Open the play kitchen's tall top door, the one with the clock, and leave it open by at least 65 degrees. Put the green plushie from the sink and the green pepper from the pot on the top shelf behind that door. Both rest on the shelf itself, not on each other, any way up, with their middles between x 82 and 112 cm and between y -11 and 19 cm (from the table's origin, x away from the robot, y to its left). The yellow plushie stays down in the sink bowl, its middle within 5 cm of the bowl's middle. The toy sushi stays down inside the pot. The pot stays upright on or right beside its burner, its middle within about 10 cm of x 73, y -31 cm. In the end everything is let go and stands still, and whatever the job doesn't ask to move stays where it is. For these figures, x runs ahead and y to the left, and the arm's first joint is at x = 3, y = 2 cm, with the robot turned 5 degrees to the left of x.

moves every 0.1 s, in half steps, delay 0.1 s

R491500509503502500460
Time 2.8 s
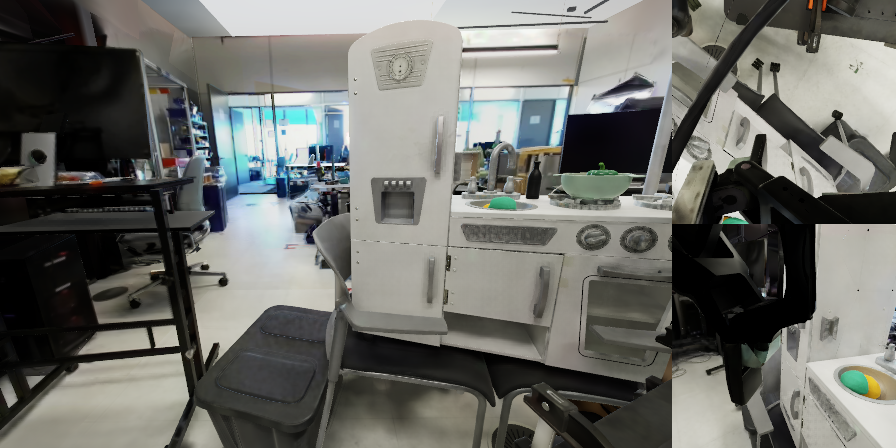C514 R617498336488599508413494451088e624397217

R483500515504504499460
R461498535510510500460
R441498555516516501471
R443500551514516502480
R438504555514518502491
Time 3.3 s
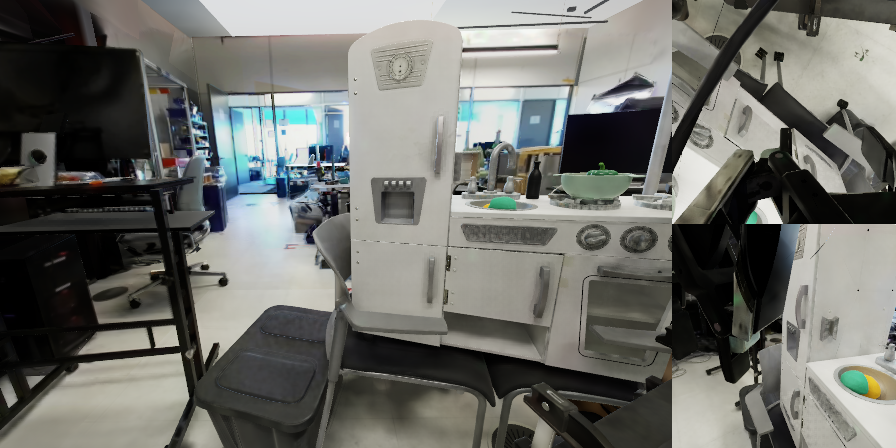C514 R612498341489598513411496454051e623397218

R437504560515520504500
R430502568518522504500
R446502551514518502500
R443500554514518502500
R440498561517520503500
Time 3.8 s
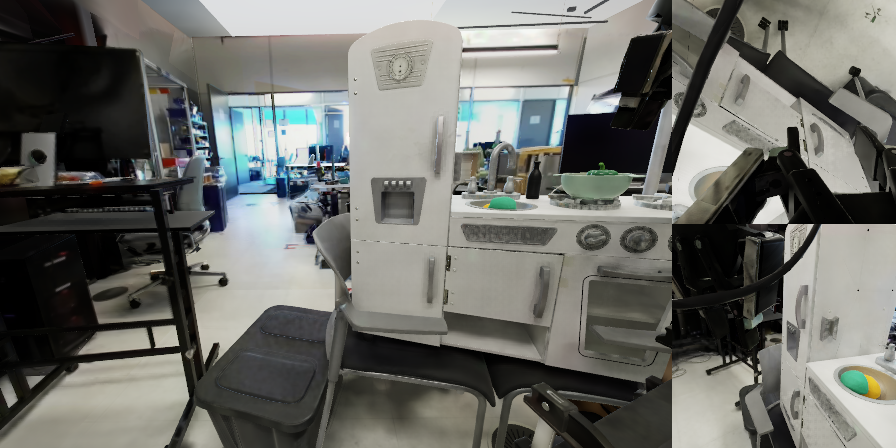C514 R601498350489597524407499463046e620395224

R433496571520522503500
R448496558514516502500
R446498561513516501500
R445496567516518501500
R437494577517522500500
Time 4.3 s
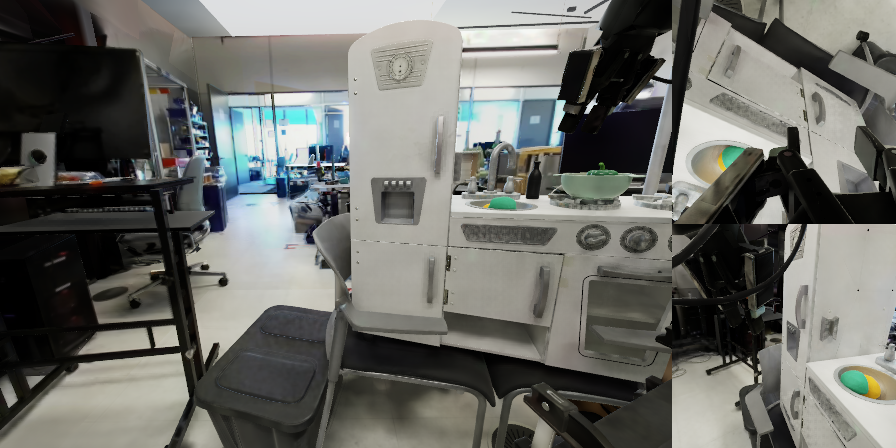C514 R590498359490594534404500473046e617395230

R451496562514518499500
R451498565514518499500
R450498571516518498500
R444496580519522499500
R454498566514516499500
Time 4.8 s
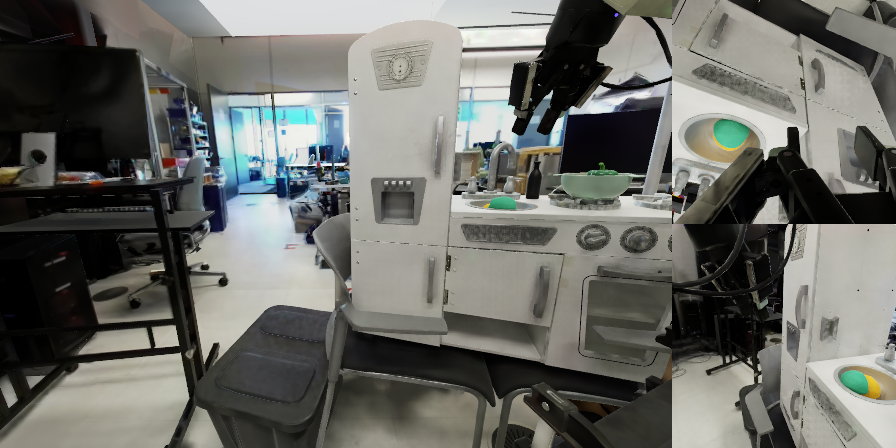C514 R579497369494590544401502484046e612395238

R450498568516518501500
R448498575517518503500
R440494581520520500500
R450496568516516501500
R451500575514516502500
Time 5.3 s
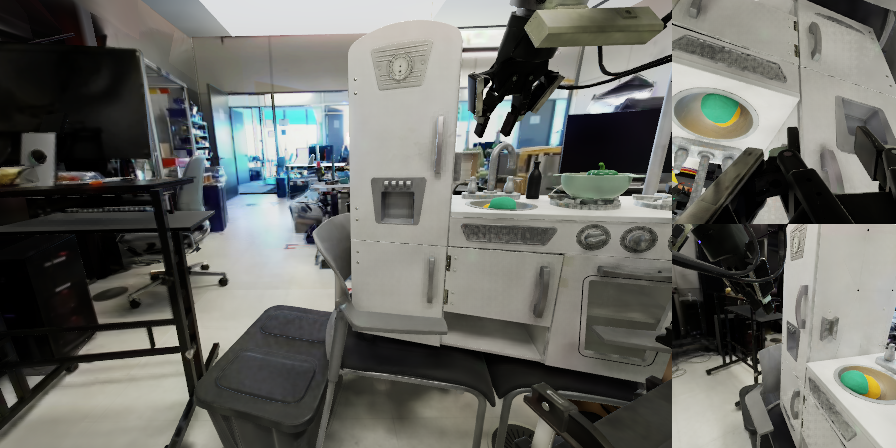C514 R568497379499585553400503495046e608396247

R452500584515516504500
R451500592517518503500
R456506603516516501500
R463512603513514501500
R476512596510510500500
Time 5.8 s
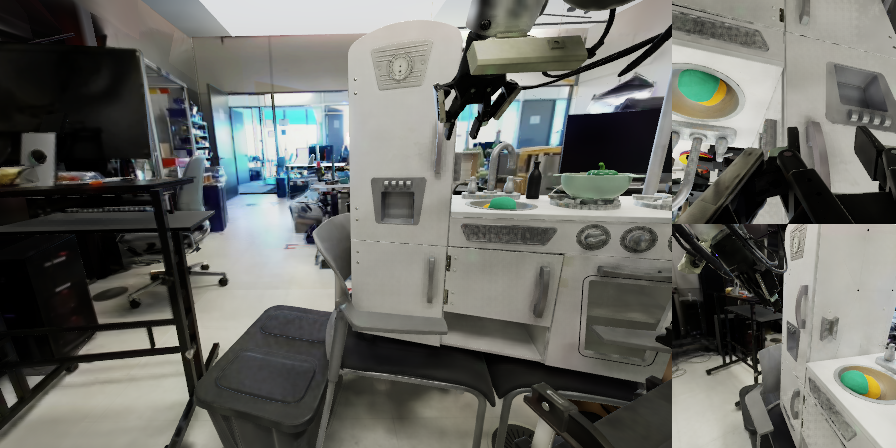C514 R560497391503580560400501504046e604399258

R492512587506508498500
R502510578505506496500
R505506565505506496500
R506504553505504496500
R506502545
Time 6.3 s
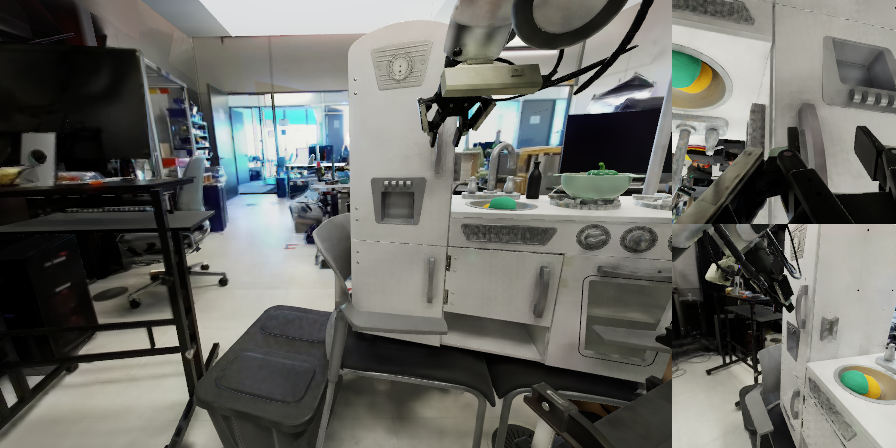C514 R558500403504578562400499507046e601404268

R505502538
R506500535
R506502533
R506500528
R507500527
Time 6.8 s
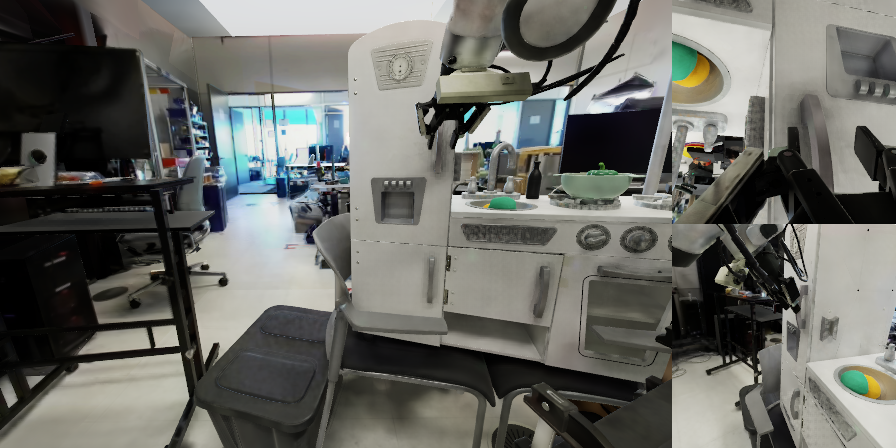C514 R558501408505578563400499508046e600406272

R507500527
R506500523
R507500520
R506498515
R505498514
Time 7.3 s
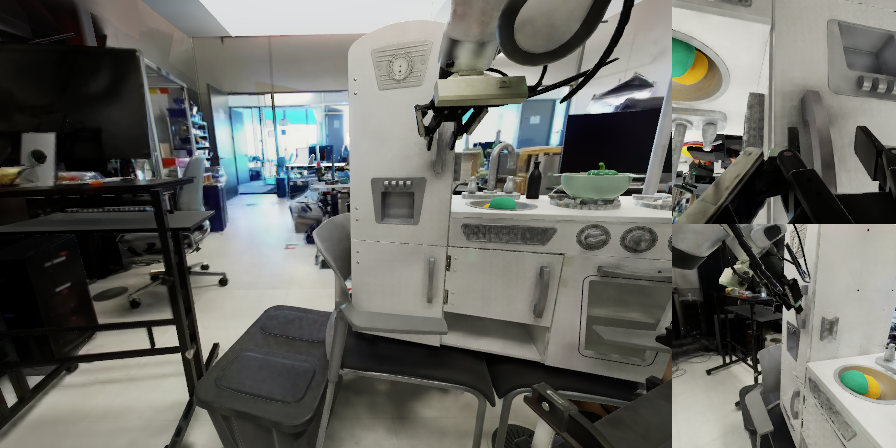C514 R559501410505577563400499508046e600407274

R507498513
R507498513
R505498511
R505498506
R502500503498500497460
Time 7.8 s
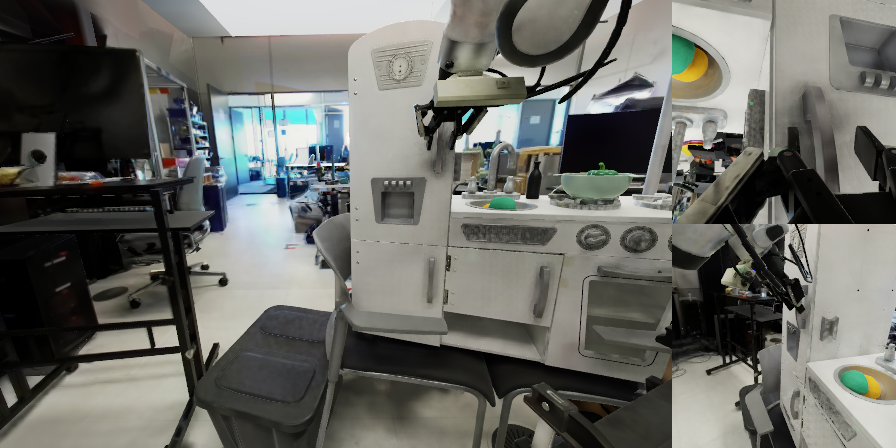C514 R559501411505577563400499509046e600407274

R503500500498500497460
R502500499499500498460
R499500498500500500467
R498500497500500500477
R499500496500500500485
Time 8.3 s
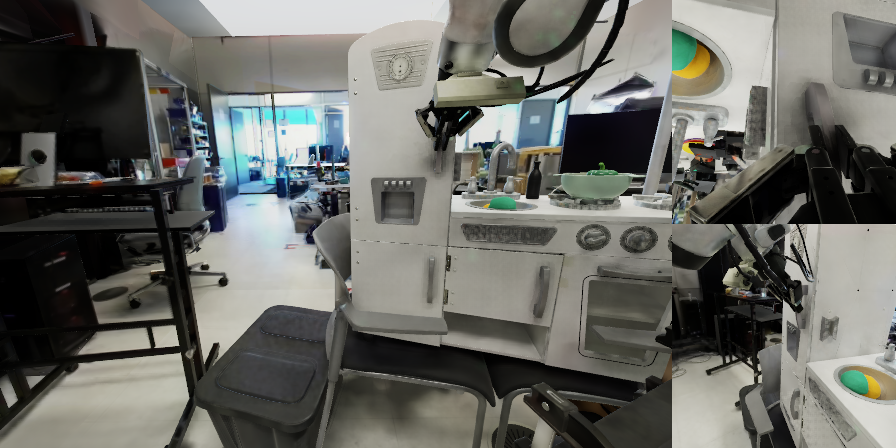C514 R559501412506577563400501508015e599407275

R499500496500500500485
R499500496500500500485
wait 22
R495500489498504501490
R490500483498506501490
R475500462500514500490
R462500444500520500490
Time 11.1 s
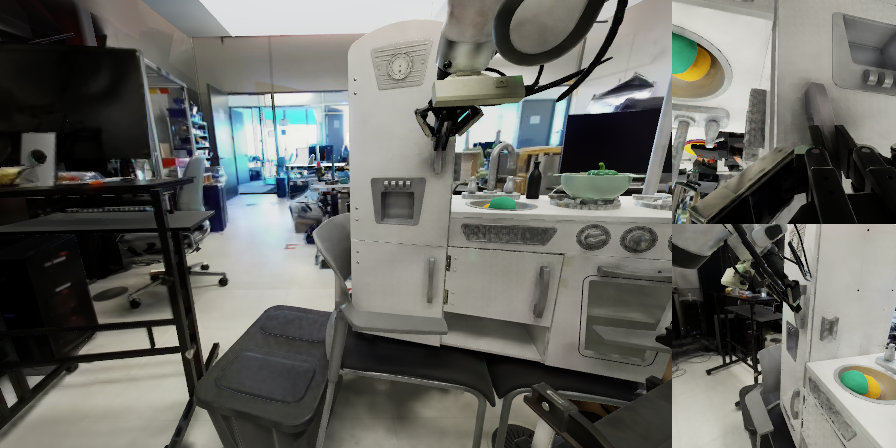C514 R559501411507577563401501510015e599407273

R447500430500524500490
R436500425500524500490
R441500436500520500490
R438500441501522502490
R435500448501524502490
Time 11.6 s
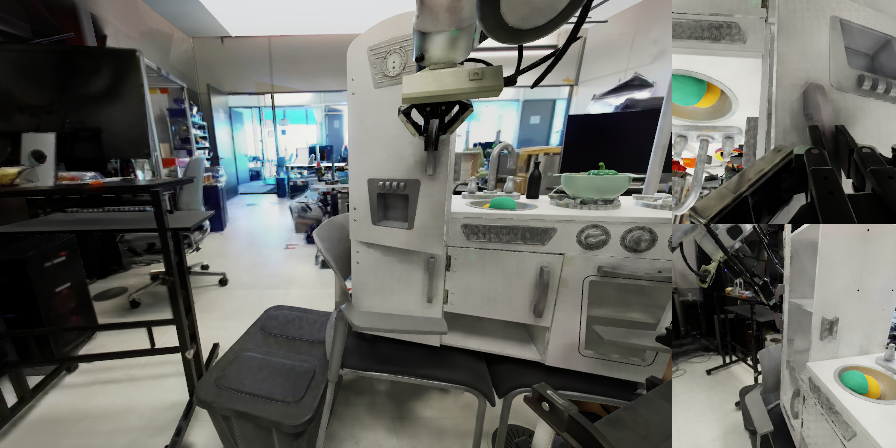C514 R549501398517577561403501525016e595405268

R442500458500522500490
R436500460499522498490
R431500463497526500490
R439500470497524500490
R429500470497526500490
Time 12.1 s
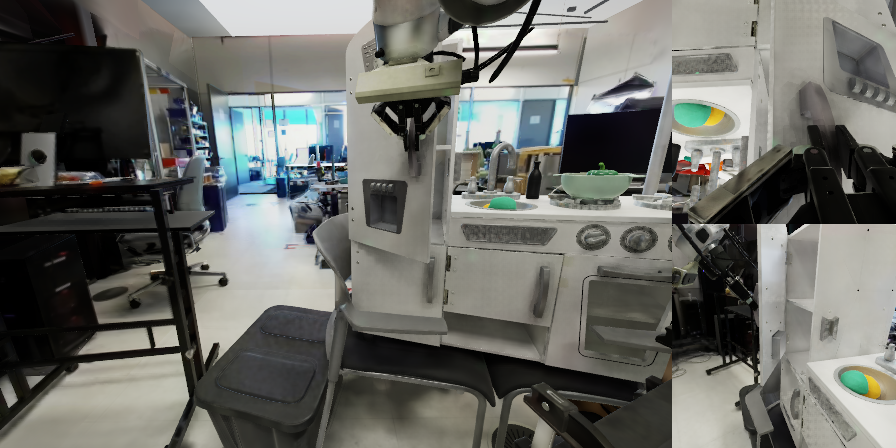C514 R537501389525576560407500538017e589405266

R420500471496528501490
R422500475496526501490
R409500477494528502490
R400500481494528502490
R404500483494526502490
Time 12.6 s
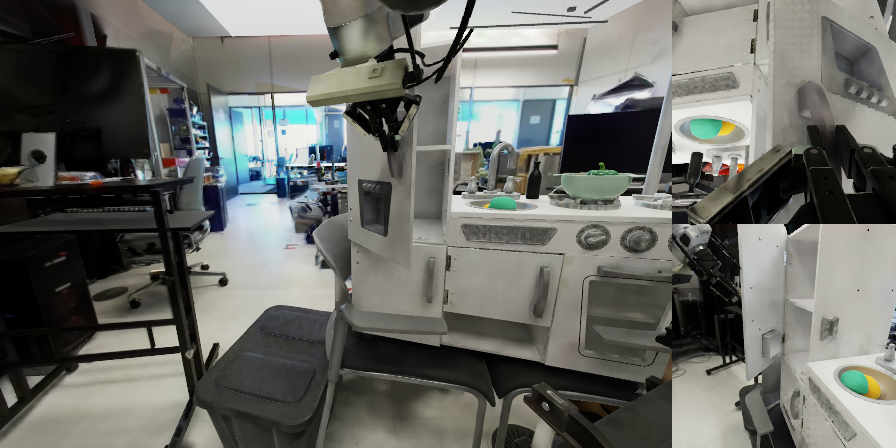C514 R525501385534575556414500552017e582409268

R394502490494526502490
R388502495492526503490
R396502499494522505490
R398502505494520505490
R405502509494518505490
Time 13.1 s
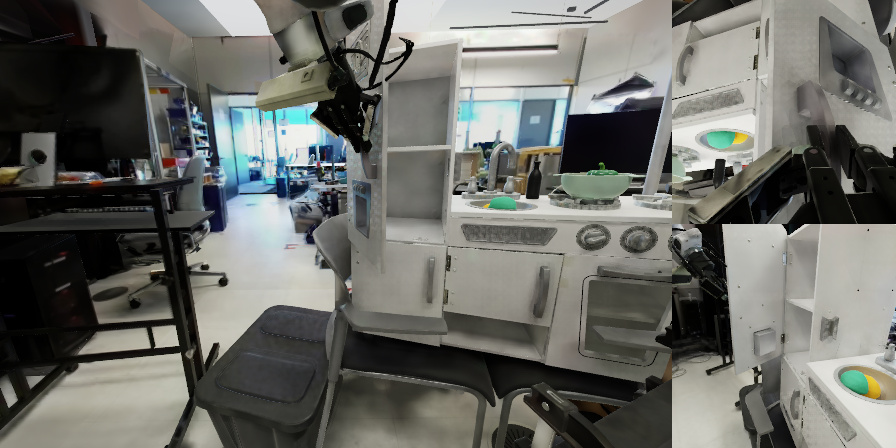C514 R512501383543575550423501564017e570418272

R414502511492516506490
R424502511492512506490
R431502513495508506490
R438502513495506506490
R443502514495506506490
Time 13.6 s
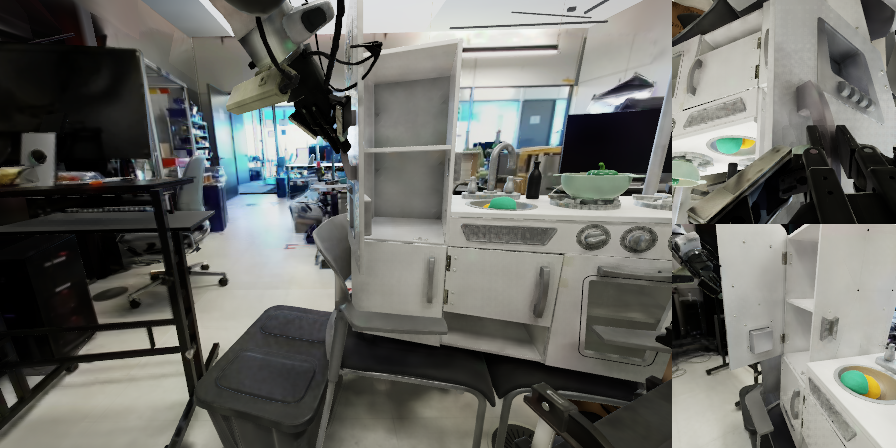C514 R503501383548575546430501571018e562428276

R446502514495504506490
R449502515495504506490
R452502515495502506490
R453502514495502506490
R459502512495500506490
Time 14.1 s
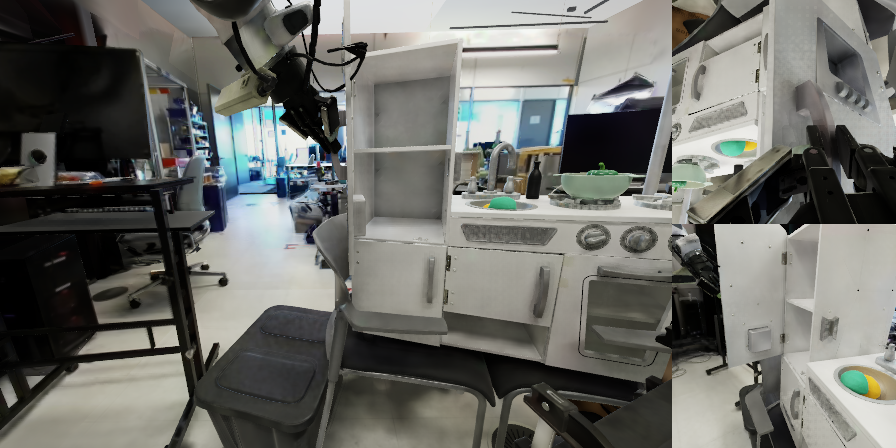C514 R499501384550575544434501575018e557436278

R465502513494498505490
R471502511492496506490
R473502510492494506490
R475502510492494506514
R477502509494494505512
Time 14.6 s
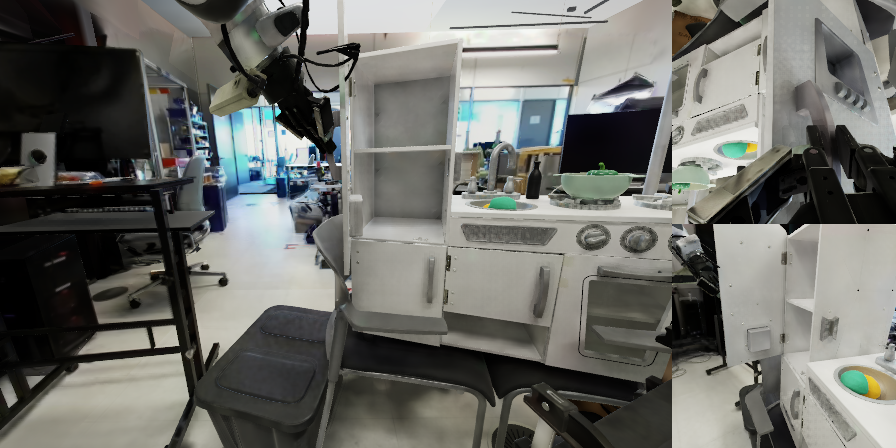C514 R497501384550575543435500576018e555440279

R480502510494494505512
R487500509498498504505
R494496512
R500492510
R502490506
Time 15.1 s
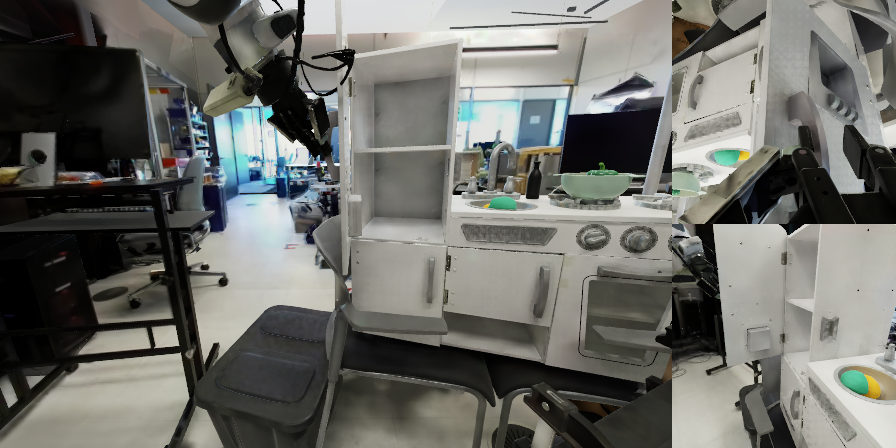C514 R494502385548577541433502574030e554443280

R505492506
R505492506
R505496504
hold
R499502496
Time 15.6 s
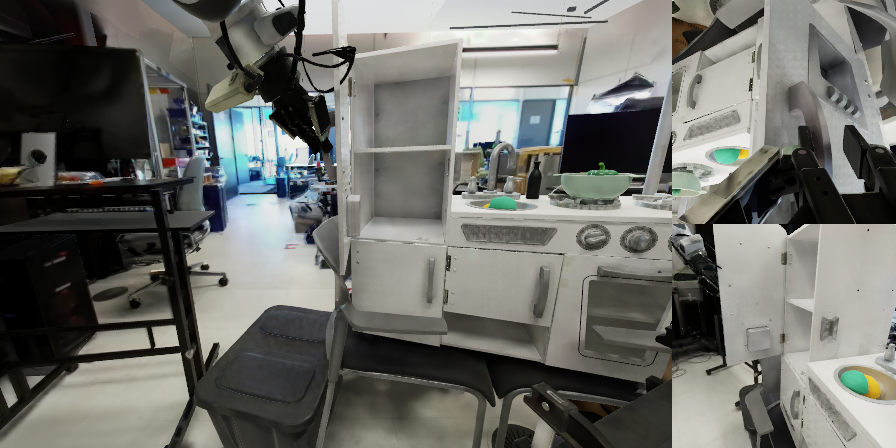C514 R494501386548577542433501575030e554444280

R499502496
R499502496
R499502496
R500502497
hold
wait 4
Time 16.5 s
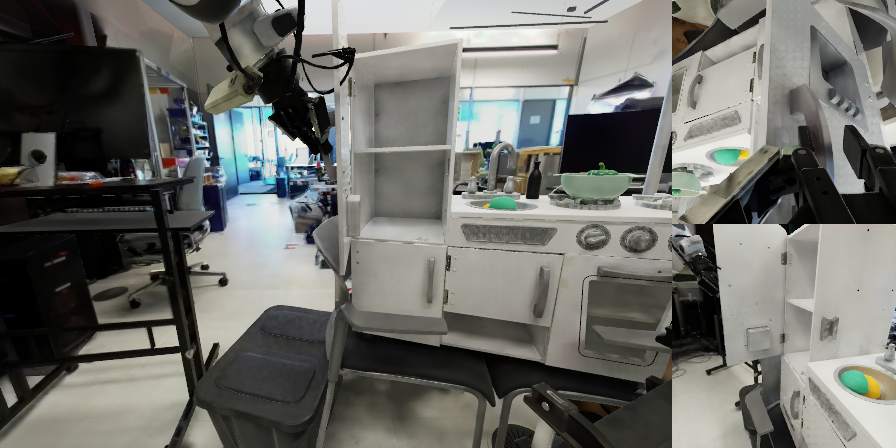C514 R494502385548577542433501574030e553444280

hold
R494496495
R489496488
R472494471
R460490455
R462488431501500502500
R473488411500500503500
R487488401498500501500
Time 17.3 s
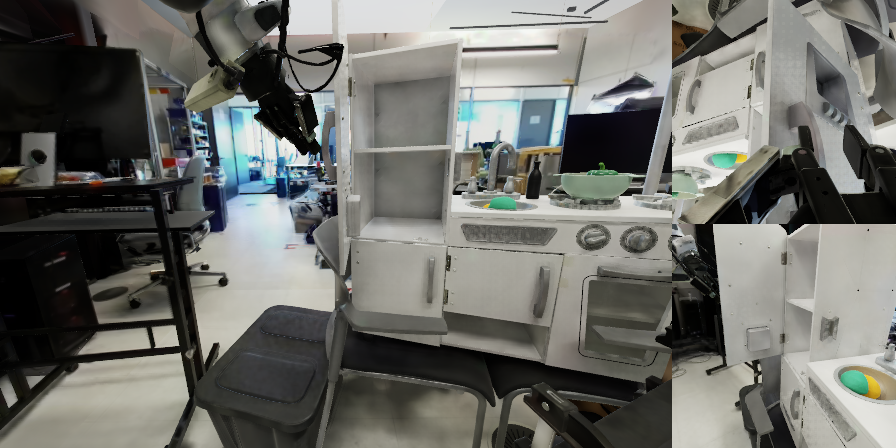C514 R488502379546578543431501573030e552443277

R509486397497498502500
R525488398498496504500
R538492399497494507500
R539496420499496506500
R562498435497494507500
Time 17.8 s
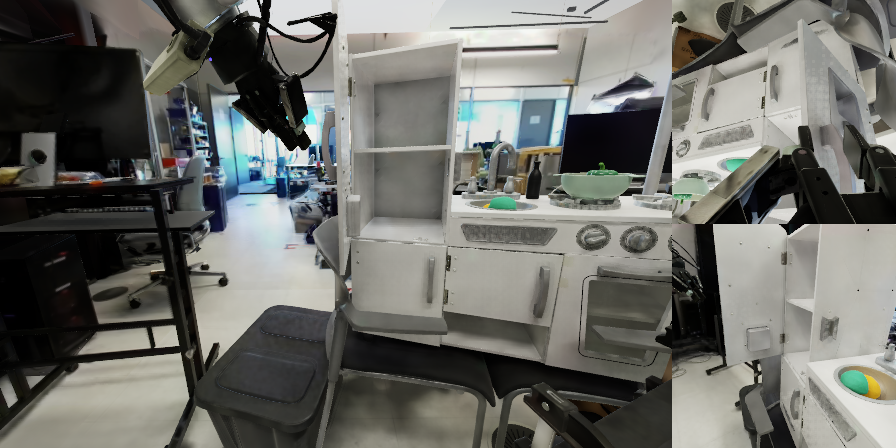C514 R487500362545578543428502570030e557428269

R580502447496492508500
R596506452494492509500
R581504466494494509500
R588504478493494510500
R589504490493492510500
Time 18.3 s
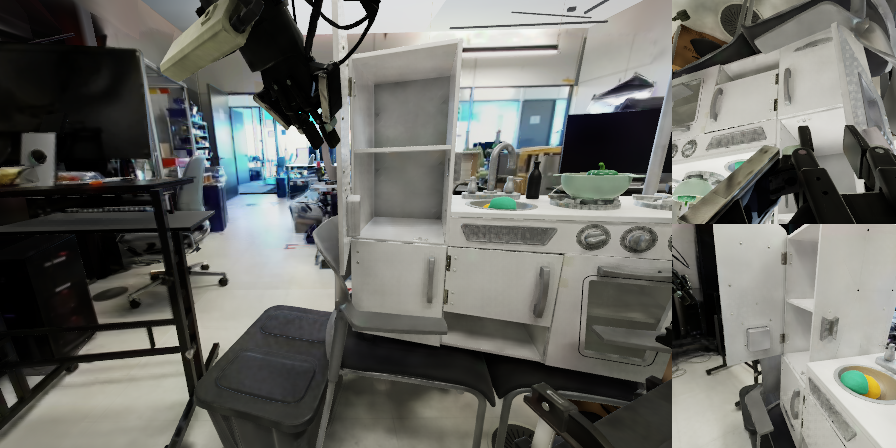C514 R498500354541580544424503565030e569413262

R599506500491490511500
R581504503493492510500
R584502506491492511500
R584500511490490510500
R592502515488488511500
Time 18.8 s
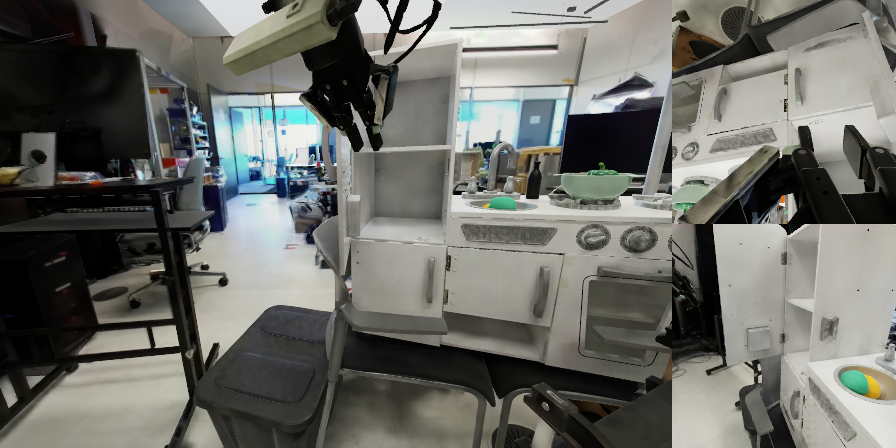C514 R513501354536583543421502561030e581405258

R575500512490492510500
R576500516491492511500
R576500519489492513500
R583502526488492514500
R569498524488494511500
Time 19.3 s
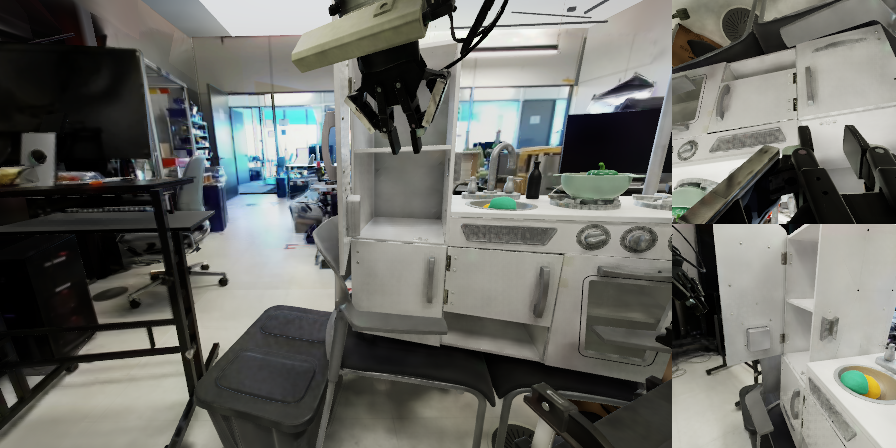C514 R528503357531586541417503556030e590401254

R571498530488494511540
R569498534488494514540
R575500539488494514540
R561498537489496513537
R564496540489496513528
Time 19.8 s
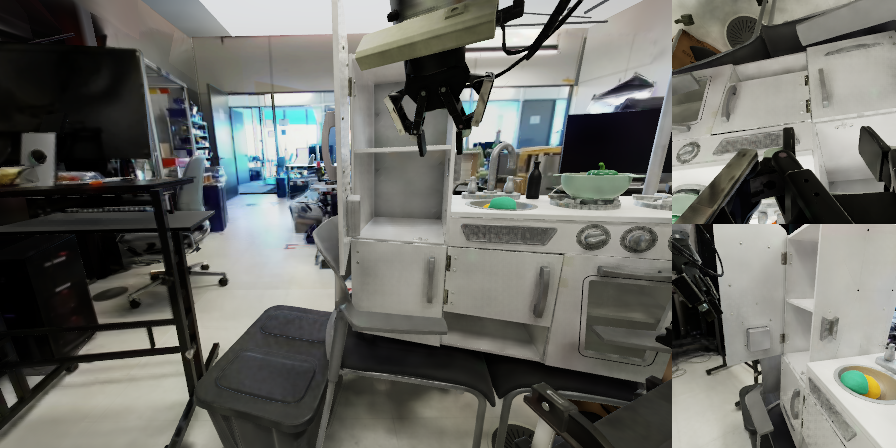C514 R543505362526589536415504553056e596399253

R565498542489496513519
R574498548488494514509
R560496543491496511500
R564496545491496511500
R566496546489496513500
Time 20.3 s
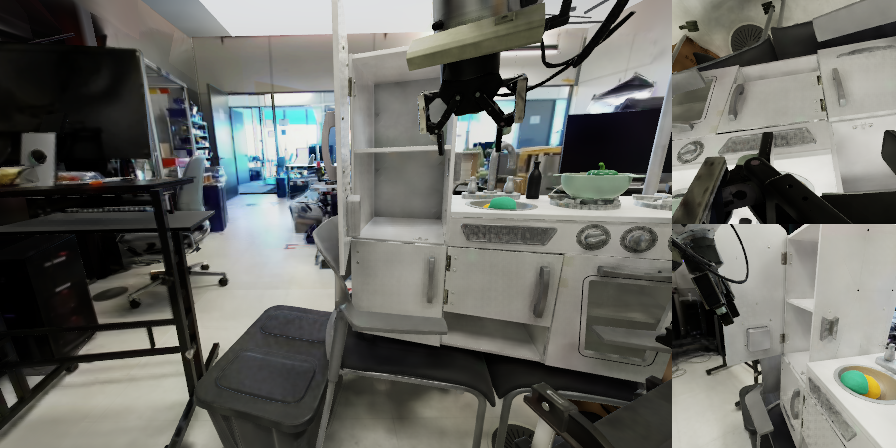C514 R556506367522593530414504550080e599398254

R572498552488496514500
R560496548491496511500
R564498555493496510500
R565500559493496510500
R571502567491496511500
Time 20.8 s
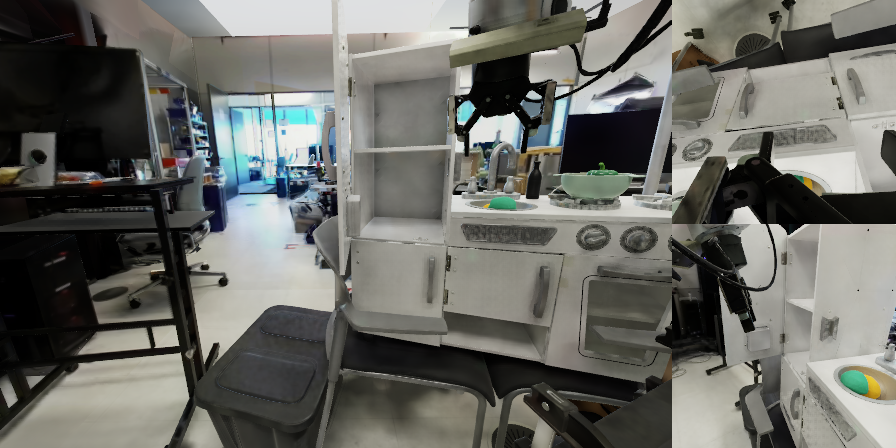C514 R569507372517596524412504547079e602398255

R557502565493496510500
R558506574493496510500
R557510579493496510500
R563514587493496510500
R553512580495498506500
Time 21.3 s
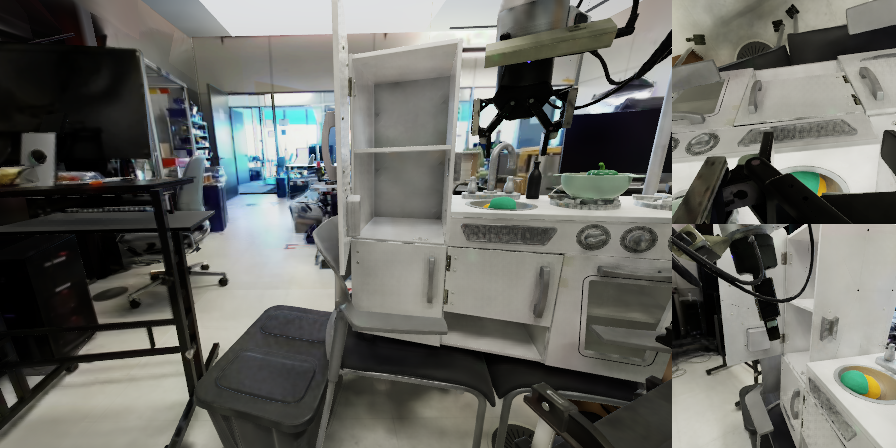C514 R581509378512598518410502544079e604400259

R551518587495500506500
R548522591495500506500
R553526600494498505500
R545522589494498505500
R542528593495500504500
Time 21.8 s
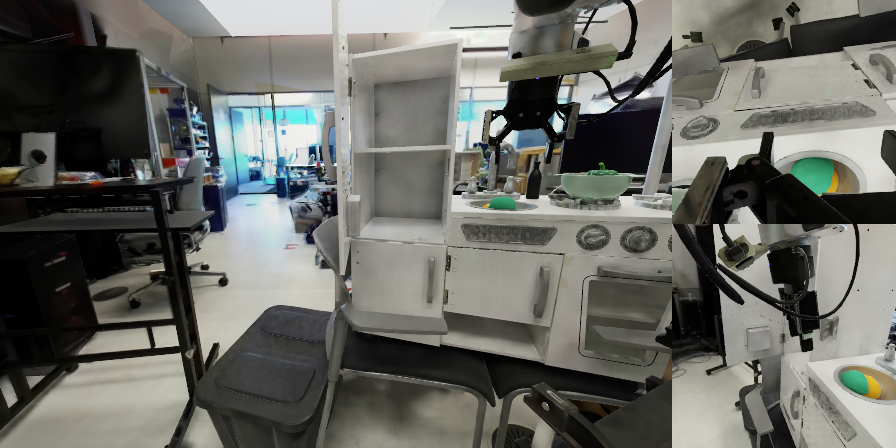C514 R591513388508598516409501542079e603404268

R538532596495500504500
R538536603495500504500
R528526586
R525528586
R520526582
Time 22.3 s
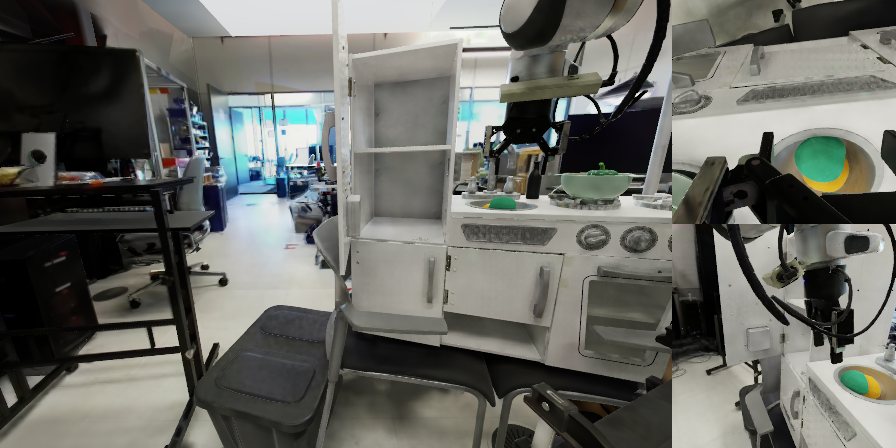C514 R598519400507599514409501542079e603410280

R516526580
R514522571
R513520565
R511516559
R509512553
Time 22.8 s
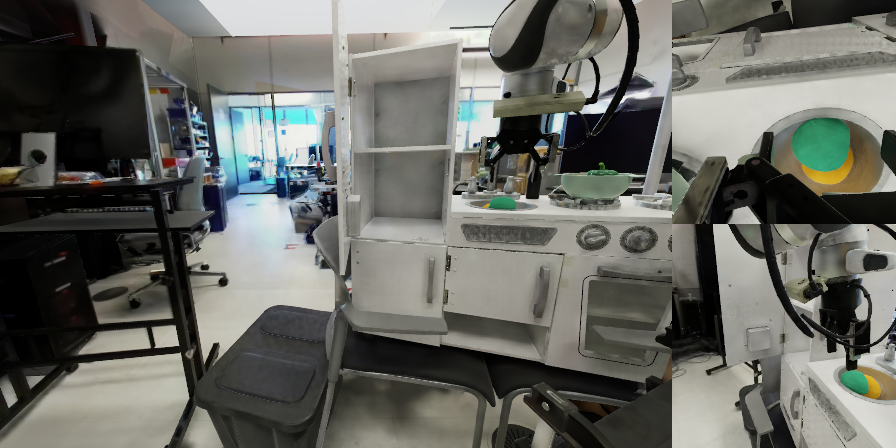C514 R601524408508599514409501542079e602417287

R508510549
R507508544
R505506538
R505506538
R505506538
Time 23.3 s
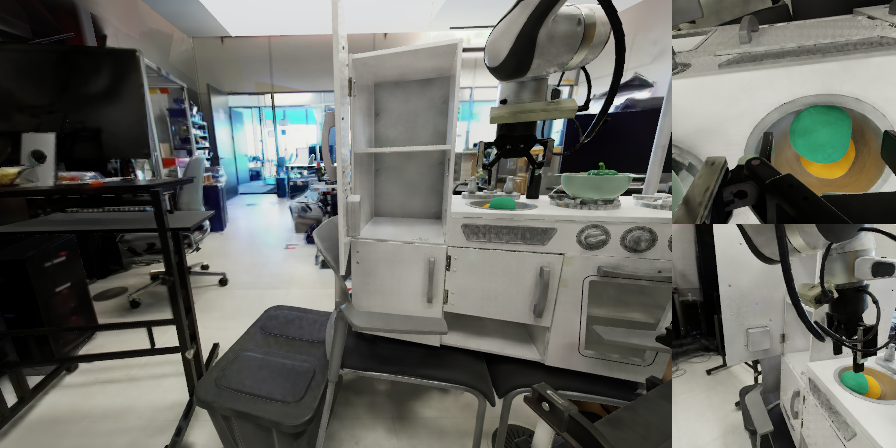C514 R602526412508599514409501542079e602420291

R503506535
R502504530
R502502526
R500500524
R501500522
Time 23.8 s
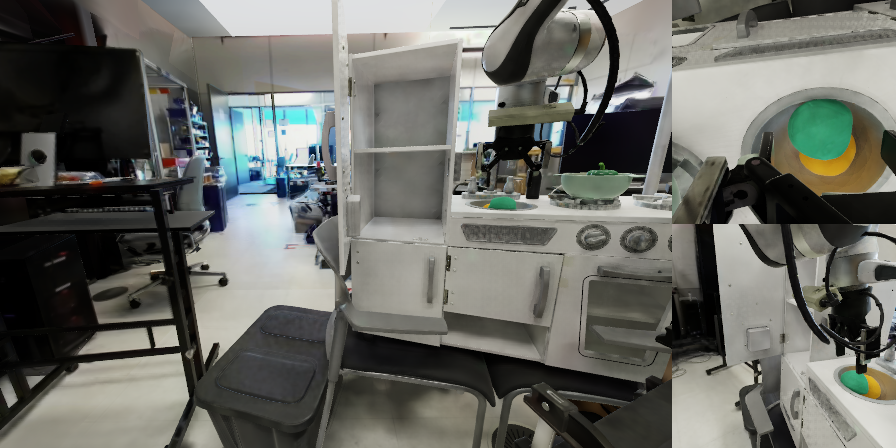C514 R602527414508599514409501542079e602422293

R502496523
R501494522
R500492517
R499492508
R500494503
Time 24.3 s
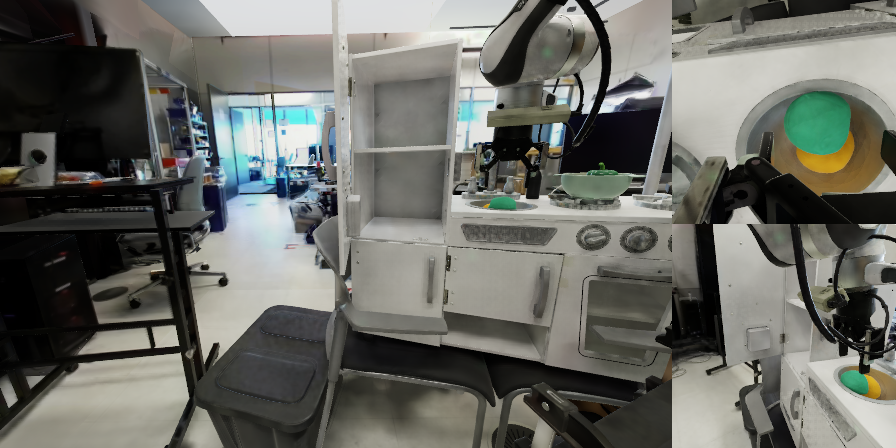C514 R603527417506599513409500542079e602425295

hold
hold
R499500496
R499500496
R499500496
R499500496
R499500496
R499500496
R499500496
R499500496
R499500496
R502500496
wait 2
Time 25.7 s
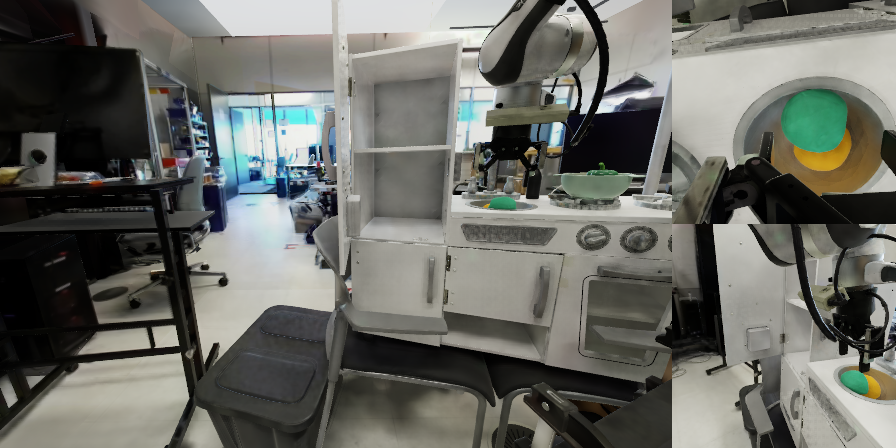C514 R602527417506599513409500542079e602425295

R502496499
R502496499
R503504500
R504512505
R505534511
R507548517
R505550521
R506554528
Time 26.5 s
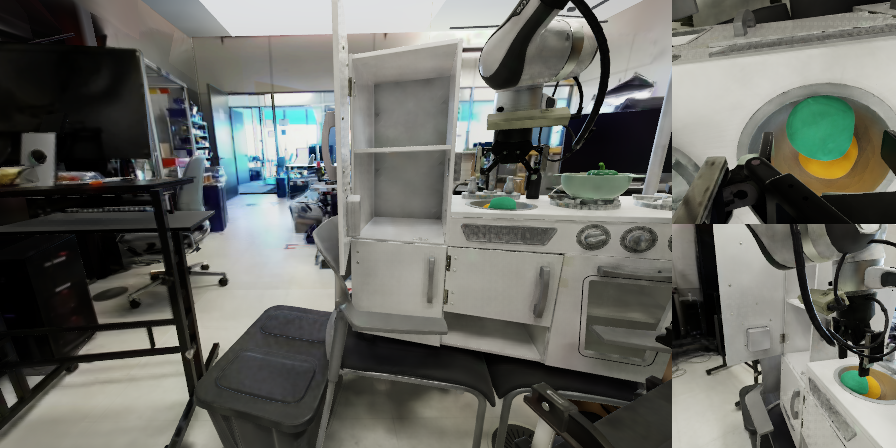C514 R603530416507599511409501542079e602426295

R505550531
R505544534
R506538535
R504532536
R504530536
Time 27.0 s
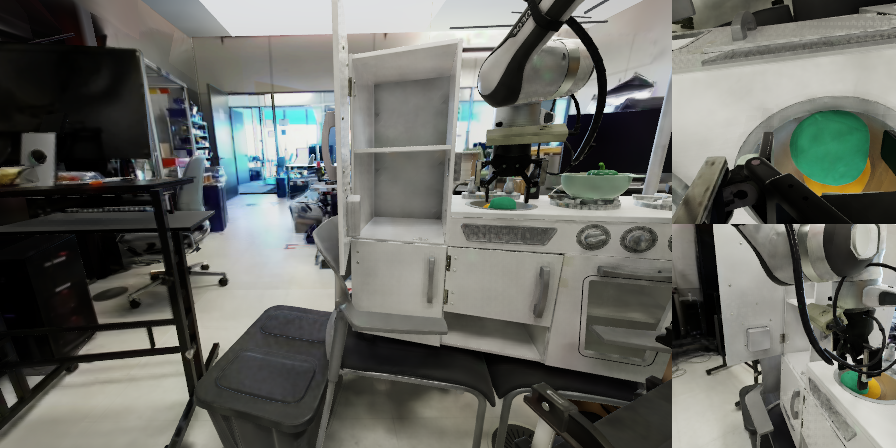C514 R604537416507599510409502542079e602429298

R504528536
R503526535
R503524535
R502522533
R501518532
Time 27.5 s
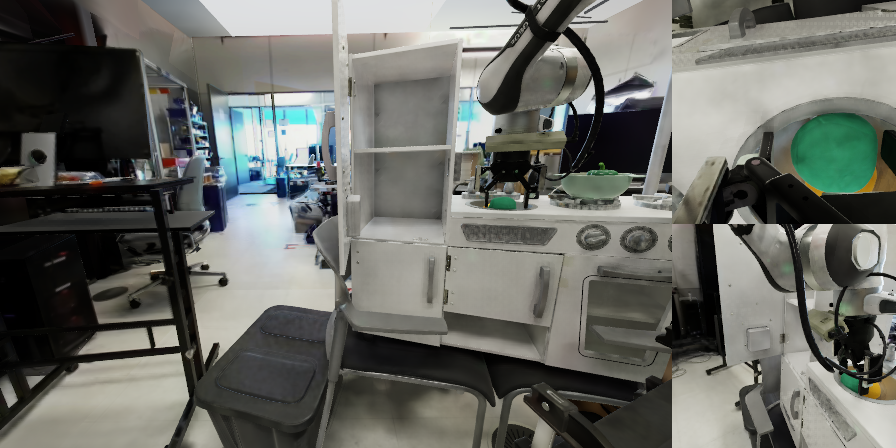C514 R604540417507599511410502543079e602431299

R501518532
R499518530
R499518530
R501518529
R501518529
R500518524
R500518517
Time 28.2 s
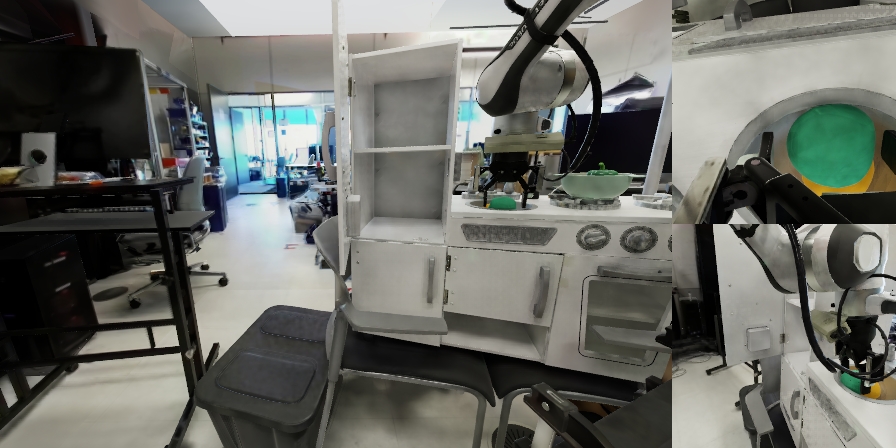C514 R604540419507599512409501542080e602432300

R499510513501500502460
R497500510501500502460
R496494505501500502460
R496492501500500500460
R496494498500500500460
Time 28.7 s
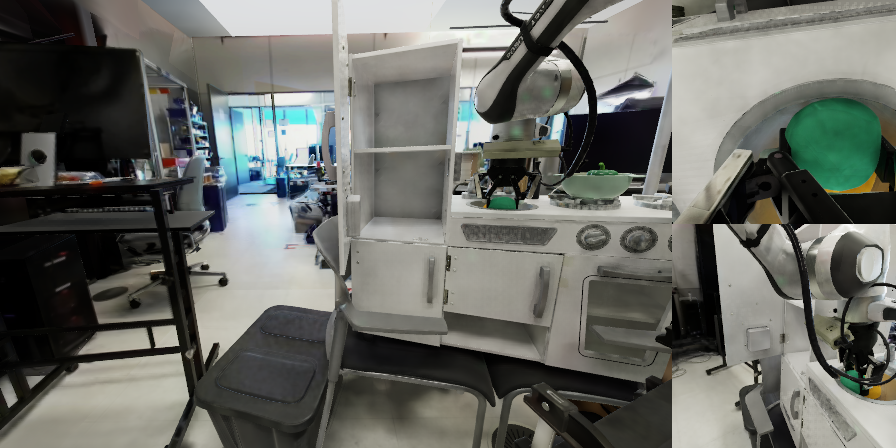C514 R605543422507599513409501542055e602434302

R498496494500500500460
R500498493497500500460
R501498494497500500460
R501498494
R503498493
R501498494
R501498494
R501498494
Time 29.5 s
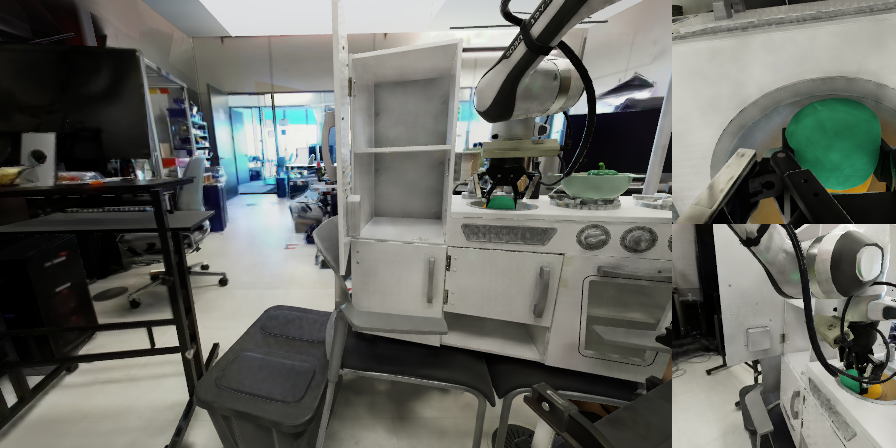C514 R604542422506599513409500542053e602434302

R501498494
R500498497
hold
hold
hold
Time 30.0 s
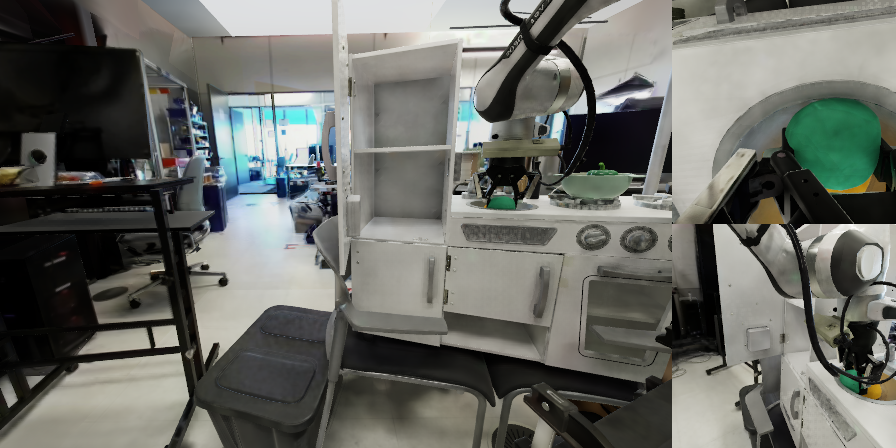C514 R604542421506599512409501542053e602434301

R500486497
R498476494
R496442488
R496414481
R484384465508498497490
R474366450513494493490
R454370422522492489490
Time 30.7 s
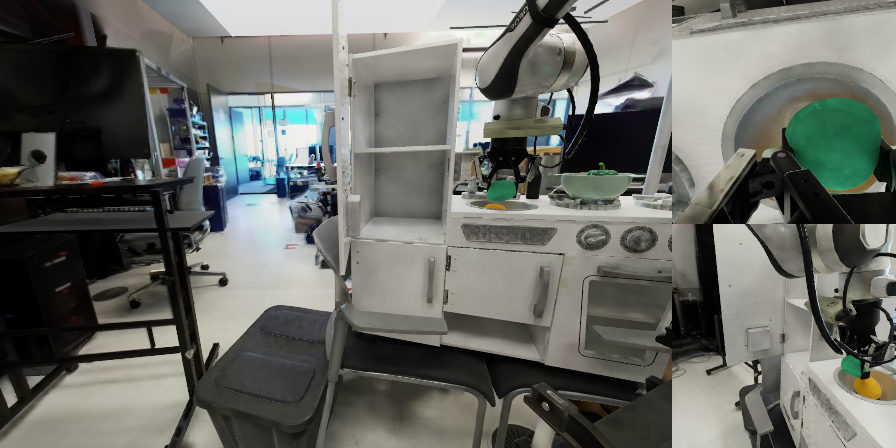C514 R603530421506599514409499541050e602428297

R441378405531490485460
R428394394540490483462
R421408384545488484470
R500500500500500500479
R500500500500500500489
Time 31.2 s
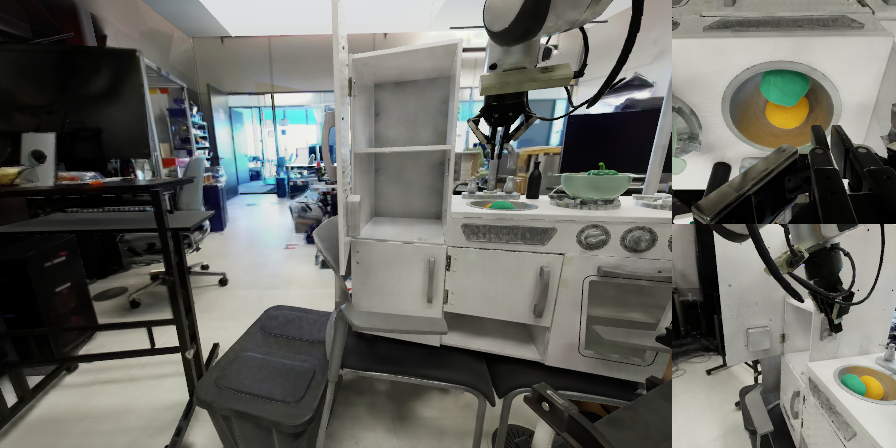C514 R591507410514593533405503532006e599410279

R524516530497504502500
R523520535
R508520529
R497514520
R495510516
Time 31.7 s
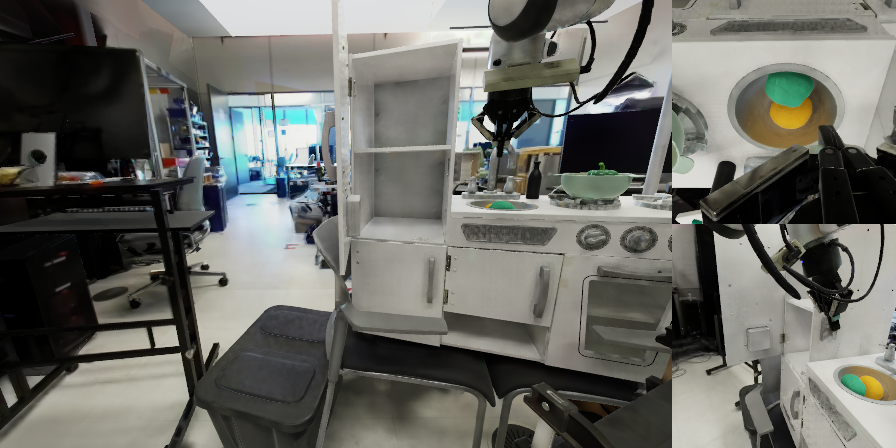C514 R593507410515594532406503533000e599409277

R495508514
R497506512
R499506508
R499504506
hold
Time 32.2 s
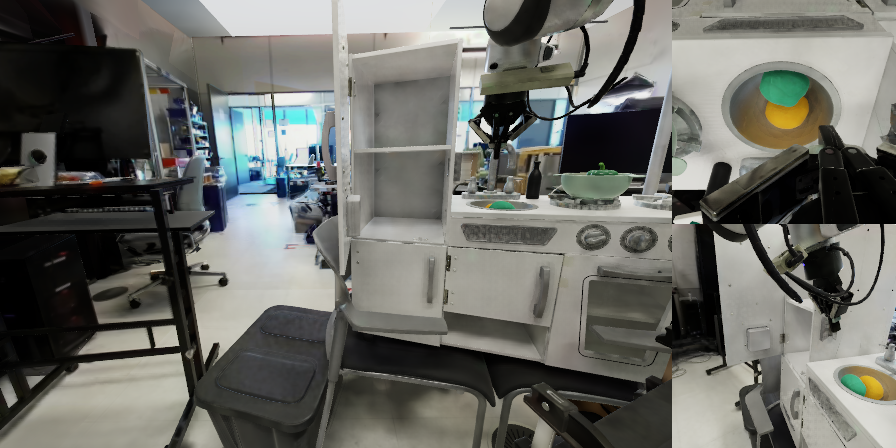C514 R592508412514594532406503533000e598410279

hold
hold
hold
hold
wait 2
R508506501497502502540
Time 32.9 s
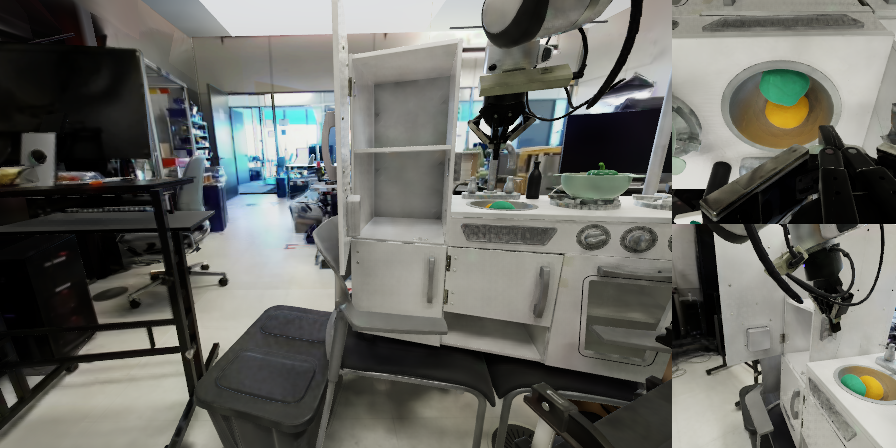C514 R592508412514594532406503533000e598411279

R515516507494504505540
R532538517486510508540
R546560526480514510540
R548564532480514510540
R540574538481512508540
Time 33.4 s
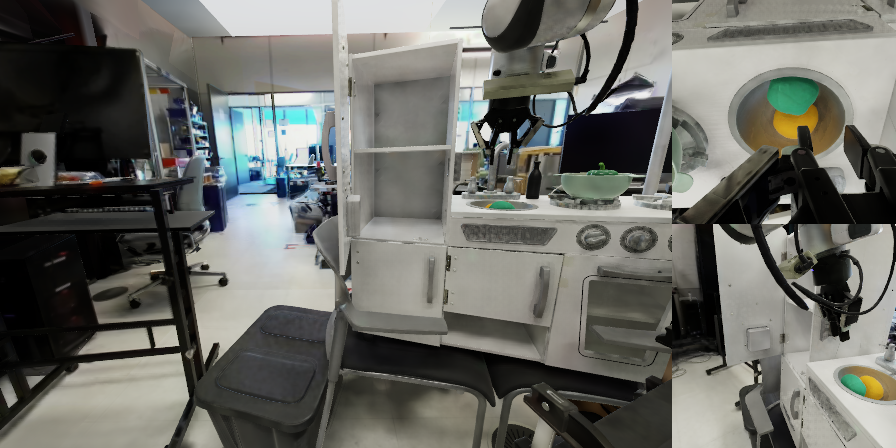C514 R596512413512596526408501538035e598414283

R528574539483510507531
R517570534486508508522
R509556530487506507513
R506546525490506507500
R505536521492504506500
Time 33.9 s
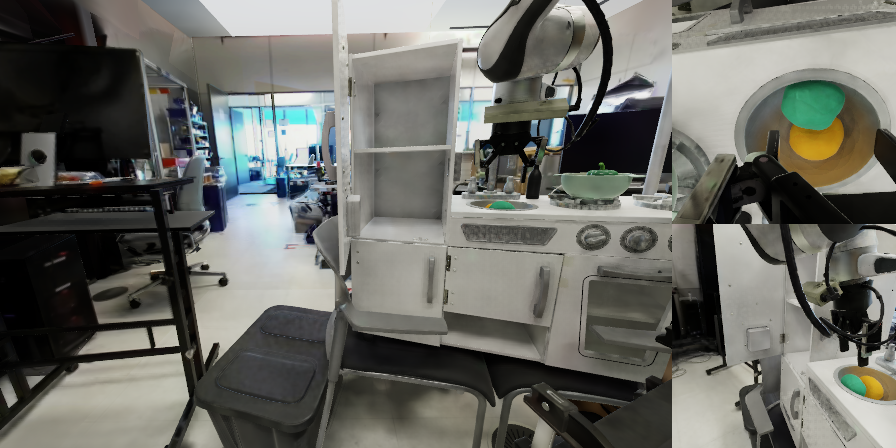C514 R602525418509598517410501543072e599423293

R503530518494504505500
R503526515494502505500
R504524512495502504500
R503520510495502504500
R503520508495502504500
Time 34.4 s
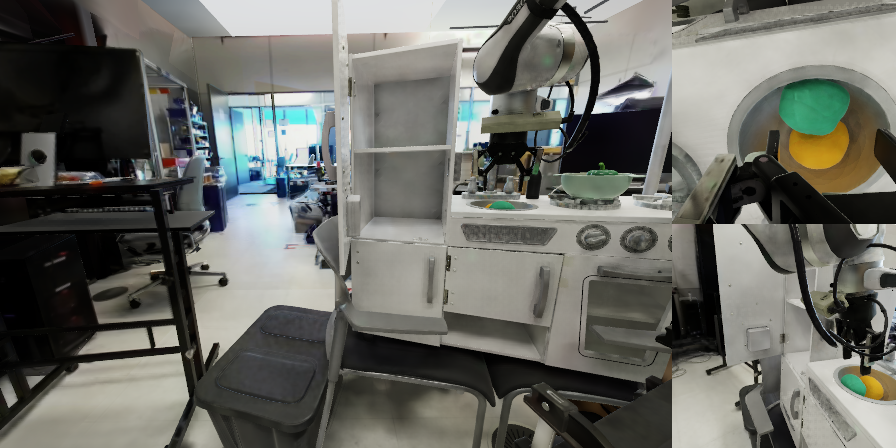C514 R603530420508599514410501545072e600428297

R503520508495502504500
R502518506495502504500
R504514505495502504500
R502508503
R501504502
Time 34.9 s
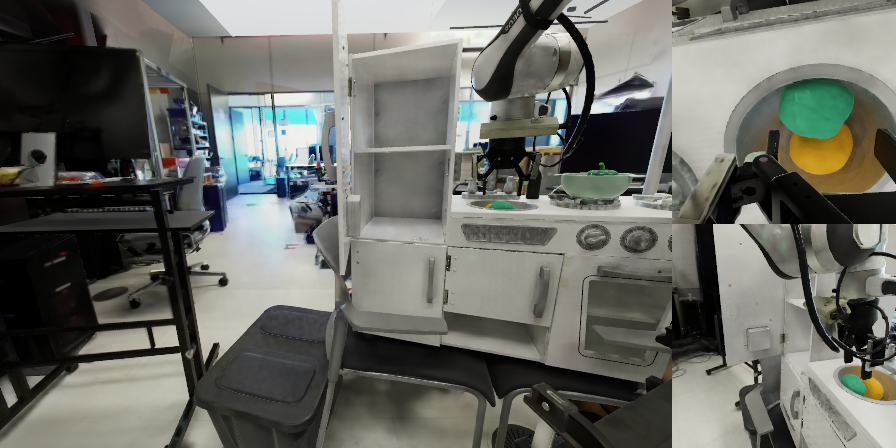C514 R603532421508599513411502545072e600430299

hold
hold
hold
R501504502
hold
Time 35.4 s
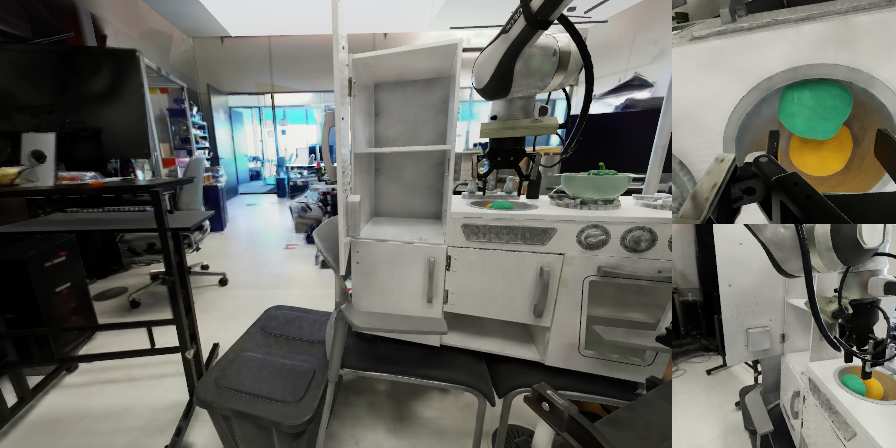C514 R603532421507599512411501546072e601431299

hold
hold
hold
hold
hold
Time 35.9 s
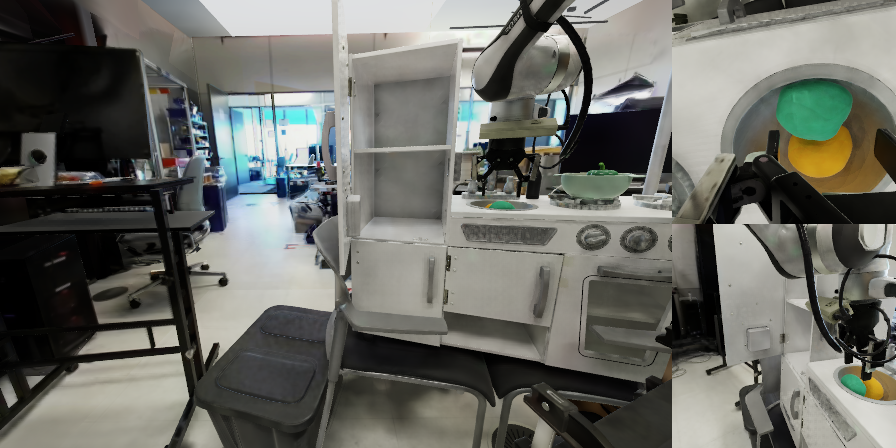C514 R603533422507599512411501545072e601432300

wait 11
R502504496
R504510495
R507528493
R507542490502500499500
R509542491
R506542498
R504536502507500500500
R504532505507500500500
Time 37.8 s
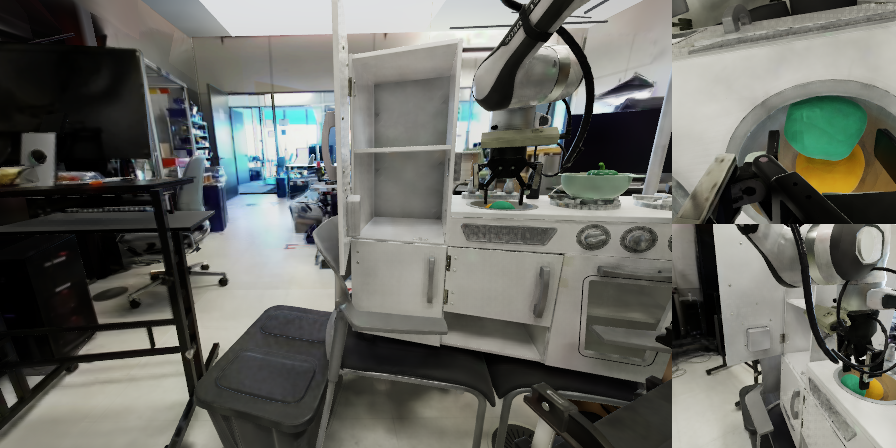C514 R604538420507599510411502546072e601433300

R504528505507500500500
R501526504506500501500
R501524504
R499524506506500501500
R500520507506500501500
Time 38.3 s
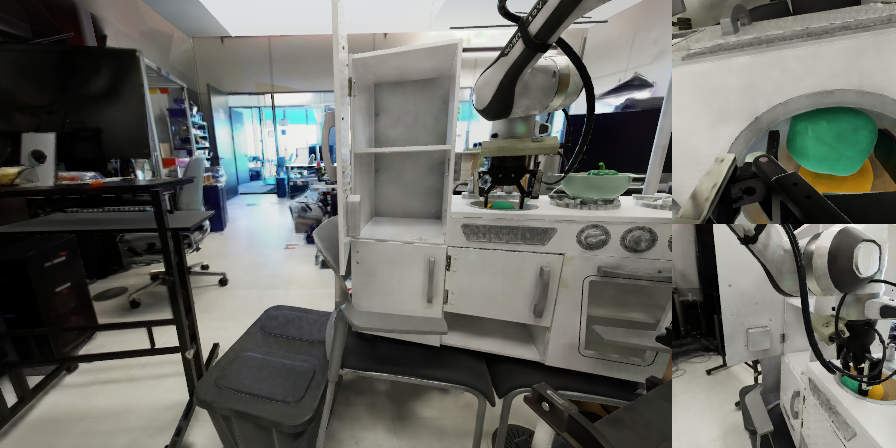C514 R604542419508599510411502545072e601434301

R499520506
R501520504
R501516504
R501514504
R500512503
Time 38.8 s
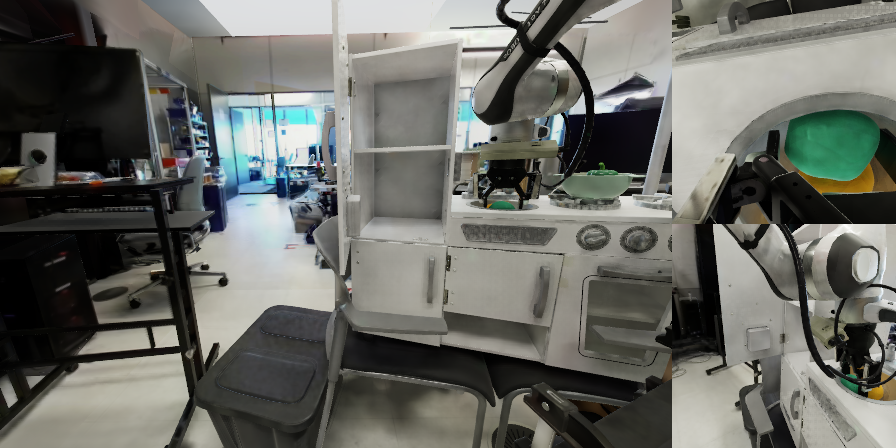C514 R604544420508599511411502545072e601435302

R500512503
R500512503
R501510502
R500508500
hold
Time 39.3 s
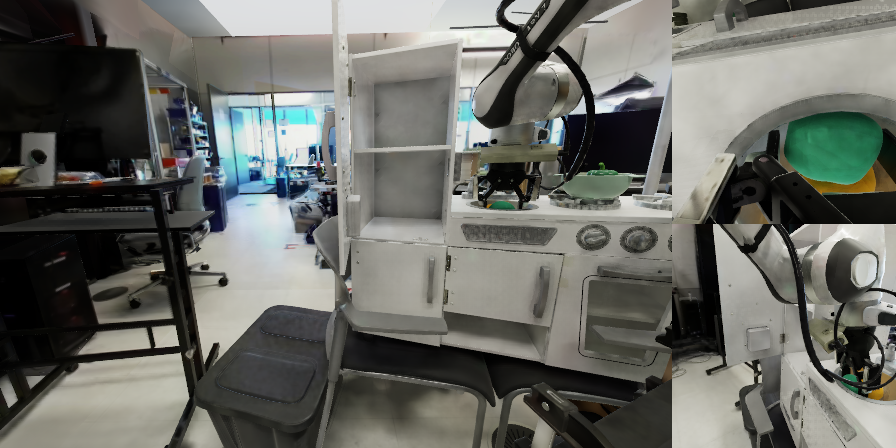C514 R604545420508599512411502545072e601435302

R499500498501500502460
R498498497501500502460
R499498498501500502460
R497496500501500502460
R499494498498500501460
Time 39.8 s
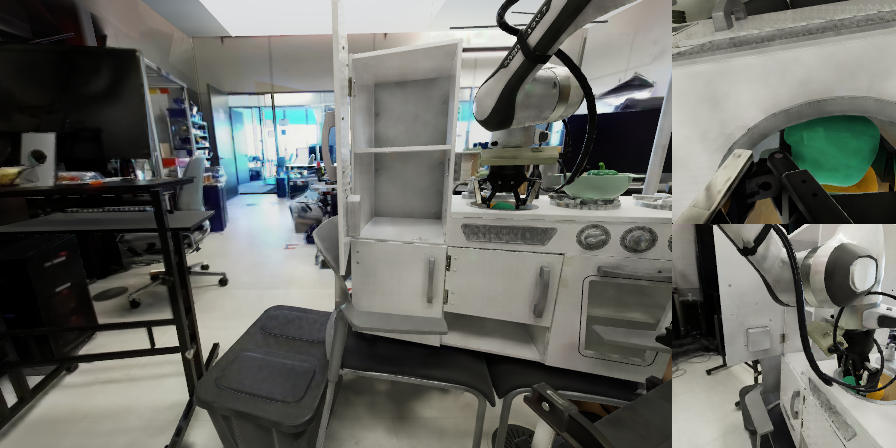C514 R605546420508599513411501545056e601435302

R499494498498500501460
R499494498500500500460
R499494498
R499494498
R499494498
R500496497
R500498497
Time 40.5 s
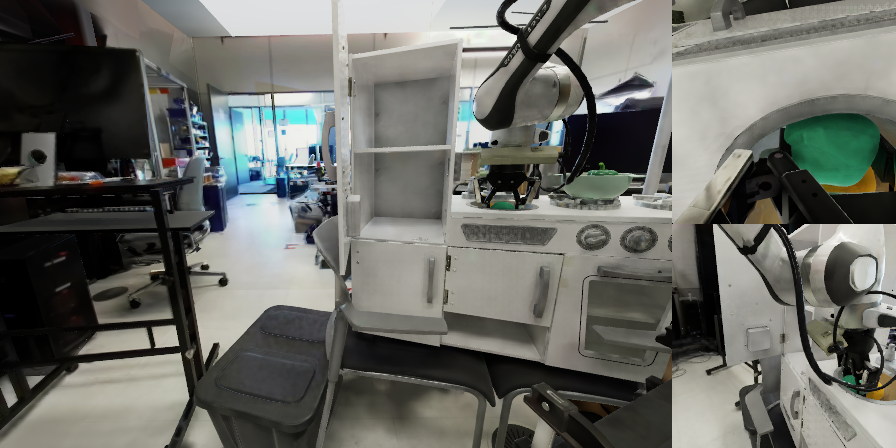C514 R604546420507599513411501545056e601435302

hold
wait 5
R502492499
R500484500
R500460500
R500438500
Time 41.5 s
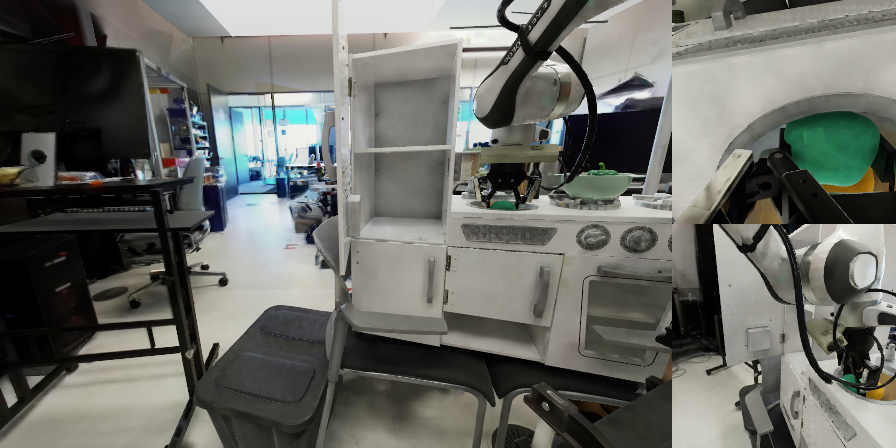C514 R604544420507599514411500545056e601434301

R497408490
R494384482
R484370465503498498490
R475366449506494495490
R456380426519490489490
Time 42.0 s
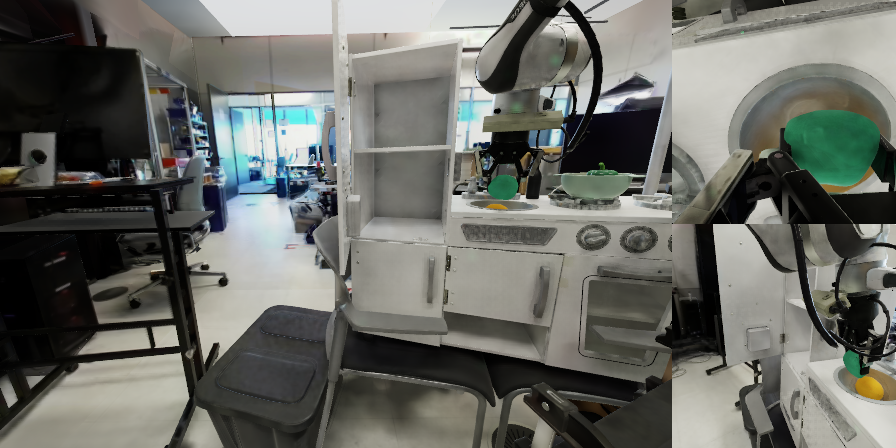C514 R603526420507599516411499545056e600425295

R442394409530486483490
R427406402540484481490
R415416396544484483490
R414430412542486487490
R417438429540486491490
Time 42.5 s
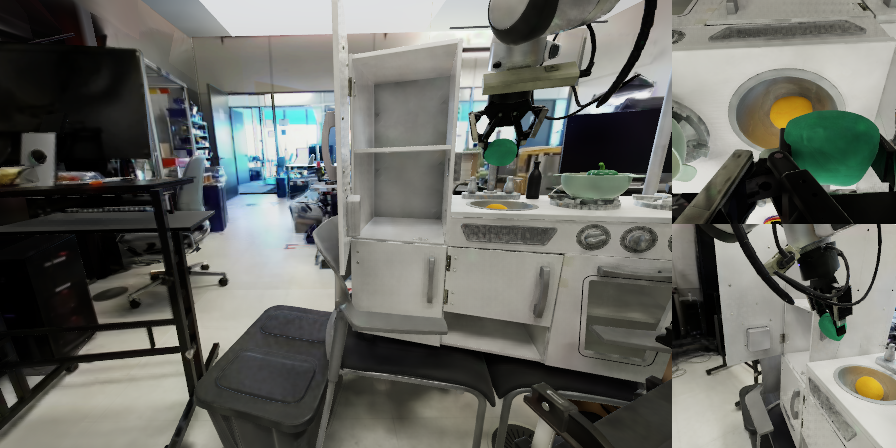C514 R591506407515592535406502535056e598408275

R422446450537488493490
R421452476535490494490
R414458498535490494490
R408460512534490495490
R427468518528492497490
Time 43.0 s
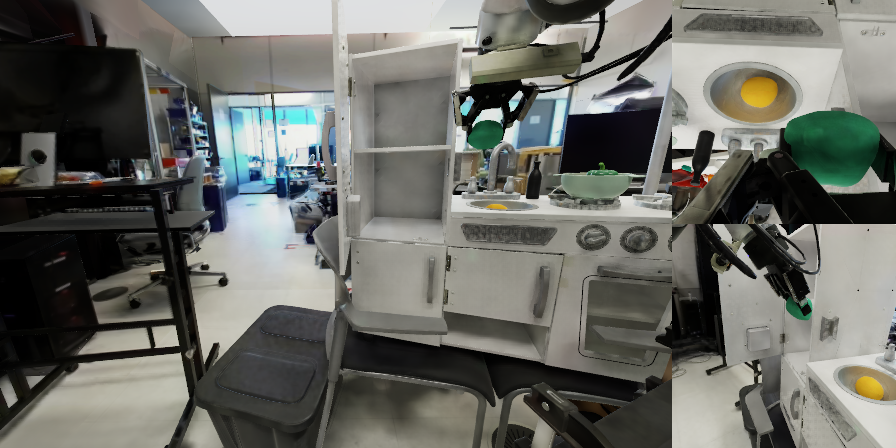C514 R576498399517582555404502527056e599401261

R427472528526492498490
R422474539526492498490
R412472549528492497490
R424478548523494498490
R416480558526494498490
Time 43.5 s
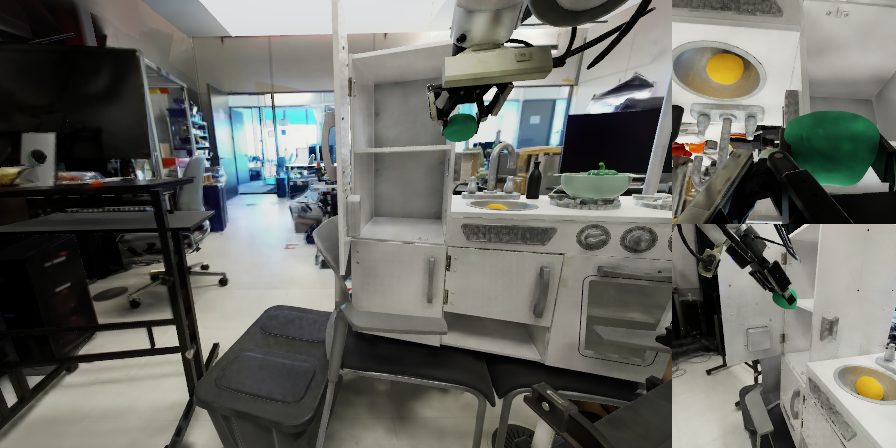C514 R563494399516574566402501522056e596401260

R411480565528492497490
R400480570529492496490
R414484562525492497490
R415486574525492497490
R416486585525492497490
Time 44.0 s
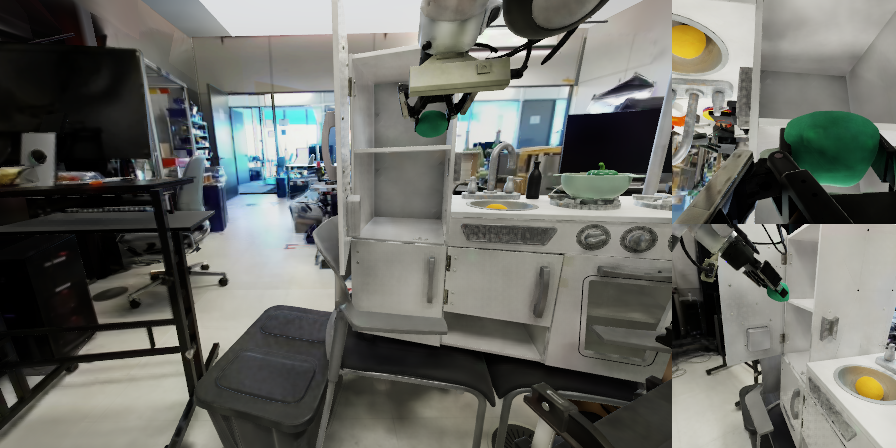C514 R550491404515565574402501518056e589404263

R412484596528490497490
R419488610525490497490
R426494620522492499490
R438498622519492499490
R454502627516494501490
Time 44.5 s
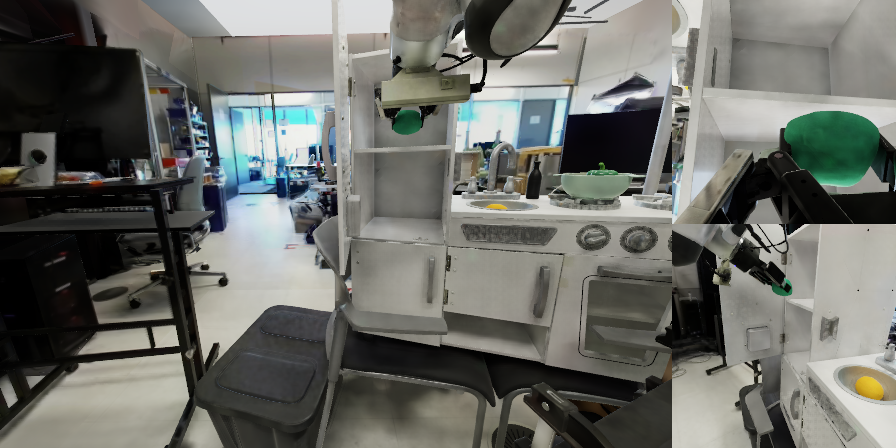C514 R540488416514557581401503515056e581410269

R466508631511494502490
R472512622507494503490
R474514618506492501490
R474514610506492501490
R472512602506492501490
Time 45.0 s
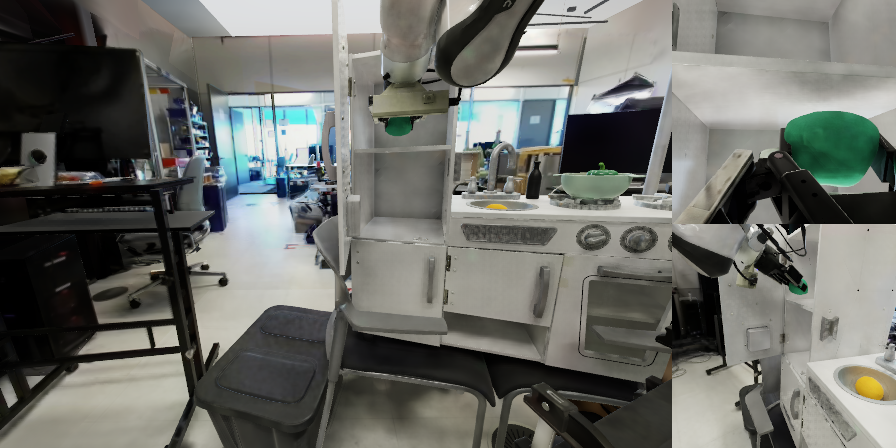C514 R540488433515554583401502516056e577420280

R469512587504492502490
R470518574503492500490
R470522564503492500490
R474524556503494500490
R475522550503494500490
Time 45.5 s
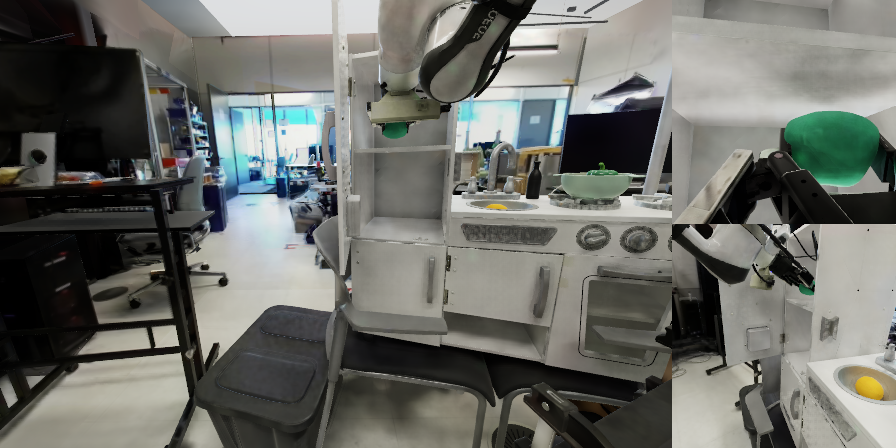C514 R540489443514553583401502515056e577427288

R477520544503494500490
R477522539503494500490
R479524535
R477526534
R477524529
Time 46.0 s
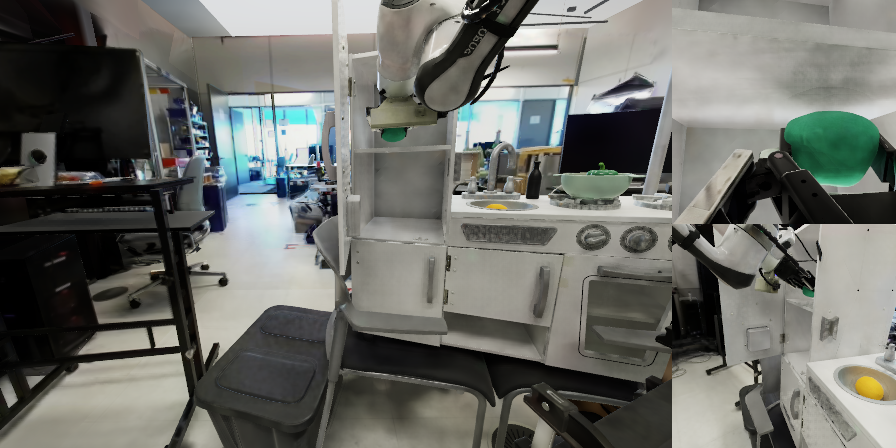C514 R540491447514553584401503515056e577431291

R477522526
R478518524502496503490
R476514522502496503490
R478514521502496503490
R478514521502496503490
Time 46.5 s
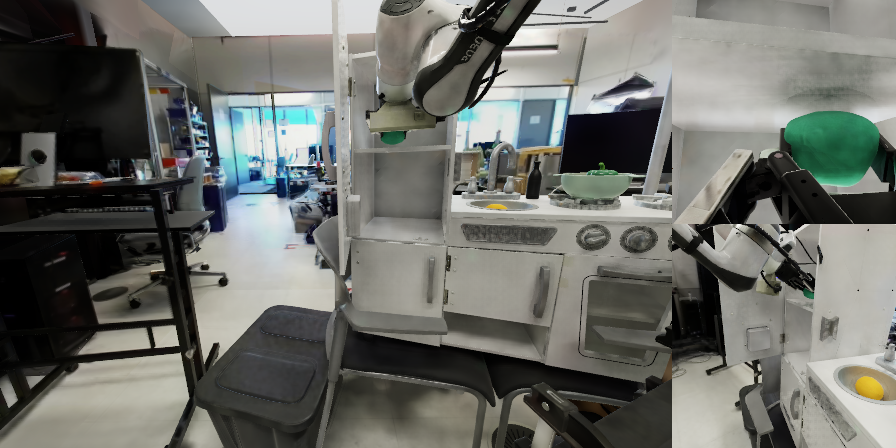C514 R540493448514553584401503515056e577433292

R481512518502496503522
R485504516502496503522
R488494511501496502522
R492492506501498502515
R496492501500498500506
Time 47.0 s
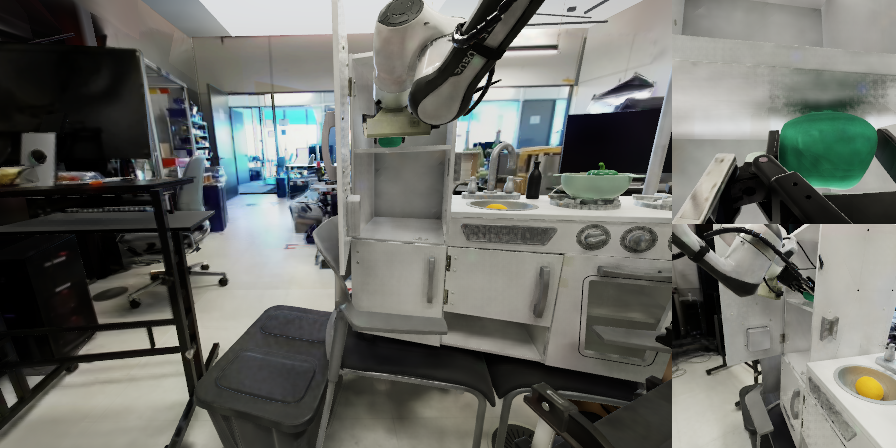C514 R538495451512553584401501513075e577436295

R498496497
R499500496
R502502496
R504502495
R504502495
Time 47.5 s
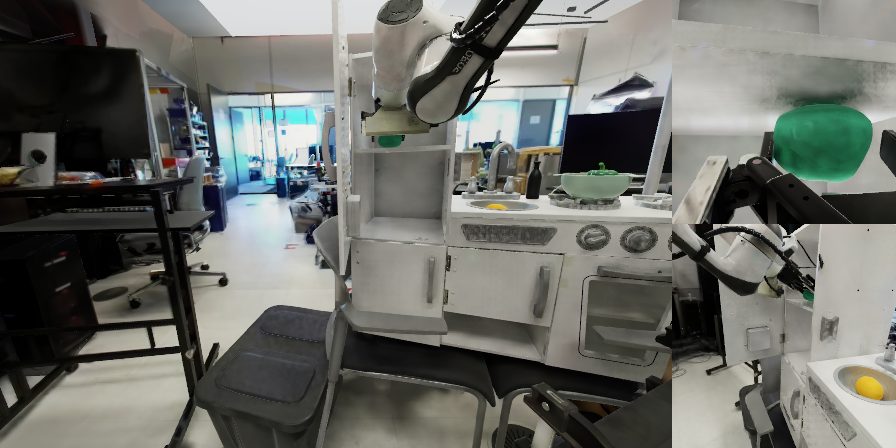C514 R537494451511552584401501512078e577437295

R504502495
R502502496
R502502496
R502502496
R502502496
R502500496
R502498496
R502498496
R500496497
R502496496
R502496496
R500496497
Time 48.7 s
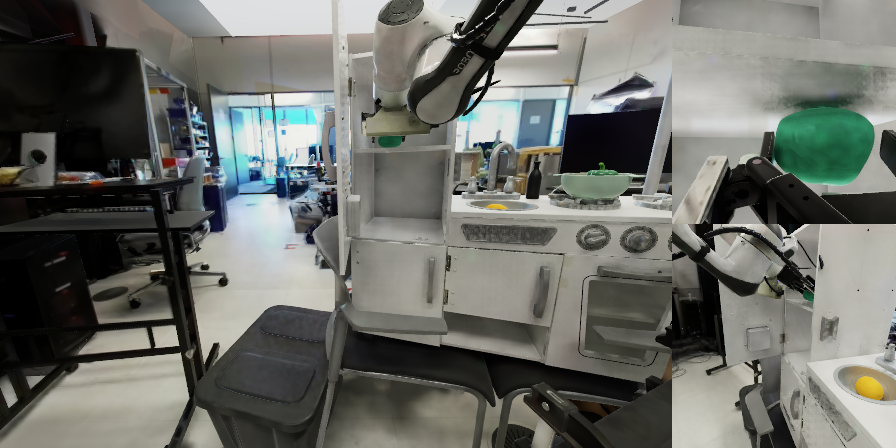C514 R537495451511553584401501512078e577437295

hold
hold
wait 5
R499498488
R498498477
R494492447
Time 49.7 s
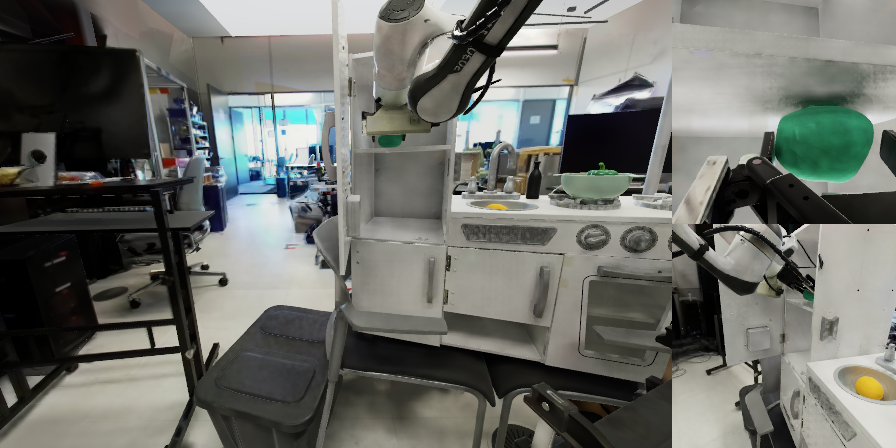C514 R537494450511553584401501512078e577435294

R492486424
R498482425
R502480414
R506480406
R509482400
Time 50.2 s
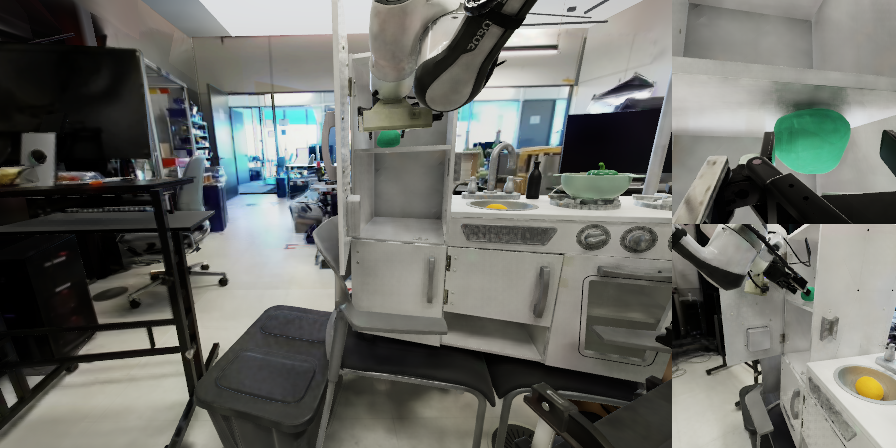C514 R534493439511553584401503511078e575427286

R510484419
R525486418496506505500
R540484419492508506500
R555482413489508505500
R551482434494508505500
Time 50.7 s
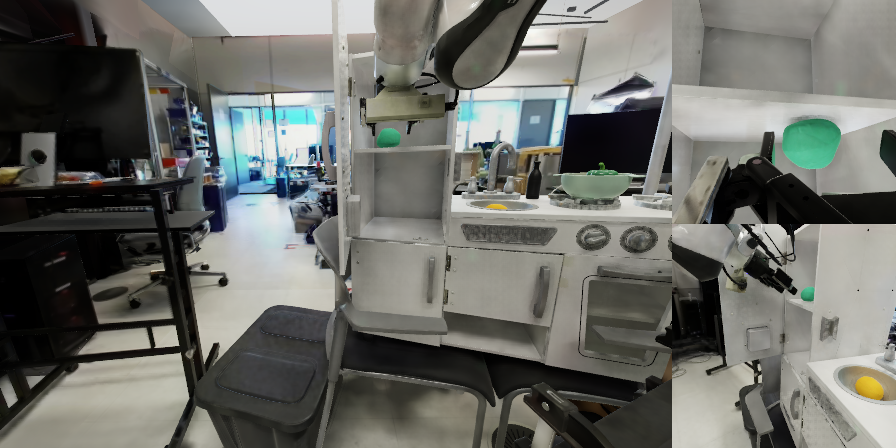C514 R535492424510556582401501511078e576417276

R567482442490510503479
R581486449484512502479
R595488451478512501482
R581490461481510501492
R583488465481510501500
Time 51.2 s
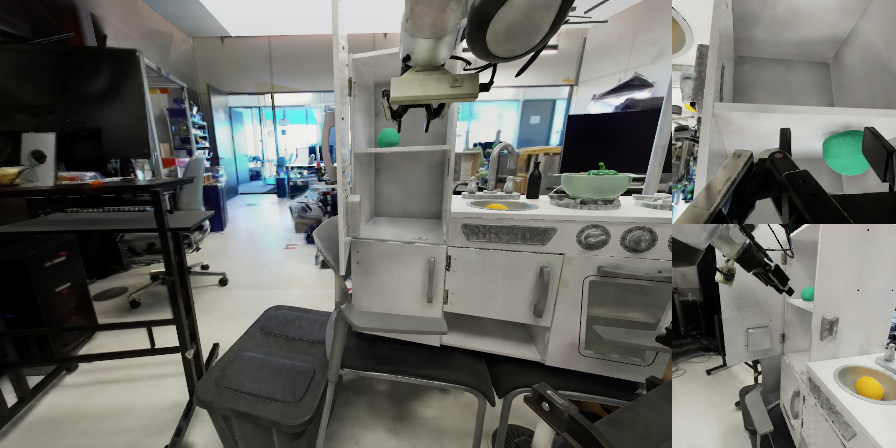C514 R546491413511565576401499515056e584408269

R587490464480512502500
R595492461475514503500
R579492470480510502500
R582492470481510501500
R588494471481510501500
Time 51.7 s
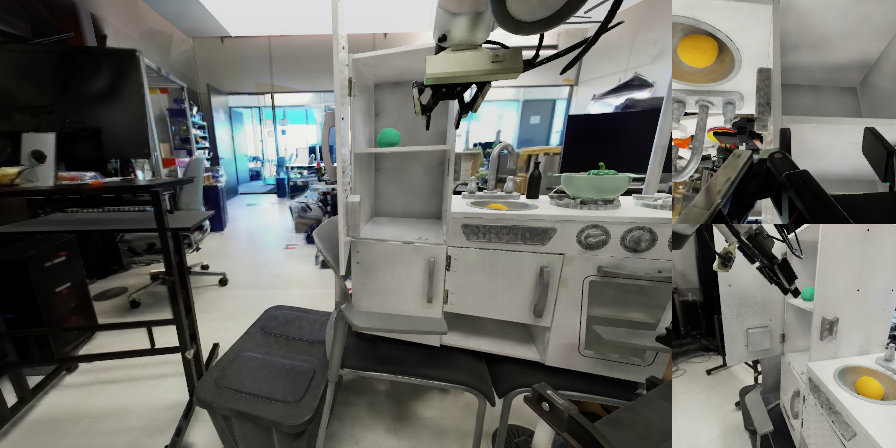C514 R559491407513574566402499520057e593403264

R598498468480512502500
R581494476484510502500
R585496478484510502500
R589498480484510502500
R599500480482510503500
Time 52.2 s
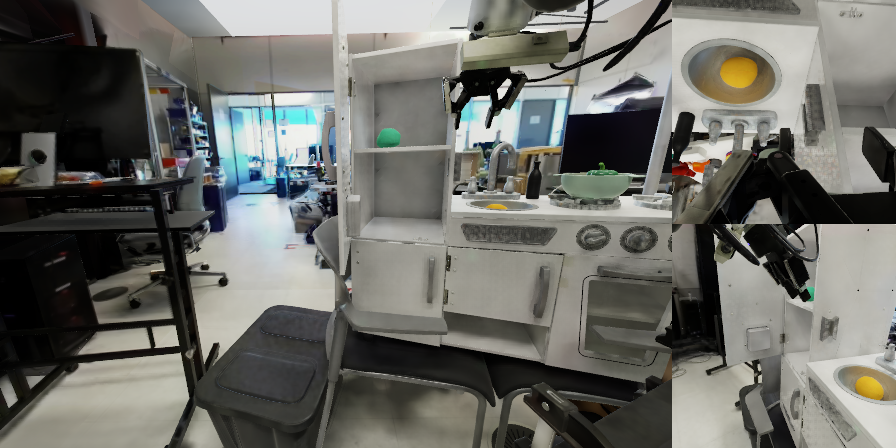C514 R573492402513581557403499524057e599401261

R582498487487510502500
R585498488488508501500
R587502491490508500500
R597506491488508501500
R584502493490508500500
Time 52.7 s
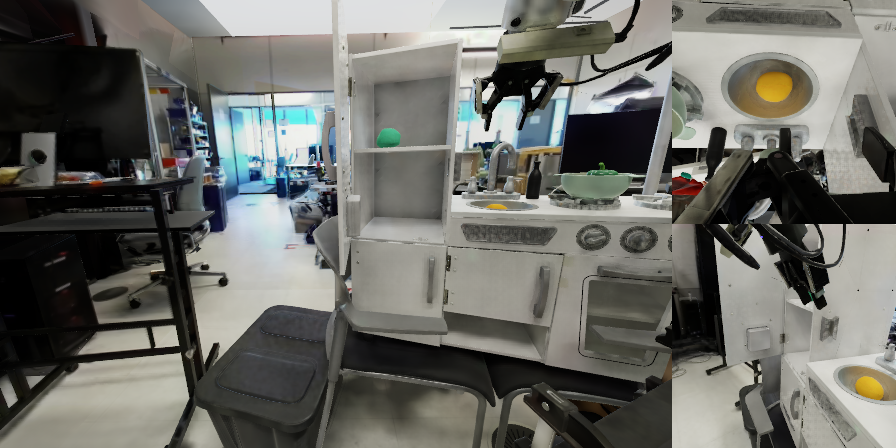C514 R588494399513586550403500526057e604399259

R588504498493508500500
R592504500494508499500
R603508502494508499500
R588504505497508500500
R590506509500506500500
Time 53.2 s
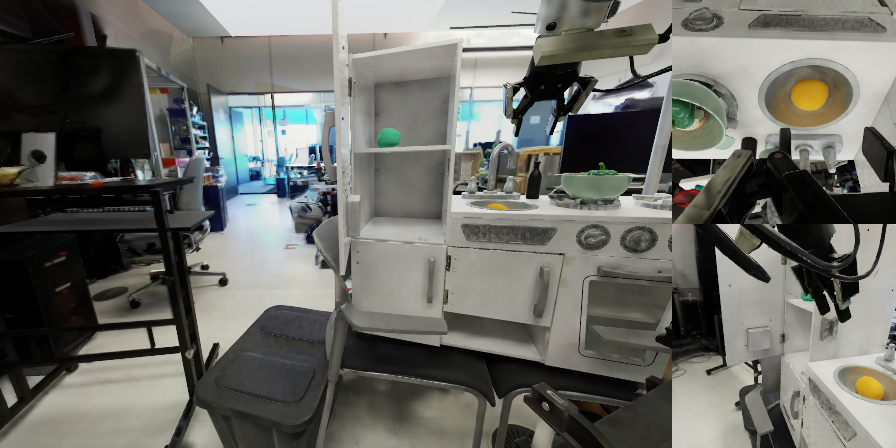C514 R603497397514588545404501528057e607399259

R591506513503506500500
R599510517503506500500
R586506519504506499500
R590510522504504499500
R592514525504504499500
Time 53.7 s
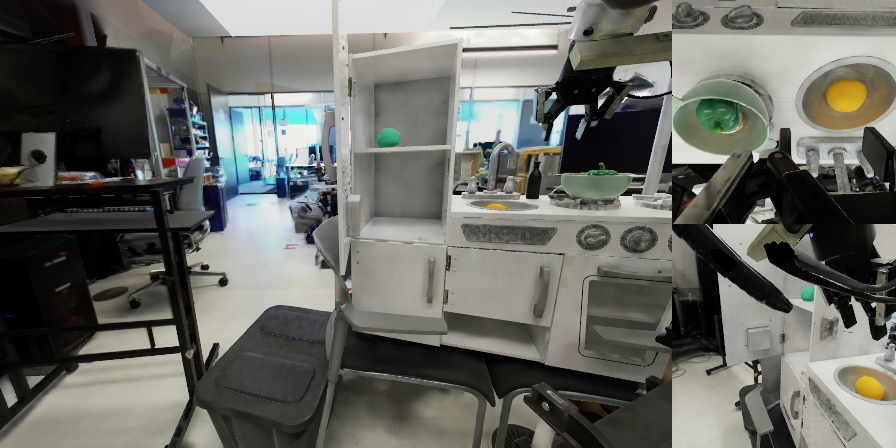C514 R617500396514589544404501530057e609399259

R603518527503506498500
R584514528503506498500
R583514529505506496500
R576512529505504496500
R576510529505504496500
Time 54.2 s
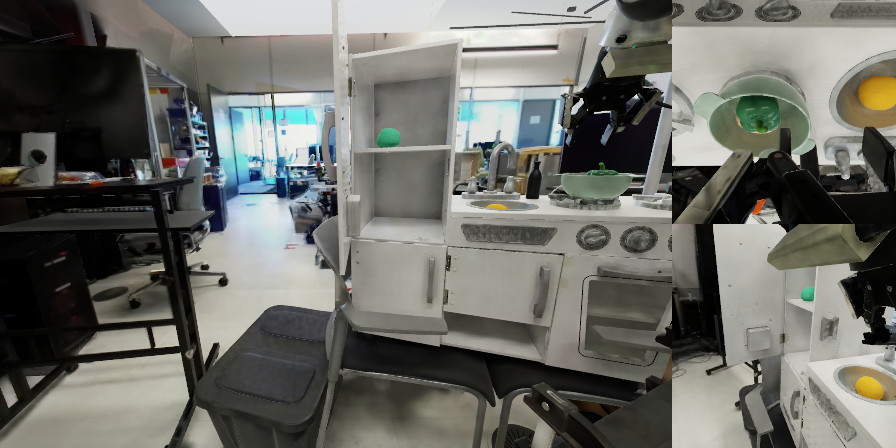C514 R630503396514589544405500530057e611400261

R568508530503504498500
R561506530503506498500
R552504531503506498500
R546502533505504496500
R542500534505504496500
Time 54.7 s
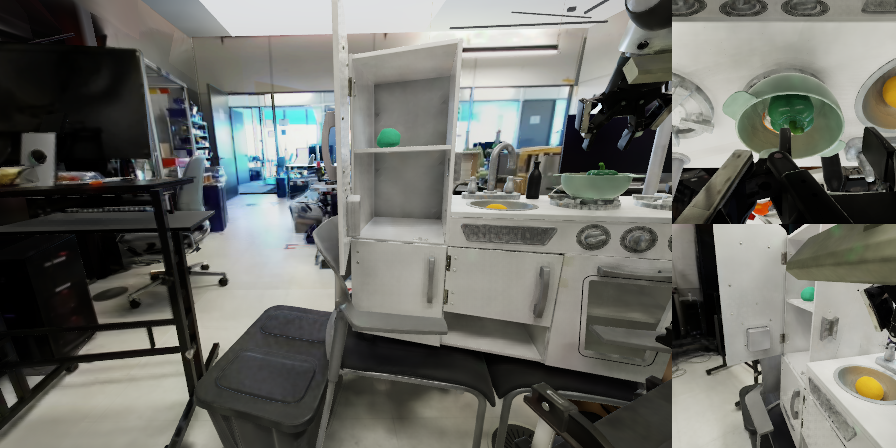C514 R638505396514589543405500531057e612401263

R542500534503504498500
R536498533503504498500
R537498535503504498500
R539498533505504496500
R535498534505506496500
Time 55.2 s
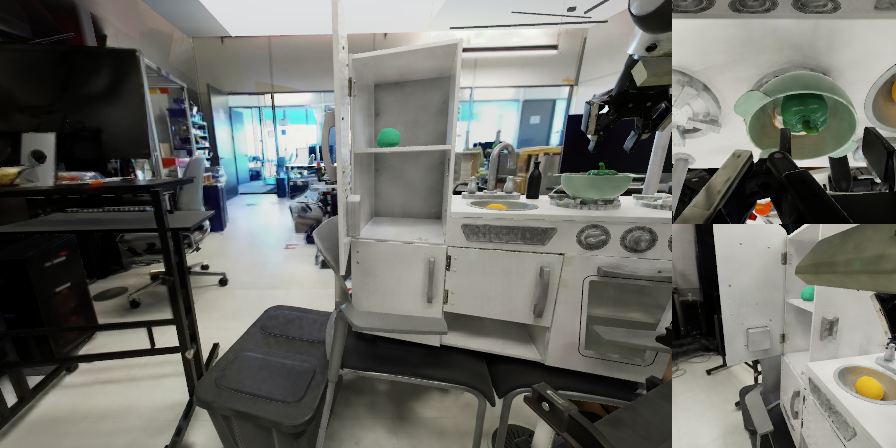C514 R642506396514589544405500530057e613401264

R532498534503506498500
R526496533503504498500
R525494534503504498500
R523494532503504498500
R523494532502504496500
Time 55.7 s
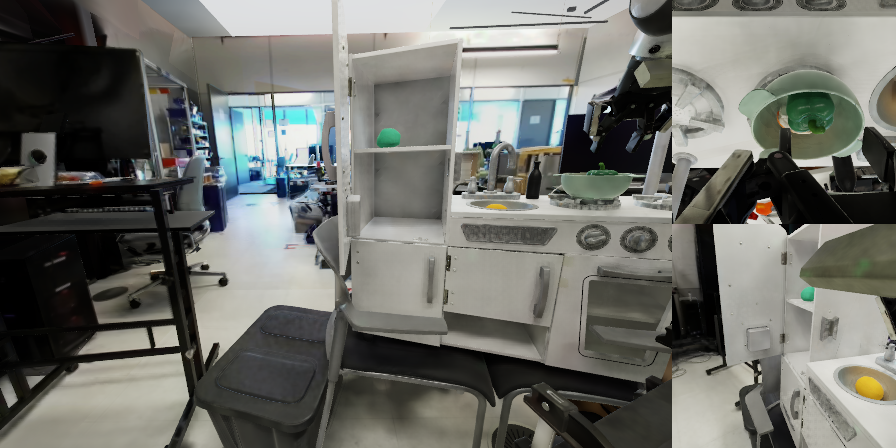C514 R643506396514589544405500531057e613401265

R521496529502504496500
R515500521
R508500511
R502500503
hold
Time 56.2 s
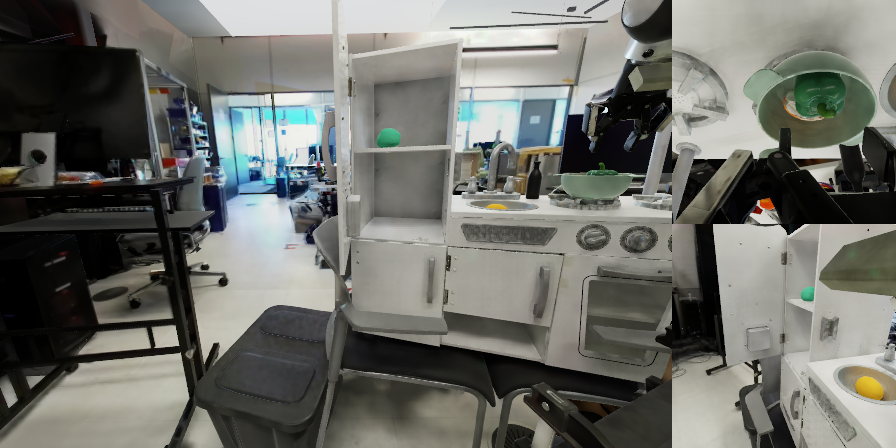C514 R646506400516588545405502532057e612403268

R499496496
R498496494
R498498494
R498498494
R498498494
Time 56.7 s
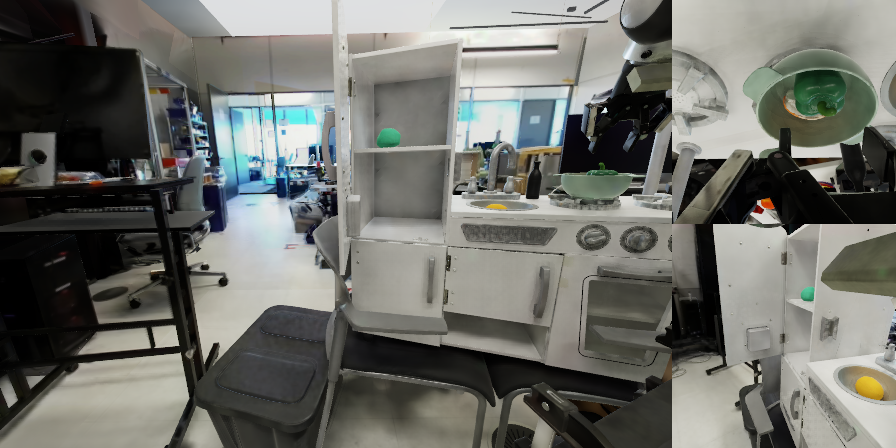C514 R646506401516588545405501532057e612403269

R498498494
R498498494
R498498494
R498498494
R498498494
R498498494
R498500494
R499500496
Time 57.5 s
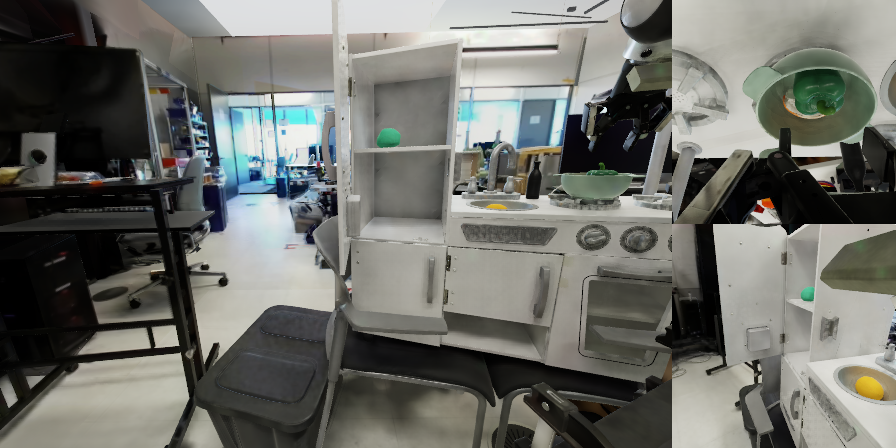C514 R646506400516588545405501532057e612403268

hold
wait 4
R500508500500502500500
R501516502
R502536503500506500500
R504550509500508500500
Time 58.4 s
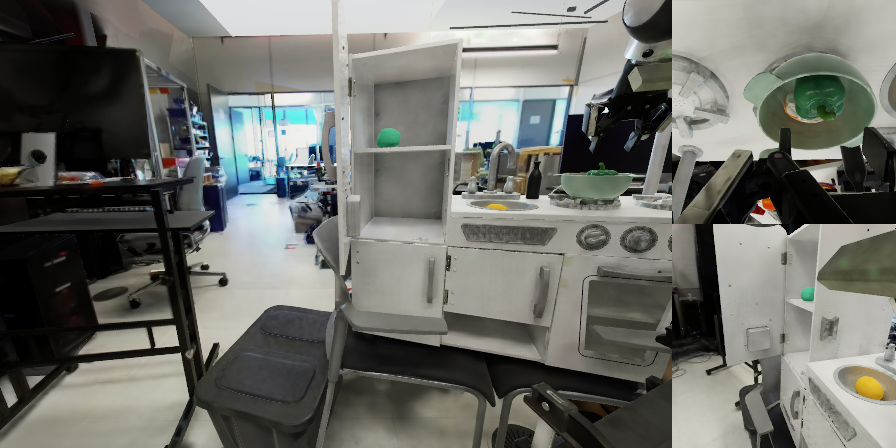C514 R646507399516588544406501533057e612403268

R505548514502508499500
R507550520503506498500
R508546521
R509542523
R508536521
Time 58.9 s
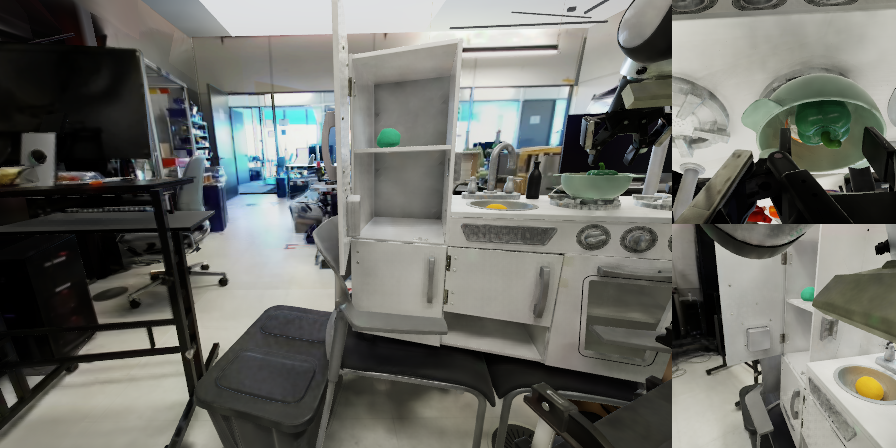C514 R645514399518589543407501536057e611404271

R508532521
R508530521
R509530523
R508526521
R506524523
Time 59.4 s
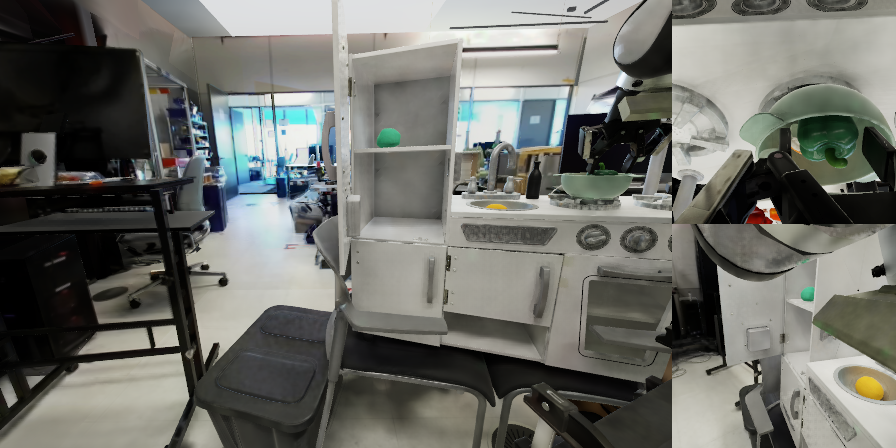C514 R646518399519588543407502536057e611406274

R506522523
R505518524
R505516521
R505516521
R505514521
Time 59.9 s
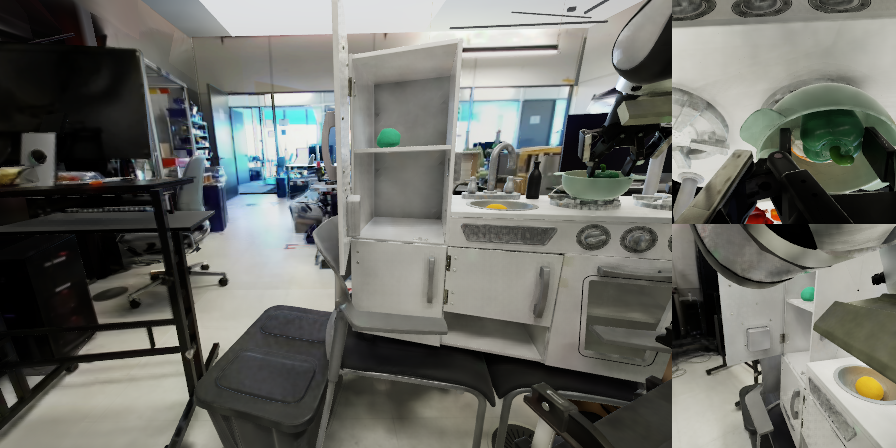C514 R646519399519588543407502536057e611407275

R504514522
R505512521
R505508516
R504504512
R502500506499498498460
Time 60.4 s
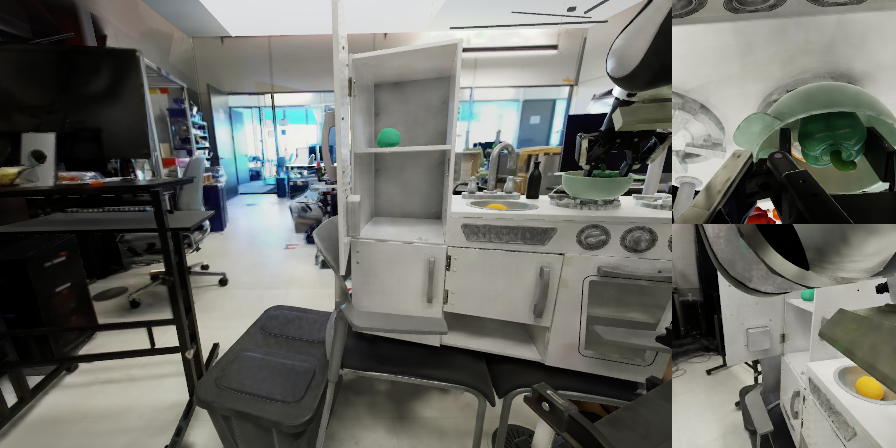C514 R647521402518588544407501538057e611408277

R500496500500498500460
R499496498500500500460
R499496496500500500460
R498496494500500500460
R498496494498500501460
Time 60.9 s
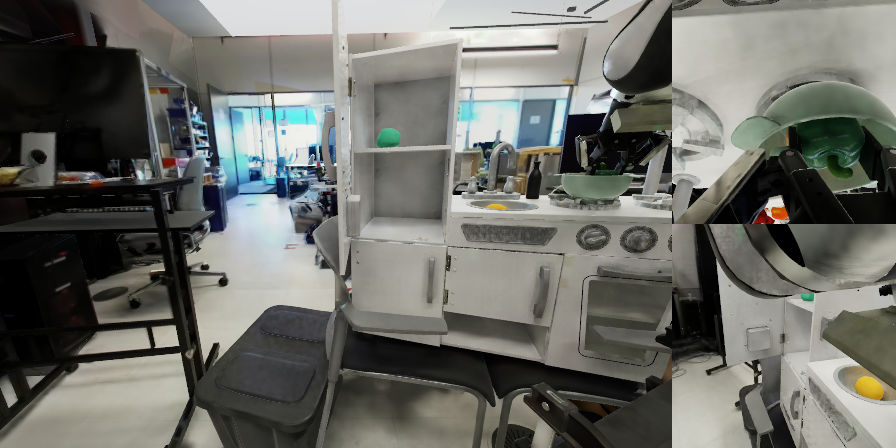C514 R647521403519588544407501537044e611409278

R498496494498500501460
R498496494
R498496494
R498496494
R498498494
R498498494
R498500494
R498500494
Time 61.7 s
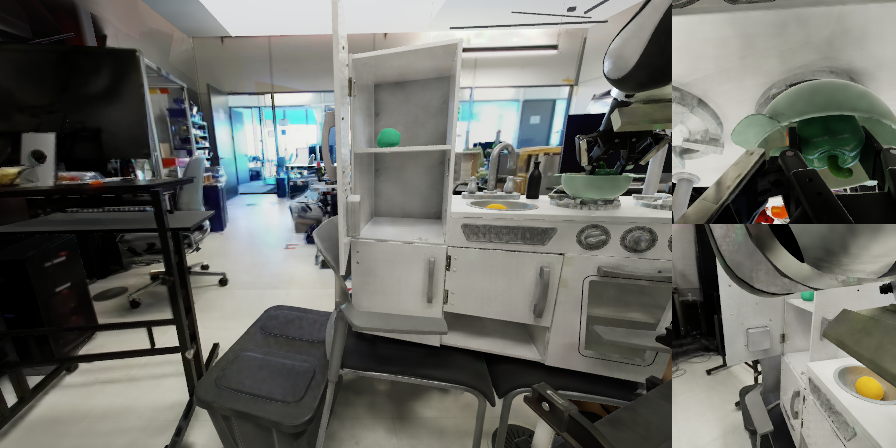C514 R647521403519588544407501537044e611409278

R498502494
R499502496
hold
hold
hold
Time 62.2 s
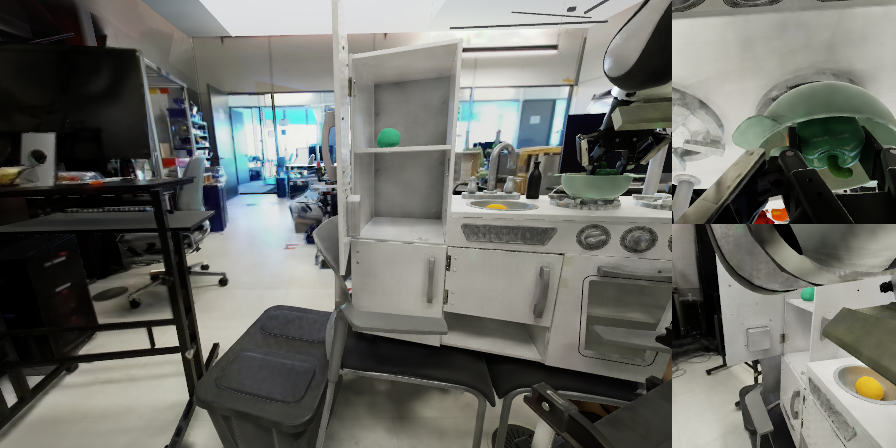C514 R647521402518588544407501537044e611408277

R499488498
R499476498
R499442498
R500412500
R484382499
R469362498
R443386497502502496490
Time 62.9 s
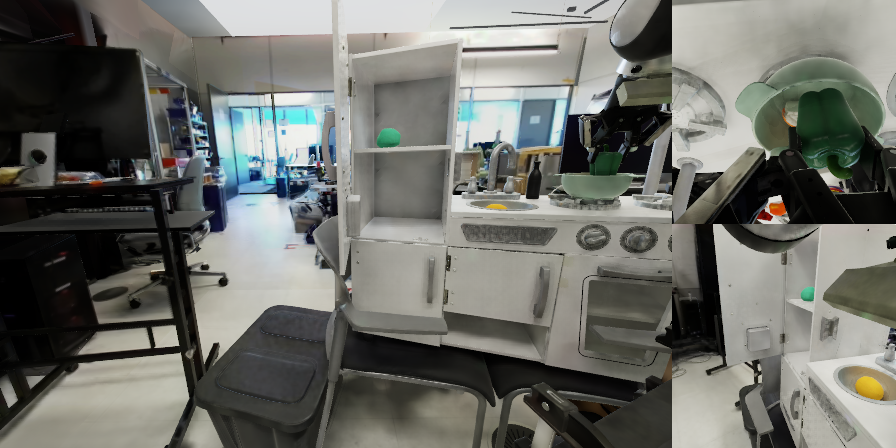C514 R645509402517588544407500536044e611405271

R425418495504504495490
R416452494504506495490
R436482494502508496490
R438492493502508496490
R436492494502508496490
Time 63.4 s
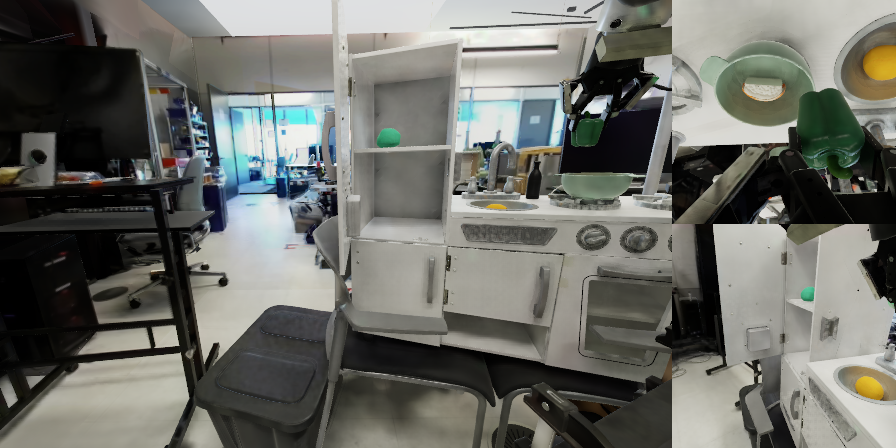C514 R631495401517588545406500535044e610400262

R425488492503508498490
R439488495503506498490
R435486493503506498490
R433484492505508496490
R421482493505508496490
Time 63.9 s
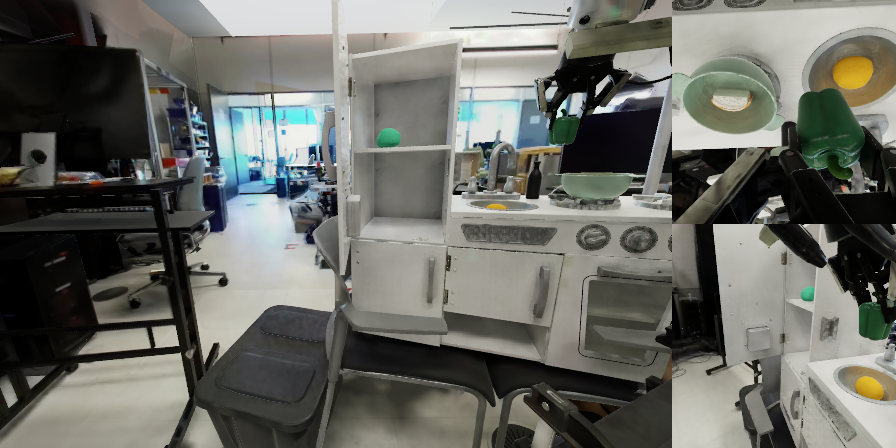C514 R617493399518588545407501536044e608399259

R435486495505506496490
R430486496506506498490
R427486498506506498490
R417484498506508498490
R431488500505506496490
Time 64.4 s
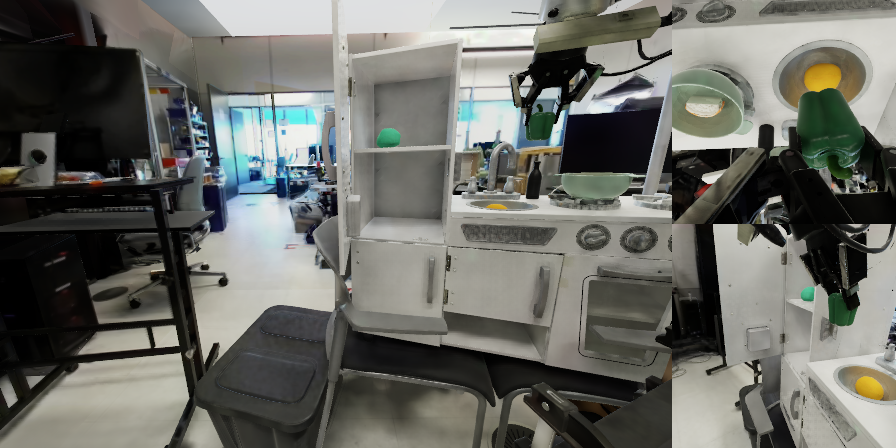C514 R603491398518587546407500536044e607399257

R427486506506506495490
R427482511508508494490
R417480515509508496490
R431484518509508496490
R428486523509508496490
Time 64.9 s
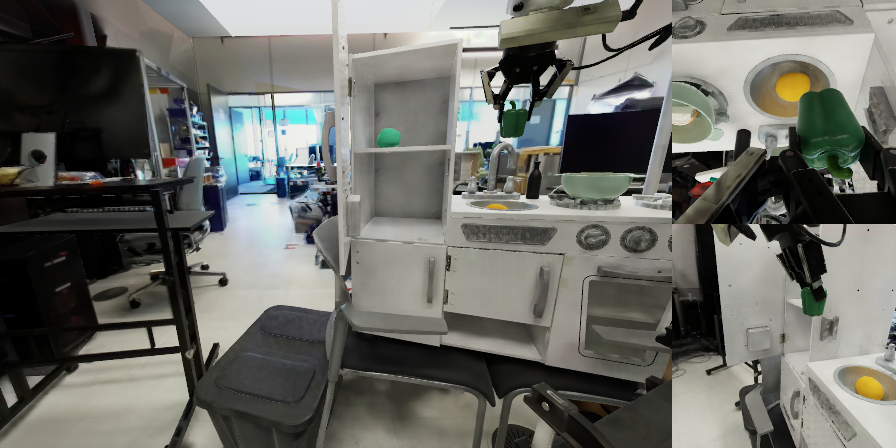C514 R588489396519586547407500537044e604398256

R427488528510508493490
R416488534511508492490
R429494534511506492490
R423498541513506493490
R420498546514508492490
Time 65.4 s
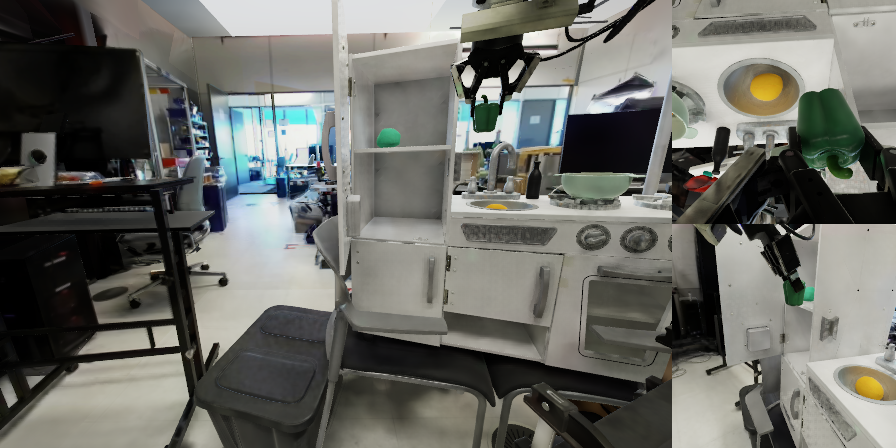C514 R574486395520585550407500537044e601399257

R412498549516508491490
R424498545514508492490
R419500549514508492490
R417498553516508491490
R408498557517506490490
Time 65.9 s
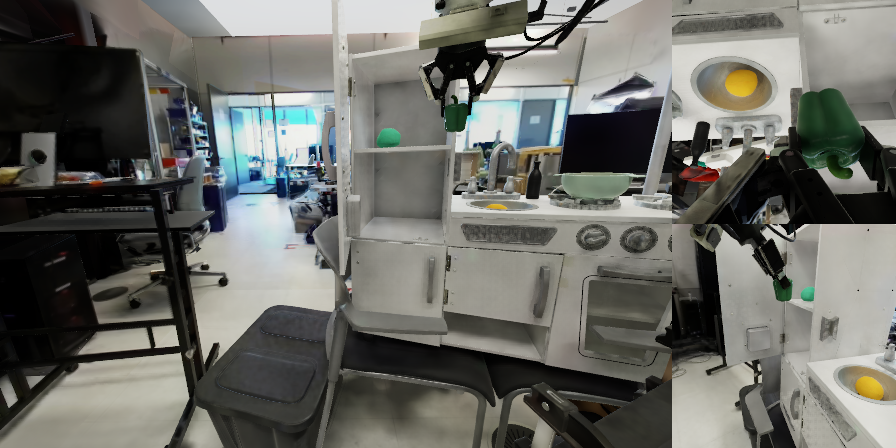C514 R560485398522582553407500538044e595401260

R423500551514506492490
R433504571514506492490
R444504590515506494490
R452504597515506494490
R473508609514506495490
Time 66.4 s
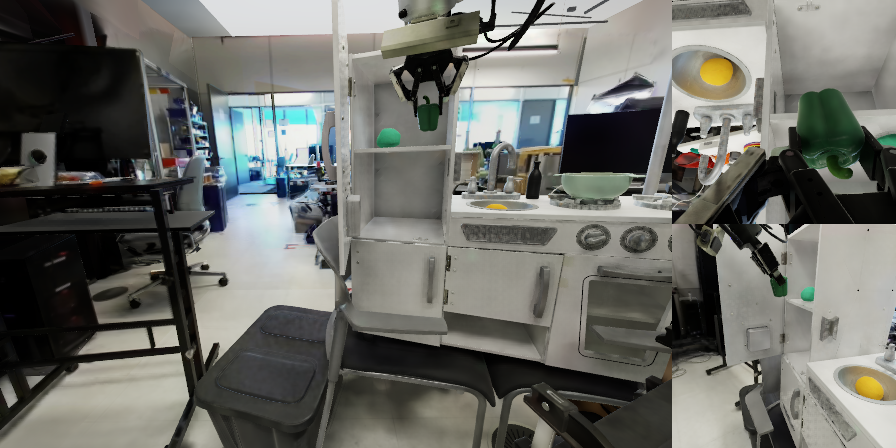C514 R549484405525578557408501538044e588405265

R490514616512506496490
R500516606508506497490
R507516601506504498490
R505516593
R501516583
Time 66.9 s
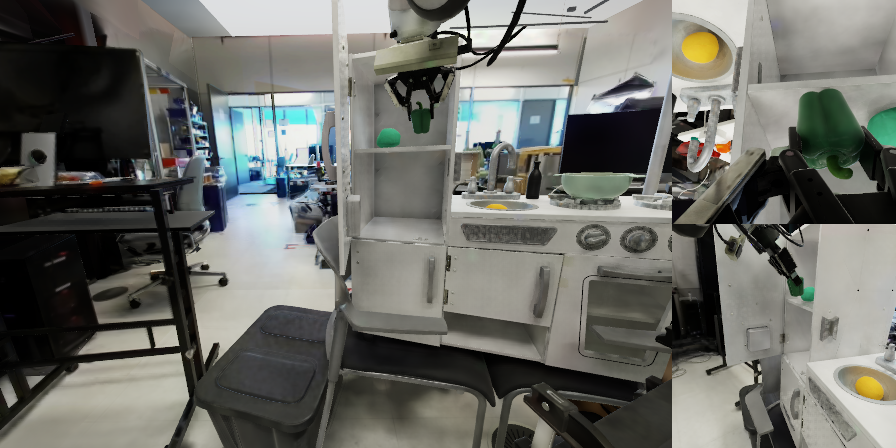C514 R551484419527576559409501541044e583412274

R497516574
R488516555
R484520549
R482522543
R485524541
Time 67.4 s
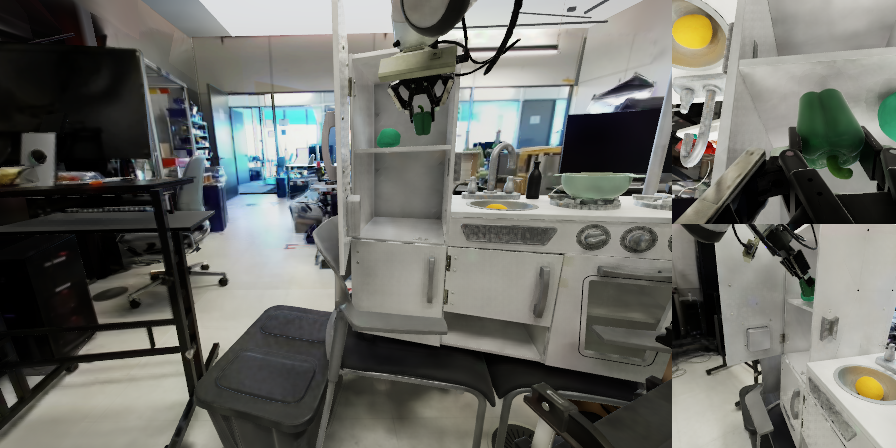C514 R554485427528575559409501542044e582417280

R488524541
R487524537
R486524535
R483526535
R482526533
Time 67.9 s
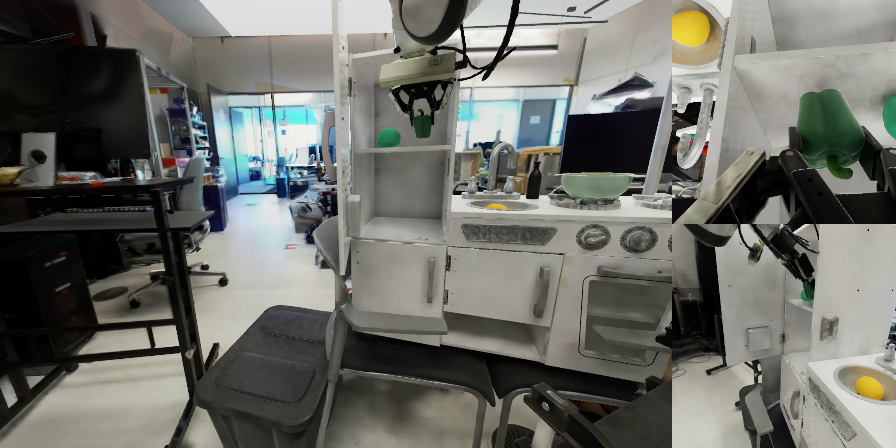C514 R555486430528575559409501542044e581419282

R482524530
R480520527
R480518524
R479516522
R479516522
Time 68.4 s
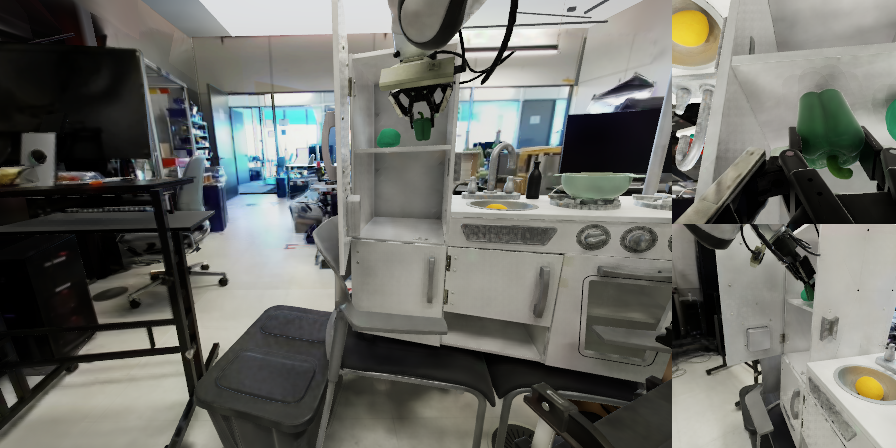C514 R555488431529575559409501542044e581420283

R481514521
R487512519
R492506513
R497500507
R500496503501500502518
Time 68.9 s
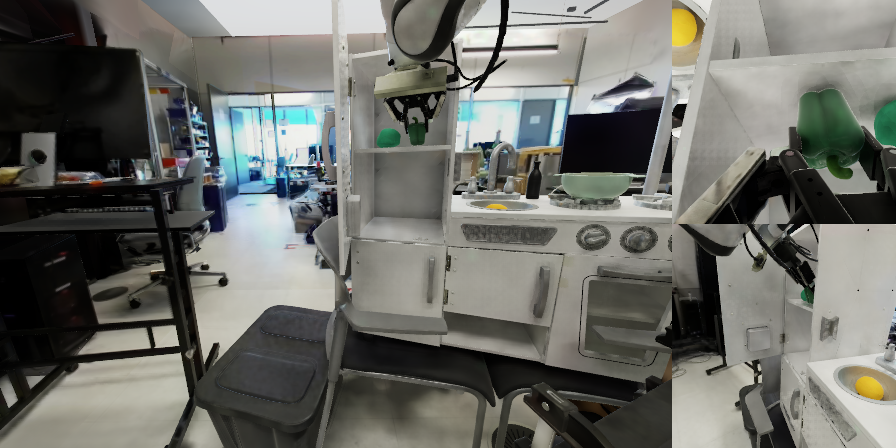C514 R553490434528575560409501541044e580423285

R500494497500500500518
R501496494500500500518
R501498494500500500512
R501500494
R501500494
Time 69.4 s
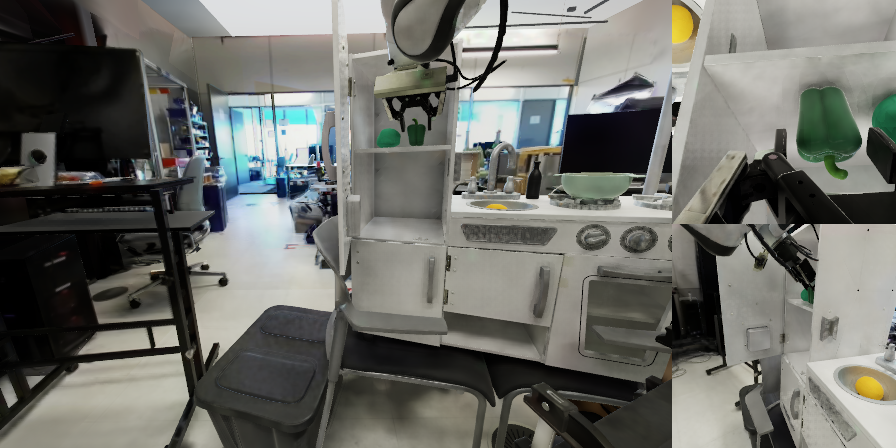C514 R553489434528574561409501541062e580423286

R501500494
R501500494
R501500494
R501500494
R501500494
R501500494
R501500494
R503500493
R504498495
R502498496
R503496498
hold
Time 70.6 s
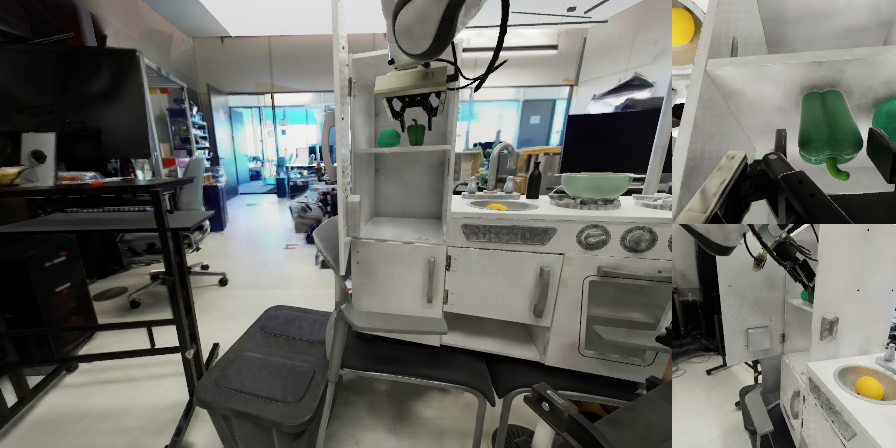C514 R553490433528575561409501541062e580423285

hold
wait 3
R496494495
R493488487
R486472463
R481458442
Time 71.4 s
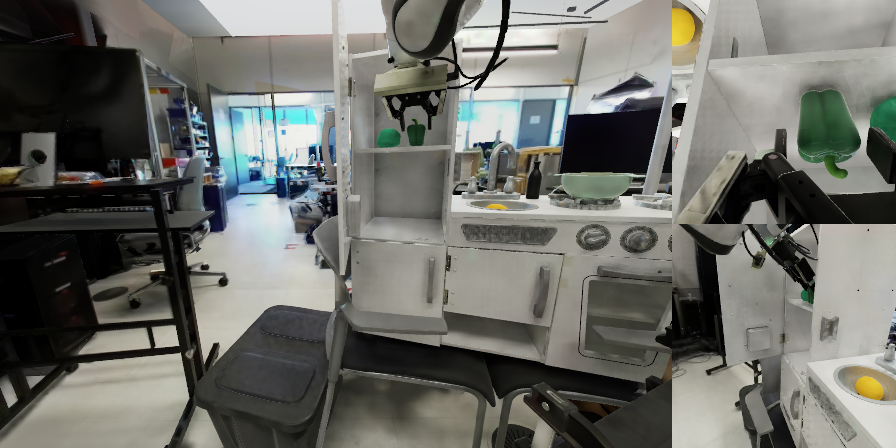C514 R552489433527575561408501540062e580422284

R478448425
R479442414
R486450416
R495458425496506498500
R501472443496506498500
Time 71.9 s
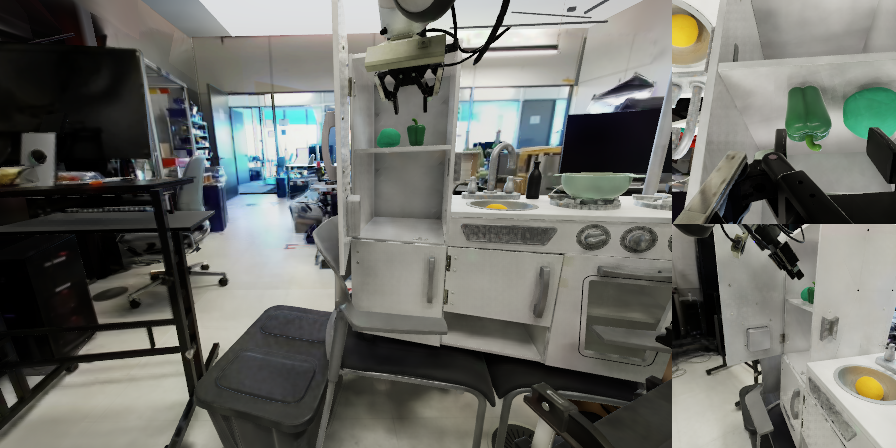C514 R545479422526574562408500538062e581414276

R508482460496506498500
R512492476498506497500
R512498486498506497500
R511500492499506498500
R511498495499506498500
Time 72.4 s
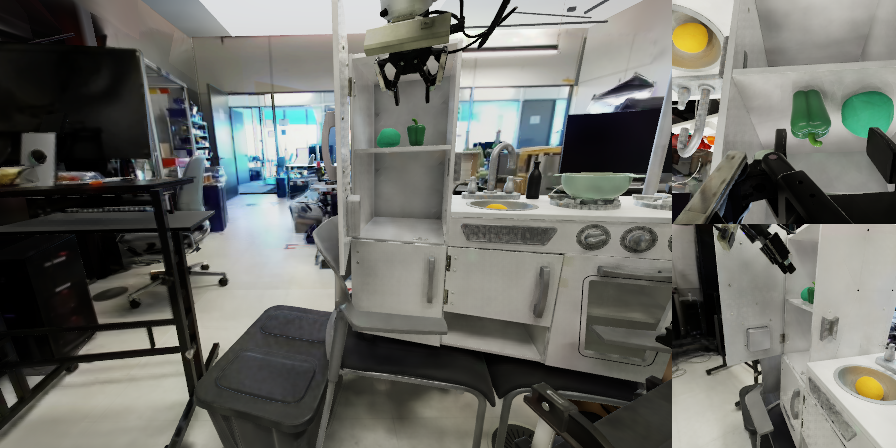C514 R545477416525575562408500538062e583410271

R509496496500506497500
R508496497500506497500
R506496495499506498500
R503496498
R502496499
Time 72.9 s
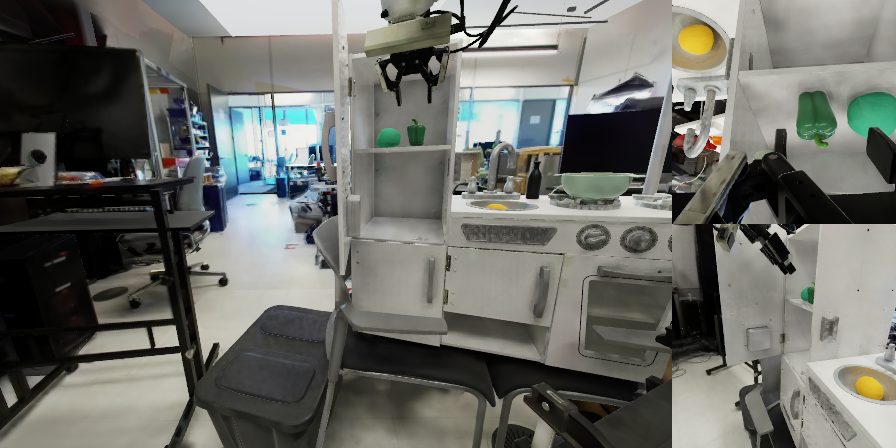C514 R546477415527575561408501540062e583410271

R500496503
R498498504
R498500504
R498500504
R498500504
R498500504
R498502504
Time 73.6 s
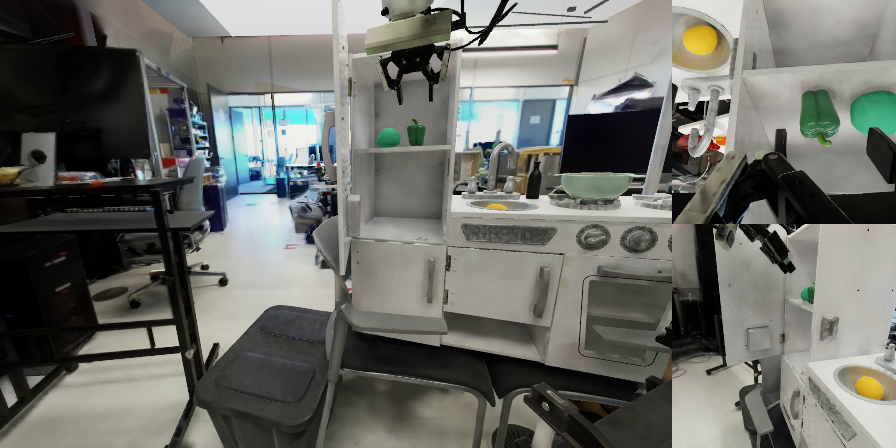C514 R546476415528575560409501541062e583410271

R498502504
R498504504
R498504504
R498504504
R498504504
R498502504
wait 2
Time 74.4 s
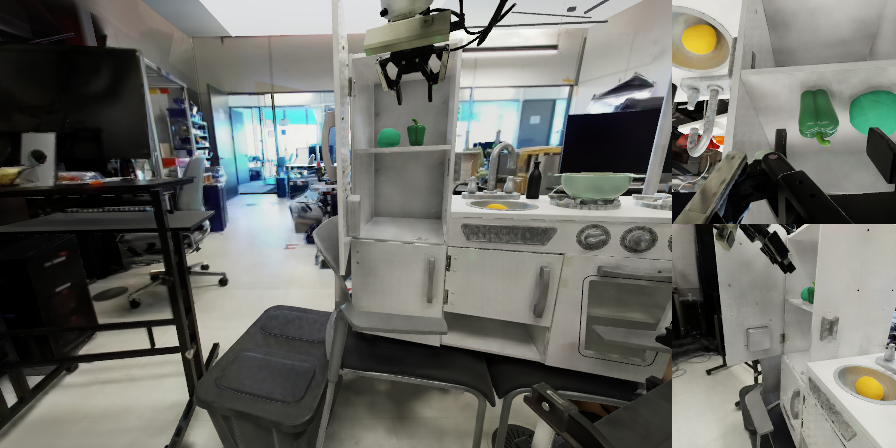C514 R546476415528575561409501541062e582410271

hold
hold
hold
hold
hold
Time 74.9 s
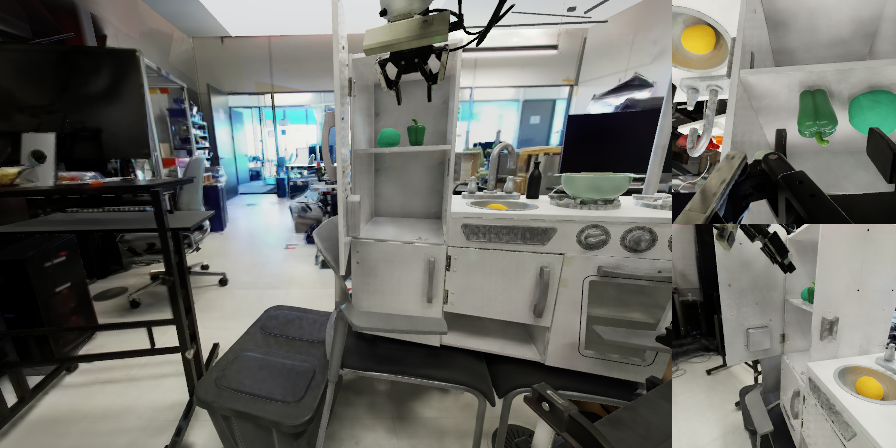C514 R546476415528575560409501541062e582411271

hold
hold
hold
hold
hold
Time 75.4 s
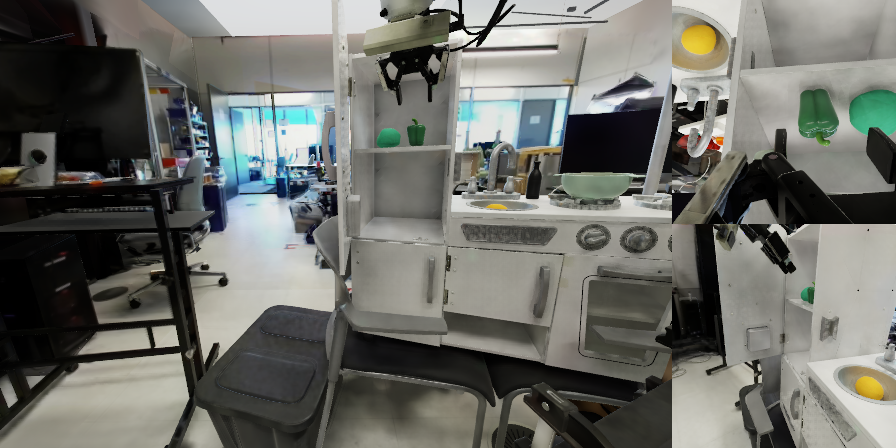C514 R546476416528575560409501541062e582411271

hold
hold
hold
hold
hold
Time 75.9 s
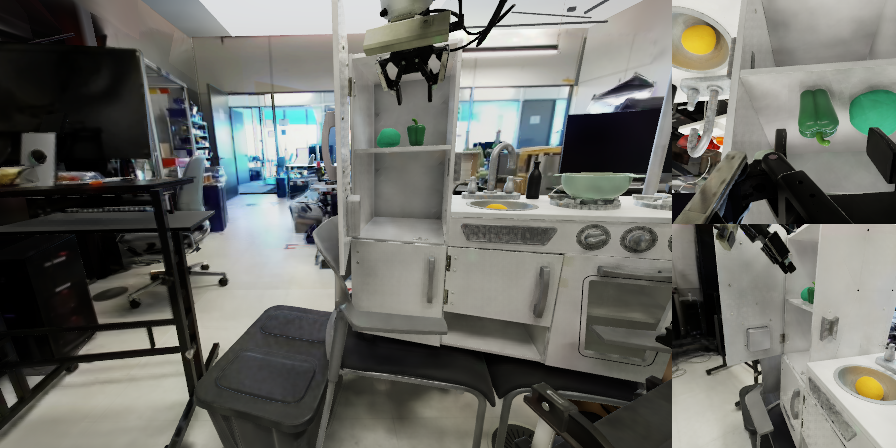C514 R546476416528575560409501541062e582411271

done
